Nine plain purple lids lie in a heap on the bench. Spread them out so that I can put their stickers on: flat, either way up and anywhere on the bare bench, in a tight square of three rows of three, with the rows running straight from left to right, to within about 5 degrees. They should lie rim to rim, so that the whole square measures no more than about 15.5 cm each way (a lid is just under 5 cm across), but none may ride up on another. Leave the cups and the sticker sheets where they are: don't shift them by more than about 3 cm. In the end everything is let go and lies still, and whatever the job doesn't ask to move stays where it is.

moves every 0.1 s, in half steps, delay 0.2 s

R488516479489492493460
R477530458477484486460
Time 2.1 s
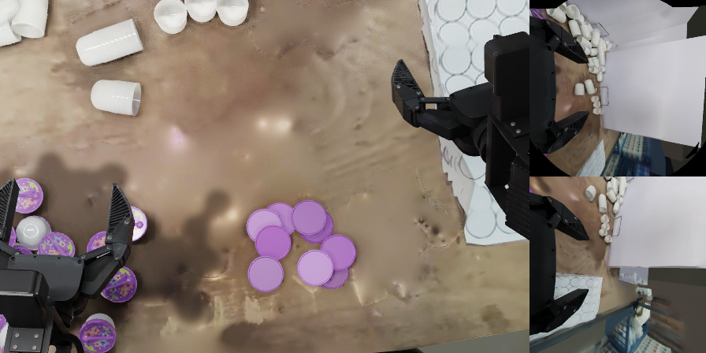C578 R553723338478558578596500527108e593714225 L447722301504526597600501495109e443698154

R472528453477484486460
R482534454479486484468e555470541
R478540454481488484485
R474540454481488486493
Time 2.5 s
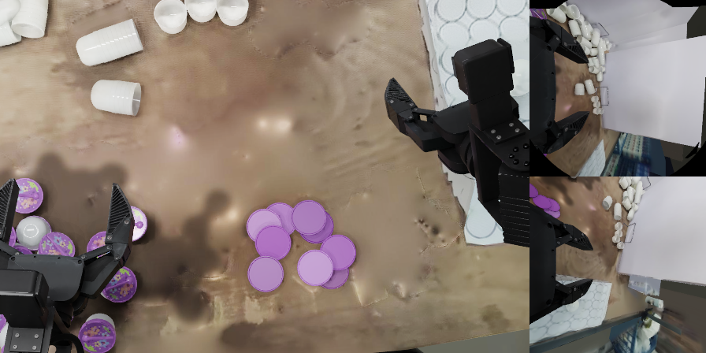C578 R548728329476570567593497536068e596712231 L447722301504526597600501495109e443698154

R466542447481486488500e528478528
R474540452481486486500e542470530
R474542448481486486500
R472540447481486486500
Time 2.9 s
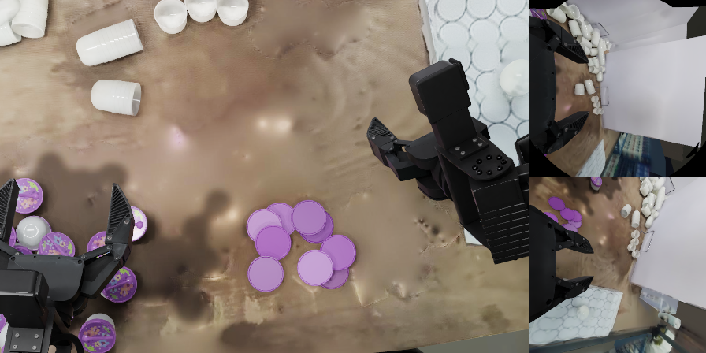C578 R542736319477580555589495545058e601708236 L447722301504526597600501495109e443698154

R470538447481486486500e529466541
R472538449481486486500e528462547
R476540450481486484500
R472538449483486487500
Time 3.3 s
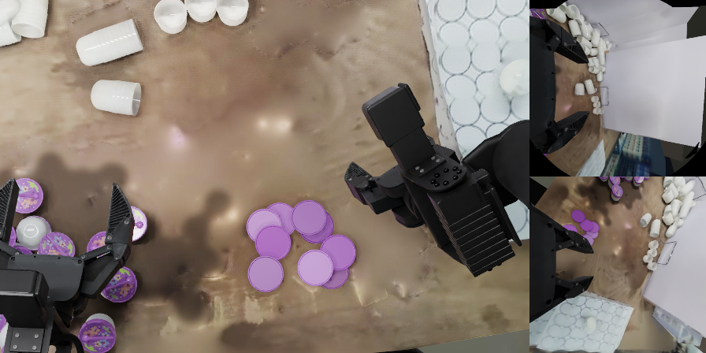C578 R536744308480589541584494553058e606703243 L447722301504526597600501495109e443698154

R470538449483486489500e494478544
R468538447481486488500e494476548
R476536452481488486500
R474536452483488487500
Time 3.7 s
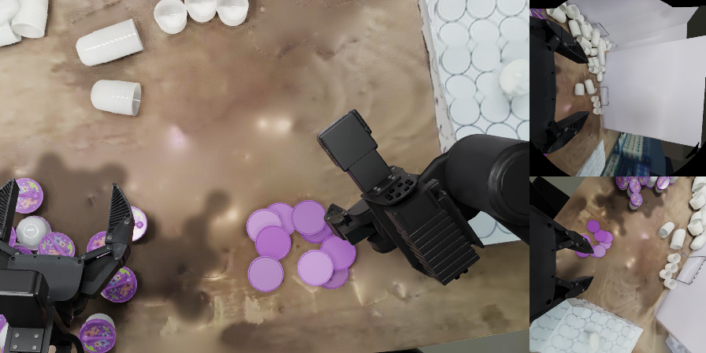C578 R530751297485595527578495562058e606699251 L447722301504526597600501495109e443698154

R474534456485488489500e478480546
R479528462487488489500e480480543
R482520472489490491500
R487512485494494496500
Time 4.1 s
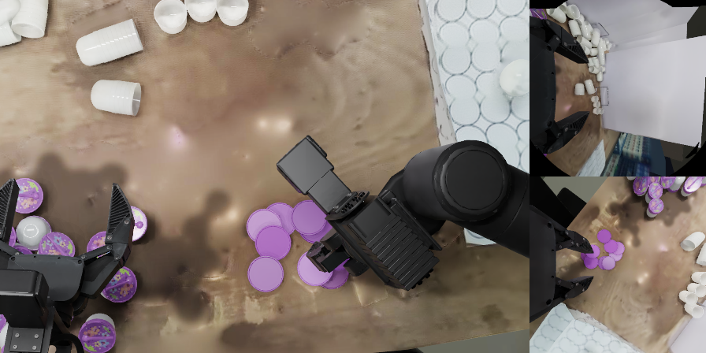C578 R525759287491599514573497569058e602696258 L447722301504526597600501495109e443698154

R491510487494496496500
R493512483491494493500e491472535
R491512485491494493500e489466541
R496508496497494494500
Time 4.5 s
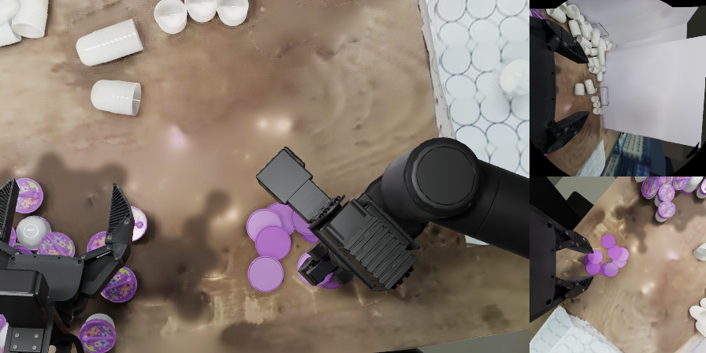C578 R523761283495600507570498572058e599694263 L447722301504526597600501495109e443698154

R497508492494496496500
R493508487492496495500e488478527
R495508492494494496500e487470533
R496504496498494496500
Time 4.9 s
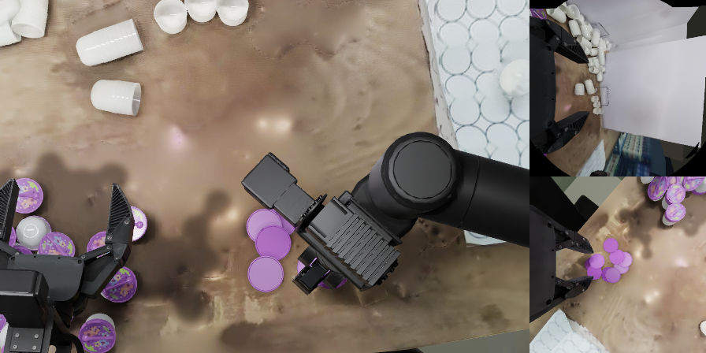C578 R522763280498600502567500574058e597690268 L447722301504526597600501495109e443698154

hold
Re497492508
Re499492506
hold
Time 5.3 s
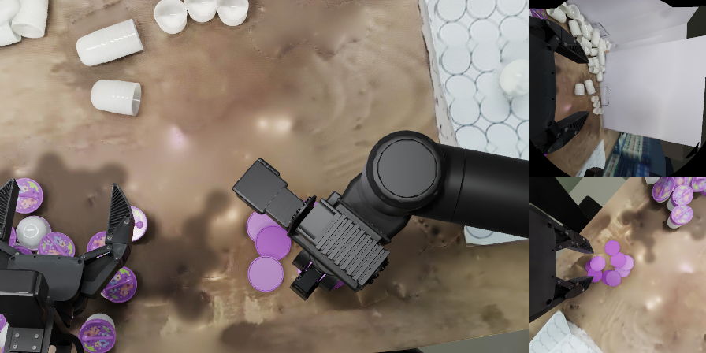C578 R521764279500600500565500576058e595687272 L447722301504526597600501495109e443698154

hold
hold
R500504500500486496500
R500508500499470494500
R494512499499464494500
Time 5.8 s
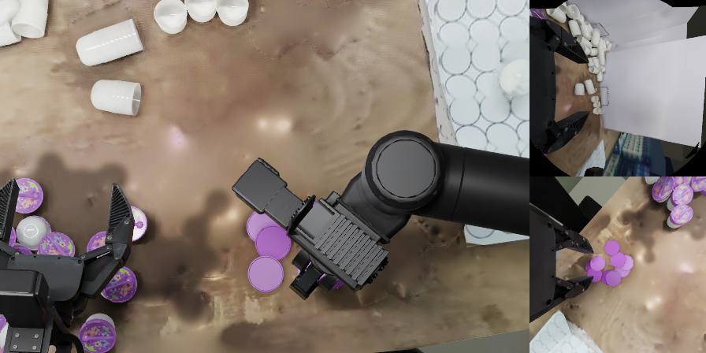C578 R521764279501600500564500577058e594686273 L447722301504526597600501495109e443698154

R496516502501464492500e459466537
R496516498501464492500e457462538
R500512504503462490500
R498514500501462492500
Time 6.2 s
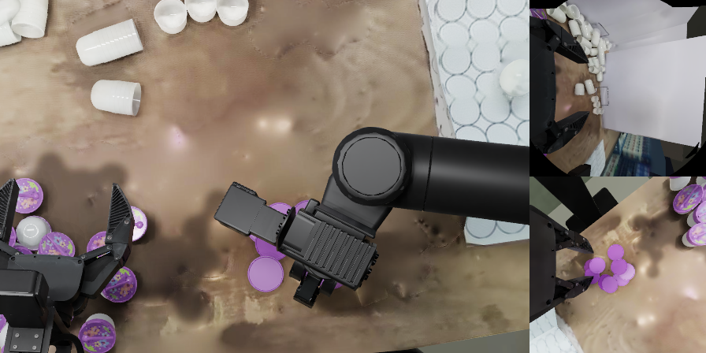C578 R520767278505600500544498590058e587683278 L447722301504526597600501495109e443698154

R496516496501464492500
R496516498501464492500e456480518
R494516496499464492500e454476520
R498508504503462492500
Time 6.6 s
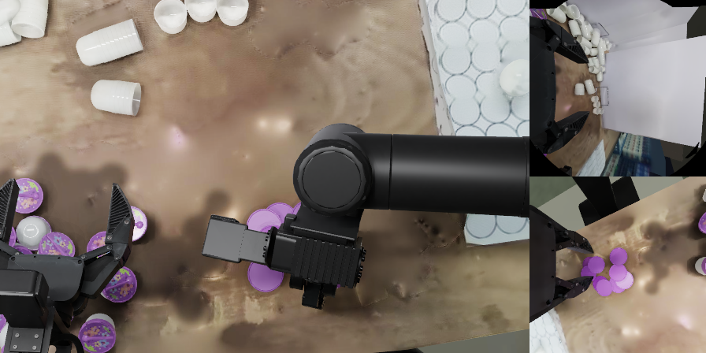C578 R520771278510599502519496598058e579681281 L447722301504526597600501495109e443698154

R498506500501462492500
R499514494498478496500e475490506
R496522498500492498500
R502518502
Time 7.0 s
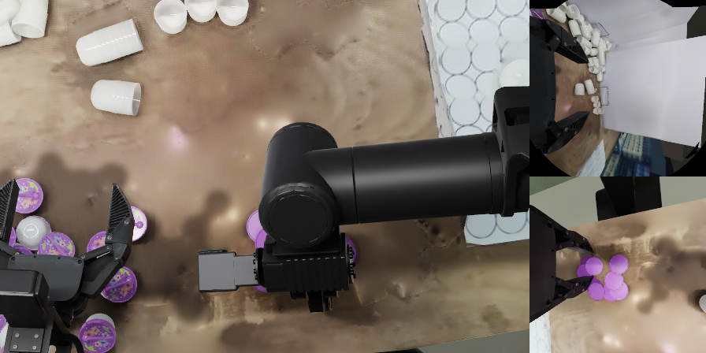C578 R520773278514599506494495600058e572679283 L447722301504526597600501495109e443698154

R498508498
R500502498500500500480e493476511
R500502498500500500480e495476512
R502502496500500500484
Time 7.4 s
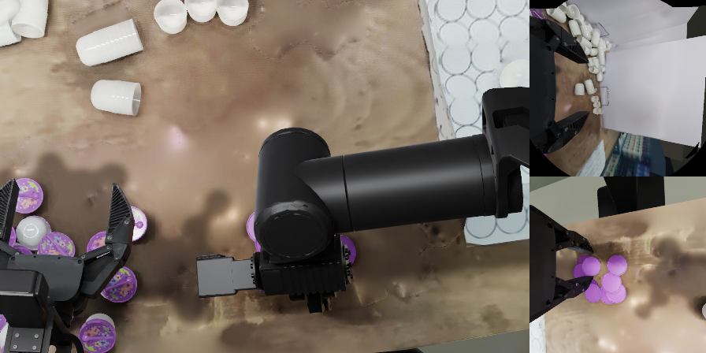C578 R520776278515599507492495600057e570678284 L447722301504526597600501495109e443698154

R502504498500500500492
R502504498500500500492
R502504498500500498492
R502504498
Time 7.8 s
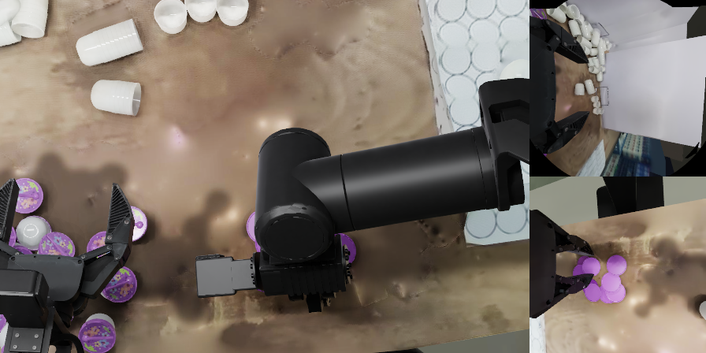C578 R520775278514599506492495600047e570675285 L447722301504526597600501495109e443698154

R502504498
R502492498
R502478498
R500464502500516504490
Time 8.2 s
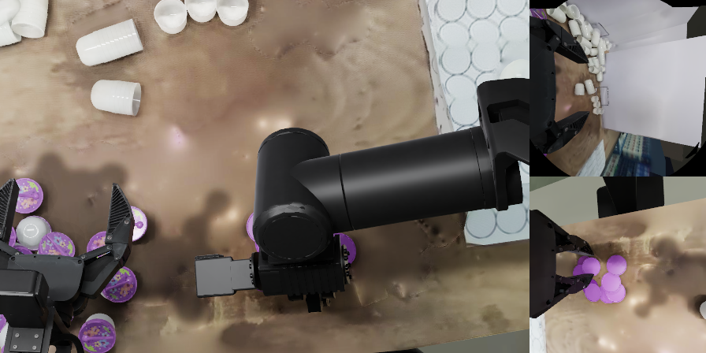C578 R520775278515599506492495600047e570675285 L447722301504526597600501495109e443698154

R502458504499532508490e526446520
R501474508501524506490e519456516
R507490515504506500490
hold
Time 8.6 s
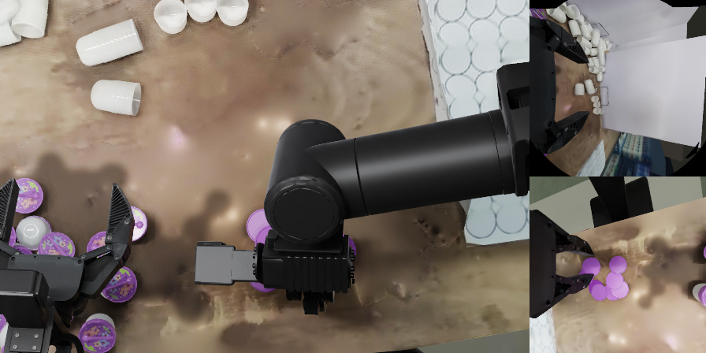C578 R519769277512599503506496600047e572670287 L447722301504526597600501495109e443698154

hold
hold
R496504528500512502490
R489508557500524504490
R490504551502518504490
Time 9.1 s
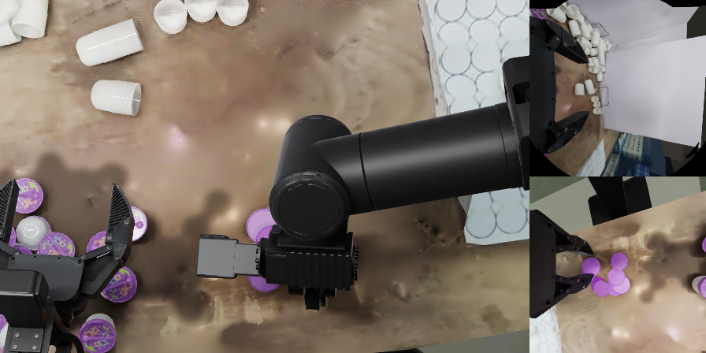C578 R520769278512599504508495600047e573668288 L447722301504526597600501495109e443698154

R490502549502516504490
R487502557500518504490e489478507
R486500571500520504490e485474509
R485496577502518504490
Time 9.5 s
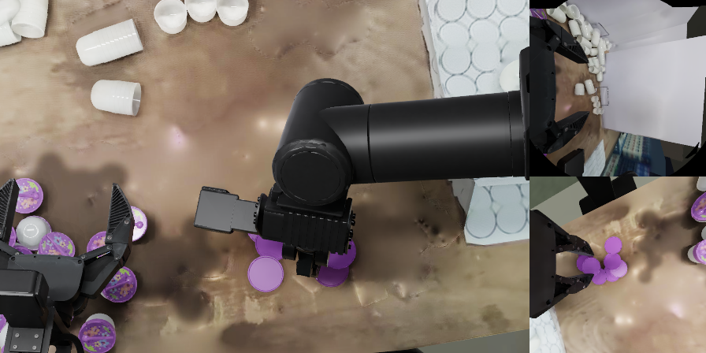C578 R518770290510600501524497597047e573667288 L447722301504526597600501495109e443698154

R485498577502520504490
R482498573502520504490
R482498571502520504490
R482496573501522506490
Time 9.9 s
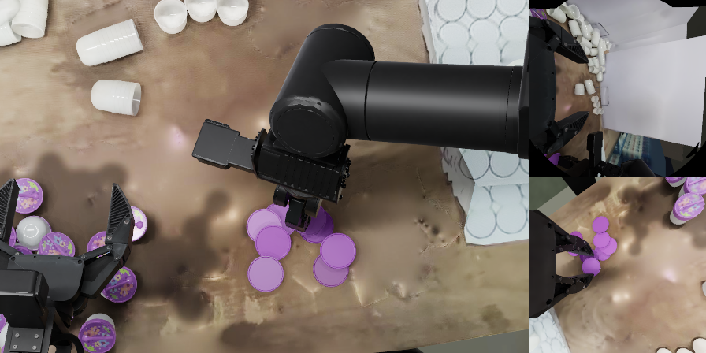C578 R516770303508600501535497594047e570664289 L447722301504526597600501495109e443698154

R482496573502522504490
R482510571502524504490
R482522567501526506490
R492520542500518504490
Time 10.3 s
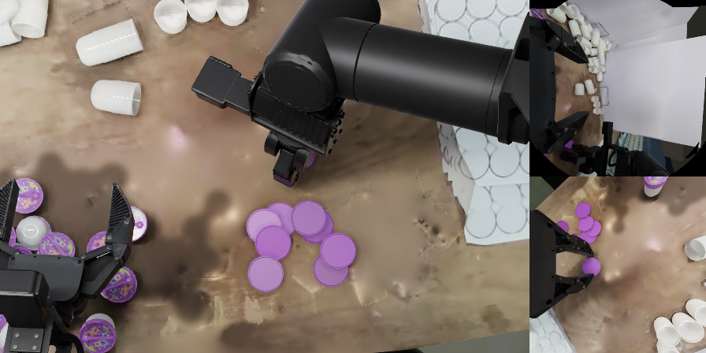C578 R513770317505600500549498587047e565663289 L447722301504526597600501495109e443698154

R496516526500518504490
R492516523499524506490
R492516519500518504490
R489514509500506502490
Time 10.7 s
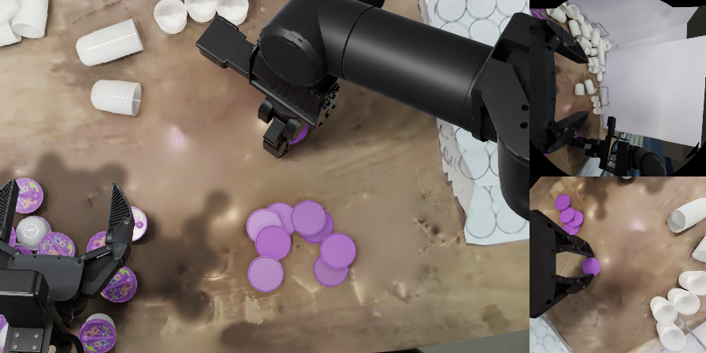C578 R511774327501600500563500577047e559665288 L447722301504526597600501495109e443698154

R488508501
R496506500
hold
hold
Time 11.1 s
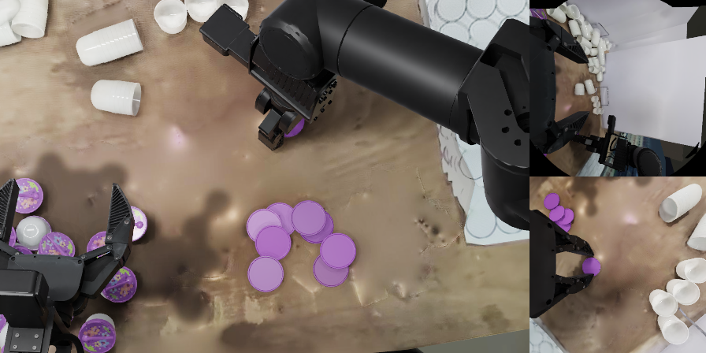C578 R510776328500600500565500576047e556666288 L447722301504526597600501495109e443698154

hold
hold
R498500498500500500514
R498500498500500500511
R498488500500500500509
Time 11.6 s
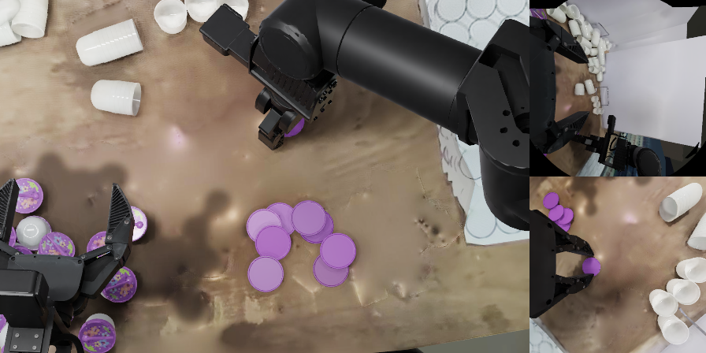C578 R510776328500600500565500576047e556666288 L447722301504526597600501495109e443698154

R498474500
R508462479500486498500
R518460455500470498500
R513474463500478500500
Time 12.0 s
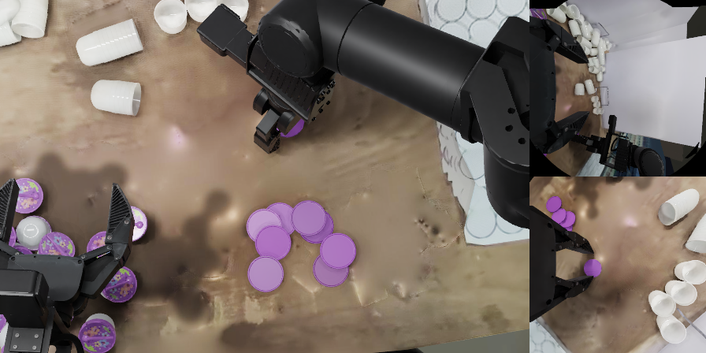C578 R510774327500600500564500577056e558665288 L447722301504526597600501495109e443698154

R515488461502482498500
R519496445502480498500
R520498429500476500500
R524500432498476500500
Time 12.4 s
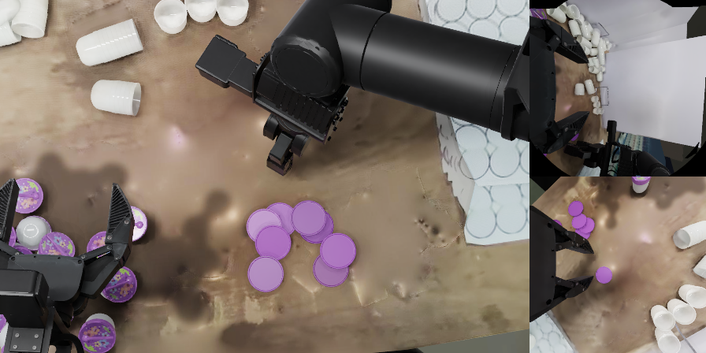C578 R513769316501600501549498587057e568663290 L447722301504526597600501495109e443698154

R521500438500478498500
R520500448500482498500
R516500453498484498500
R512500475500490498500
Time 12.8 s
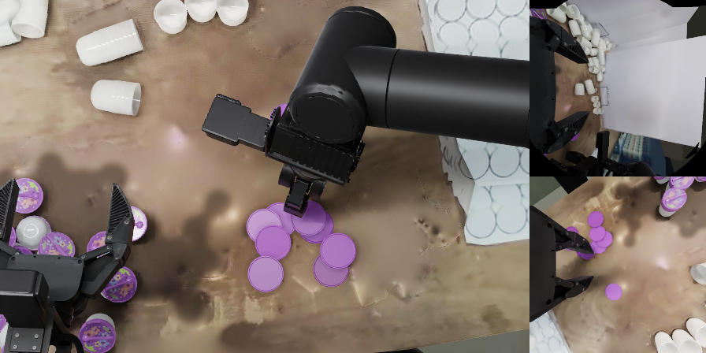C578 R516769305501600501537498593057e575663289 L447722301504526597600501495109e443698154

R510500481502490498500
R511500483502490498500
R512500479500490498500
R511500483500490498500e504484504
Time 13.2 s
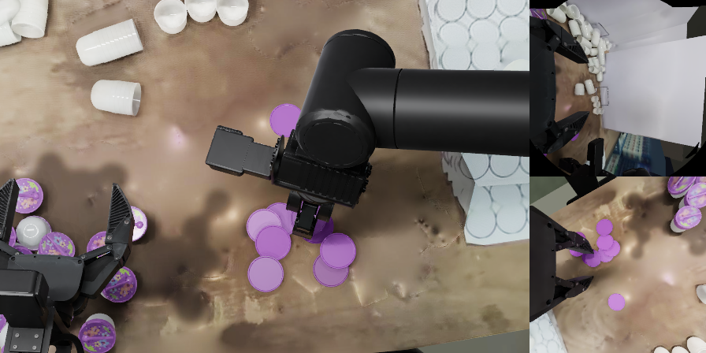C578 R518769299502600501528498596057e578663289 L447722301504526597600501495109e443698154

R509500487500492498500e502482504
R509496491502492498500
R505496488500492500500
R505498490500492500500
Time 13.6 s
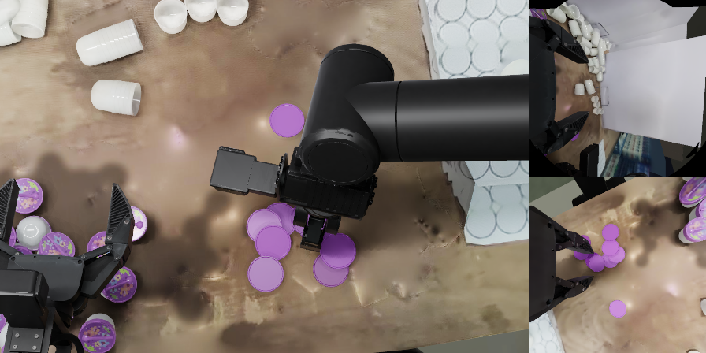C578 R519770296503600501523498597057e579662289 L447722301504526597600501495109e443698154

R506498497
R504498498
R506498502
R504498502
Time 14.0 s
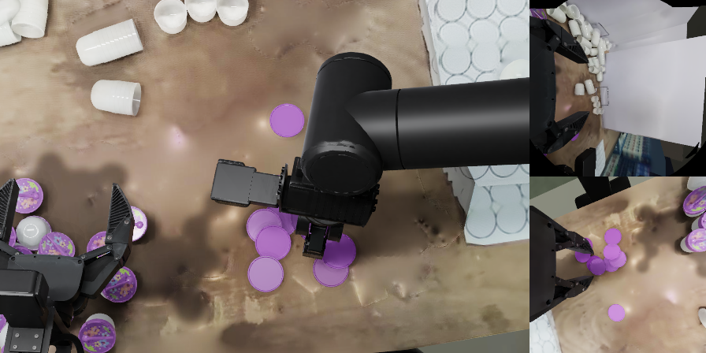C578 R519769294503600501519498598057e579661289 L447722301504526597600501495109e443698154

R504500502
R504500502
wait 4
R492518501498500504500
R484536503496500506500
R488536497
R493528493
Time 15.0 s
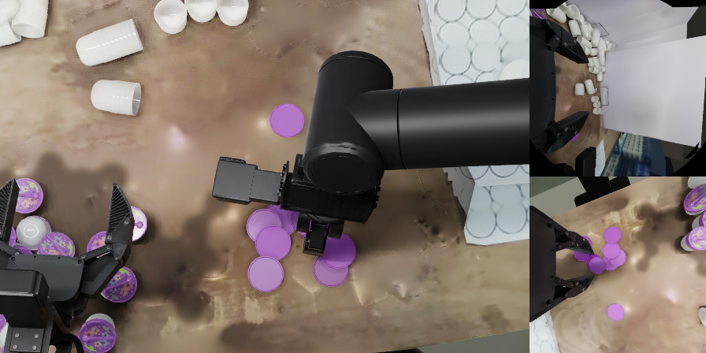C578 R519771295501600501518499598057e579662289 L447722301504526597600501495109e443698154

R494516496
R494510496
R494504498500500502482
R496502498500500502482
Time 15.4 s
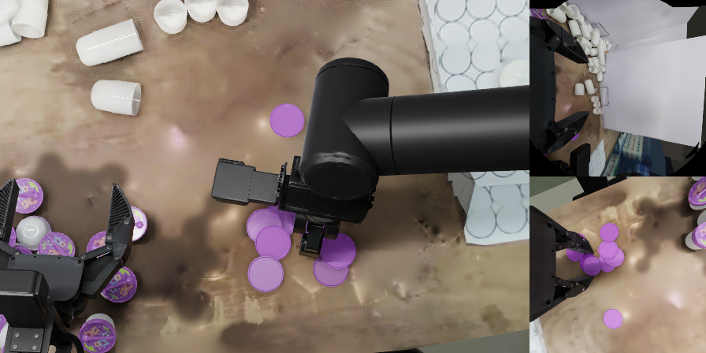C578 R518776295501600500519500598057e578665288 L447722301504526597600501495109e443698154

R496502500500500502485
R498504506502500500492
R498504506502500500493
R498504506502500500493
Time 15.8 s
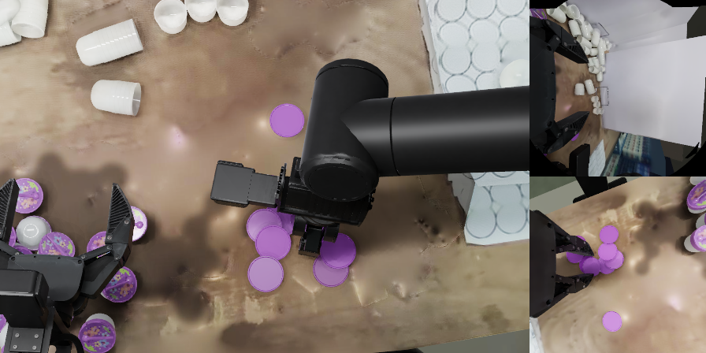C578 R518776293500600498518501598046e578665288 L447722301504526597600501495109e443698154

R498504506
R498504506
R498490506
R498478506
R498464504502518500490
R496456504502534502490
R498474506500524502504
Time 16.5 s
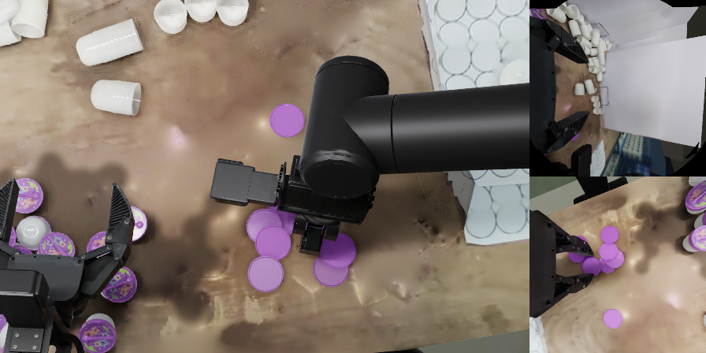C578 R518772294501600499523500597045e579664289 L447722301504526597600501495109e443698154

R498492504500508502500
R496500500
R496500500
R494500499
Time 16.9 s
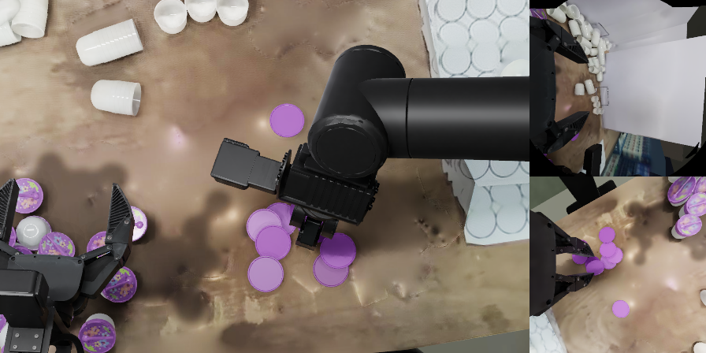C578 R518769294500600499533500595041e581663288 L447722301504526597600501495109e443698154

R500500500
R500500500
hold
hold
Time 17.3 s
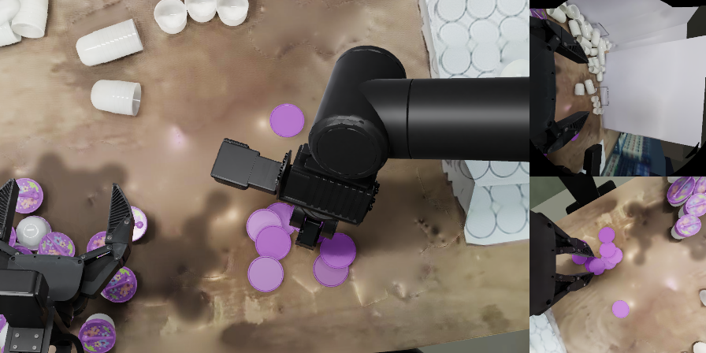C578 R518769294500600500533500594040e581663288 L447722301504526597600501495109e443698154

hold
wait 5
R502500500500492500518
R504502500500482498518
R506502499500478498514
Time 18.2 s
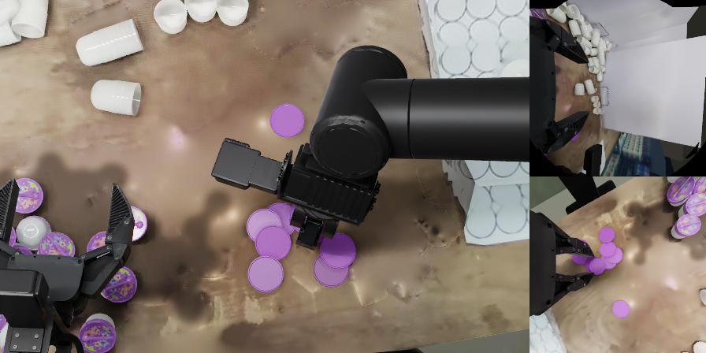C578 R518769294500600500532501595041e581663288 L447722301504526597600501495109e443698154

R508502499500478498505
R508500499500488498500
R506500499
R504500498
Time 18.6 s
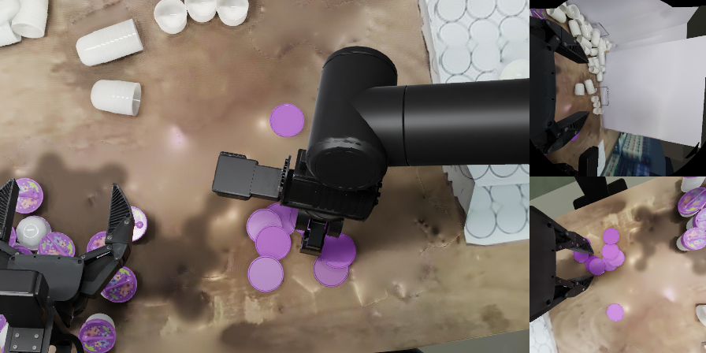C578 R519769294500600500519500598056e580662289 L447722301504526597600501495109e443698154

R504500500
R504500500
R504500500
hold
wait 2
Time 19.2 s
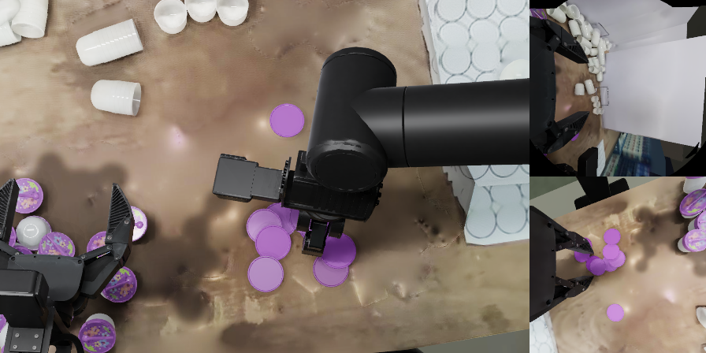C578 R519769294500600500519500598056e580662289 L447722301504526597600501495109e443698154

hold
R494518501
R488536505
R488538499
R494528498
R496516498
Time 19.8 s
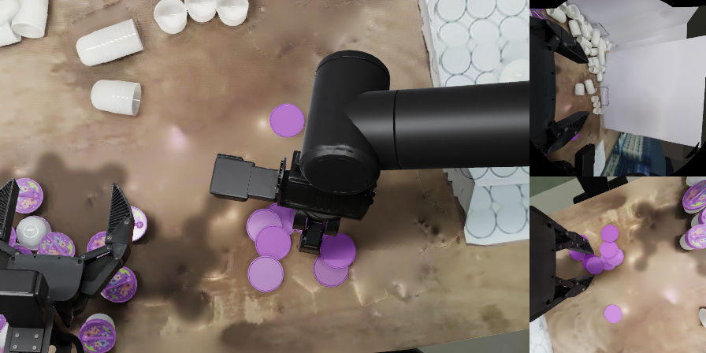C578 R518773295501600500518500598056e578664289 L447722301504526597600501495109e443698154

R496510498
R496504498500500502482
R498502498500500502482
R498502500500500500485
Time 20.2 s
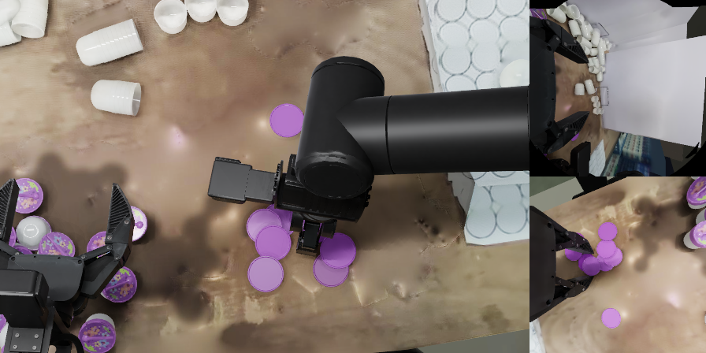C578 R517776295501600500518500598055e577665288 L447722301504526597600501495109e443698154

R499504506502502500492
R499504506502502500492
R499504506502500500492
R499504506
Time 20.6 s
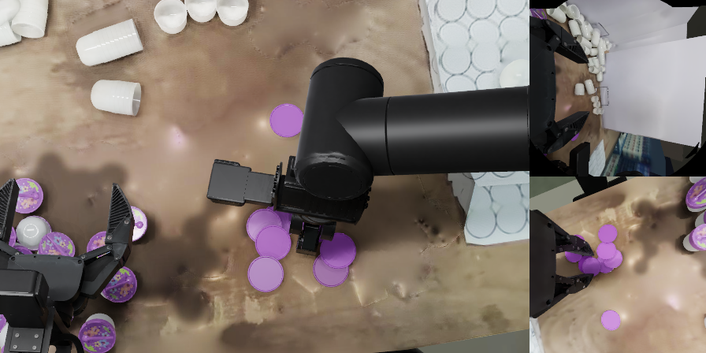C578 R517776294501600499518501598047e577665288 L447722301504526597600501495109e443698154

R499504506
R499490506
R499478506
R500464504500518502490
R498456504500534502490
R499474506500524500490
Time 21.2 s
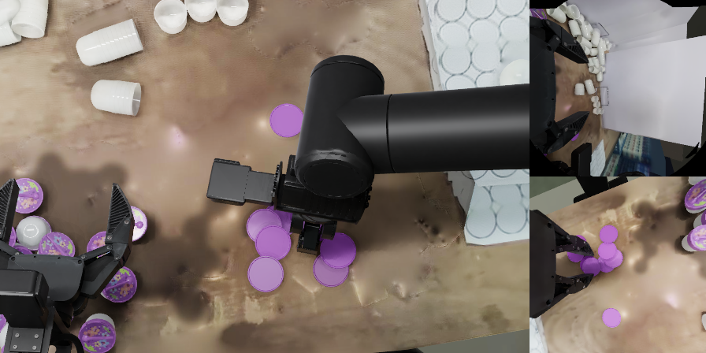C578 R517773294501600500520500598046e577665288 L447722301504526597600501495109e443698154

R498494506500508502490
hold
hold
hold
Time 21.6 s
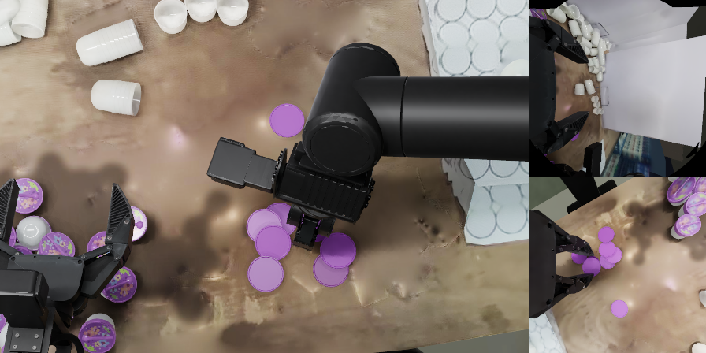C578 R518769295501600500532500595046e580664288 L447722301504526597600501495109e443698154

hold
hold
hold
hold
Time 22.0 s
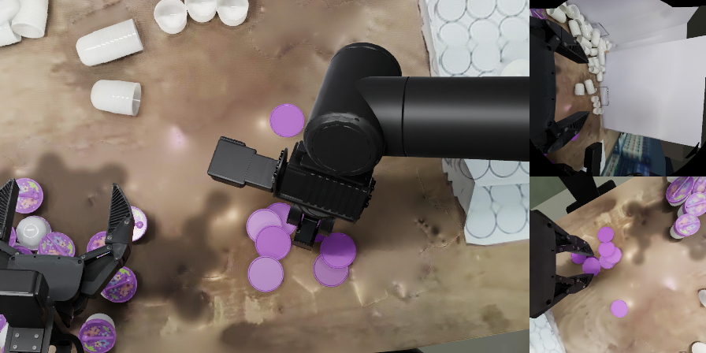C578 R517769295500600499532500595046e580664288 L447722301504526597600501495109e443698154

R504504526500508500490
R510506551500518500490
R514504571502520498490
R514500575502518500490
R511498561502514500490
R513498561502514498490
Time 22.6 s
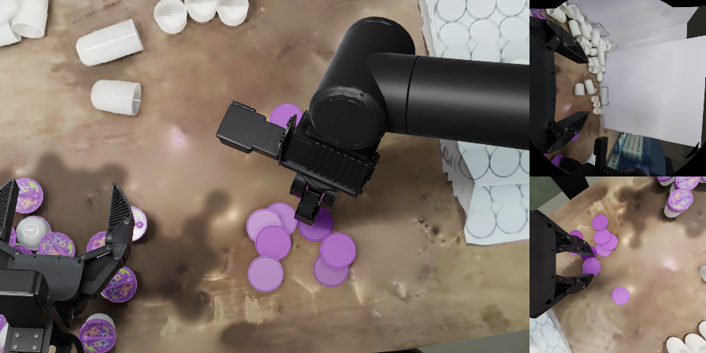C578 R519770305500600499542501591046e579664289 L447722301504526597600501495109e443698154

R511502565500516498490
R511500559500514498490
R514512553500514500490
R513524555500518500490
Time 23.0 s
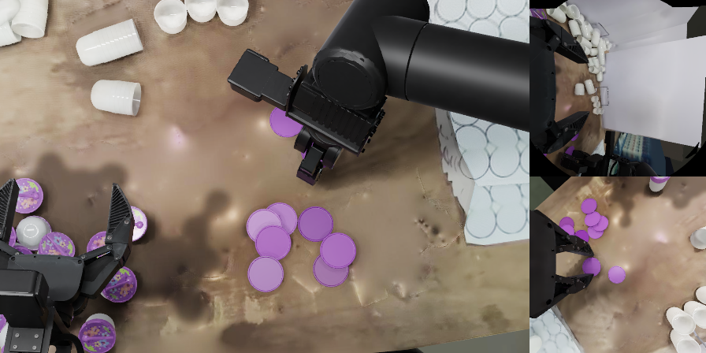C578 R522770318500600499553500585046e575663289 L447722301504526597600501495109e443698154

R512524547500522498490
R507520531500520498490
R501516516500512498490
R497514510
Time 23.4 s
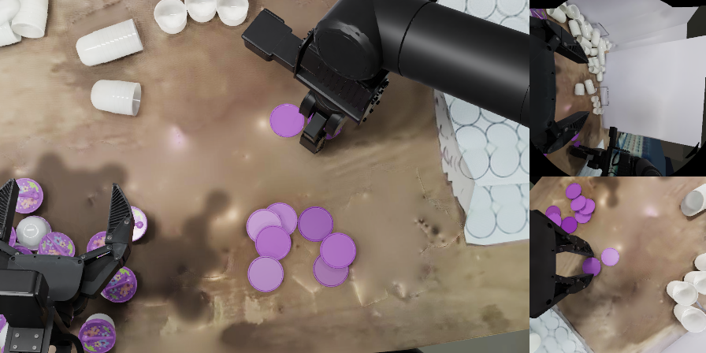C578 R524774327500600499562501578046e571663289 L447722301504526597600501495109e443698154

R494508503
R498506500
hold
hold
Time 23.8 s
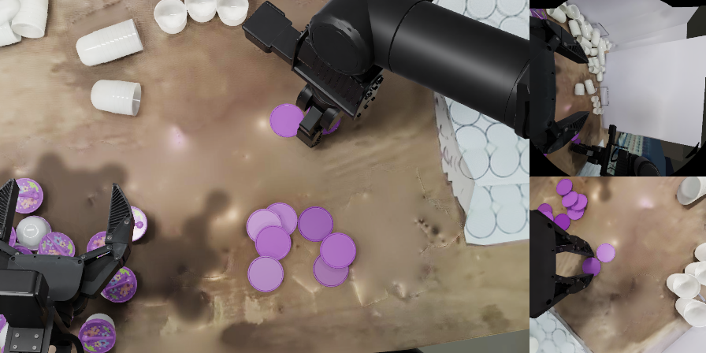C578 R523776329500600499565500576046e568665289 L447722301504526597600501495109e443698154

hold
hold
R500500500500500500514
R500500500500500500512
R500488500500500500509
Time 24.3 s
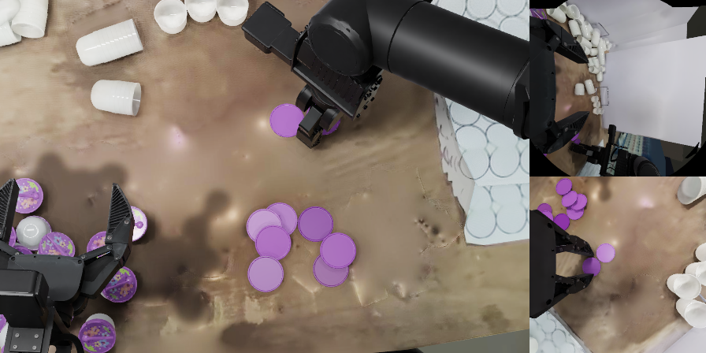C578 R523776329501600499565500576047e568665289 L447722301504526597600501495109e443698154

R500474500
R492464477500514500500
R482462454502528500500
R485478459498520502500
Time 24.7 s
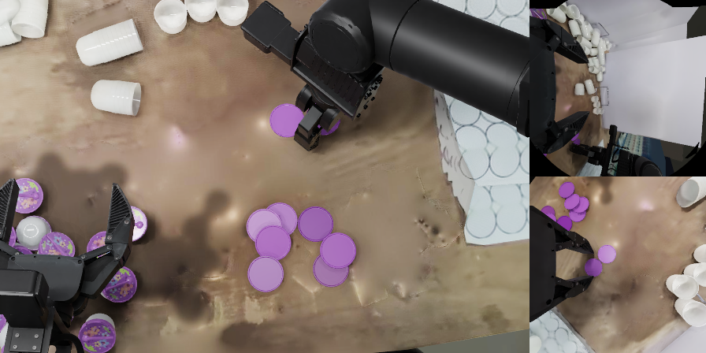C578 R523773328501600500567500574056e569664289 L447722301504526597600501495109e443698154

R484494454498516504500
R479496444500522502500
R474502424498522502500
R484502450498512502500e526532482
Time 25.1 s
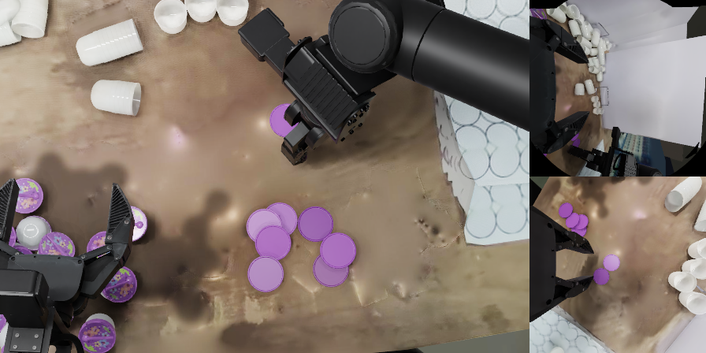C578 R519769319501600500578499563056e576667288 L447722301504526597600501495109e443698154

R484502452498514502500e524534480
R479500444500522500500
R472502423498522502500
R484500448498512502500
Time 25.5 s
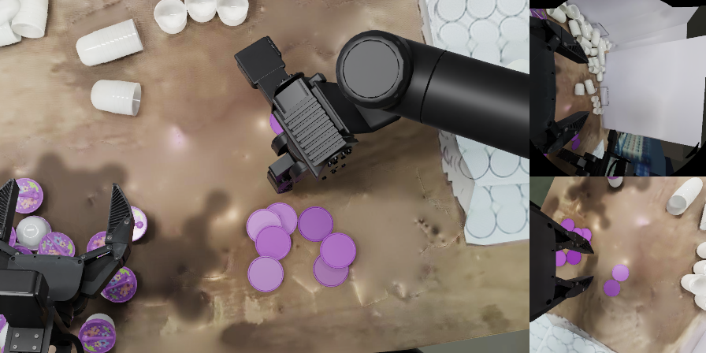C578 R516769309501600500585499552056e582674284 L447722301504526597600501495109e443698154

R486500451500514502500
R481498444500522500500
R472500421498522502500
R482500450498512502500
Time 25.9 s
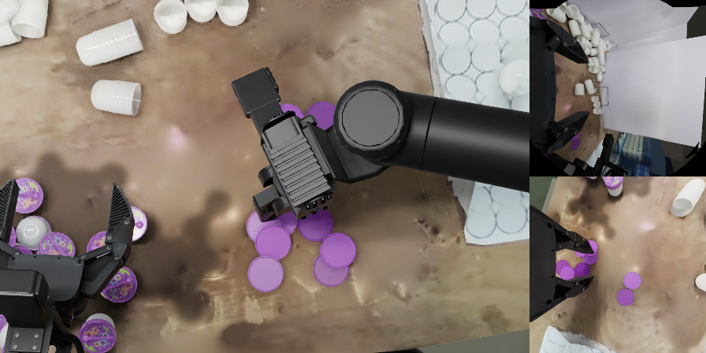C578 R512769298501600500592499540056e586679281 L447722301504526597600501495109e443698154

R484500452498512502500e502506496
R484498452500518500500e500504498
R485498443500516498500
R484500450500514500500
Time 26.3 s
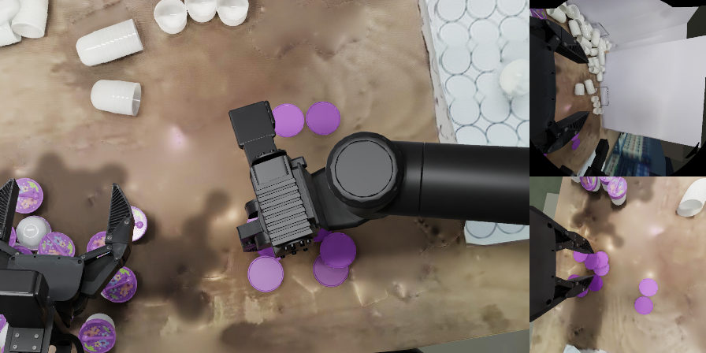C578 R507769287500600500596500528056e587683278 L447722301504526597600501495109e443698154

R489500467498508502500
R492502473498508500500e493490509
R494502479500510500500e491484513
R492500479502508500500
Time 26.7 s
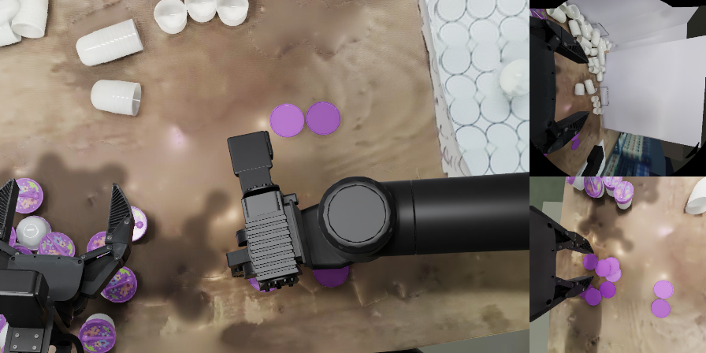C578 R505770279500600499598500519056e586686276 L447722301504526597600501495109e443698154

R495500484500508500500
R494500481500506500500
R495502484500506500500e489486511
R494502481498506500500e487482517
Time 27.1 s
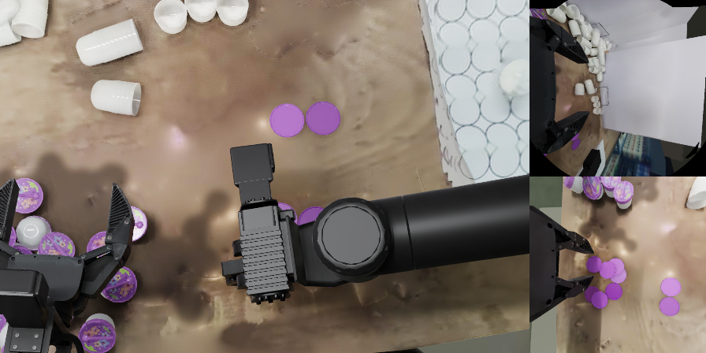C578 R504770275500600500599500512056e585685277 L447722301504526597600501495109e443698154

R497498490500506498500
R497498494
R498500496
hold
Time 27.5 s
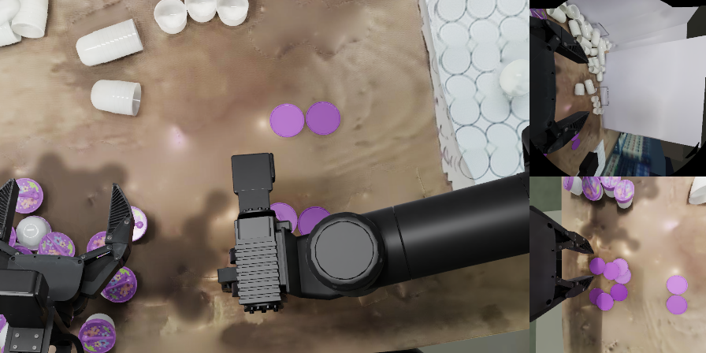C578 R503770272500600499600500508056e583683279 L447722301504526597600501495109e443698154

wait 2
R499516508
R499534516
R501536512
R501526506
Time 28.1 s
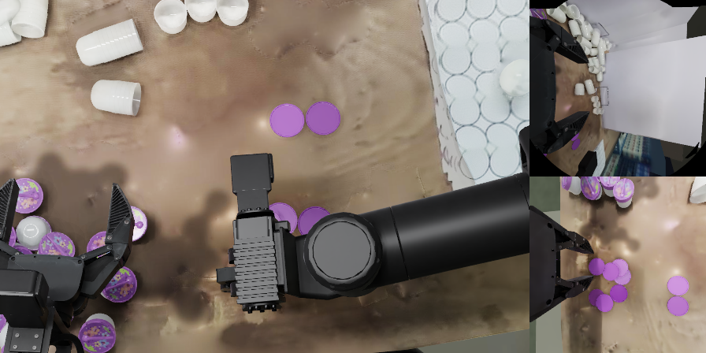C578 R502772273500600499600500507056e583684279 L447722301504526597600501495109e443698154

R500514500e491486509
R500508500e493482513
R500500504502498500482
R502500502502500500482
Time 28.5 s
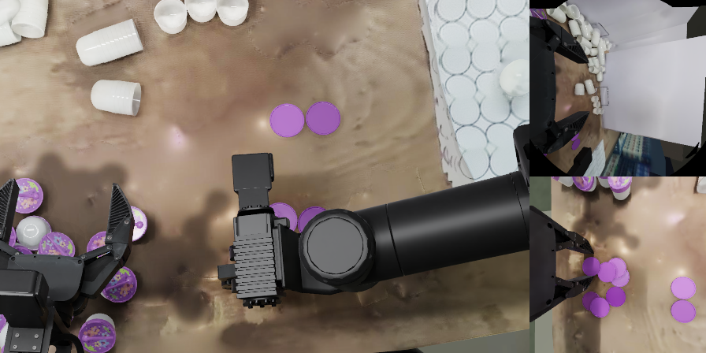C578 R502777274500600499600500507056e581684279 L447722301504526597600501495109e443698154

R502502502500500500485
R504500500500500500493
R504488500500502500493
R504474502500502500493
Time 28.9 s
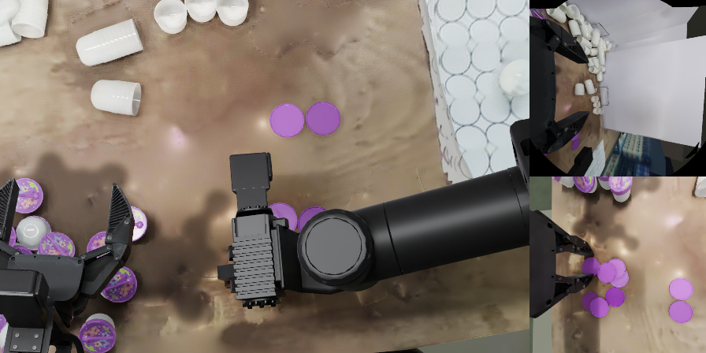C578 R502776274500600499600500508046e581682280 L447722301504526597600501495109e443698154

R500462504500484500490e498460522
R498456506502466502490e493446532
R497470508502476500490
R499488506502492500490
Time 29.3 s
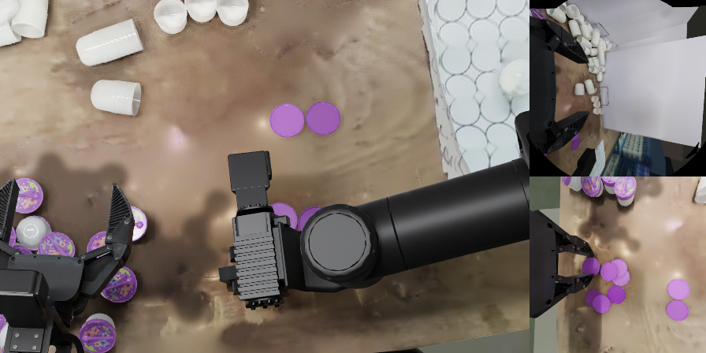C578 R502770274500600499598500519046e581678282 L447722301504526597600501495109e443698154

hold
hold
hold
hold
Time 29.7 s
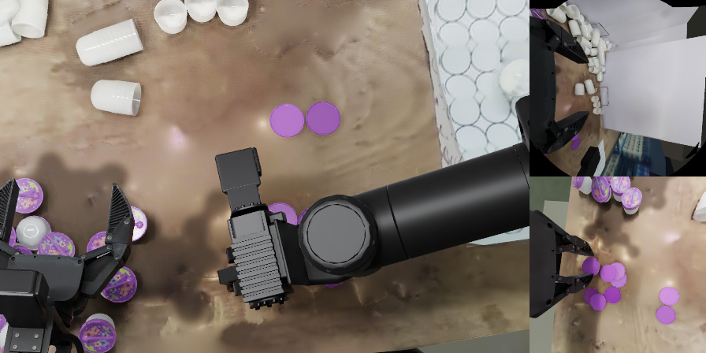C578 R502769274500600500598500522046e581674284 L447722301504526597600501495109e443698154

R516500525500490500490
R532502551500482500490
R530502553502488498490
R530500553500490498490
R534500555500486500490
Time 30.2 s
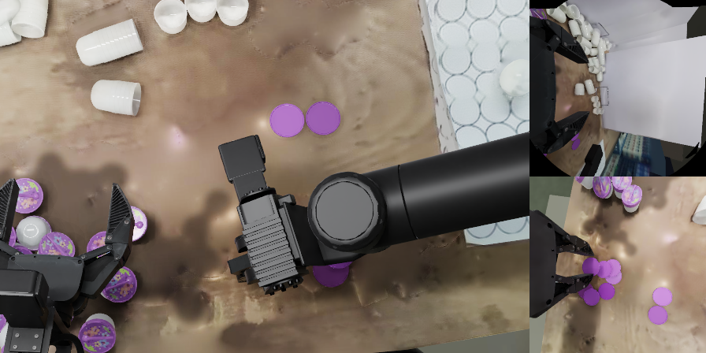C578 R506769280500600499595500530046e583671285 L447722301504526597600501495109e443698154

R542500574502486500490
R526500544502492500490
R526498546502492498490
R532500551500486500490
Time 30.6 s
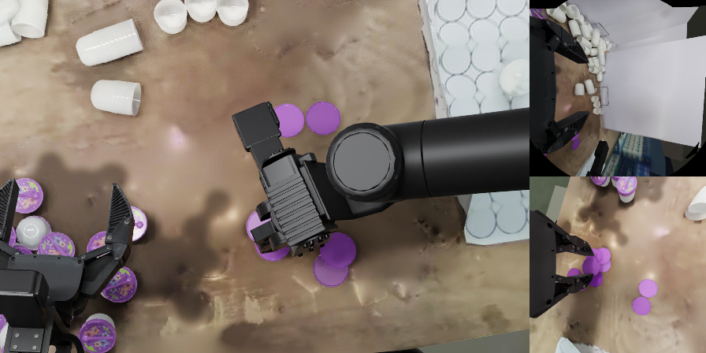C578 R512770290500600499592501539046e585666287 L447722301504526597600501495109e443698154

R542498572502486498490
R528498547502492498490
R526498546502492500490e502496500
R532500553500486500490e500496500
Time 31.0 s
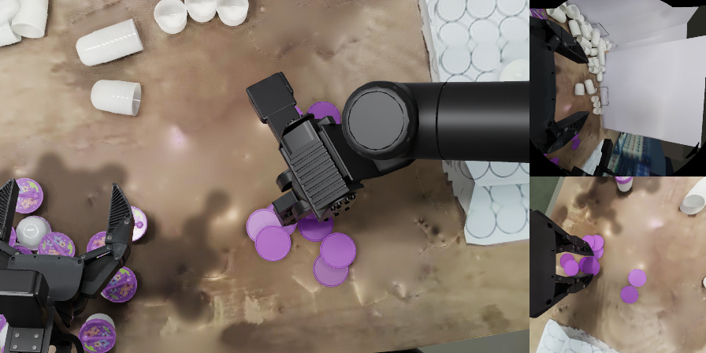C578 R518769299500600499588500547046e586662287 L447722301504526597600501495109e443698154

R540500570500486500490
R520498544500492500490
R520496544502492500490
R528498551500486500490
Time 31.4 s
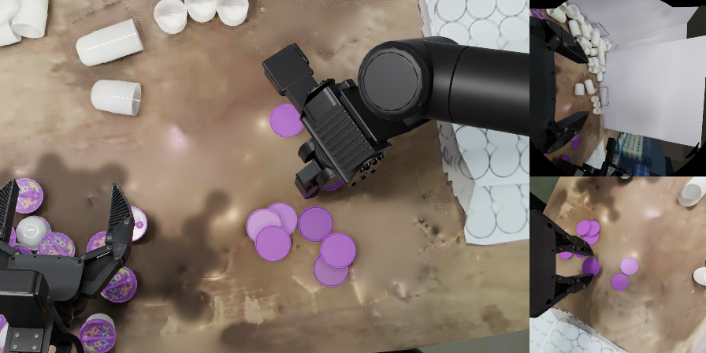C578 R525770311500600499583500555046e586660288 L447722301504526597600501495109e443698154

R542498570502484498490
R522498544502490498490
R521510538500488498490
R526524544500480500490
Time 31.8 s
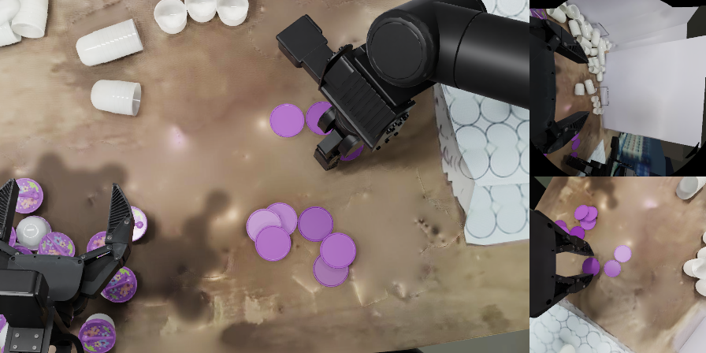C578 R530770319500600500578500563046e584658289 L447722301504526597600501495109e443698154

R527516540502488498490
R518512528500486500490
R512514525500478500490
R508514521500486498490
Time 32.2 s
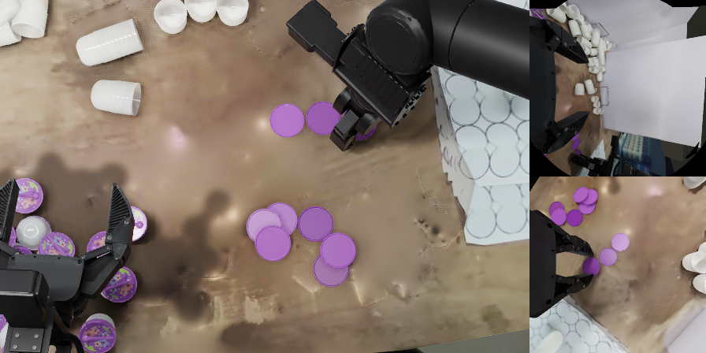C578 R535773327500600499570501572046e580658290 L447722301504526597600501495109e443698154

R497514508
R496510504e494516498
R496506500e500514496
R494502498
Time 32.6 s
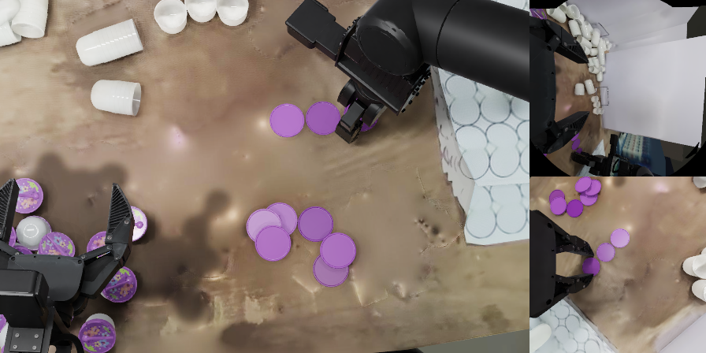C578 R536775330501600500565500576046e577658290 L447722301504526597600501495109e443698154

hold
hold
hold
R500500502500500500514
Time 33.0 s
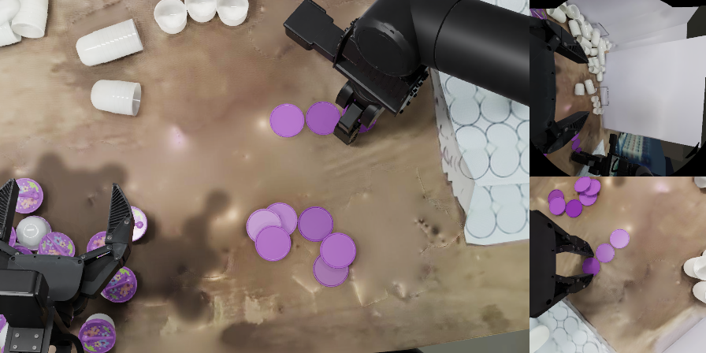C578 R535776330500600499565500576046e577660290 L447722301504526597600501495109e443698154

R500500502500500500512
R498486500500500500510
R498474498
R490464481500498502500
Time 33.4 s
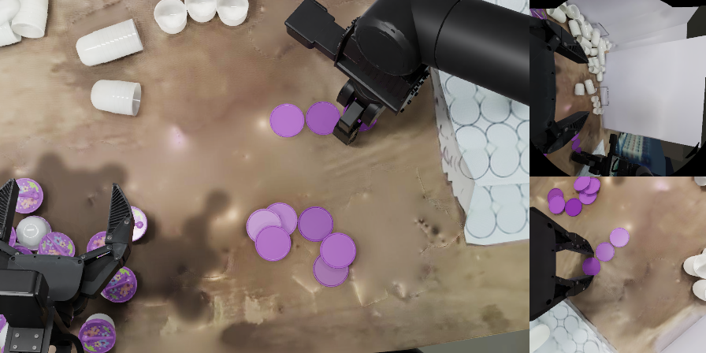C578 R536776330501600499565500576055e578660290 L447722301504526597600501495109e443698154

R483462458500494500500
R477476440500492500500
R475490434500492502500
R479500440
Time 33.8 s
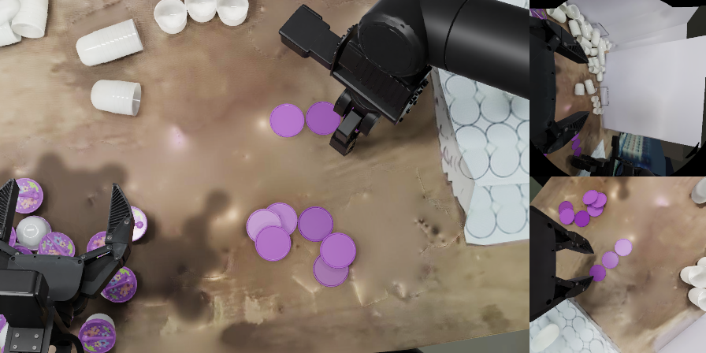C578 R534770324501600499563500577057e581657290 L447722301504526597600501495109e443698154

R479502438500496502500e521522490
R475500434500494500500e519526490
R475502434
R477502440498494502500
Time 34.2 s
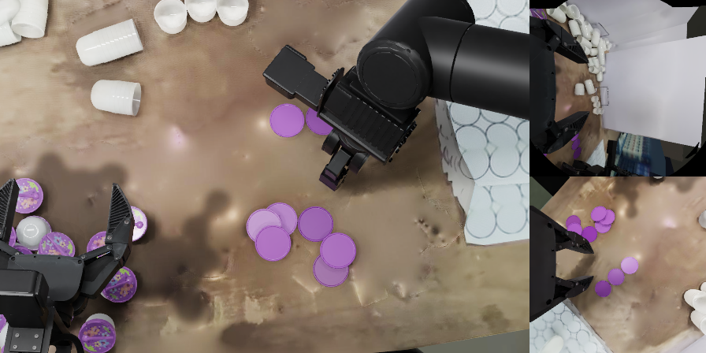C578 R530769312501600500560499580057e586659288 L447722301504526597600501495109e443698154

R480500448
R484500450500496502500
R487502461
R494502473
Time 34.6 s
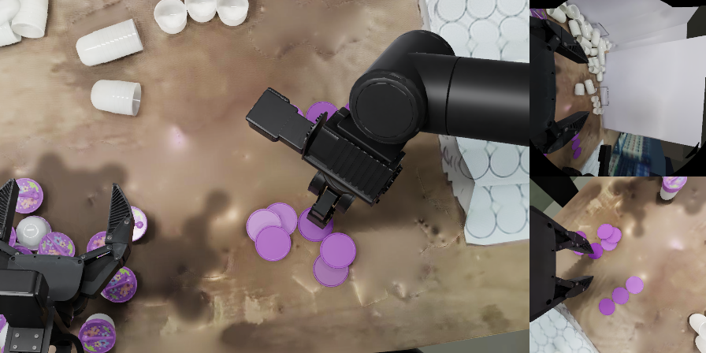C578 R525769301500600500558500582057e588662287 L447722301504526597600501495109e443698154

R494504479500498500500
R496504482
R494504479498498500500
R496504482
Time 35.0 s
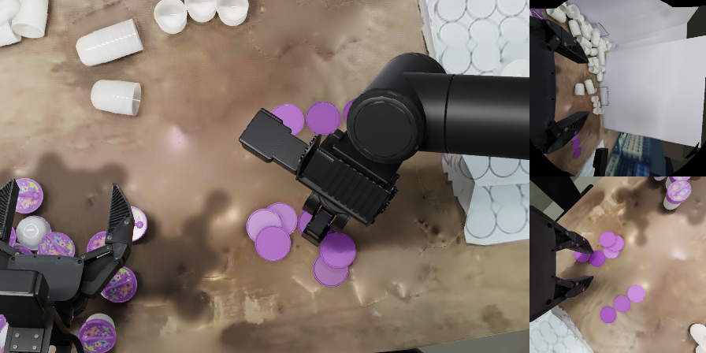C578 R524769296500600500557500582057e588663287 L447722301504526597600501495109e443698154

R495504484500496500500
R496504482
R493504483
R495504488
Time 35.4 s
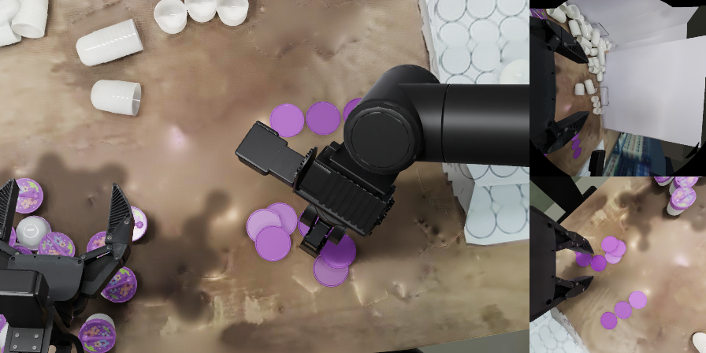C578 R523769293500600500555500583057e588664286 L447722301504526597600501495109e443698154

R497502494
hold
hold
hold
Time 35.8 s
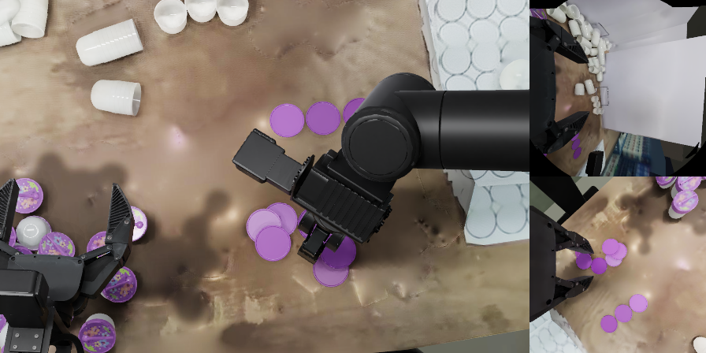C578 R522770291500600500555500584057e589665286 L447722301504526597600501495109e443698154

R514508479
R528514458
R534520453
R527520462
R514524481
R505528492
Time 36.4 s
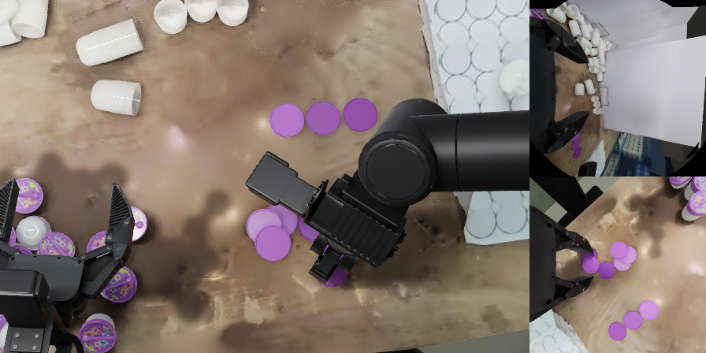C578 R526772284500600500555500584057e592667284 L447722301504526597600501495109e443698154

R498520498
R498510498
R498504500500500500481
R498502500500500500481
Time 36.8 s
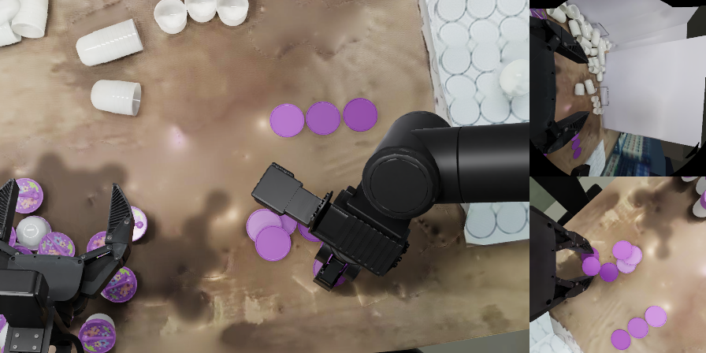C578 R528776283500600500555500584057e593669283 L447722301504526597600501495109e443698154

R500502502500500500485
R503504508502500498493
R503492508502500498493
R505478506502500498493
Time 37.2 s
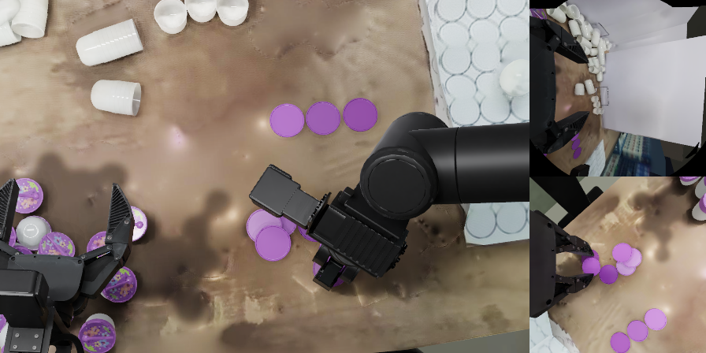C578 R527776282500600499555501584046e593669283 L447722301504526597600501495109e443698154

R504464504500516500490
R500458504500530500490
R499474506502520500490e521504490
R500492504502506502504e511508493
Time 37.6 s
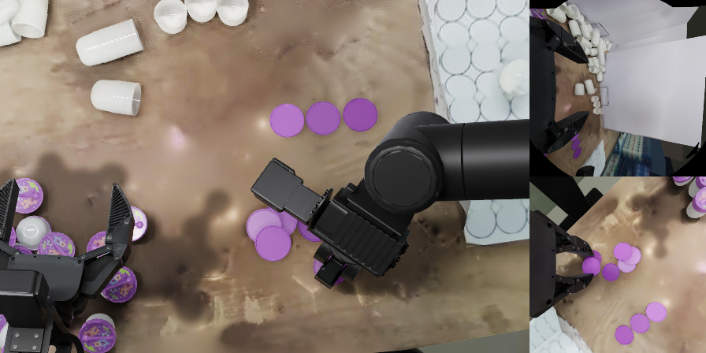C578 R528770282501600499563500577046e595667283 L447722301504526597600501495109e443698154

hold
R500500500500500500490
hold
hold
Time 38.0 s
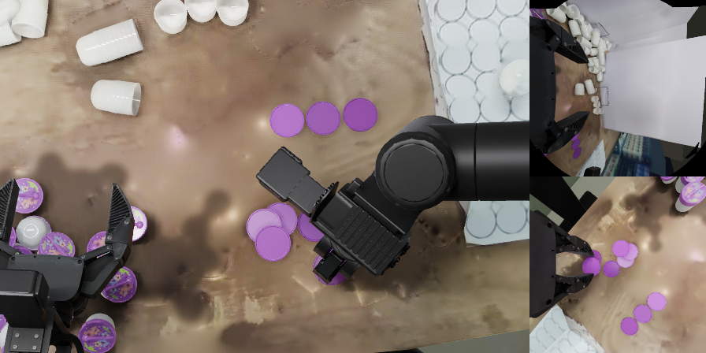C578 R528769283500600500565500576046e597668282 L447722301504526597600501495109e443698154

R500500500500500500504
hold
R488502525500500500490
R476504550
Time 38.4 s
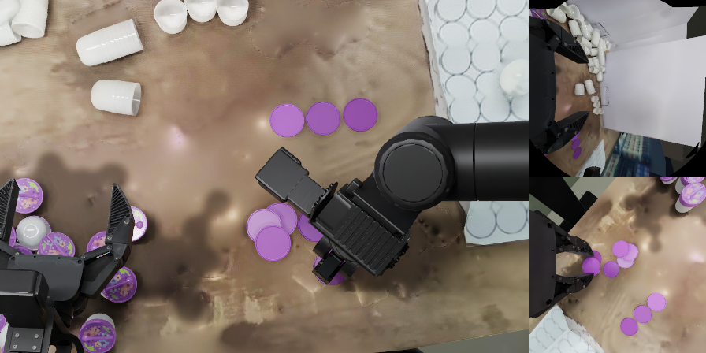C578 R527769283500600500565500576046e596668282 L447722301504526597600501495109e443698154

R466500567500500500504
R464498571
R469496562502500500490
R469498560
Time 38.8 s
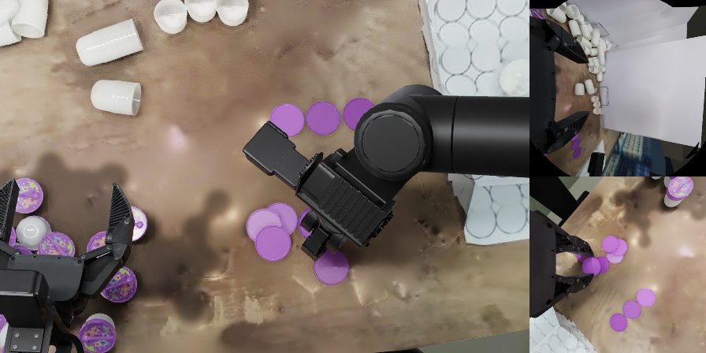C578 R523770292501600499565501576046e590667285 L447722301504526597600501495109e443698154

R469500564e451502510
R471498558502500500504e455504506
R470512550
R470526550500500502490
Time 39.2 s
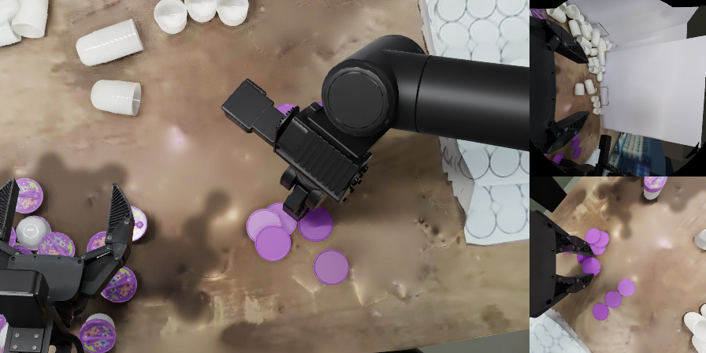C578 R517770304501600500565500576046e580666288 L447722301504526597600501495109e443698154

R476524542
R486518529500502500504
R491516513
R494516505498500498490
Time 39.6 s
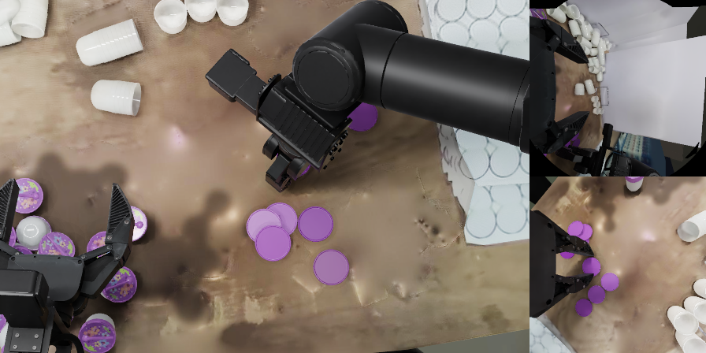C578 R512773314500600500565500576046e571667288 L447722301504526597600501495109e443698154

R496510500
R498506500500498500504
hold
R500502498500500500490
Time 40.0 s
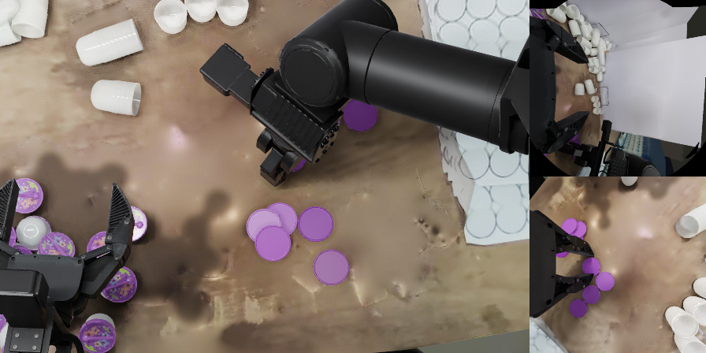C578 R511776315500600500565500576046e567667288 L447722301504526597600501495109e443698154

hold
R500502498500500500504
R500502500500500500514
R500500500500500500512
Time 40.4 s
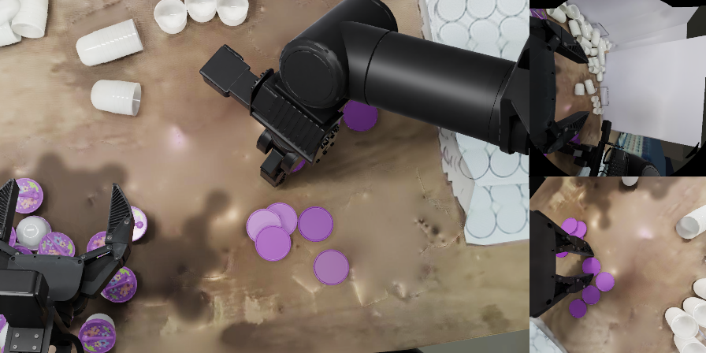C578 R511776315500600500565500576046e567667288 L447722301504526597600501495109e443698154

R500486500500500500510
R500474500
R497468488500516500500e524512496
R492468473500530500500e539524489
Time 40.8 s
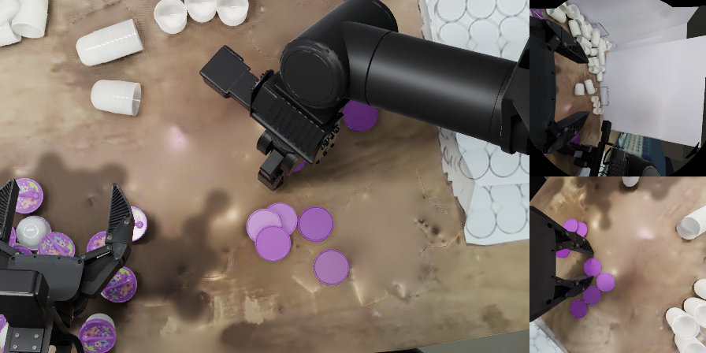C578 R511775315500600500565500576056e568668288 L447722301504526597600501495109e443698154

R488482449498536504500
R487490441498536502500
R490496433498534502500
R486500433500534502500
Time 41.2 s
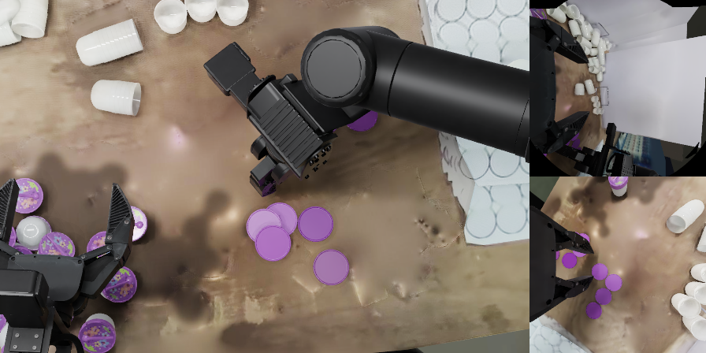C578 R510769309501600500579499561057e575671286 L447722301504526597600501495109e443698154

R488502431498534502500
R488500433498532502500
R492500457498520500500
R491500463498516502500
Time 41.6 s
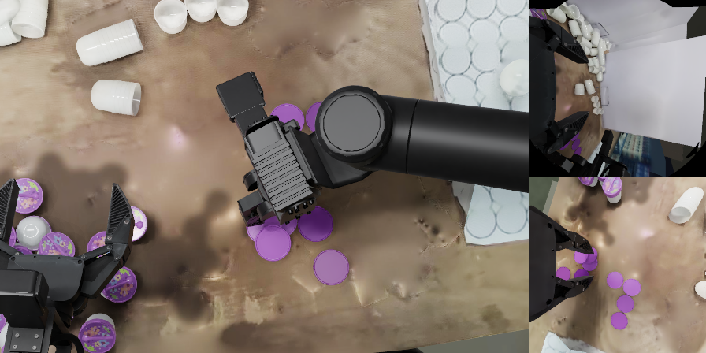C578 R508769297500600500592499539057e582678282 L447722301504526597600501495109e443698154

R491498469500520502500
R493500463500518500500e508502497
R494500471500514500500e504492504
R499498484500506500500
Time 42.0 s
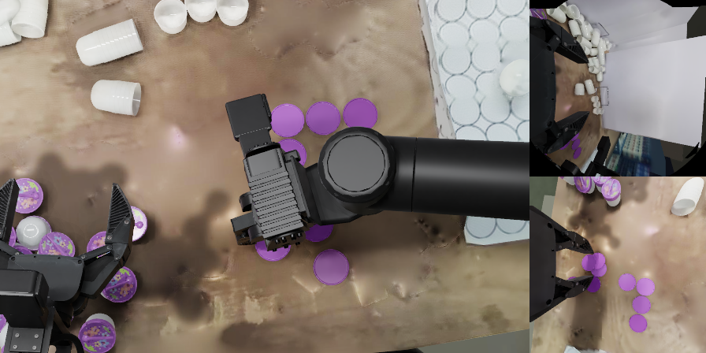C578 R506769289500600500597500525057e585682279 L447722301504526597600501495109e443698154

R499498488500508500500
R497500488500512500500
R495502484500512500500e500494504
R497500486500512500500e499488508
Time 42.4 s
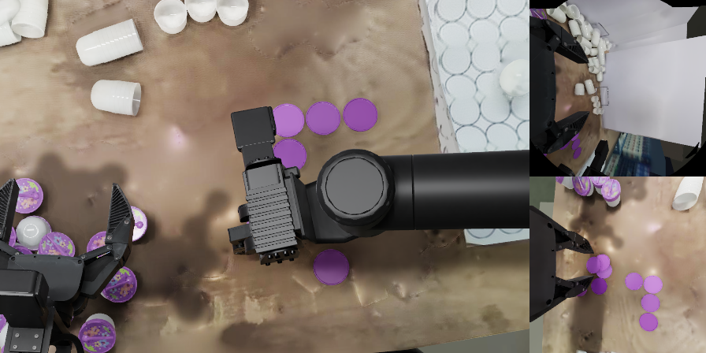C578 R505769286500600500598500518057e586681279 L447722301504526597600501495109e443698154

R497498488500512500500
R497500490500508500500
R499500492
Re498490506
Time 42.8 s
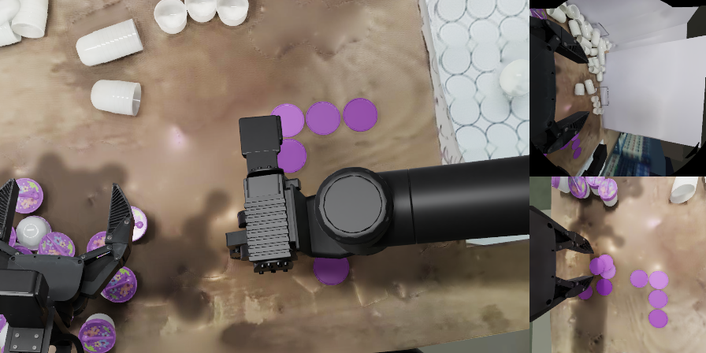C578 R505769283500600499600500509057e585681280 L447722301504526597600501495109e443698154

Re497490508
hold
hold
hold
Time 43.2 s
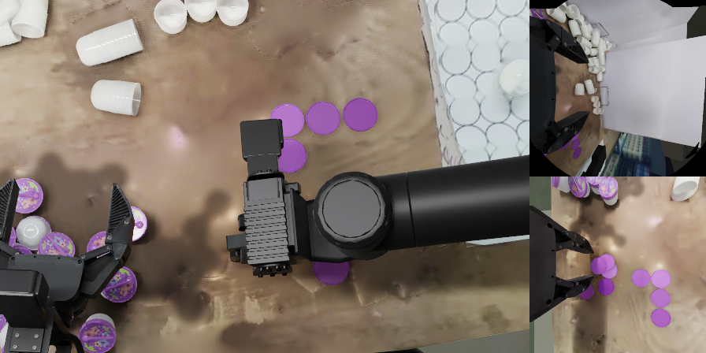C578 R505770282501600499600499508057e585680280 L447722301504526597600501495109e443698154

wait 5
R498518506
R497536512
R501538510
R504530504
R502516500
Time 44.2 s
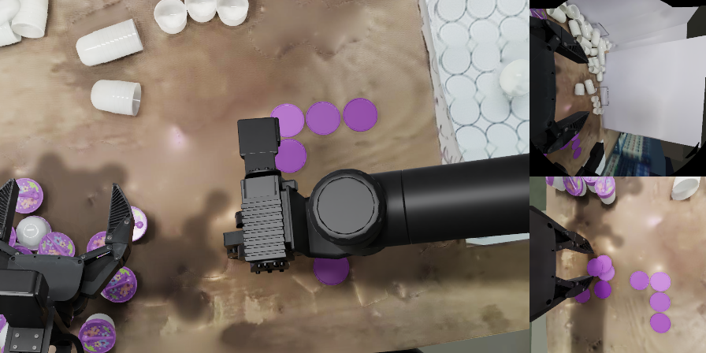C578 R504774284500600500600500508057e583681280 L447722301504526597600501495109e443698154

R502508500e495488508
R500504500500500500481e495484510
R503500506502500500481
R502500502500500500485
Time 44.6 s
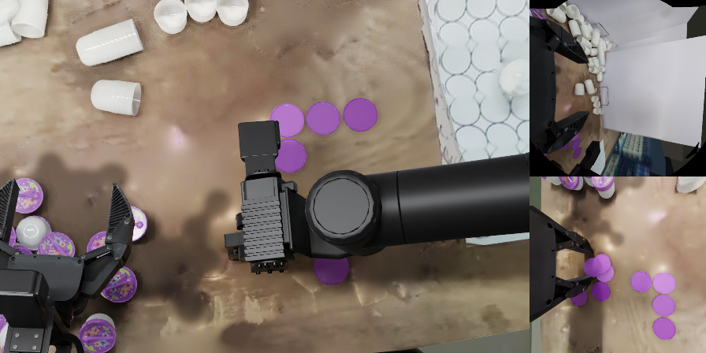C578 R504776284500600499600500508055e583681280 L447722301504526597600501495109e443698154

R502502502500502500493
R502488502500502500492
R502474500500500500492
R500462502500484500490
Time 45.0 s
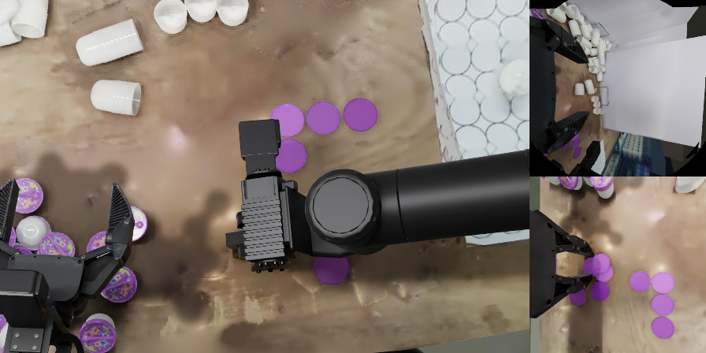C578 R504776284500600499600500508046e582680281 L447722301504526597600501495109e443698154

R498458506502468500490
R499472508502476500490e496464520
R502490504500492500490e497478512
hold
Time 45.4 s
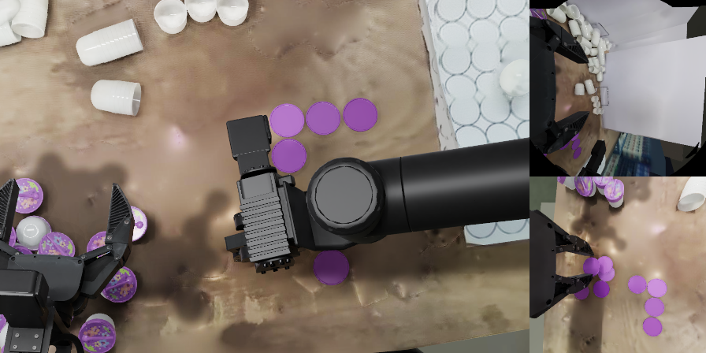C578 R504770284500600499598500520046e583676283 L447722301504526597600501495109e443698154

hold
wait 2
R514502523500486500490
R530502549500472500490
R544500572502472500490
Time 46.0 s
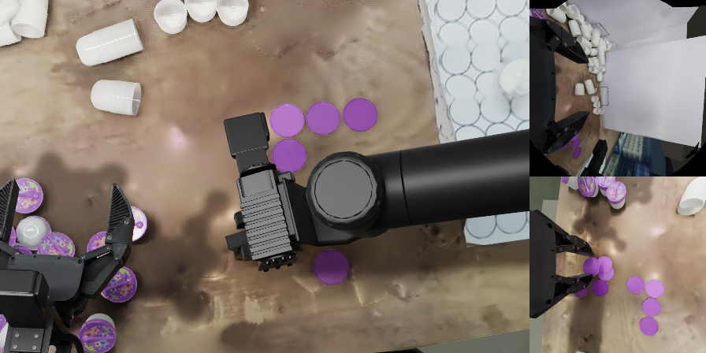C578 R505769284500600499597500525046e583673284 L447722301504526597600501495109e443698154

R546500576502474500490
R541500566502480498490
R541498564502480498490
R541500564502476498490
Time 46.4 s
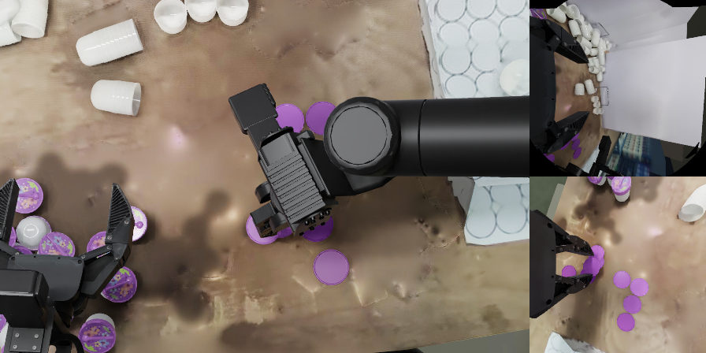C578 R512770296499600498590501544046e584667287 L447722301504526597600501495109e443698154

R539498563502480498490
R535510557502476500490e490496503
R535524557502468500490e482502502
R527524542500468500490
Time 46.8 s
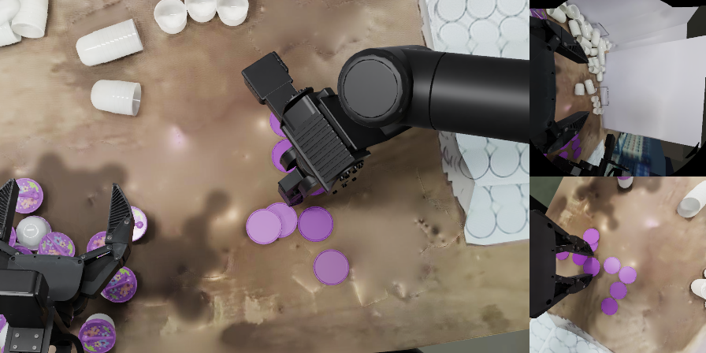C578 R519770307500600499581501559046e582662288 L447722301504526597600501495109e443698154

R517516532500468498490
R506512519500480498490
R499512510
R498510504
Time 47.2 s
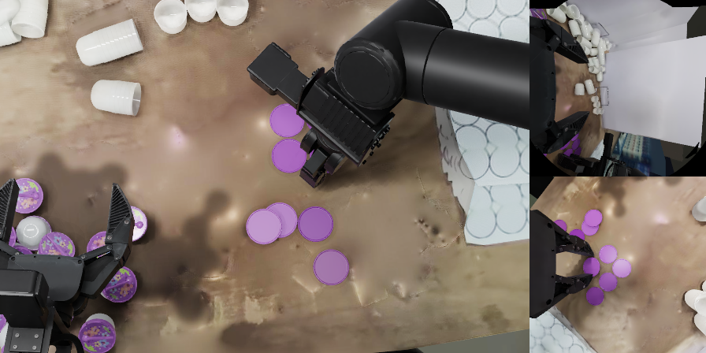C578 R524774315500600499566500575046e579662289 L447722301504526597600501495109e443698154

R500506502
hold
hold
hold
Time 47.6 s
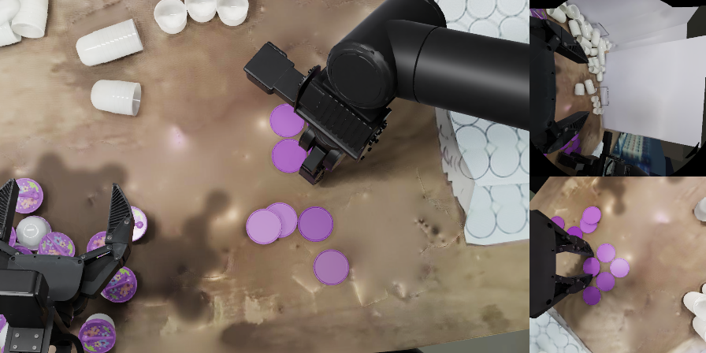C578 R524776316500600499565500576046e577662289 L447722301504526597600501495109e443698154

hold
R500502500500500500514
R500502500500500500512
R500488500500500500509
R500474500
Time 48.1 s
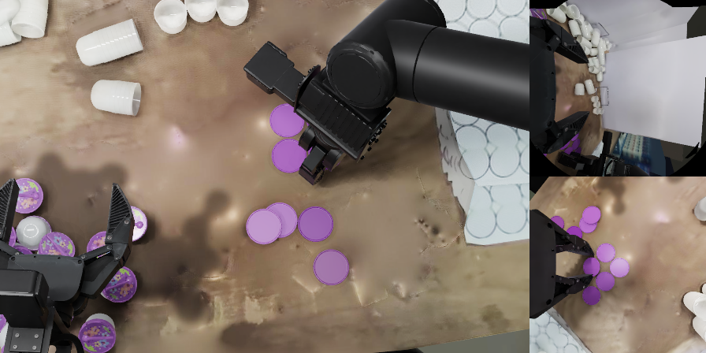C578 R524776316501600499565500576051e577662289 L447722301504526597600501495109e443698154

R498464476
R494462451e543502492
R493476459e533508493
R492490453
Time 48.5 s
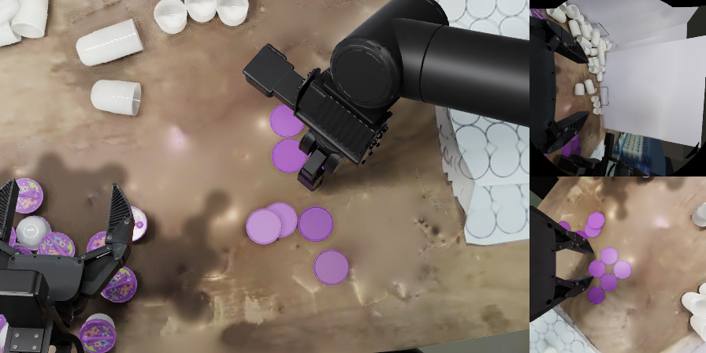C578 R524771313501600500565499576056e580661289 L447722301504526597600501495109e443698154

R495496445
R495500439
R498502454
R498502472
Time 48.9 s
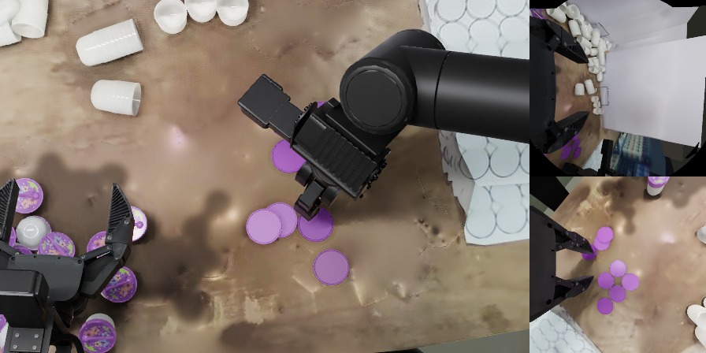C578 R522769302501600500565500576056e585663288 L447722301504526597600501495109e443698154

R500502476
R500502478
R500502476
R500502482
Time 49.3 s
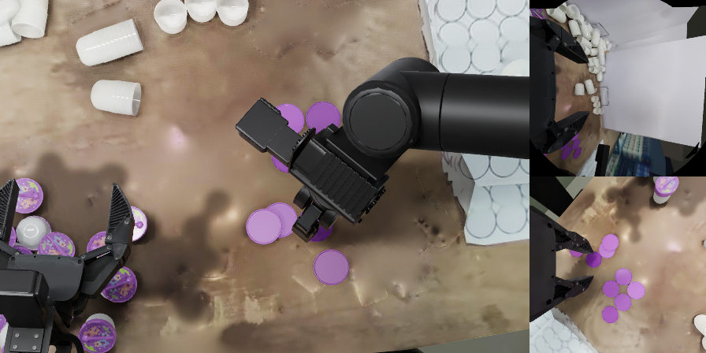C578 R522769296501600500565500576056e587664287 L447722301504526597600501495109e443698154

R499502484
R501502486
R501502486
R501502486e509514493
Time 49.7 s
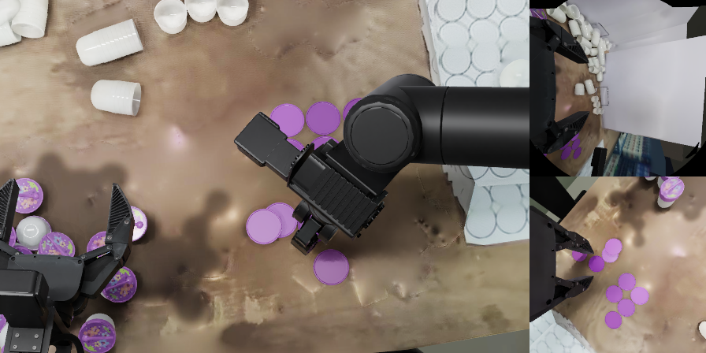C578 R521769293500600499565500576056e588665286 L447722301504526597600501495109e443698154

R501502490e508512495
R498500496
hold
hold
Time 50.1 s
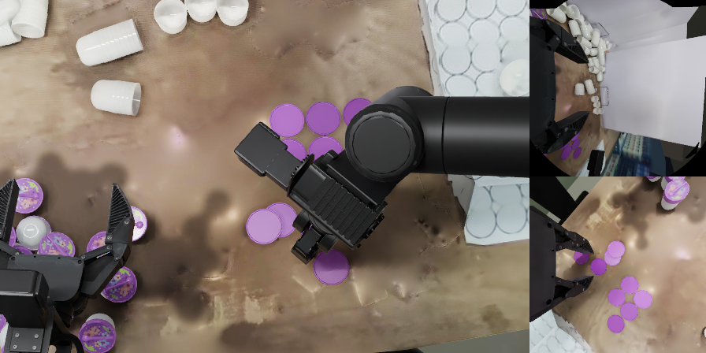C578 R522770290501600499565500576056e589667285 L447722301504526597600501495109e443698154

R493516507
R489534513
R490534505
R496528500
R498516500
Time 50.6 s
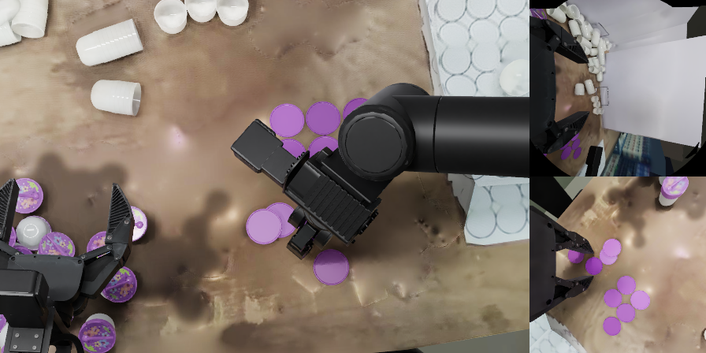C578 R520774292500600500565500576056e587668285 L447722301504526597600501495109e443698154

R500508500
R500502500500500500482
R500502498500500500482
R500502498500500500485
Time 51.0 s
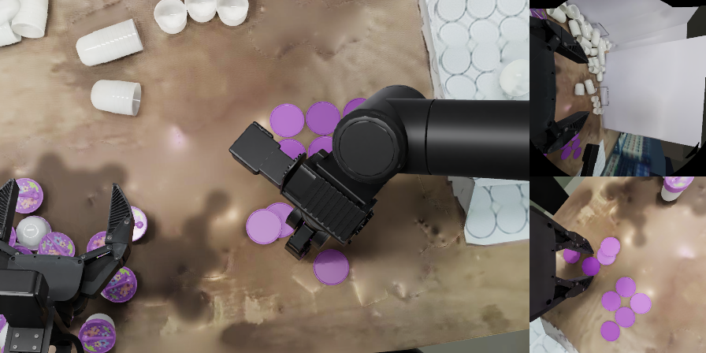C578 R520776292501600500565500576055e585670285 L447722301504526597600501495109e443698154

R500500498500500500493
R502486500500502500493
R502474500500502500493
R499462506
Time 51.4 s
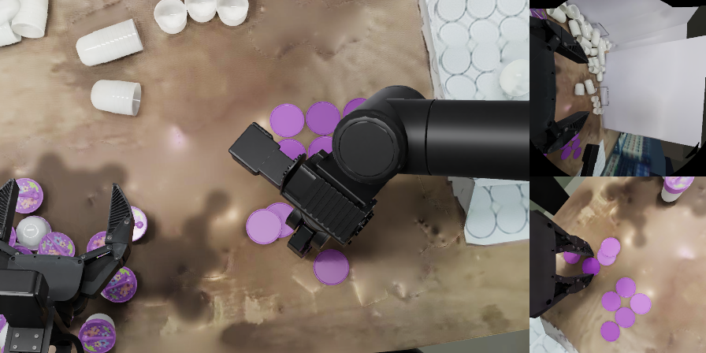C578 R520776292501600499565500576046e586670285 L447722301504526597600501495109e443698154

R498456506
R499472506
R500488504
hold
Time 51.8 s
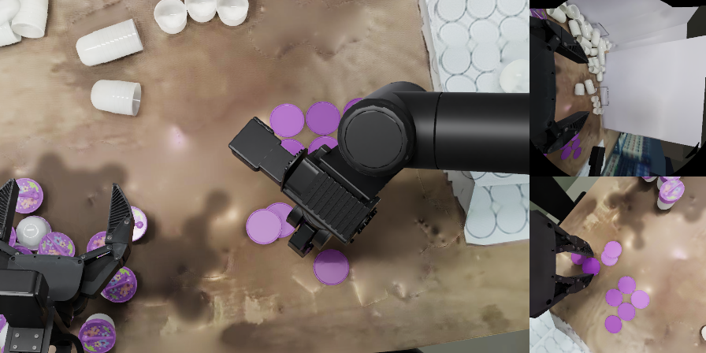C578 R520770291501600499565500576046e587667286 L447722301504526597600501495109e443698154

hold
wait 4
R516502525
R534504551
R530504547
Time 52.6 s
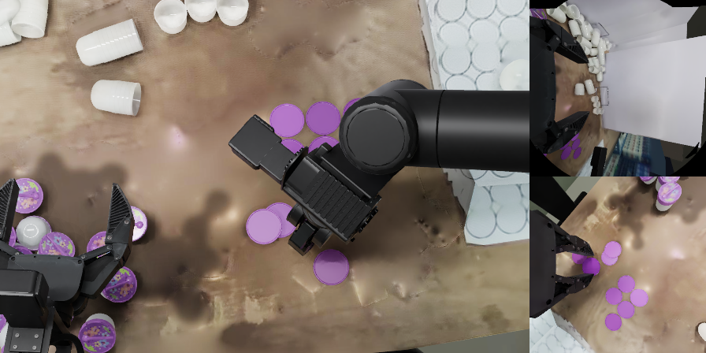C578 R520769292500600499565500576046e588666286 L447722301504526597600501495109e443698154

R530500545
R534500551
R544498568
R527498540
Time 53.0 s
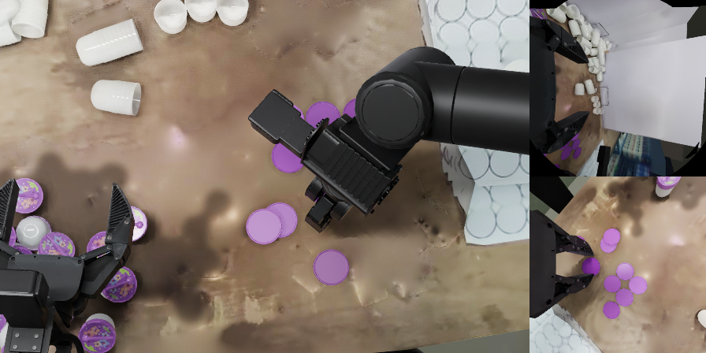C578 R526769301500600499565501576046e589664286 L447722301504526597600501495109e443698154

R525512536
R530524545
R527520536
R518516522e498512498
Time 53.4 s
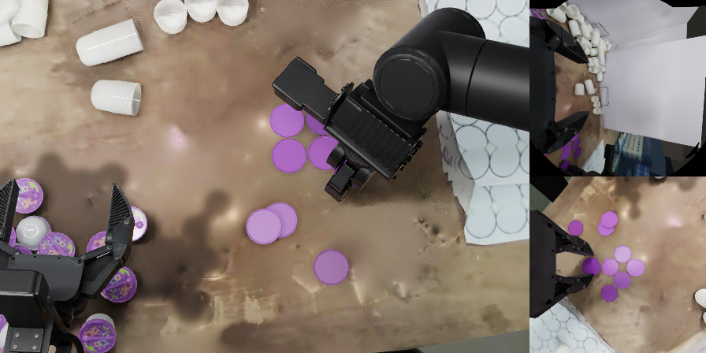C578 R533771311500600500565500576046e590663286 L447722301504526597600501495109e443698154

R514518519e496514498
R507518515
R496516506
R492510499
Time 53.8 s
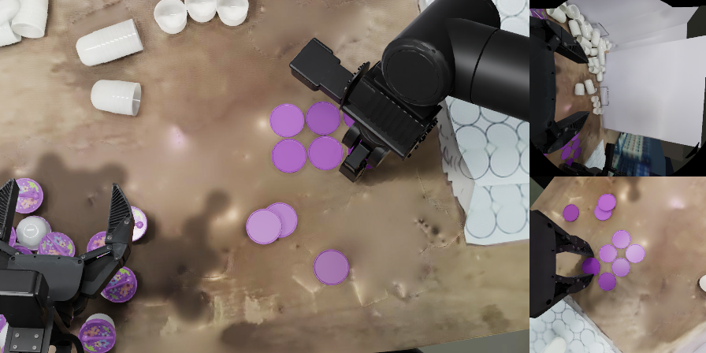C578 R537774317501600500565500576046e589664286 L447722301504526597600501495109e443698154

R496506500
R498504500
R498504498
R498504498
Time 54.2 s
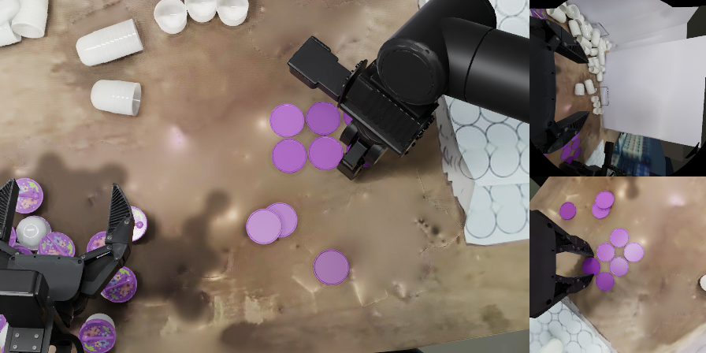C578 R536775318501600500566500576046e588665286 L447722301504526597600501495109e443698154

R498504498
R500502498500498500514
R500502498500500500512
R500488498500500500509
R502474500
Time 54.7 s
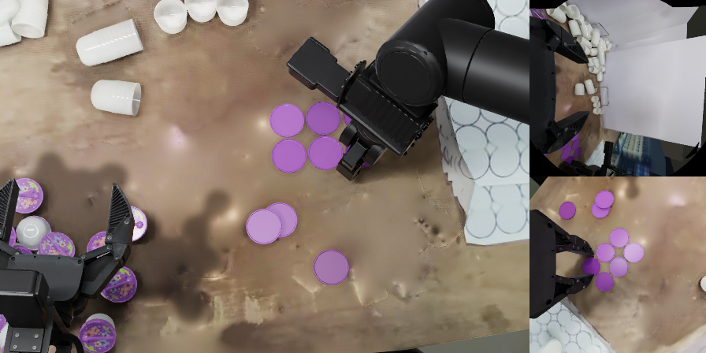C578 R536776317500600500565500576054e588664286 L447722301504526597600501495109e443698154

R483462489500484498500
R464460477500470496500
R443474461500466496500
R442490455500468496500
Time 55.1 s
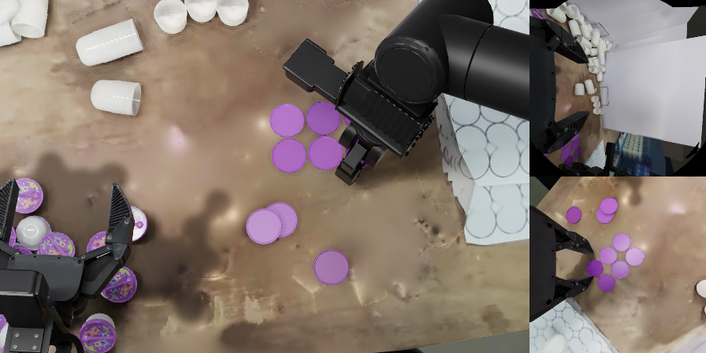C578 R535771315502600499560499580056e587663287 L447722301504526597600501495109e443698154

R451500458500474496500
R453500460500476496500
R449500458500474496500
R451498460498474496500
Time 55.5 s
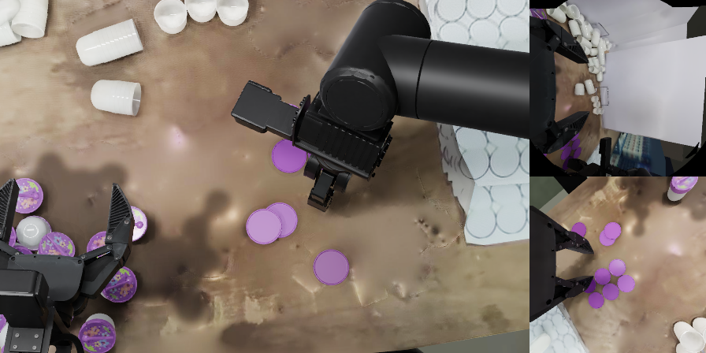C578 R524769307504600500543498590056e579662289 L447722301504526597600501495109e443698154

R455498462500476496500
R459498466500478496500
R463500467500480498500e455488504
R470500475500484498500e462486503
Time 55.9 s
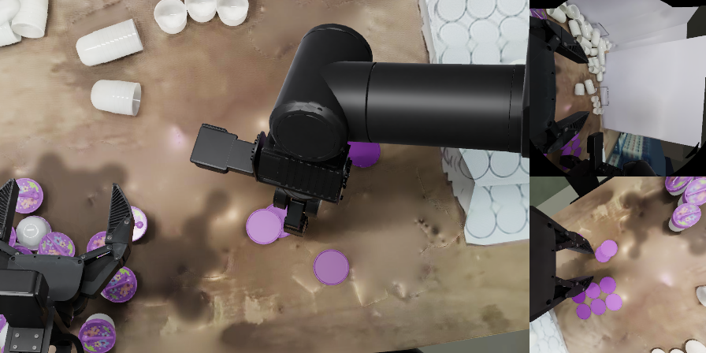C578 R514769299507600501528497596056e571663290 L447722301504526597600501495109e443698154

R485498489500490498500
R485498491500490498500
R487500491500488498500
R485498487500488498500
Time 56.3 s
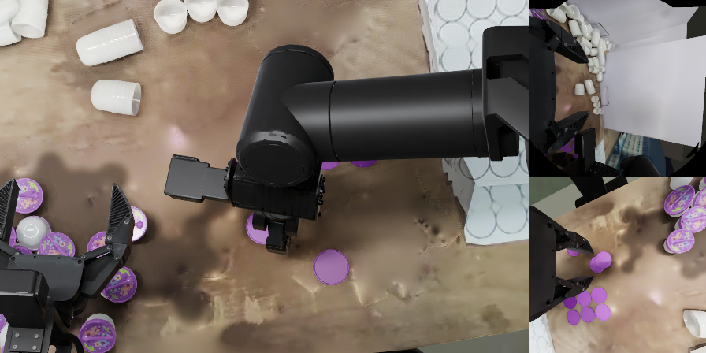C578 R509769295508600501518498598056e564661290 L447722301504526597600501495109e443698154

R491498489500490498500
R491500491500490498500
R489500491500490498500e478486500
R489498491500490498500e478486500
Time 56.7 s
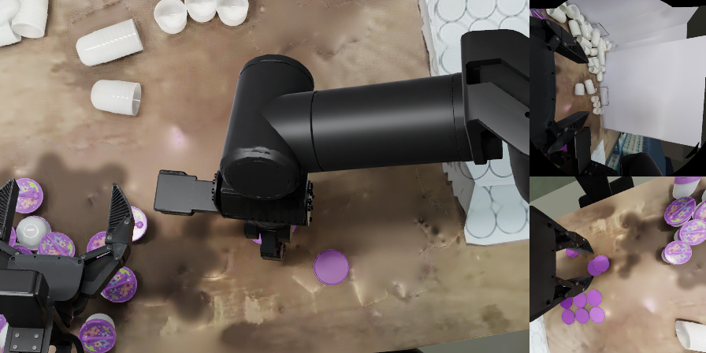C578 R506769293509600502511498599056e560661290 L447722301504526597600501495109e443698154

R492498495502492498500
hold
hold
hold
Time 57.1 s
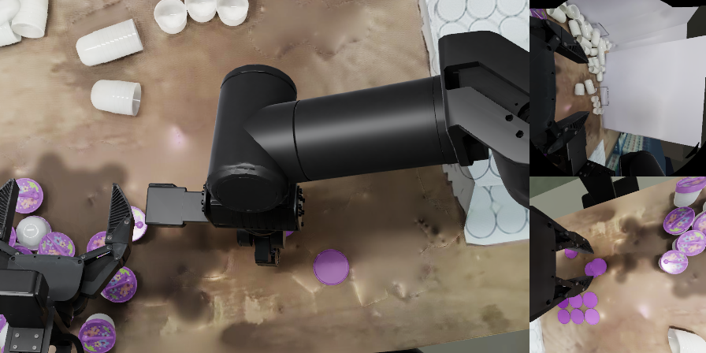C578 R504769291509600502506497600056e557660290 L447722301504526597600501495109e443698154

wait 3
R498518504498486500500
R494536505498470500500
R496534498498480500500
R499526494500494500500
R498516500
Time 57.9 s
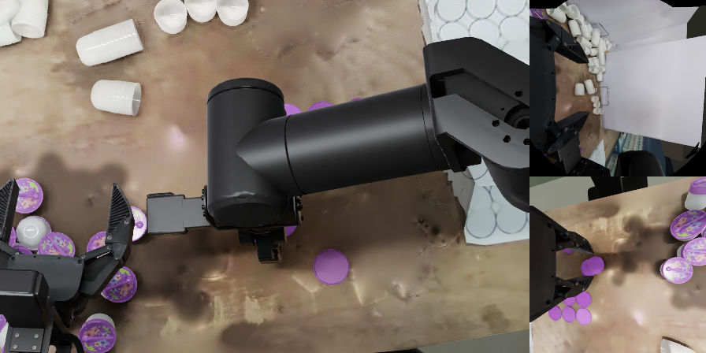C578 R504773292509600503494498600056e555660289 L447722301504526597600501495109e443698154

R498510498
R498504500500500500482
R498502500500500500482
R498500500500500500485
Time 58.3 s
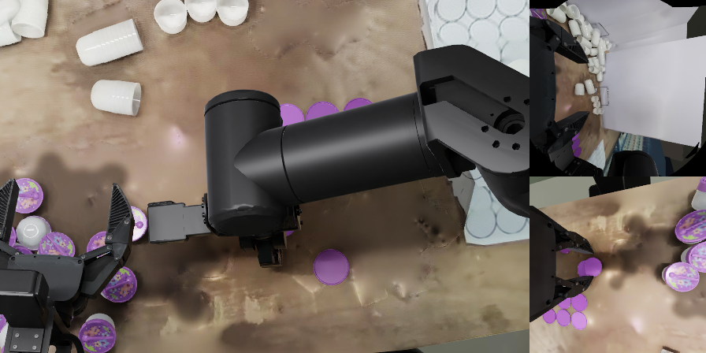C578 R504776292510599503492497600053e555662289 L447722301504526597600501495109e443698154

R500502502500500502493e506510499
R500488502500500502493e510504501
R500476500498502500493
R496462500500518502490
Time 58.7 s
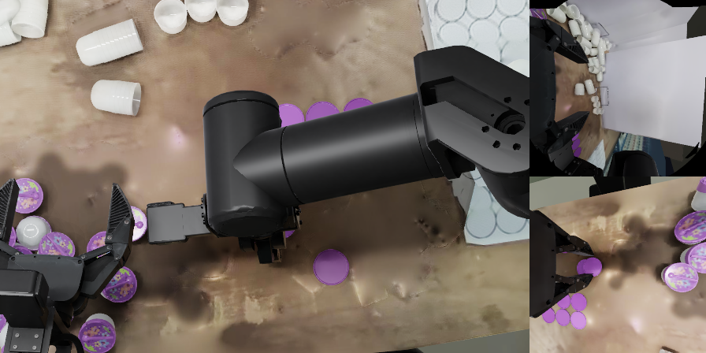C578 R504776292509600503492497600045e555662289 L447722301504526597600501495109e443698154

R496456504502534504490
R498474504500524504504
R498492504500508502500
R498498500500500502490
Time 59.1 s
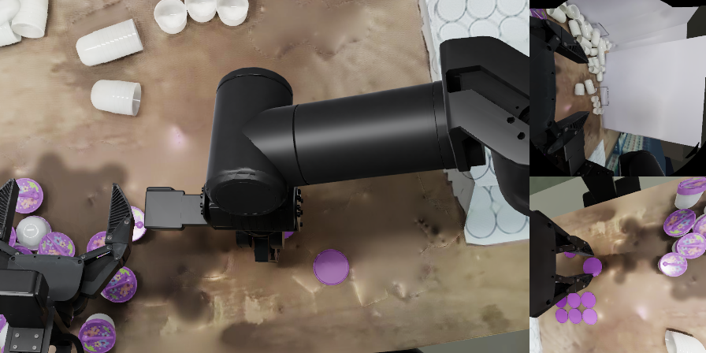C578 R504769291509600502505497600045e558662289 L447722301504526597600501495109e443698154

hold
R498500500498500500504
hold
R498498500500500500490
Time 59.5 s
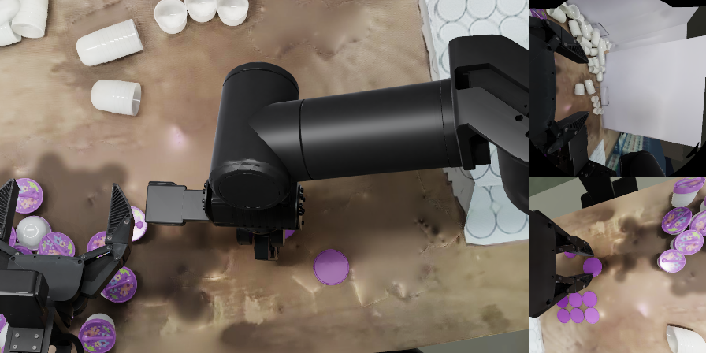C578 R504769292508600502506497600045e559662289 L447722301504526597600501495109e443698154

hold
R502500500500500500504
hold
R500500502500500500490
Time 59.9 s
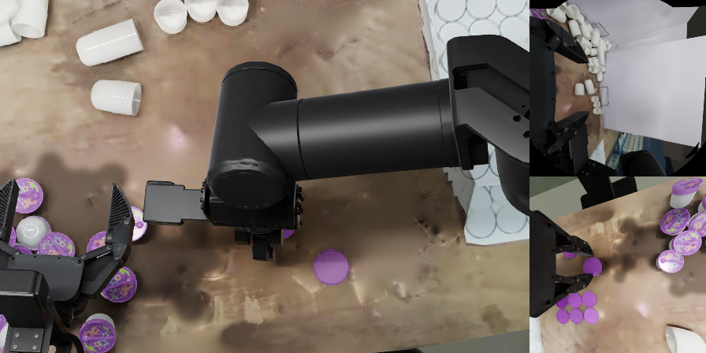C578 R503769291508600502507498600045e558662289 L447722301504526597600501495109e443698154

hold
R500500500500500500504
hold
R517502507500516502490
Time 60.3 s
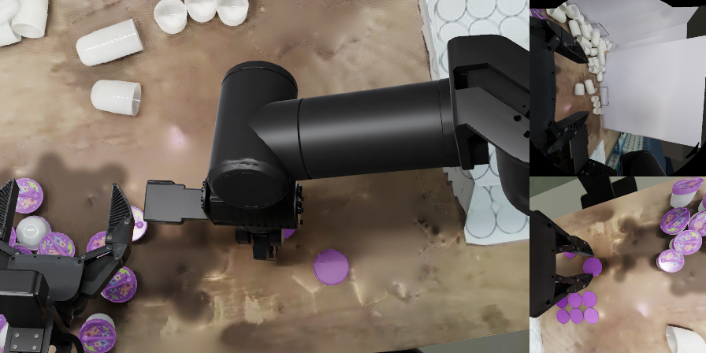C578 R503769292508600502507498600045e559662289 L447722301504526597600501495109e443698154

R537506517500530504490
R556508527500536504504
R560504527500536504500
R560508527501536506490
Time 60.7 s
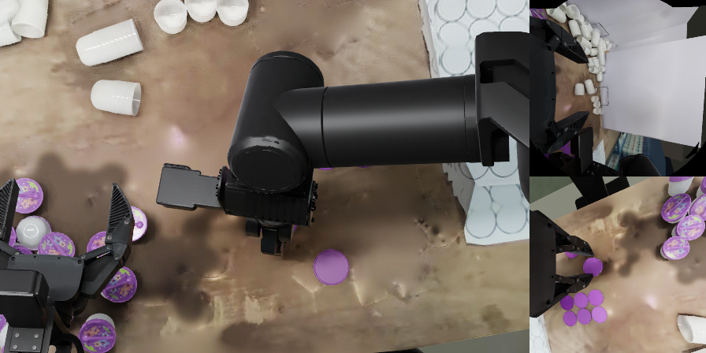C578 R508769294507600501519498598045e565663289 L447722301504526597600501495109e443698154

R560514527501538506490
R554520521500538504504
R544522520500536504500
R533520513500536504490
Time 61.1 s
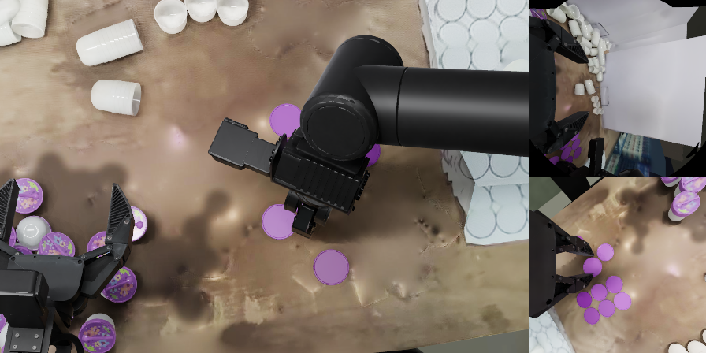C578 R520771299503600500544498590045e579665288 L447722301504526597600501495109e443698154

R525516510500536504490
R510514505500522504504
R499514506500508502500
R496510504500500500490
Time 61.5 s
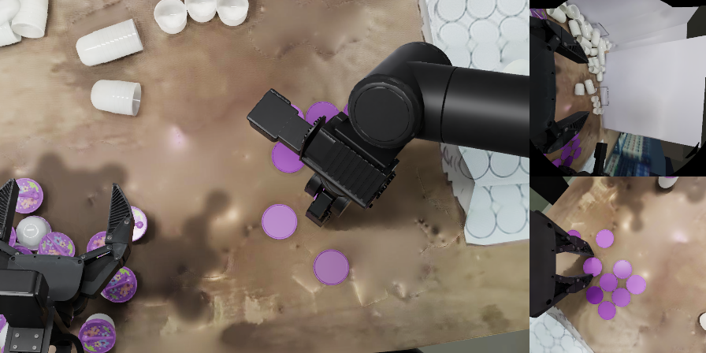C578 R526774302501600500564500577045e587667286 L447722301504526597600501495109e443698154

R496504502
R498502498500500500504
hold
R500502498498500500490
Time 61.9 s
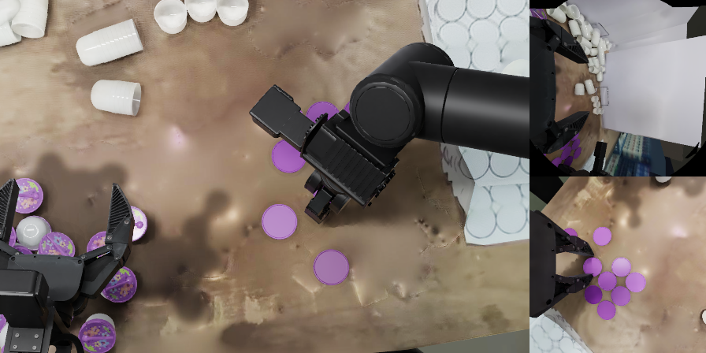C578 R525775303500600500565500576045e587668285 L447722301504526597600501495109e443698154

hold
R498502498500500500514
R498500500500500500513
R500488500500500500510
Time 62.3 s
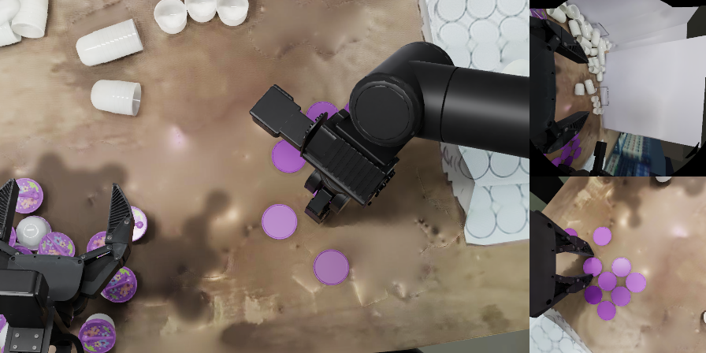C578 R525776303500600500565500576046e587668285 L447722301504526597600501495109e443698154

R500474500
R485466491
R465462481
R452476472
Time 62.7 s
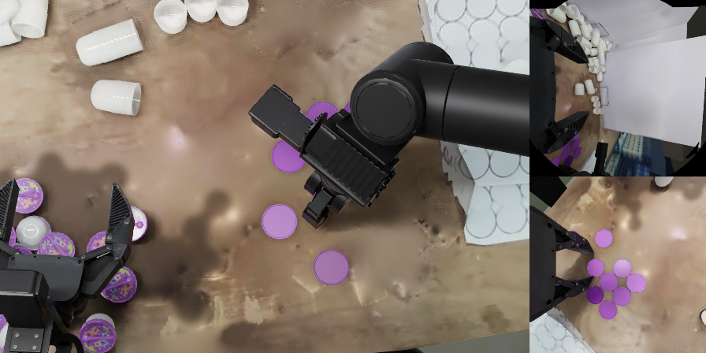C578 R525773302501600499565500576056e587667286 L447722301504526597600501495109e443698154

R452490474
R462498477
R470500479e484520497
R483502487e490516495
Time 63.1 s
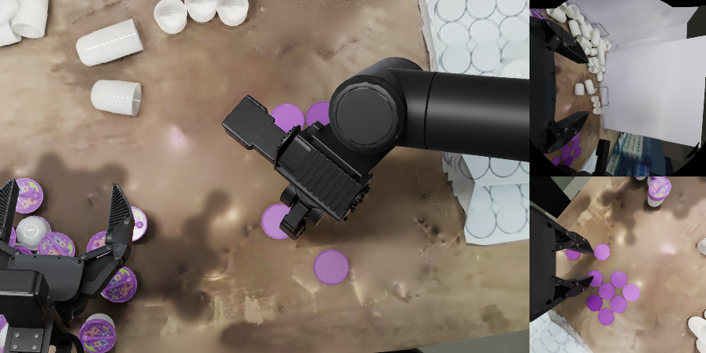C578 R516769296500600500565500576056e584667286 L447722301504526597600501495109e443698154

R483502487
R485502491
R483502491
R487504491
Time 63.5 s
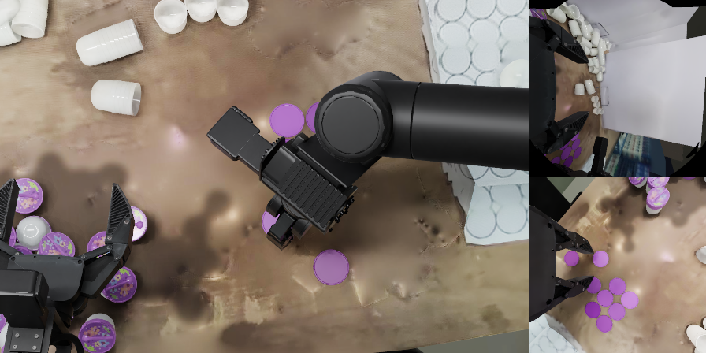C578 R513769294500600500565500576056e582669286 L447722301504526597600501495109e443698154

R487504491
R489504491
R489502493
R494502498
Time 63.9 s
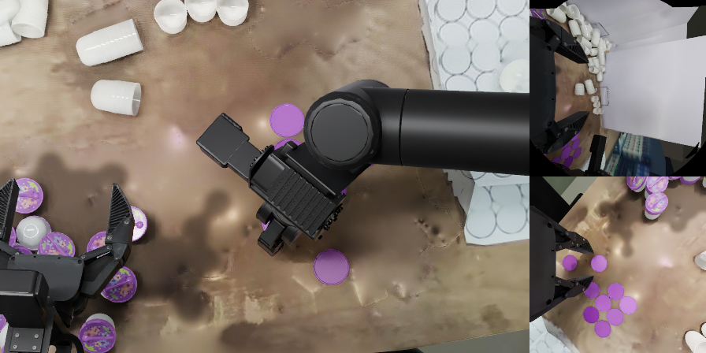C578 R510769292500600500565500576056e579670286 L447722301504526597600501495109e443698154

hold
hold
hold
R494518503
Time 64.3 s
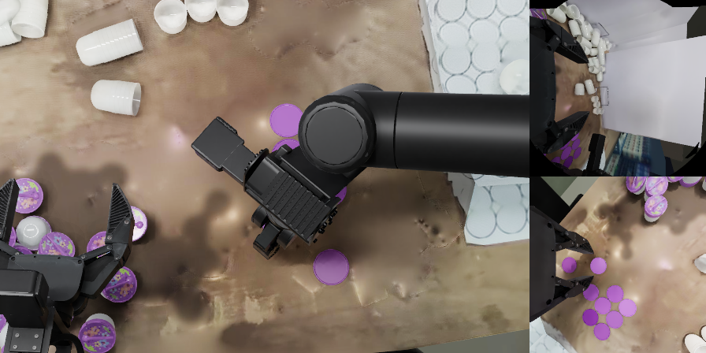C578 R510770292500600500565500576056e578671286 L447722301504526597600501495109e443698154

R487536507
R488536501
R494528499
R498516500
R500508500
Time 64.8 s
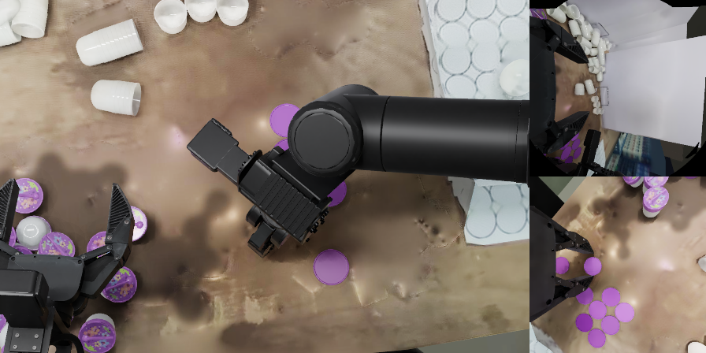C578 R508775293500600500565500576056e575673286 L447722301504526597600501495109e443698154

R498502500500500500482
R498500500500500500482
R498500500500500500486
R502502500500500500493
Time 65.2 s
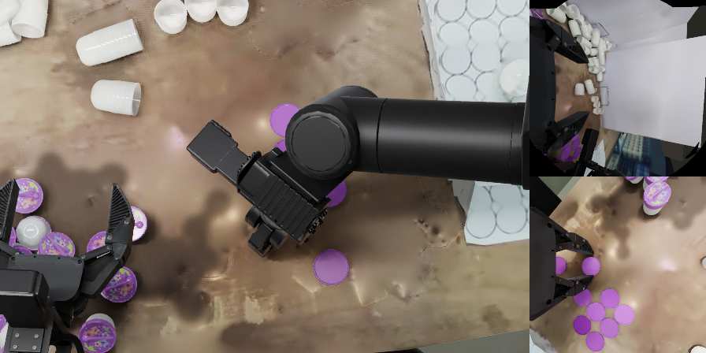C578 R507776293500600500565500576050e575674285 L447722301504526597600501495109e443698154

R502490500500500500493
R502476500500500500493
R500462502
R498454506e514490503
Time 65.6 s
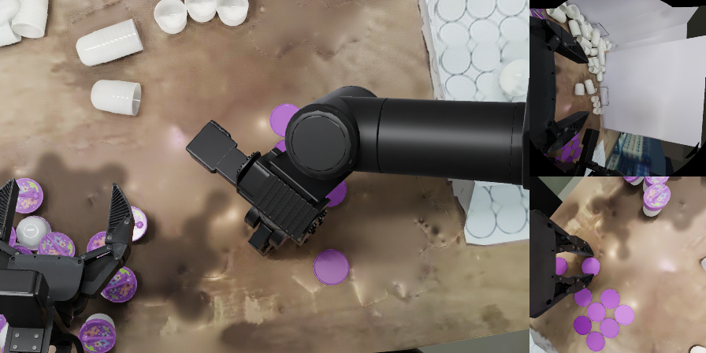C578 R508776292501600499565500576046e575673285 L447722301504526597600501495109e443698154

R498468506e510498501
R496488502
hold
hold
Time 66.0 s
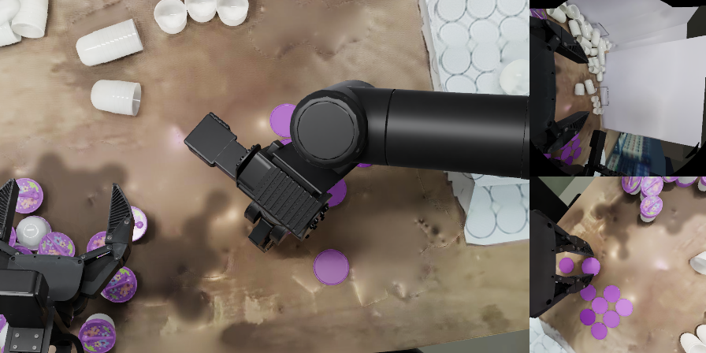C578 R508770293501600500565500576046e577672286 L447722301504526597600501495109e443698154

R500496502
R500496502
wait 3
R510510527500494500490
R520522552500488500490
R514516543500494500490
R506510527500492500490
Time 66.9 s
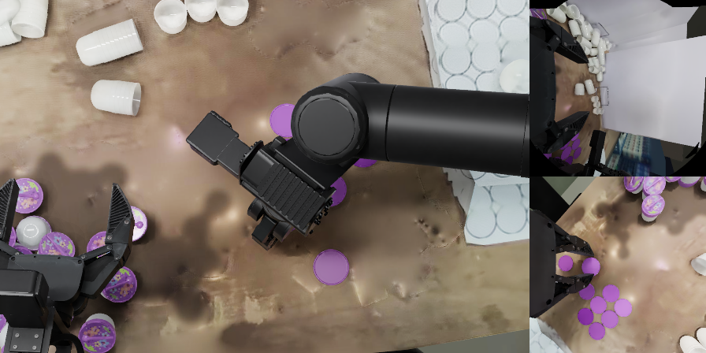C578 R509771296500600499562500578046e576672286 L447722301504526597600501495109e443698154

R504512522500486500490
R506514521500492500490
R505516510
R504512500
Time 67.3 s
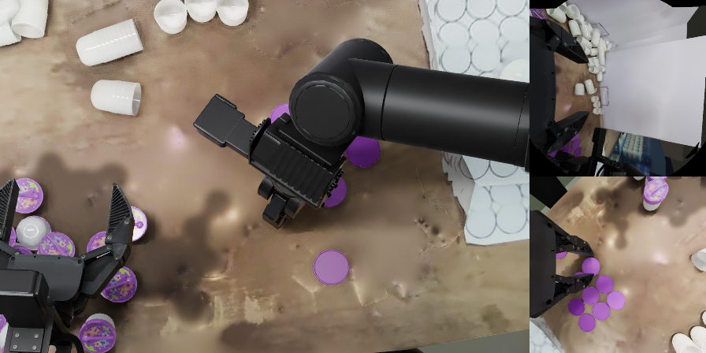C578 R511774302500600500557500582046e574671287 L447722301504526597600501495109e443698154

R500508496
R500504496
R500504496
R500504496
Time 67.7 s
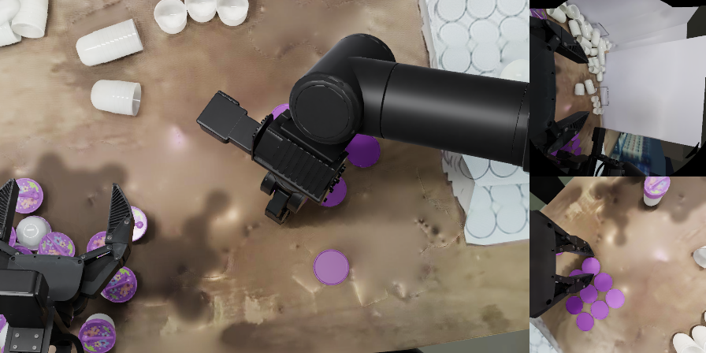C578 R511775303500600500557500582046e574671287 L447722301504526597600501495109e443698154

R500504498
R500502500500500500514
R500500500500500500512
R498488500500500500510
R498474500
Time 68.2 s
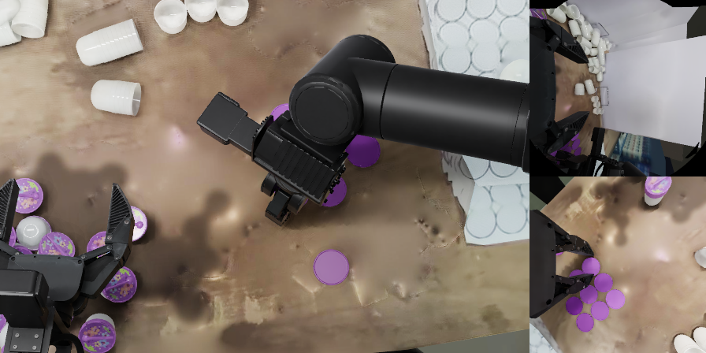C578 R512775303500600499557500582050e574671287 L447722301504526597600501495109e443698154

R511464483502502500500
R525462466502506500500e553506490
R533478447500508500500e562518483
R533494437498506502500
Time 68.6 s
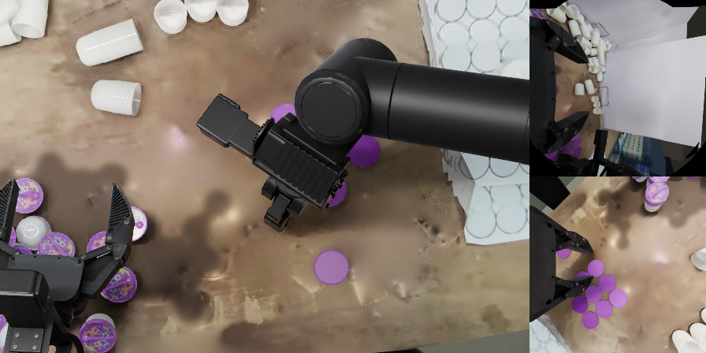C578 R513770300501600500558500582057e577670286 L447722301504526597600501495109e443698154

R529502442498504502500
R528500450500504500500
R528500452500504500500
R526502454
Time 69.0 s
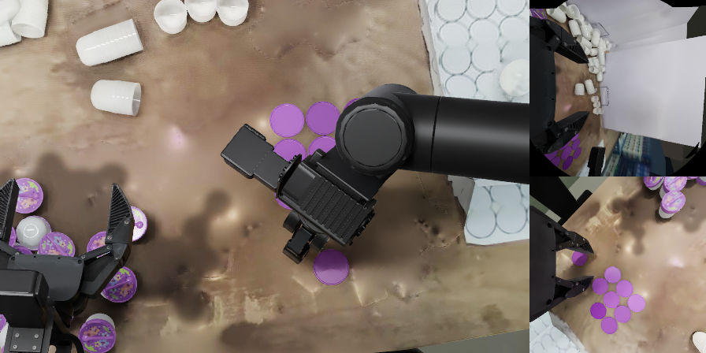C578 R519769289500600500561500579057e588673283 L447722301504526597600501495109e443698154

R521502464498504500500
R514500477
R511502483
R511502485500502500500
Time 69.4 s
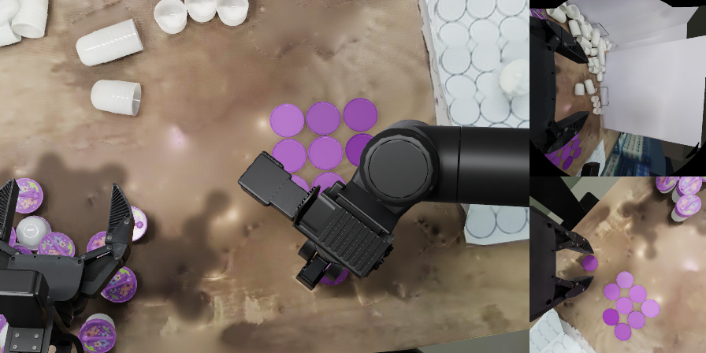C578 R523769282500600499563500578057e594675280 L447722301504526597600501495109e443698154

R511502483
R511502487500502498500
R509502487
R509502487500502500500e513510489
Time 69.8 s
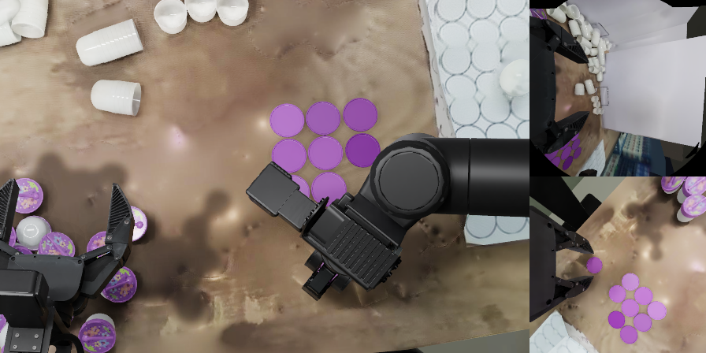C578 R525769278500600499564501577057e597675279 L447722301504526597600501495109e443698154

R509502487e515510487
R507502493
hold
hold
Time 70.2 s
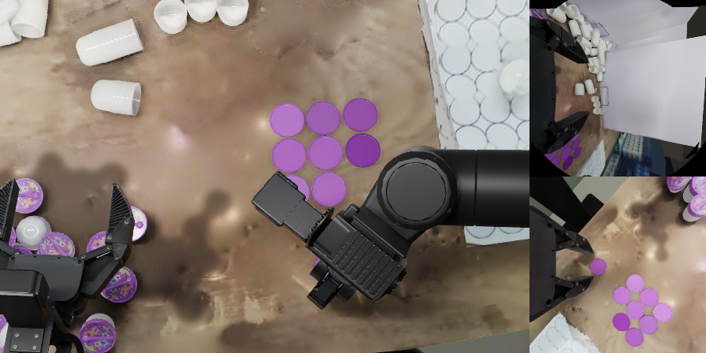C578 R527770275500600499564501577057e599677277 L447722301504526597600501495109e443698154

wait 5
R494518505
R487536511
R488534505
R496526500
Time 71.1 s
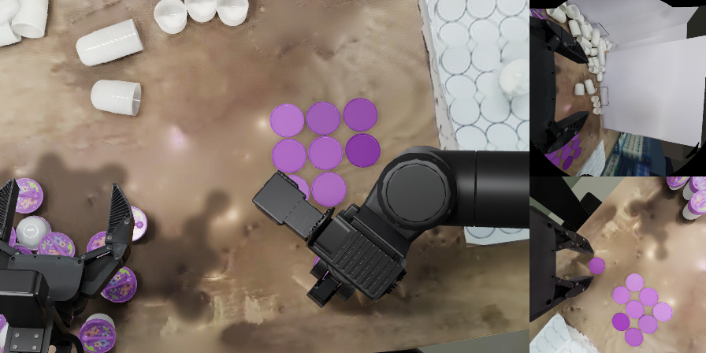C578 R525773278500600500565500576057e598678277 L447722301504526597600501495109e443698154

R498516498
R500510496
R501504494500500500481
R500502496500500500481
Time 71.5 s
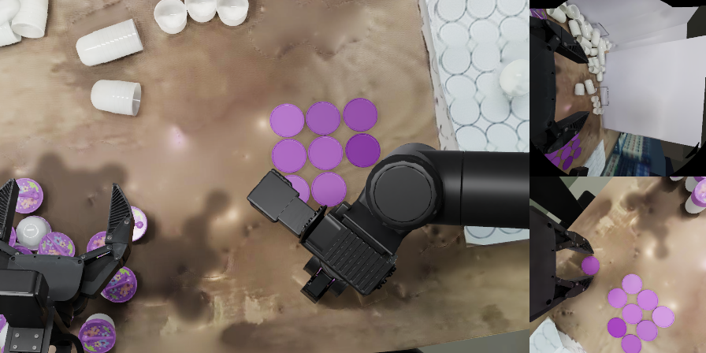C578 R525776278500600500565500576057e596679277 L447722301504526597600501495109e443698154

R500502496500500500485
R502502498500500498493
R502490498498500498493
R500476498498500500493
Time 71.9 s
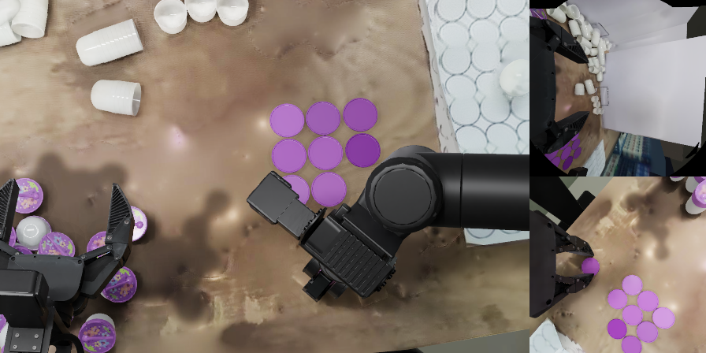C578 R525776278500600500565500576045e596680277 L447722301504526597600501495109e443698154

R500462502
R500456504
R498472506
R498490506
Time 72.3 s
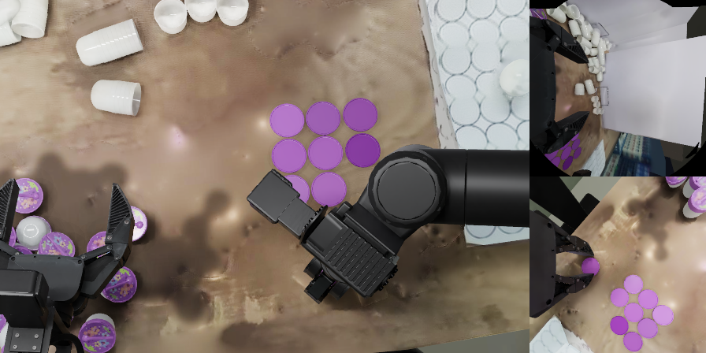C578 R525771277501600499565501576045e597678277 L447722301504526597600501495109e443698154

hold
hold
R514498527
R526500554
R522498552
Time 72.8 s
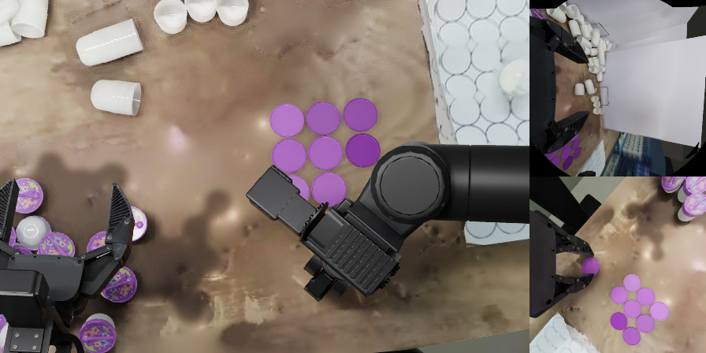C578 R525769278500600498565501576045e597676278 L447722301504526597600501495109e443698154

R522498552
R525498556
R534496573
R530508569
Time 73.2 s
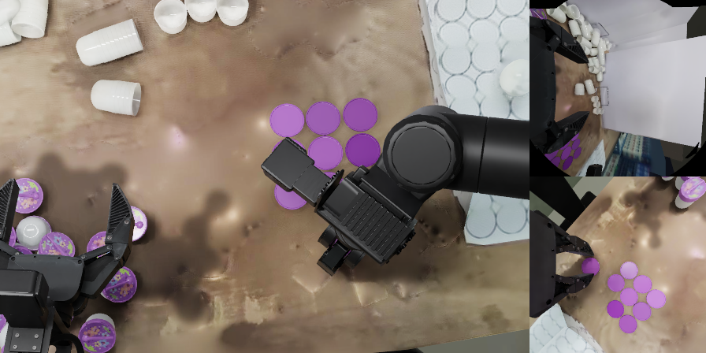C578 R530770287500600499565501576045e598674279 L447722301504526597600501495109e443698154

R531522567
R519518542
R510510529
R508512525
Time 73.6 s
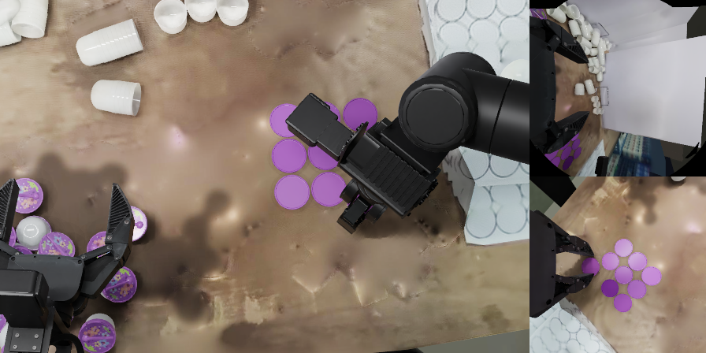C578 R536772300500600499565500576045e598671280 L447722301504526597600501495109e443698154

R504512520
R495512512
R492508503
R496504500
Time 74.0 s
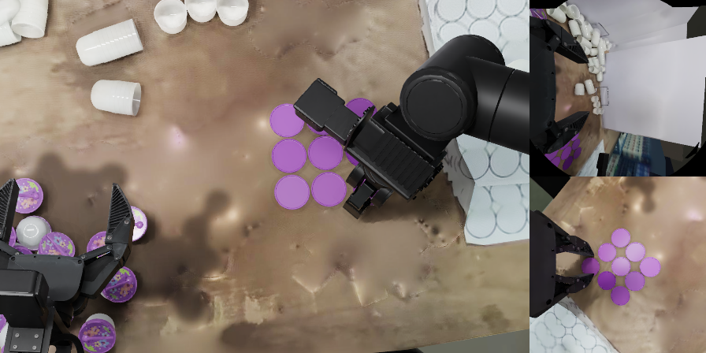C578 R538775305500600500565500576045e597672280 L447722301504526597600501495109e443698154

hold
hold
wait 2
R498500498500500500514
R498500500500500500512
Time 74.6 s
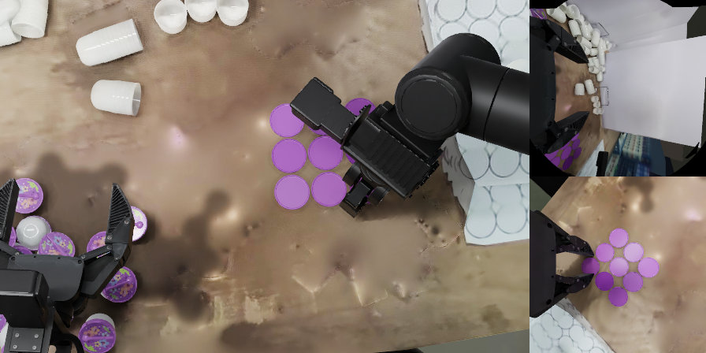C578 R537775305500600499565500576045e596672281 L447722301504526597600501495109e443698154

R500488500500500500510
R500474500
R502448504
R499430506
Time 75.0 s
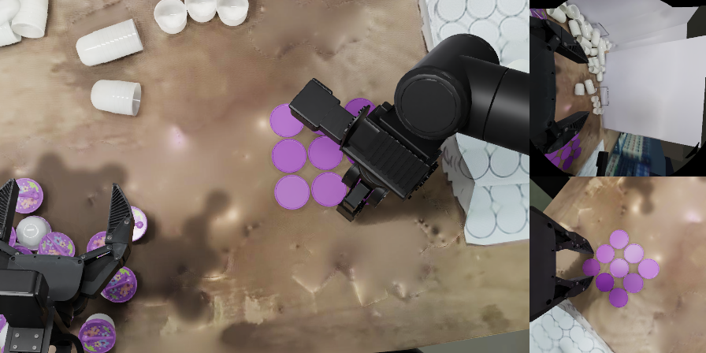C578 R537774304500600499565501576056e596671281 L447722301504526597600501495109e443698154

R499432510
R501442508
R501466506
R501486506
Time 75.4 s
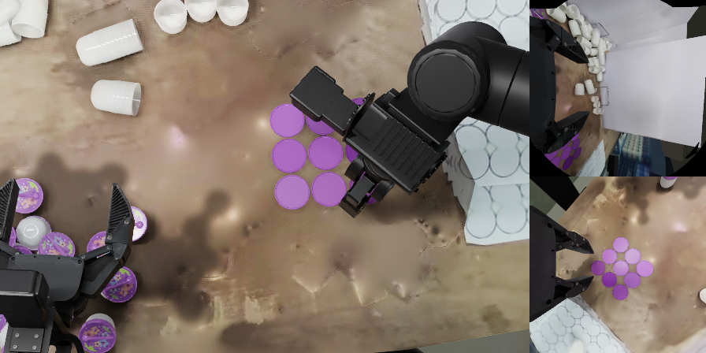C578 R537763304500600499565501576056e599667282 L447722301504526597600501495109e443698154

R502496504
hold
hold
hold
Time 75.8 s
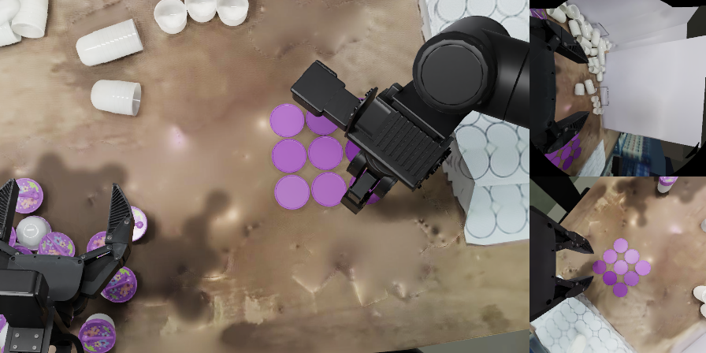C578 R537760305500600499565501576056e599665282 L447722301504526597600501495109e443698154

hold
hold
hold
hold
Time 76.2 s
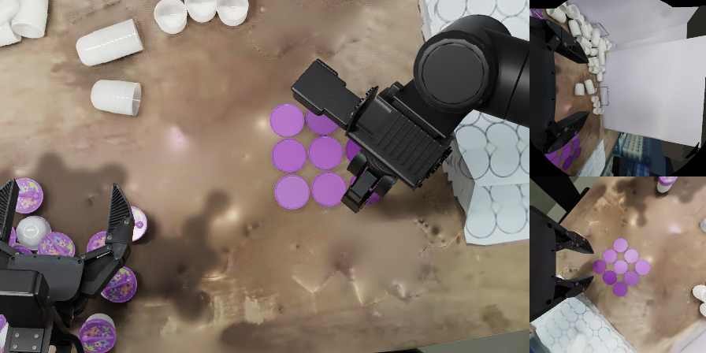C578 R537760305500600499565500576056e599665282 L447722301504526597600501495109e443698154

hold
hold
hold
hold
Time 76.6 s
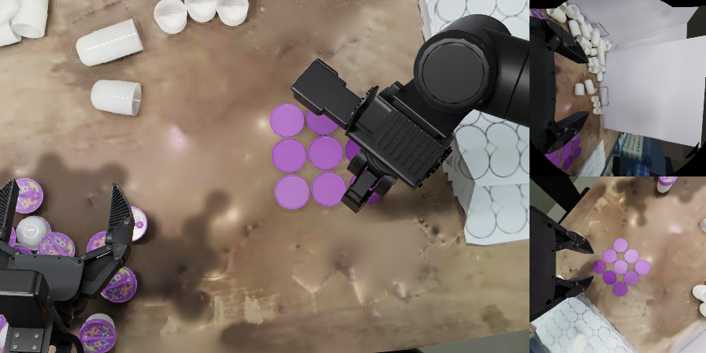C578 R537760305500600499565500576056e599665282 L447722301504526597600501495109e443698154

hold
hold
hold
hold
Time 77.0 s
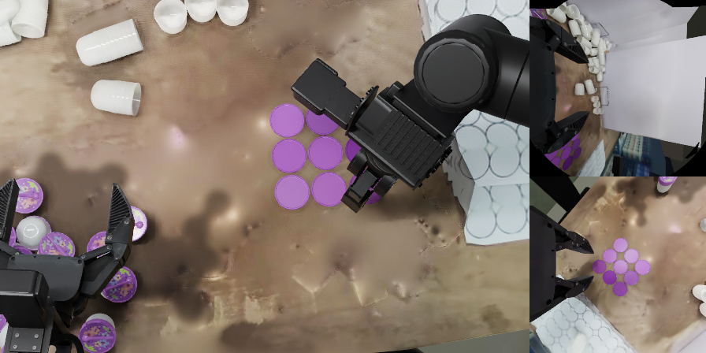C578 R537760305500600499565500576056e599665282 L447722301504526597600501495109e443698154

done
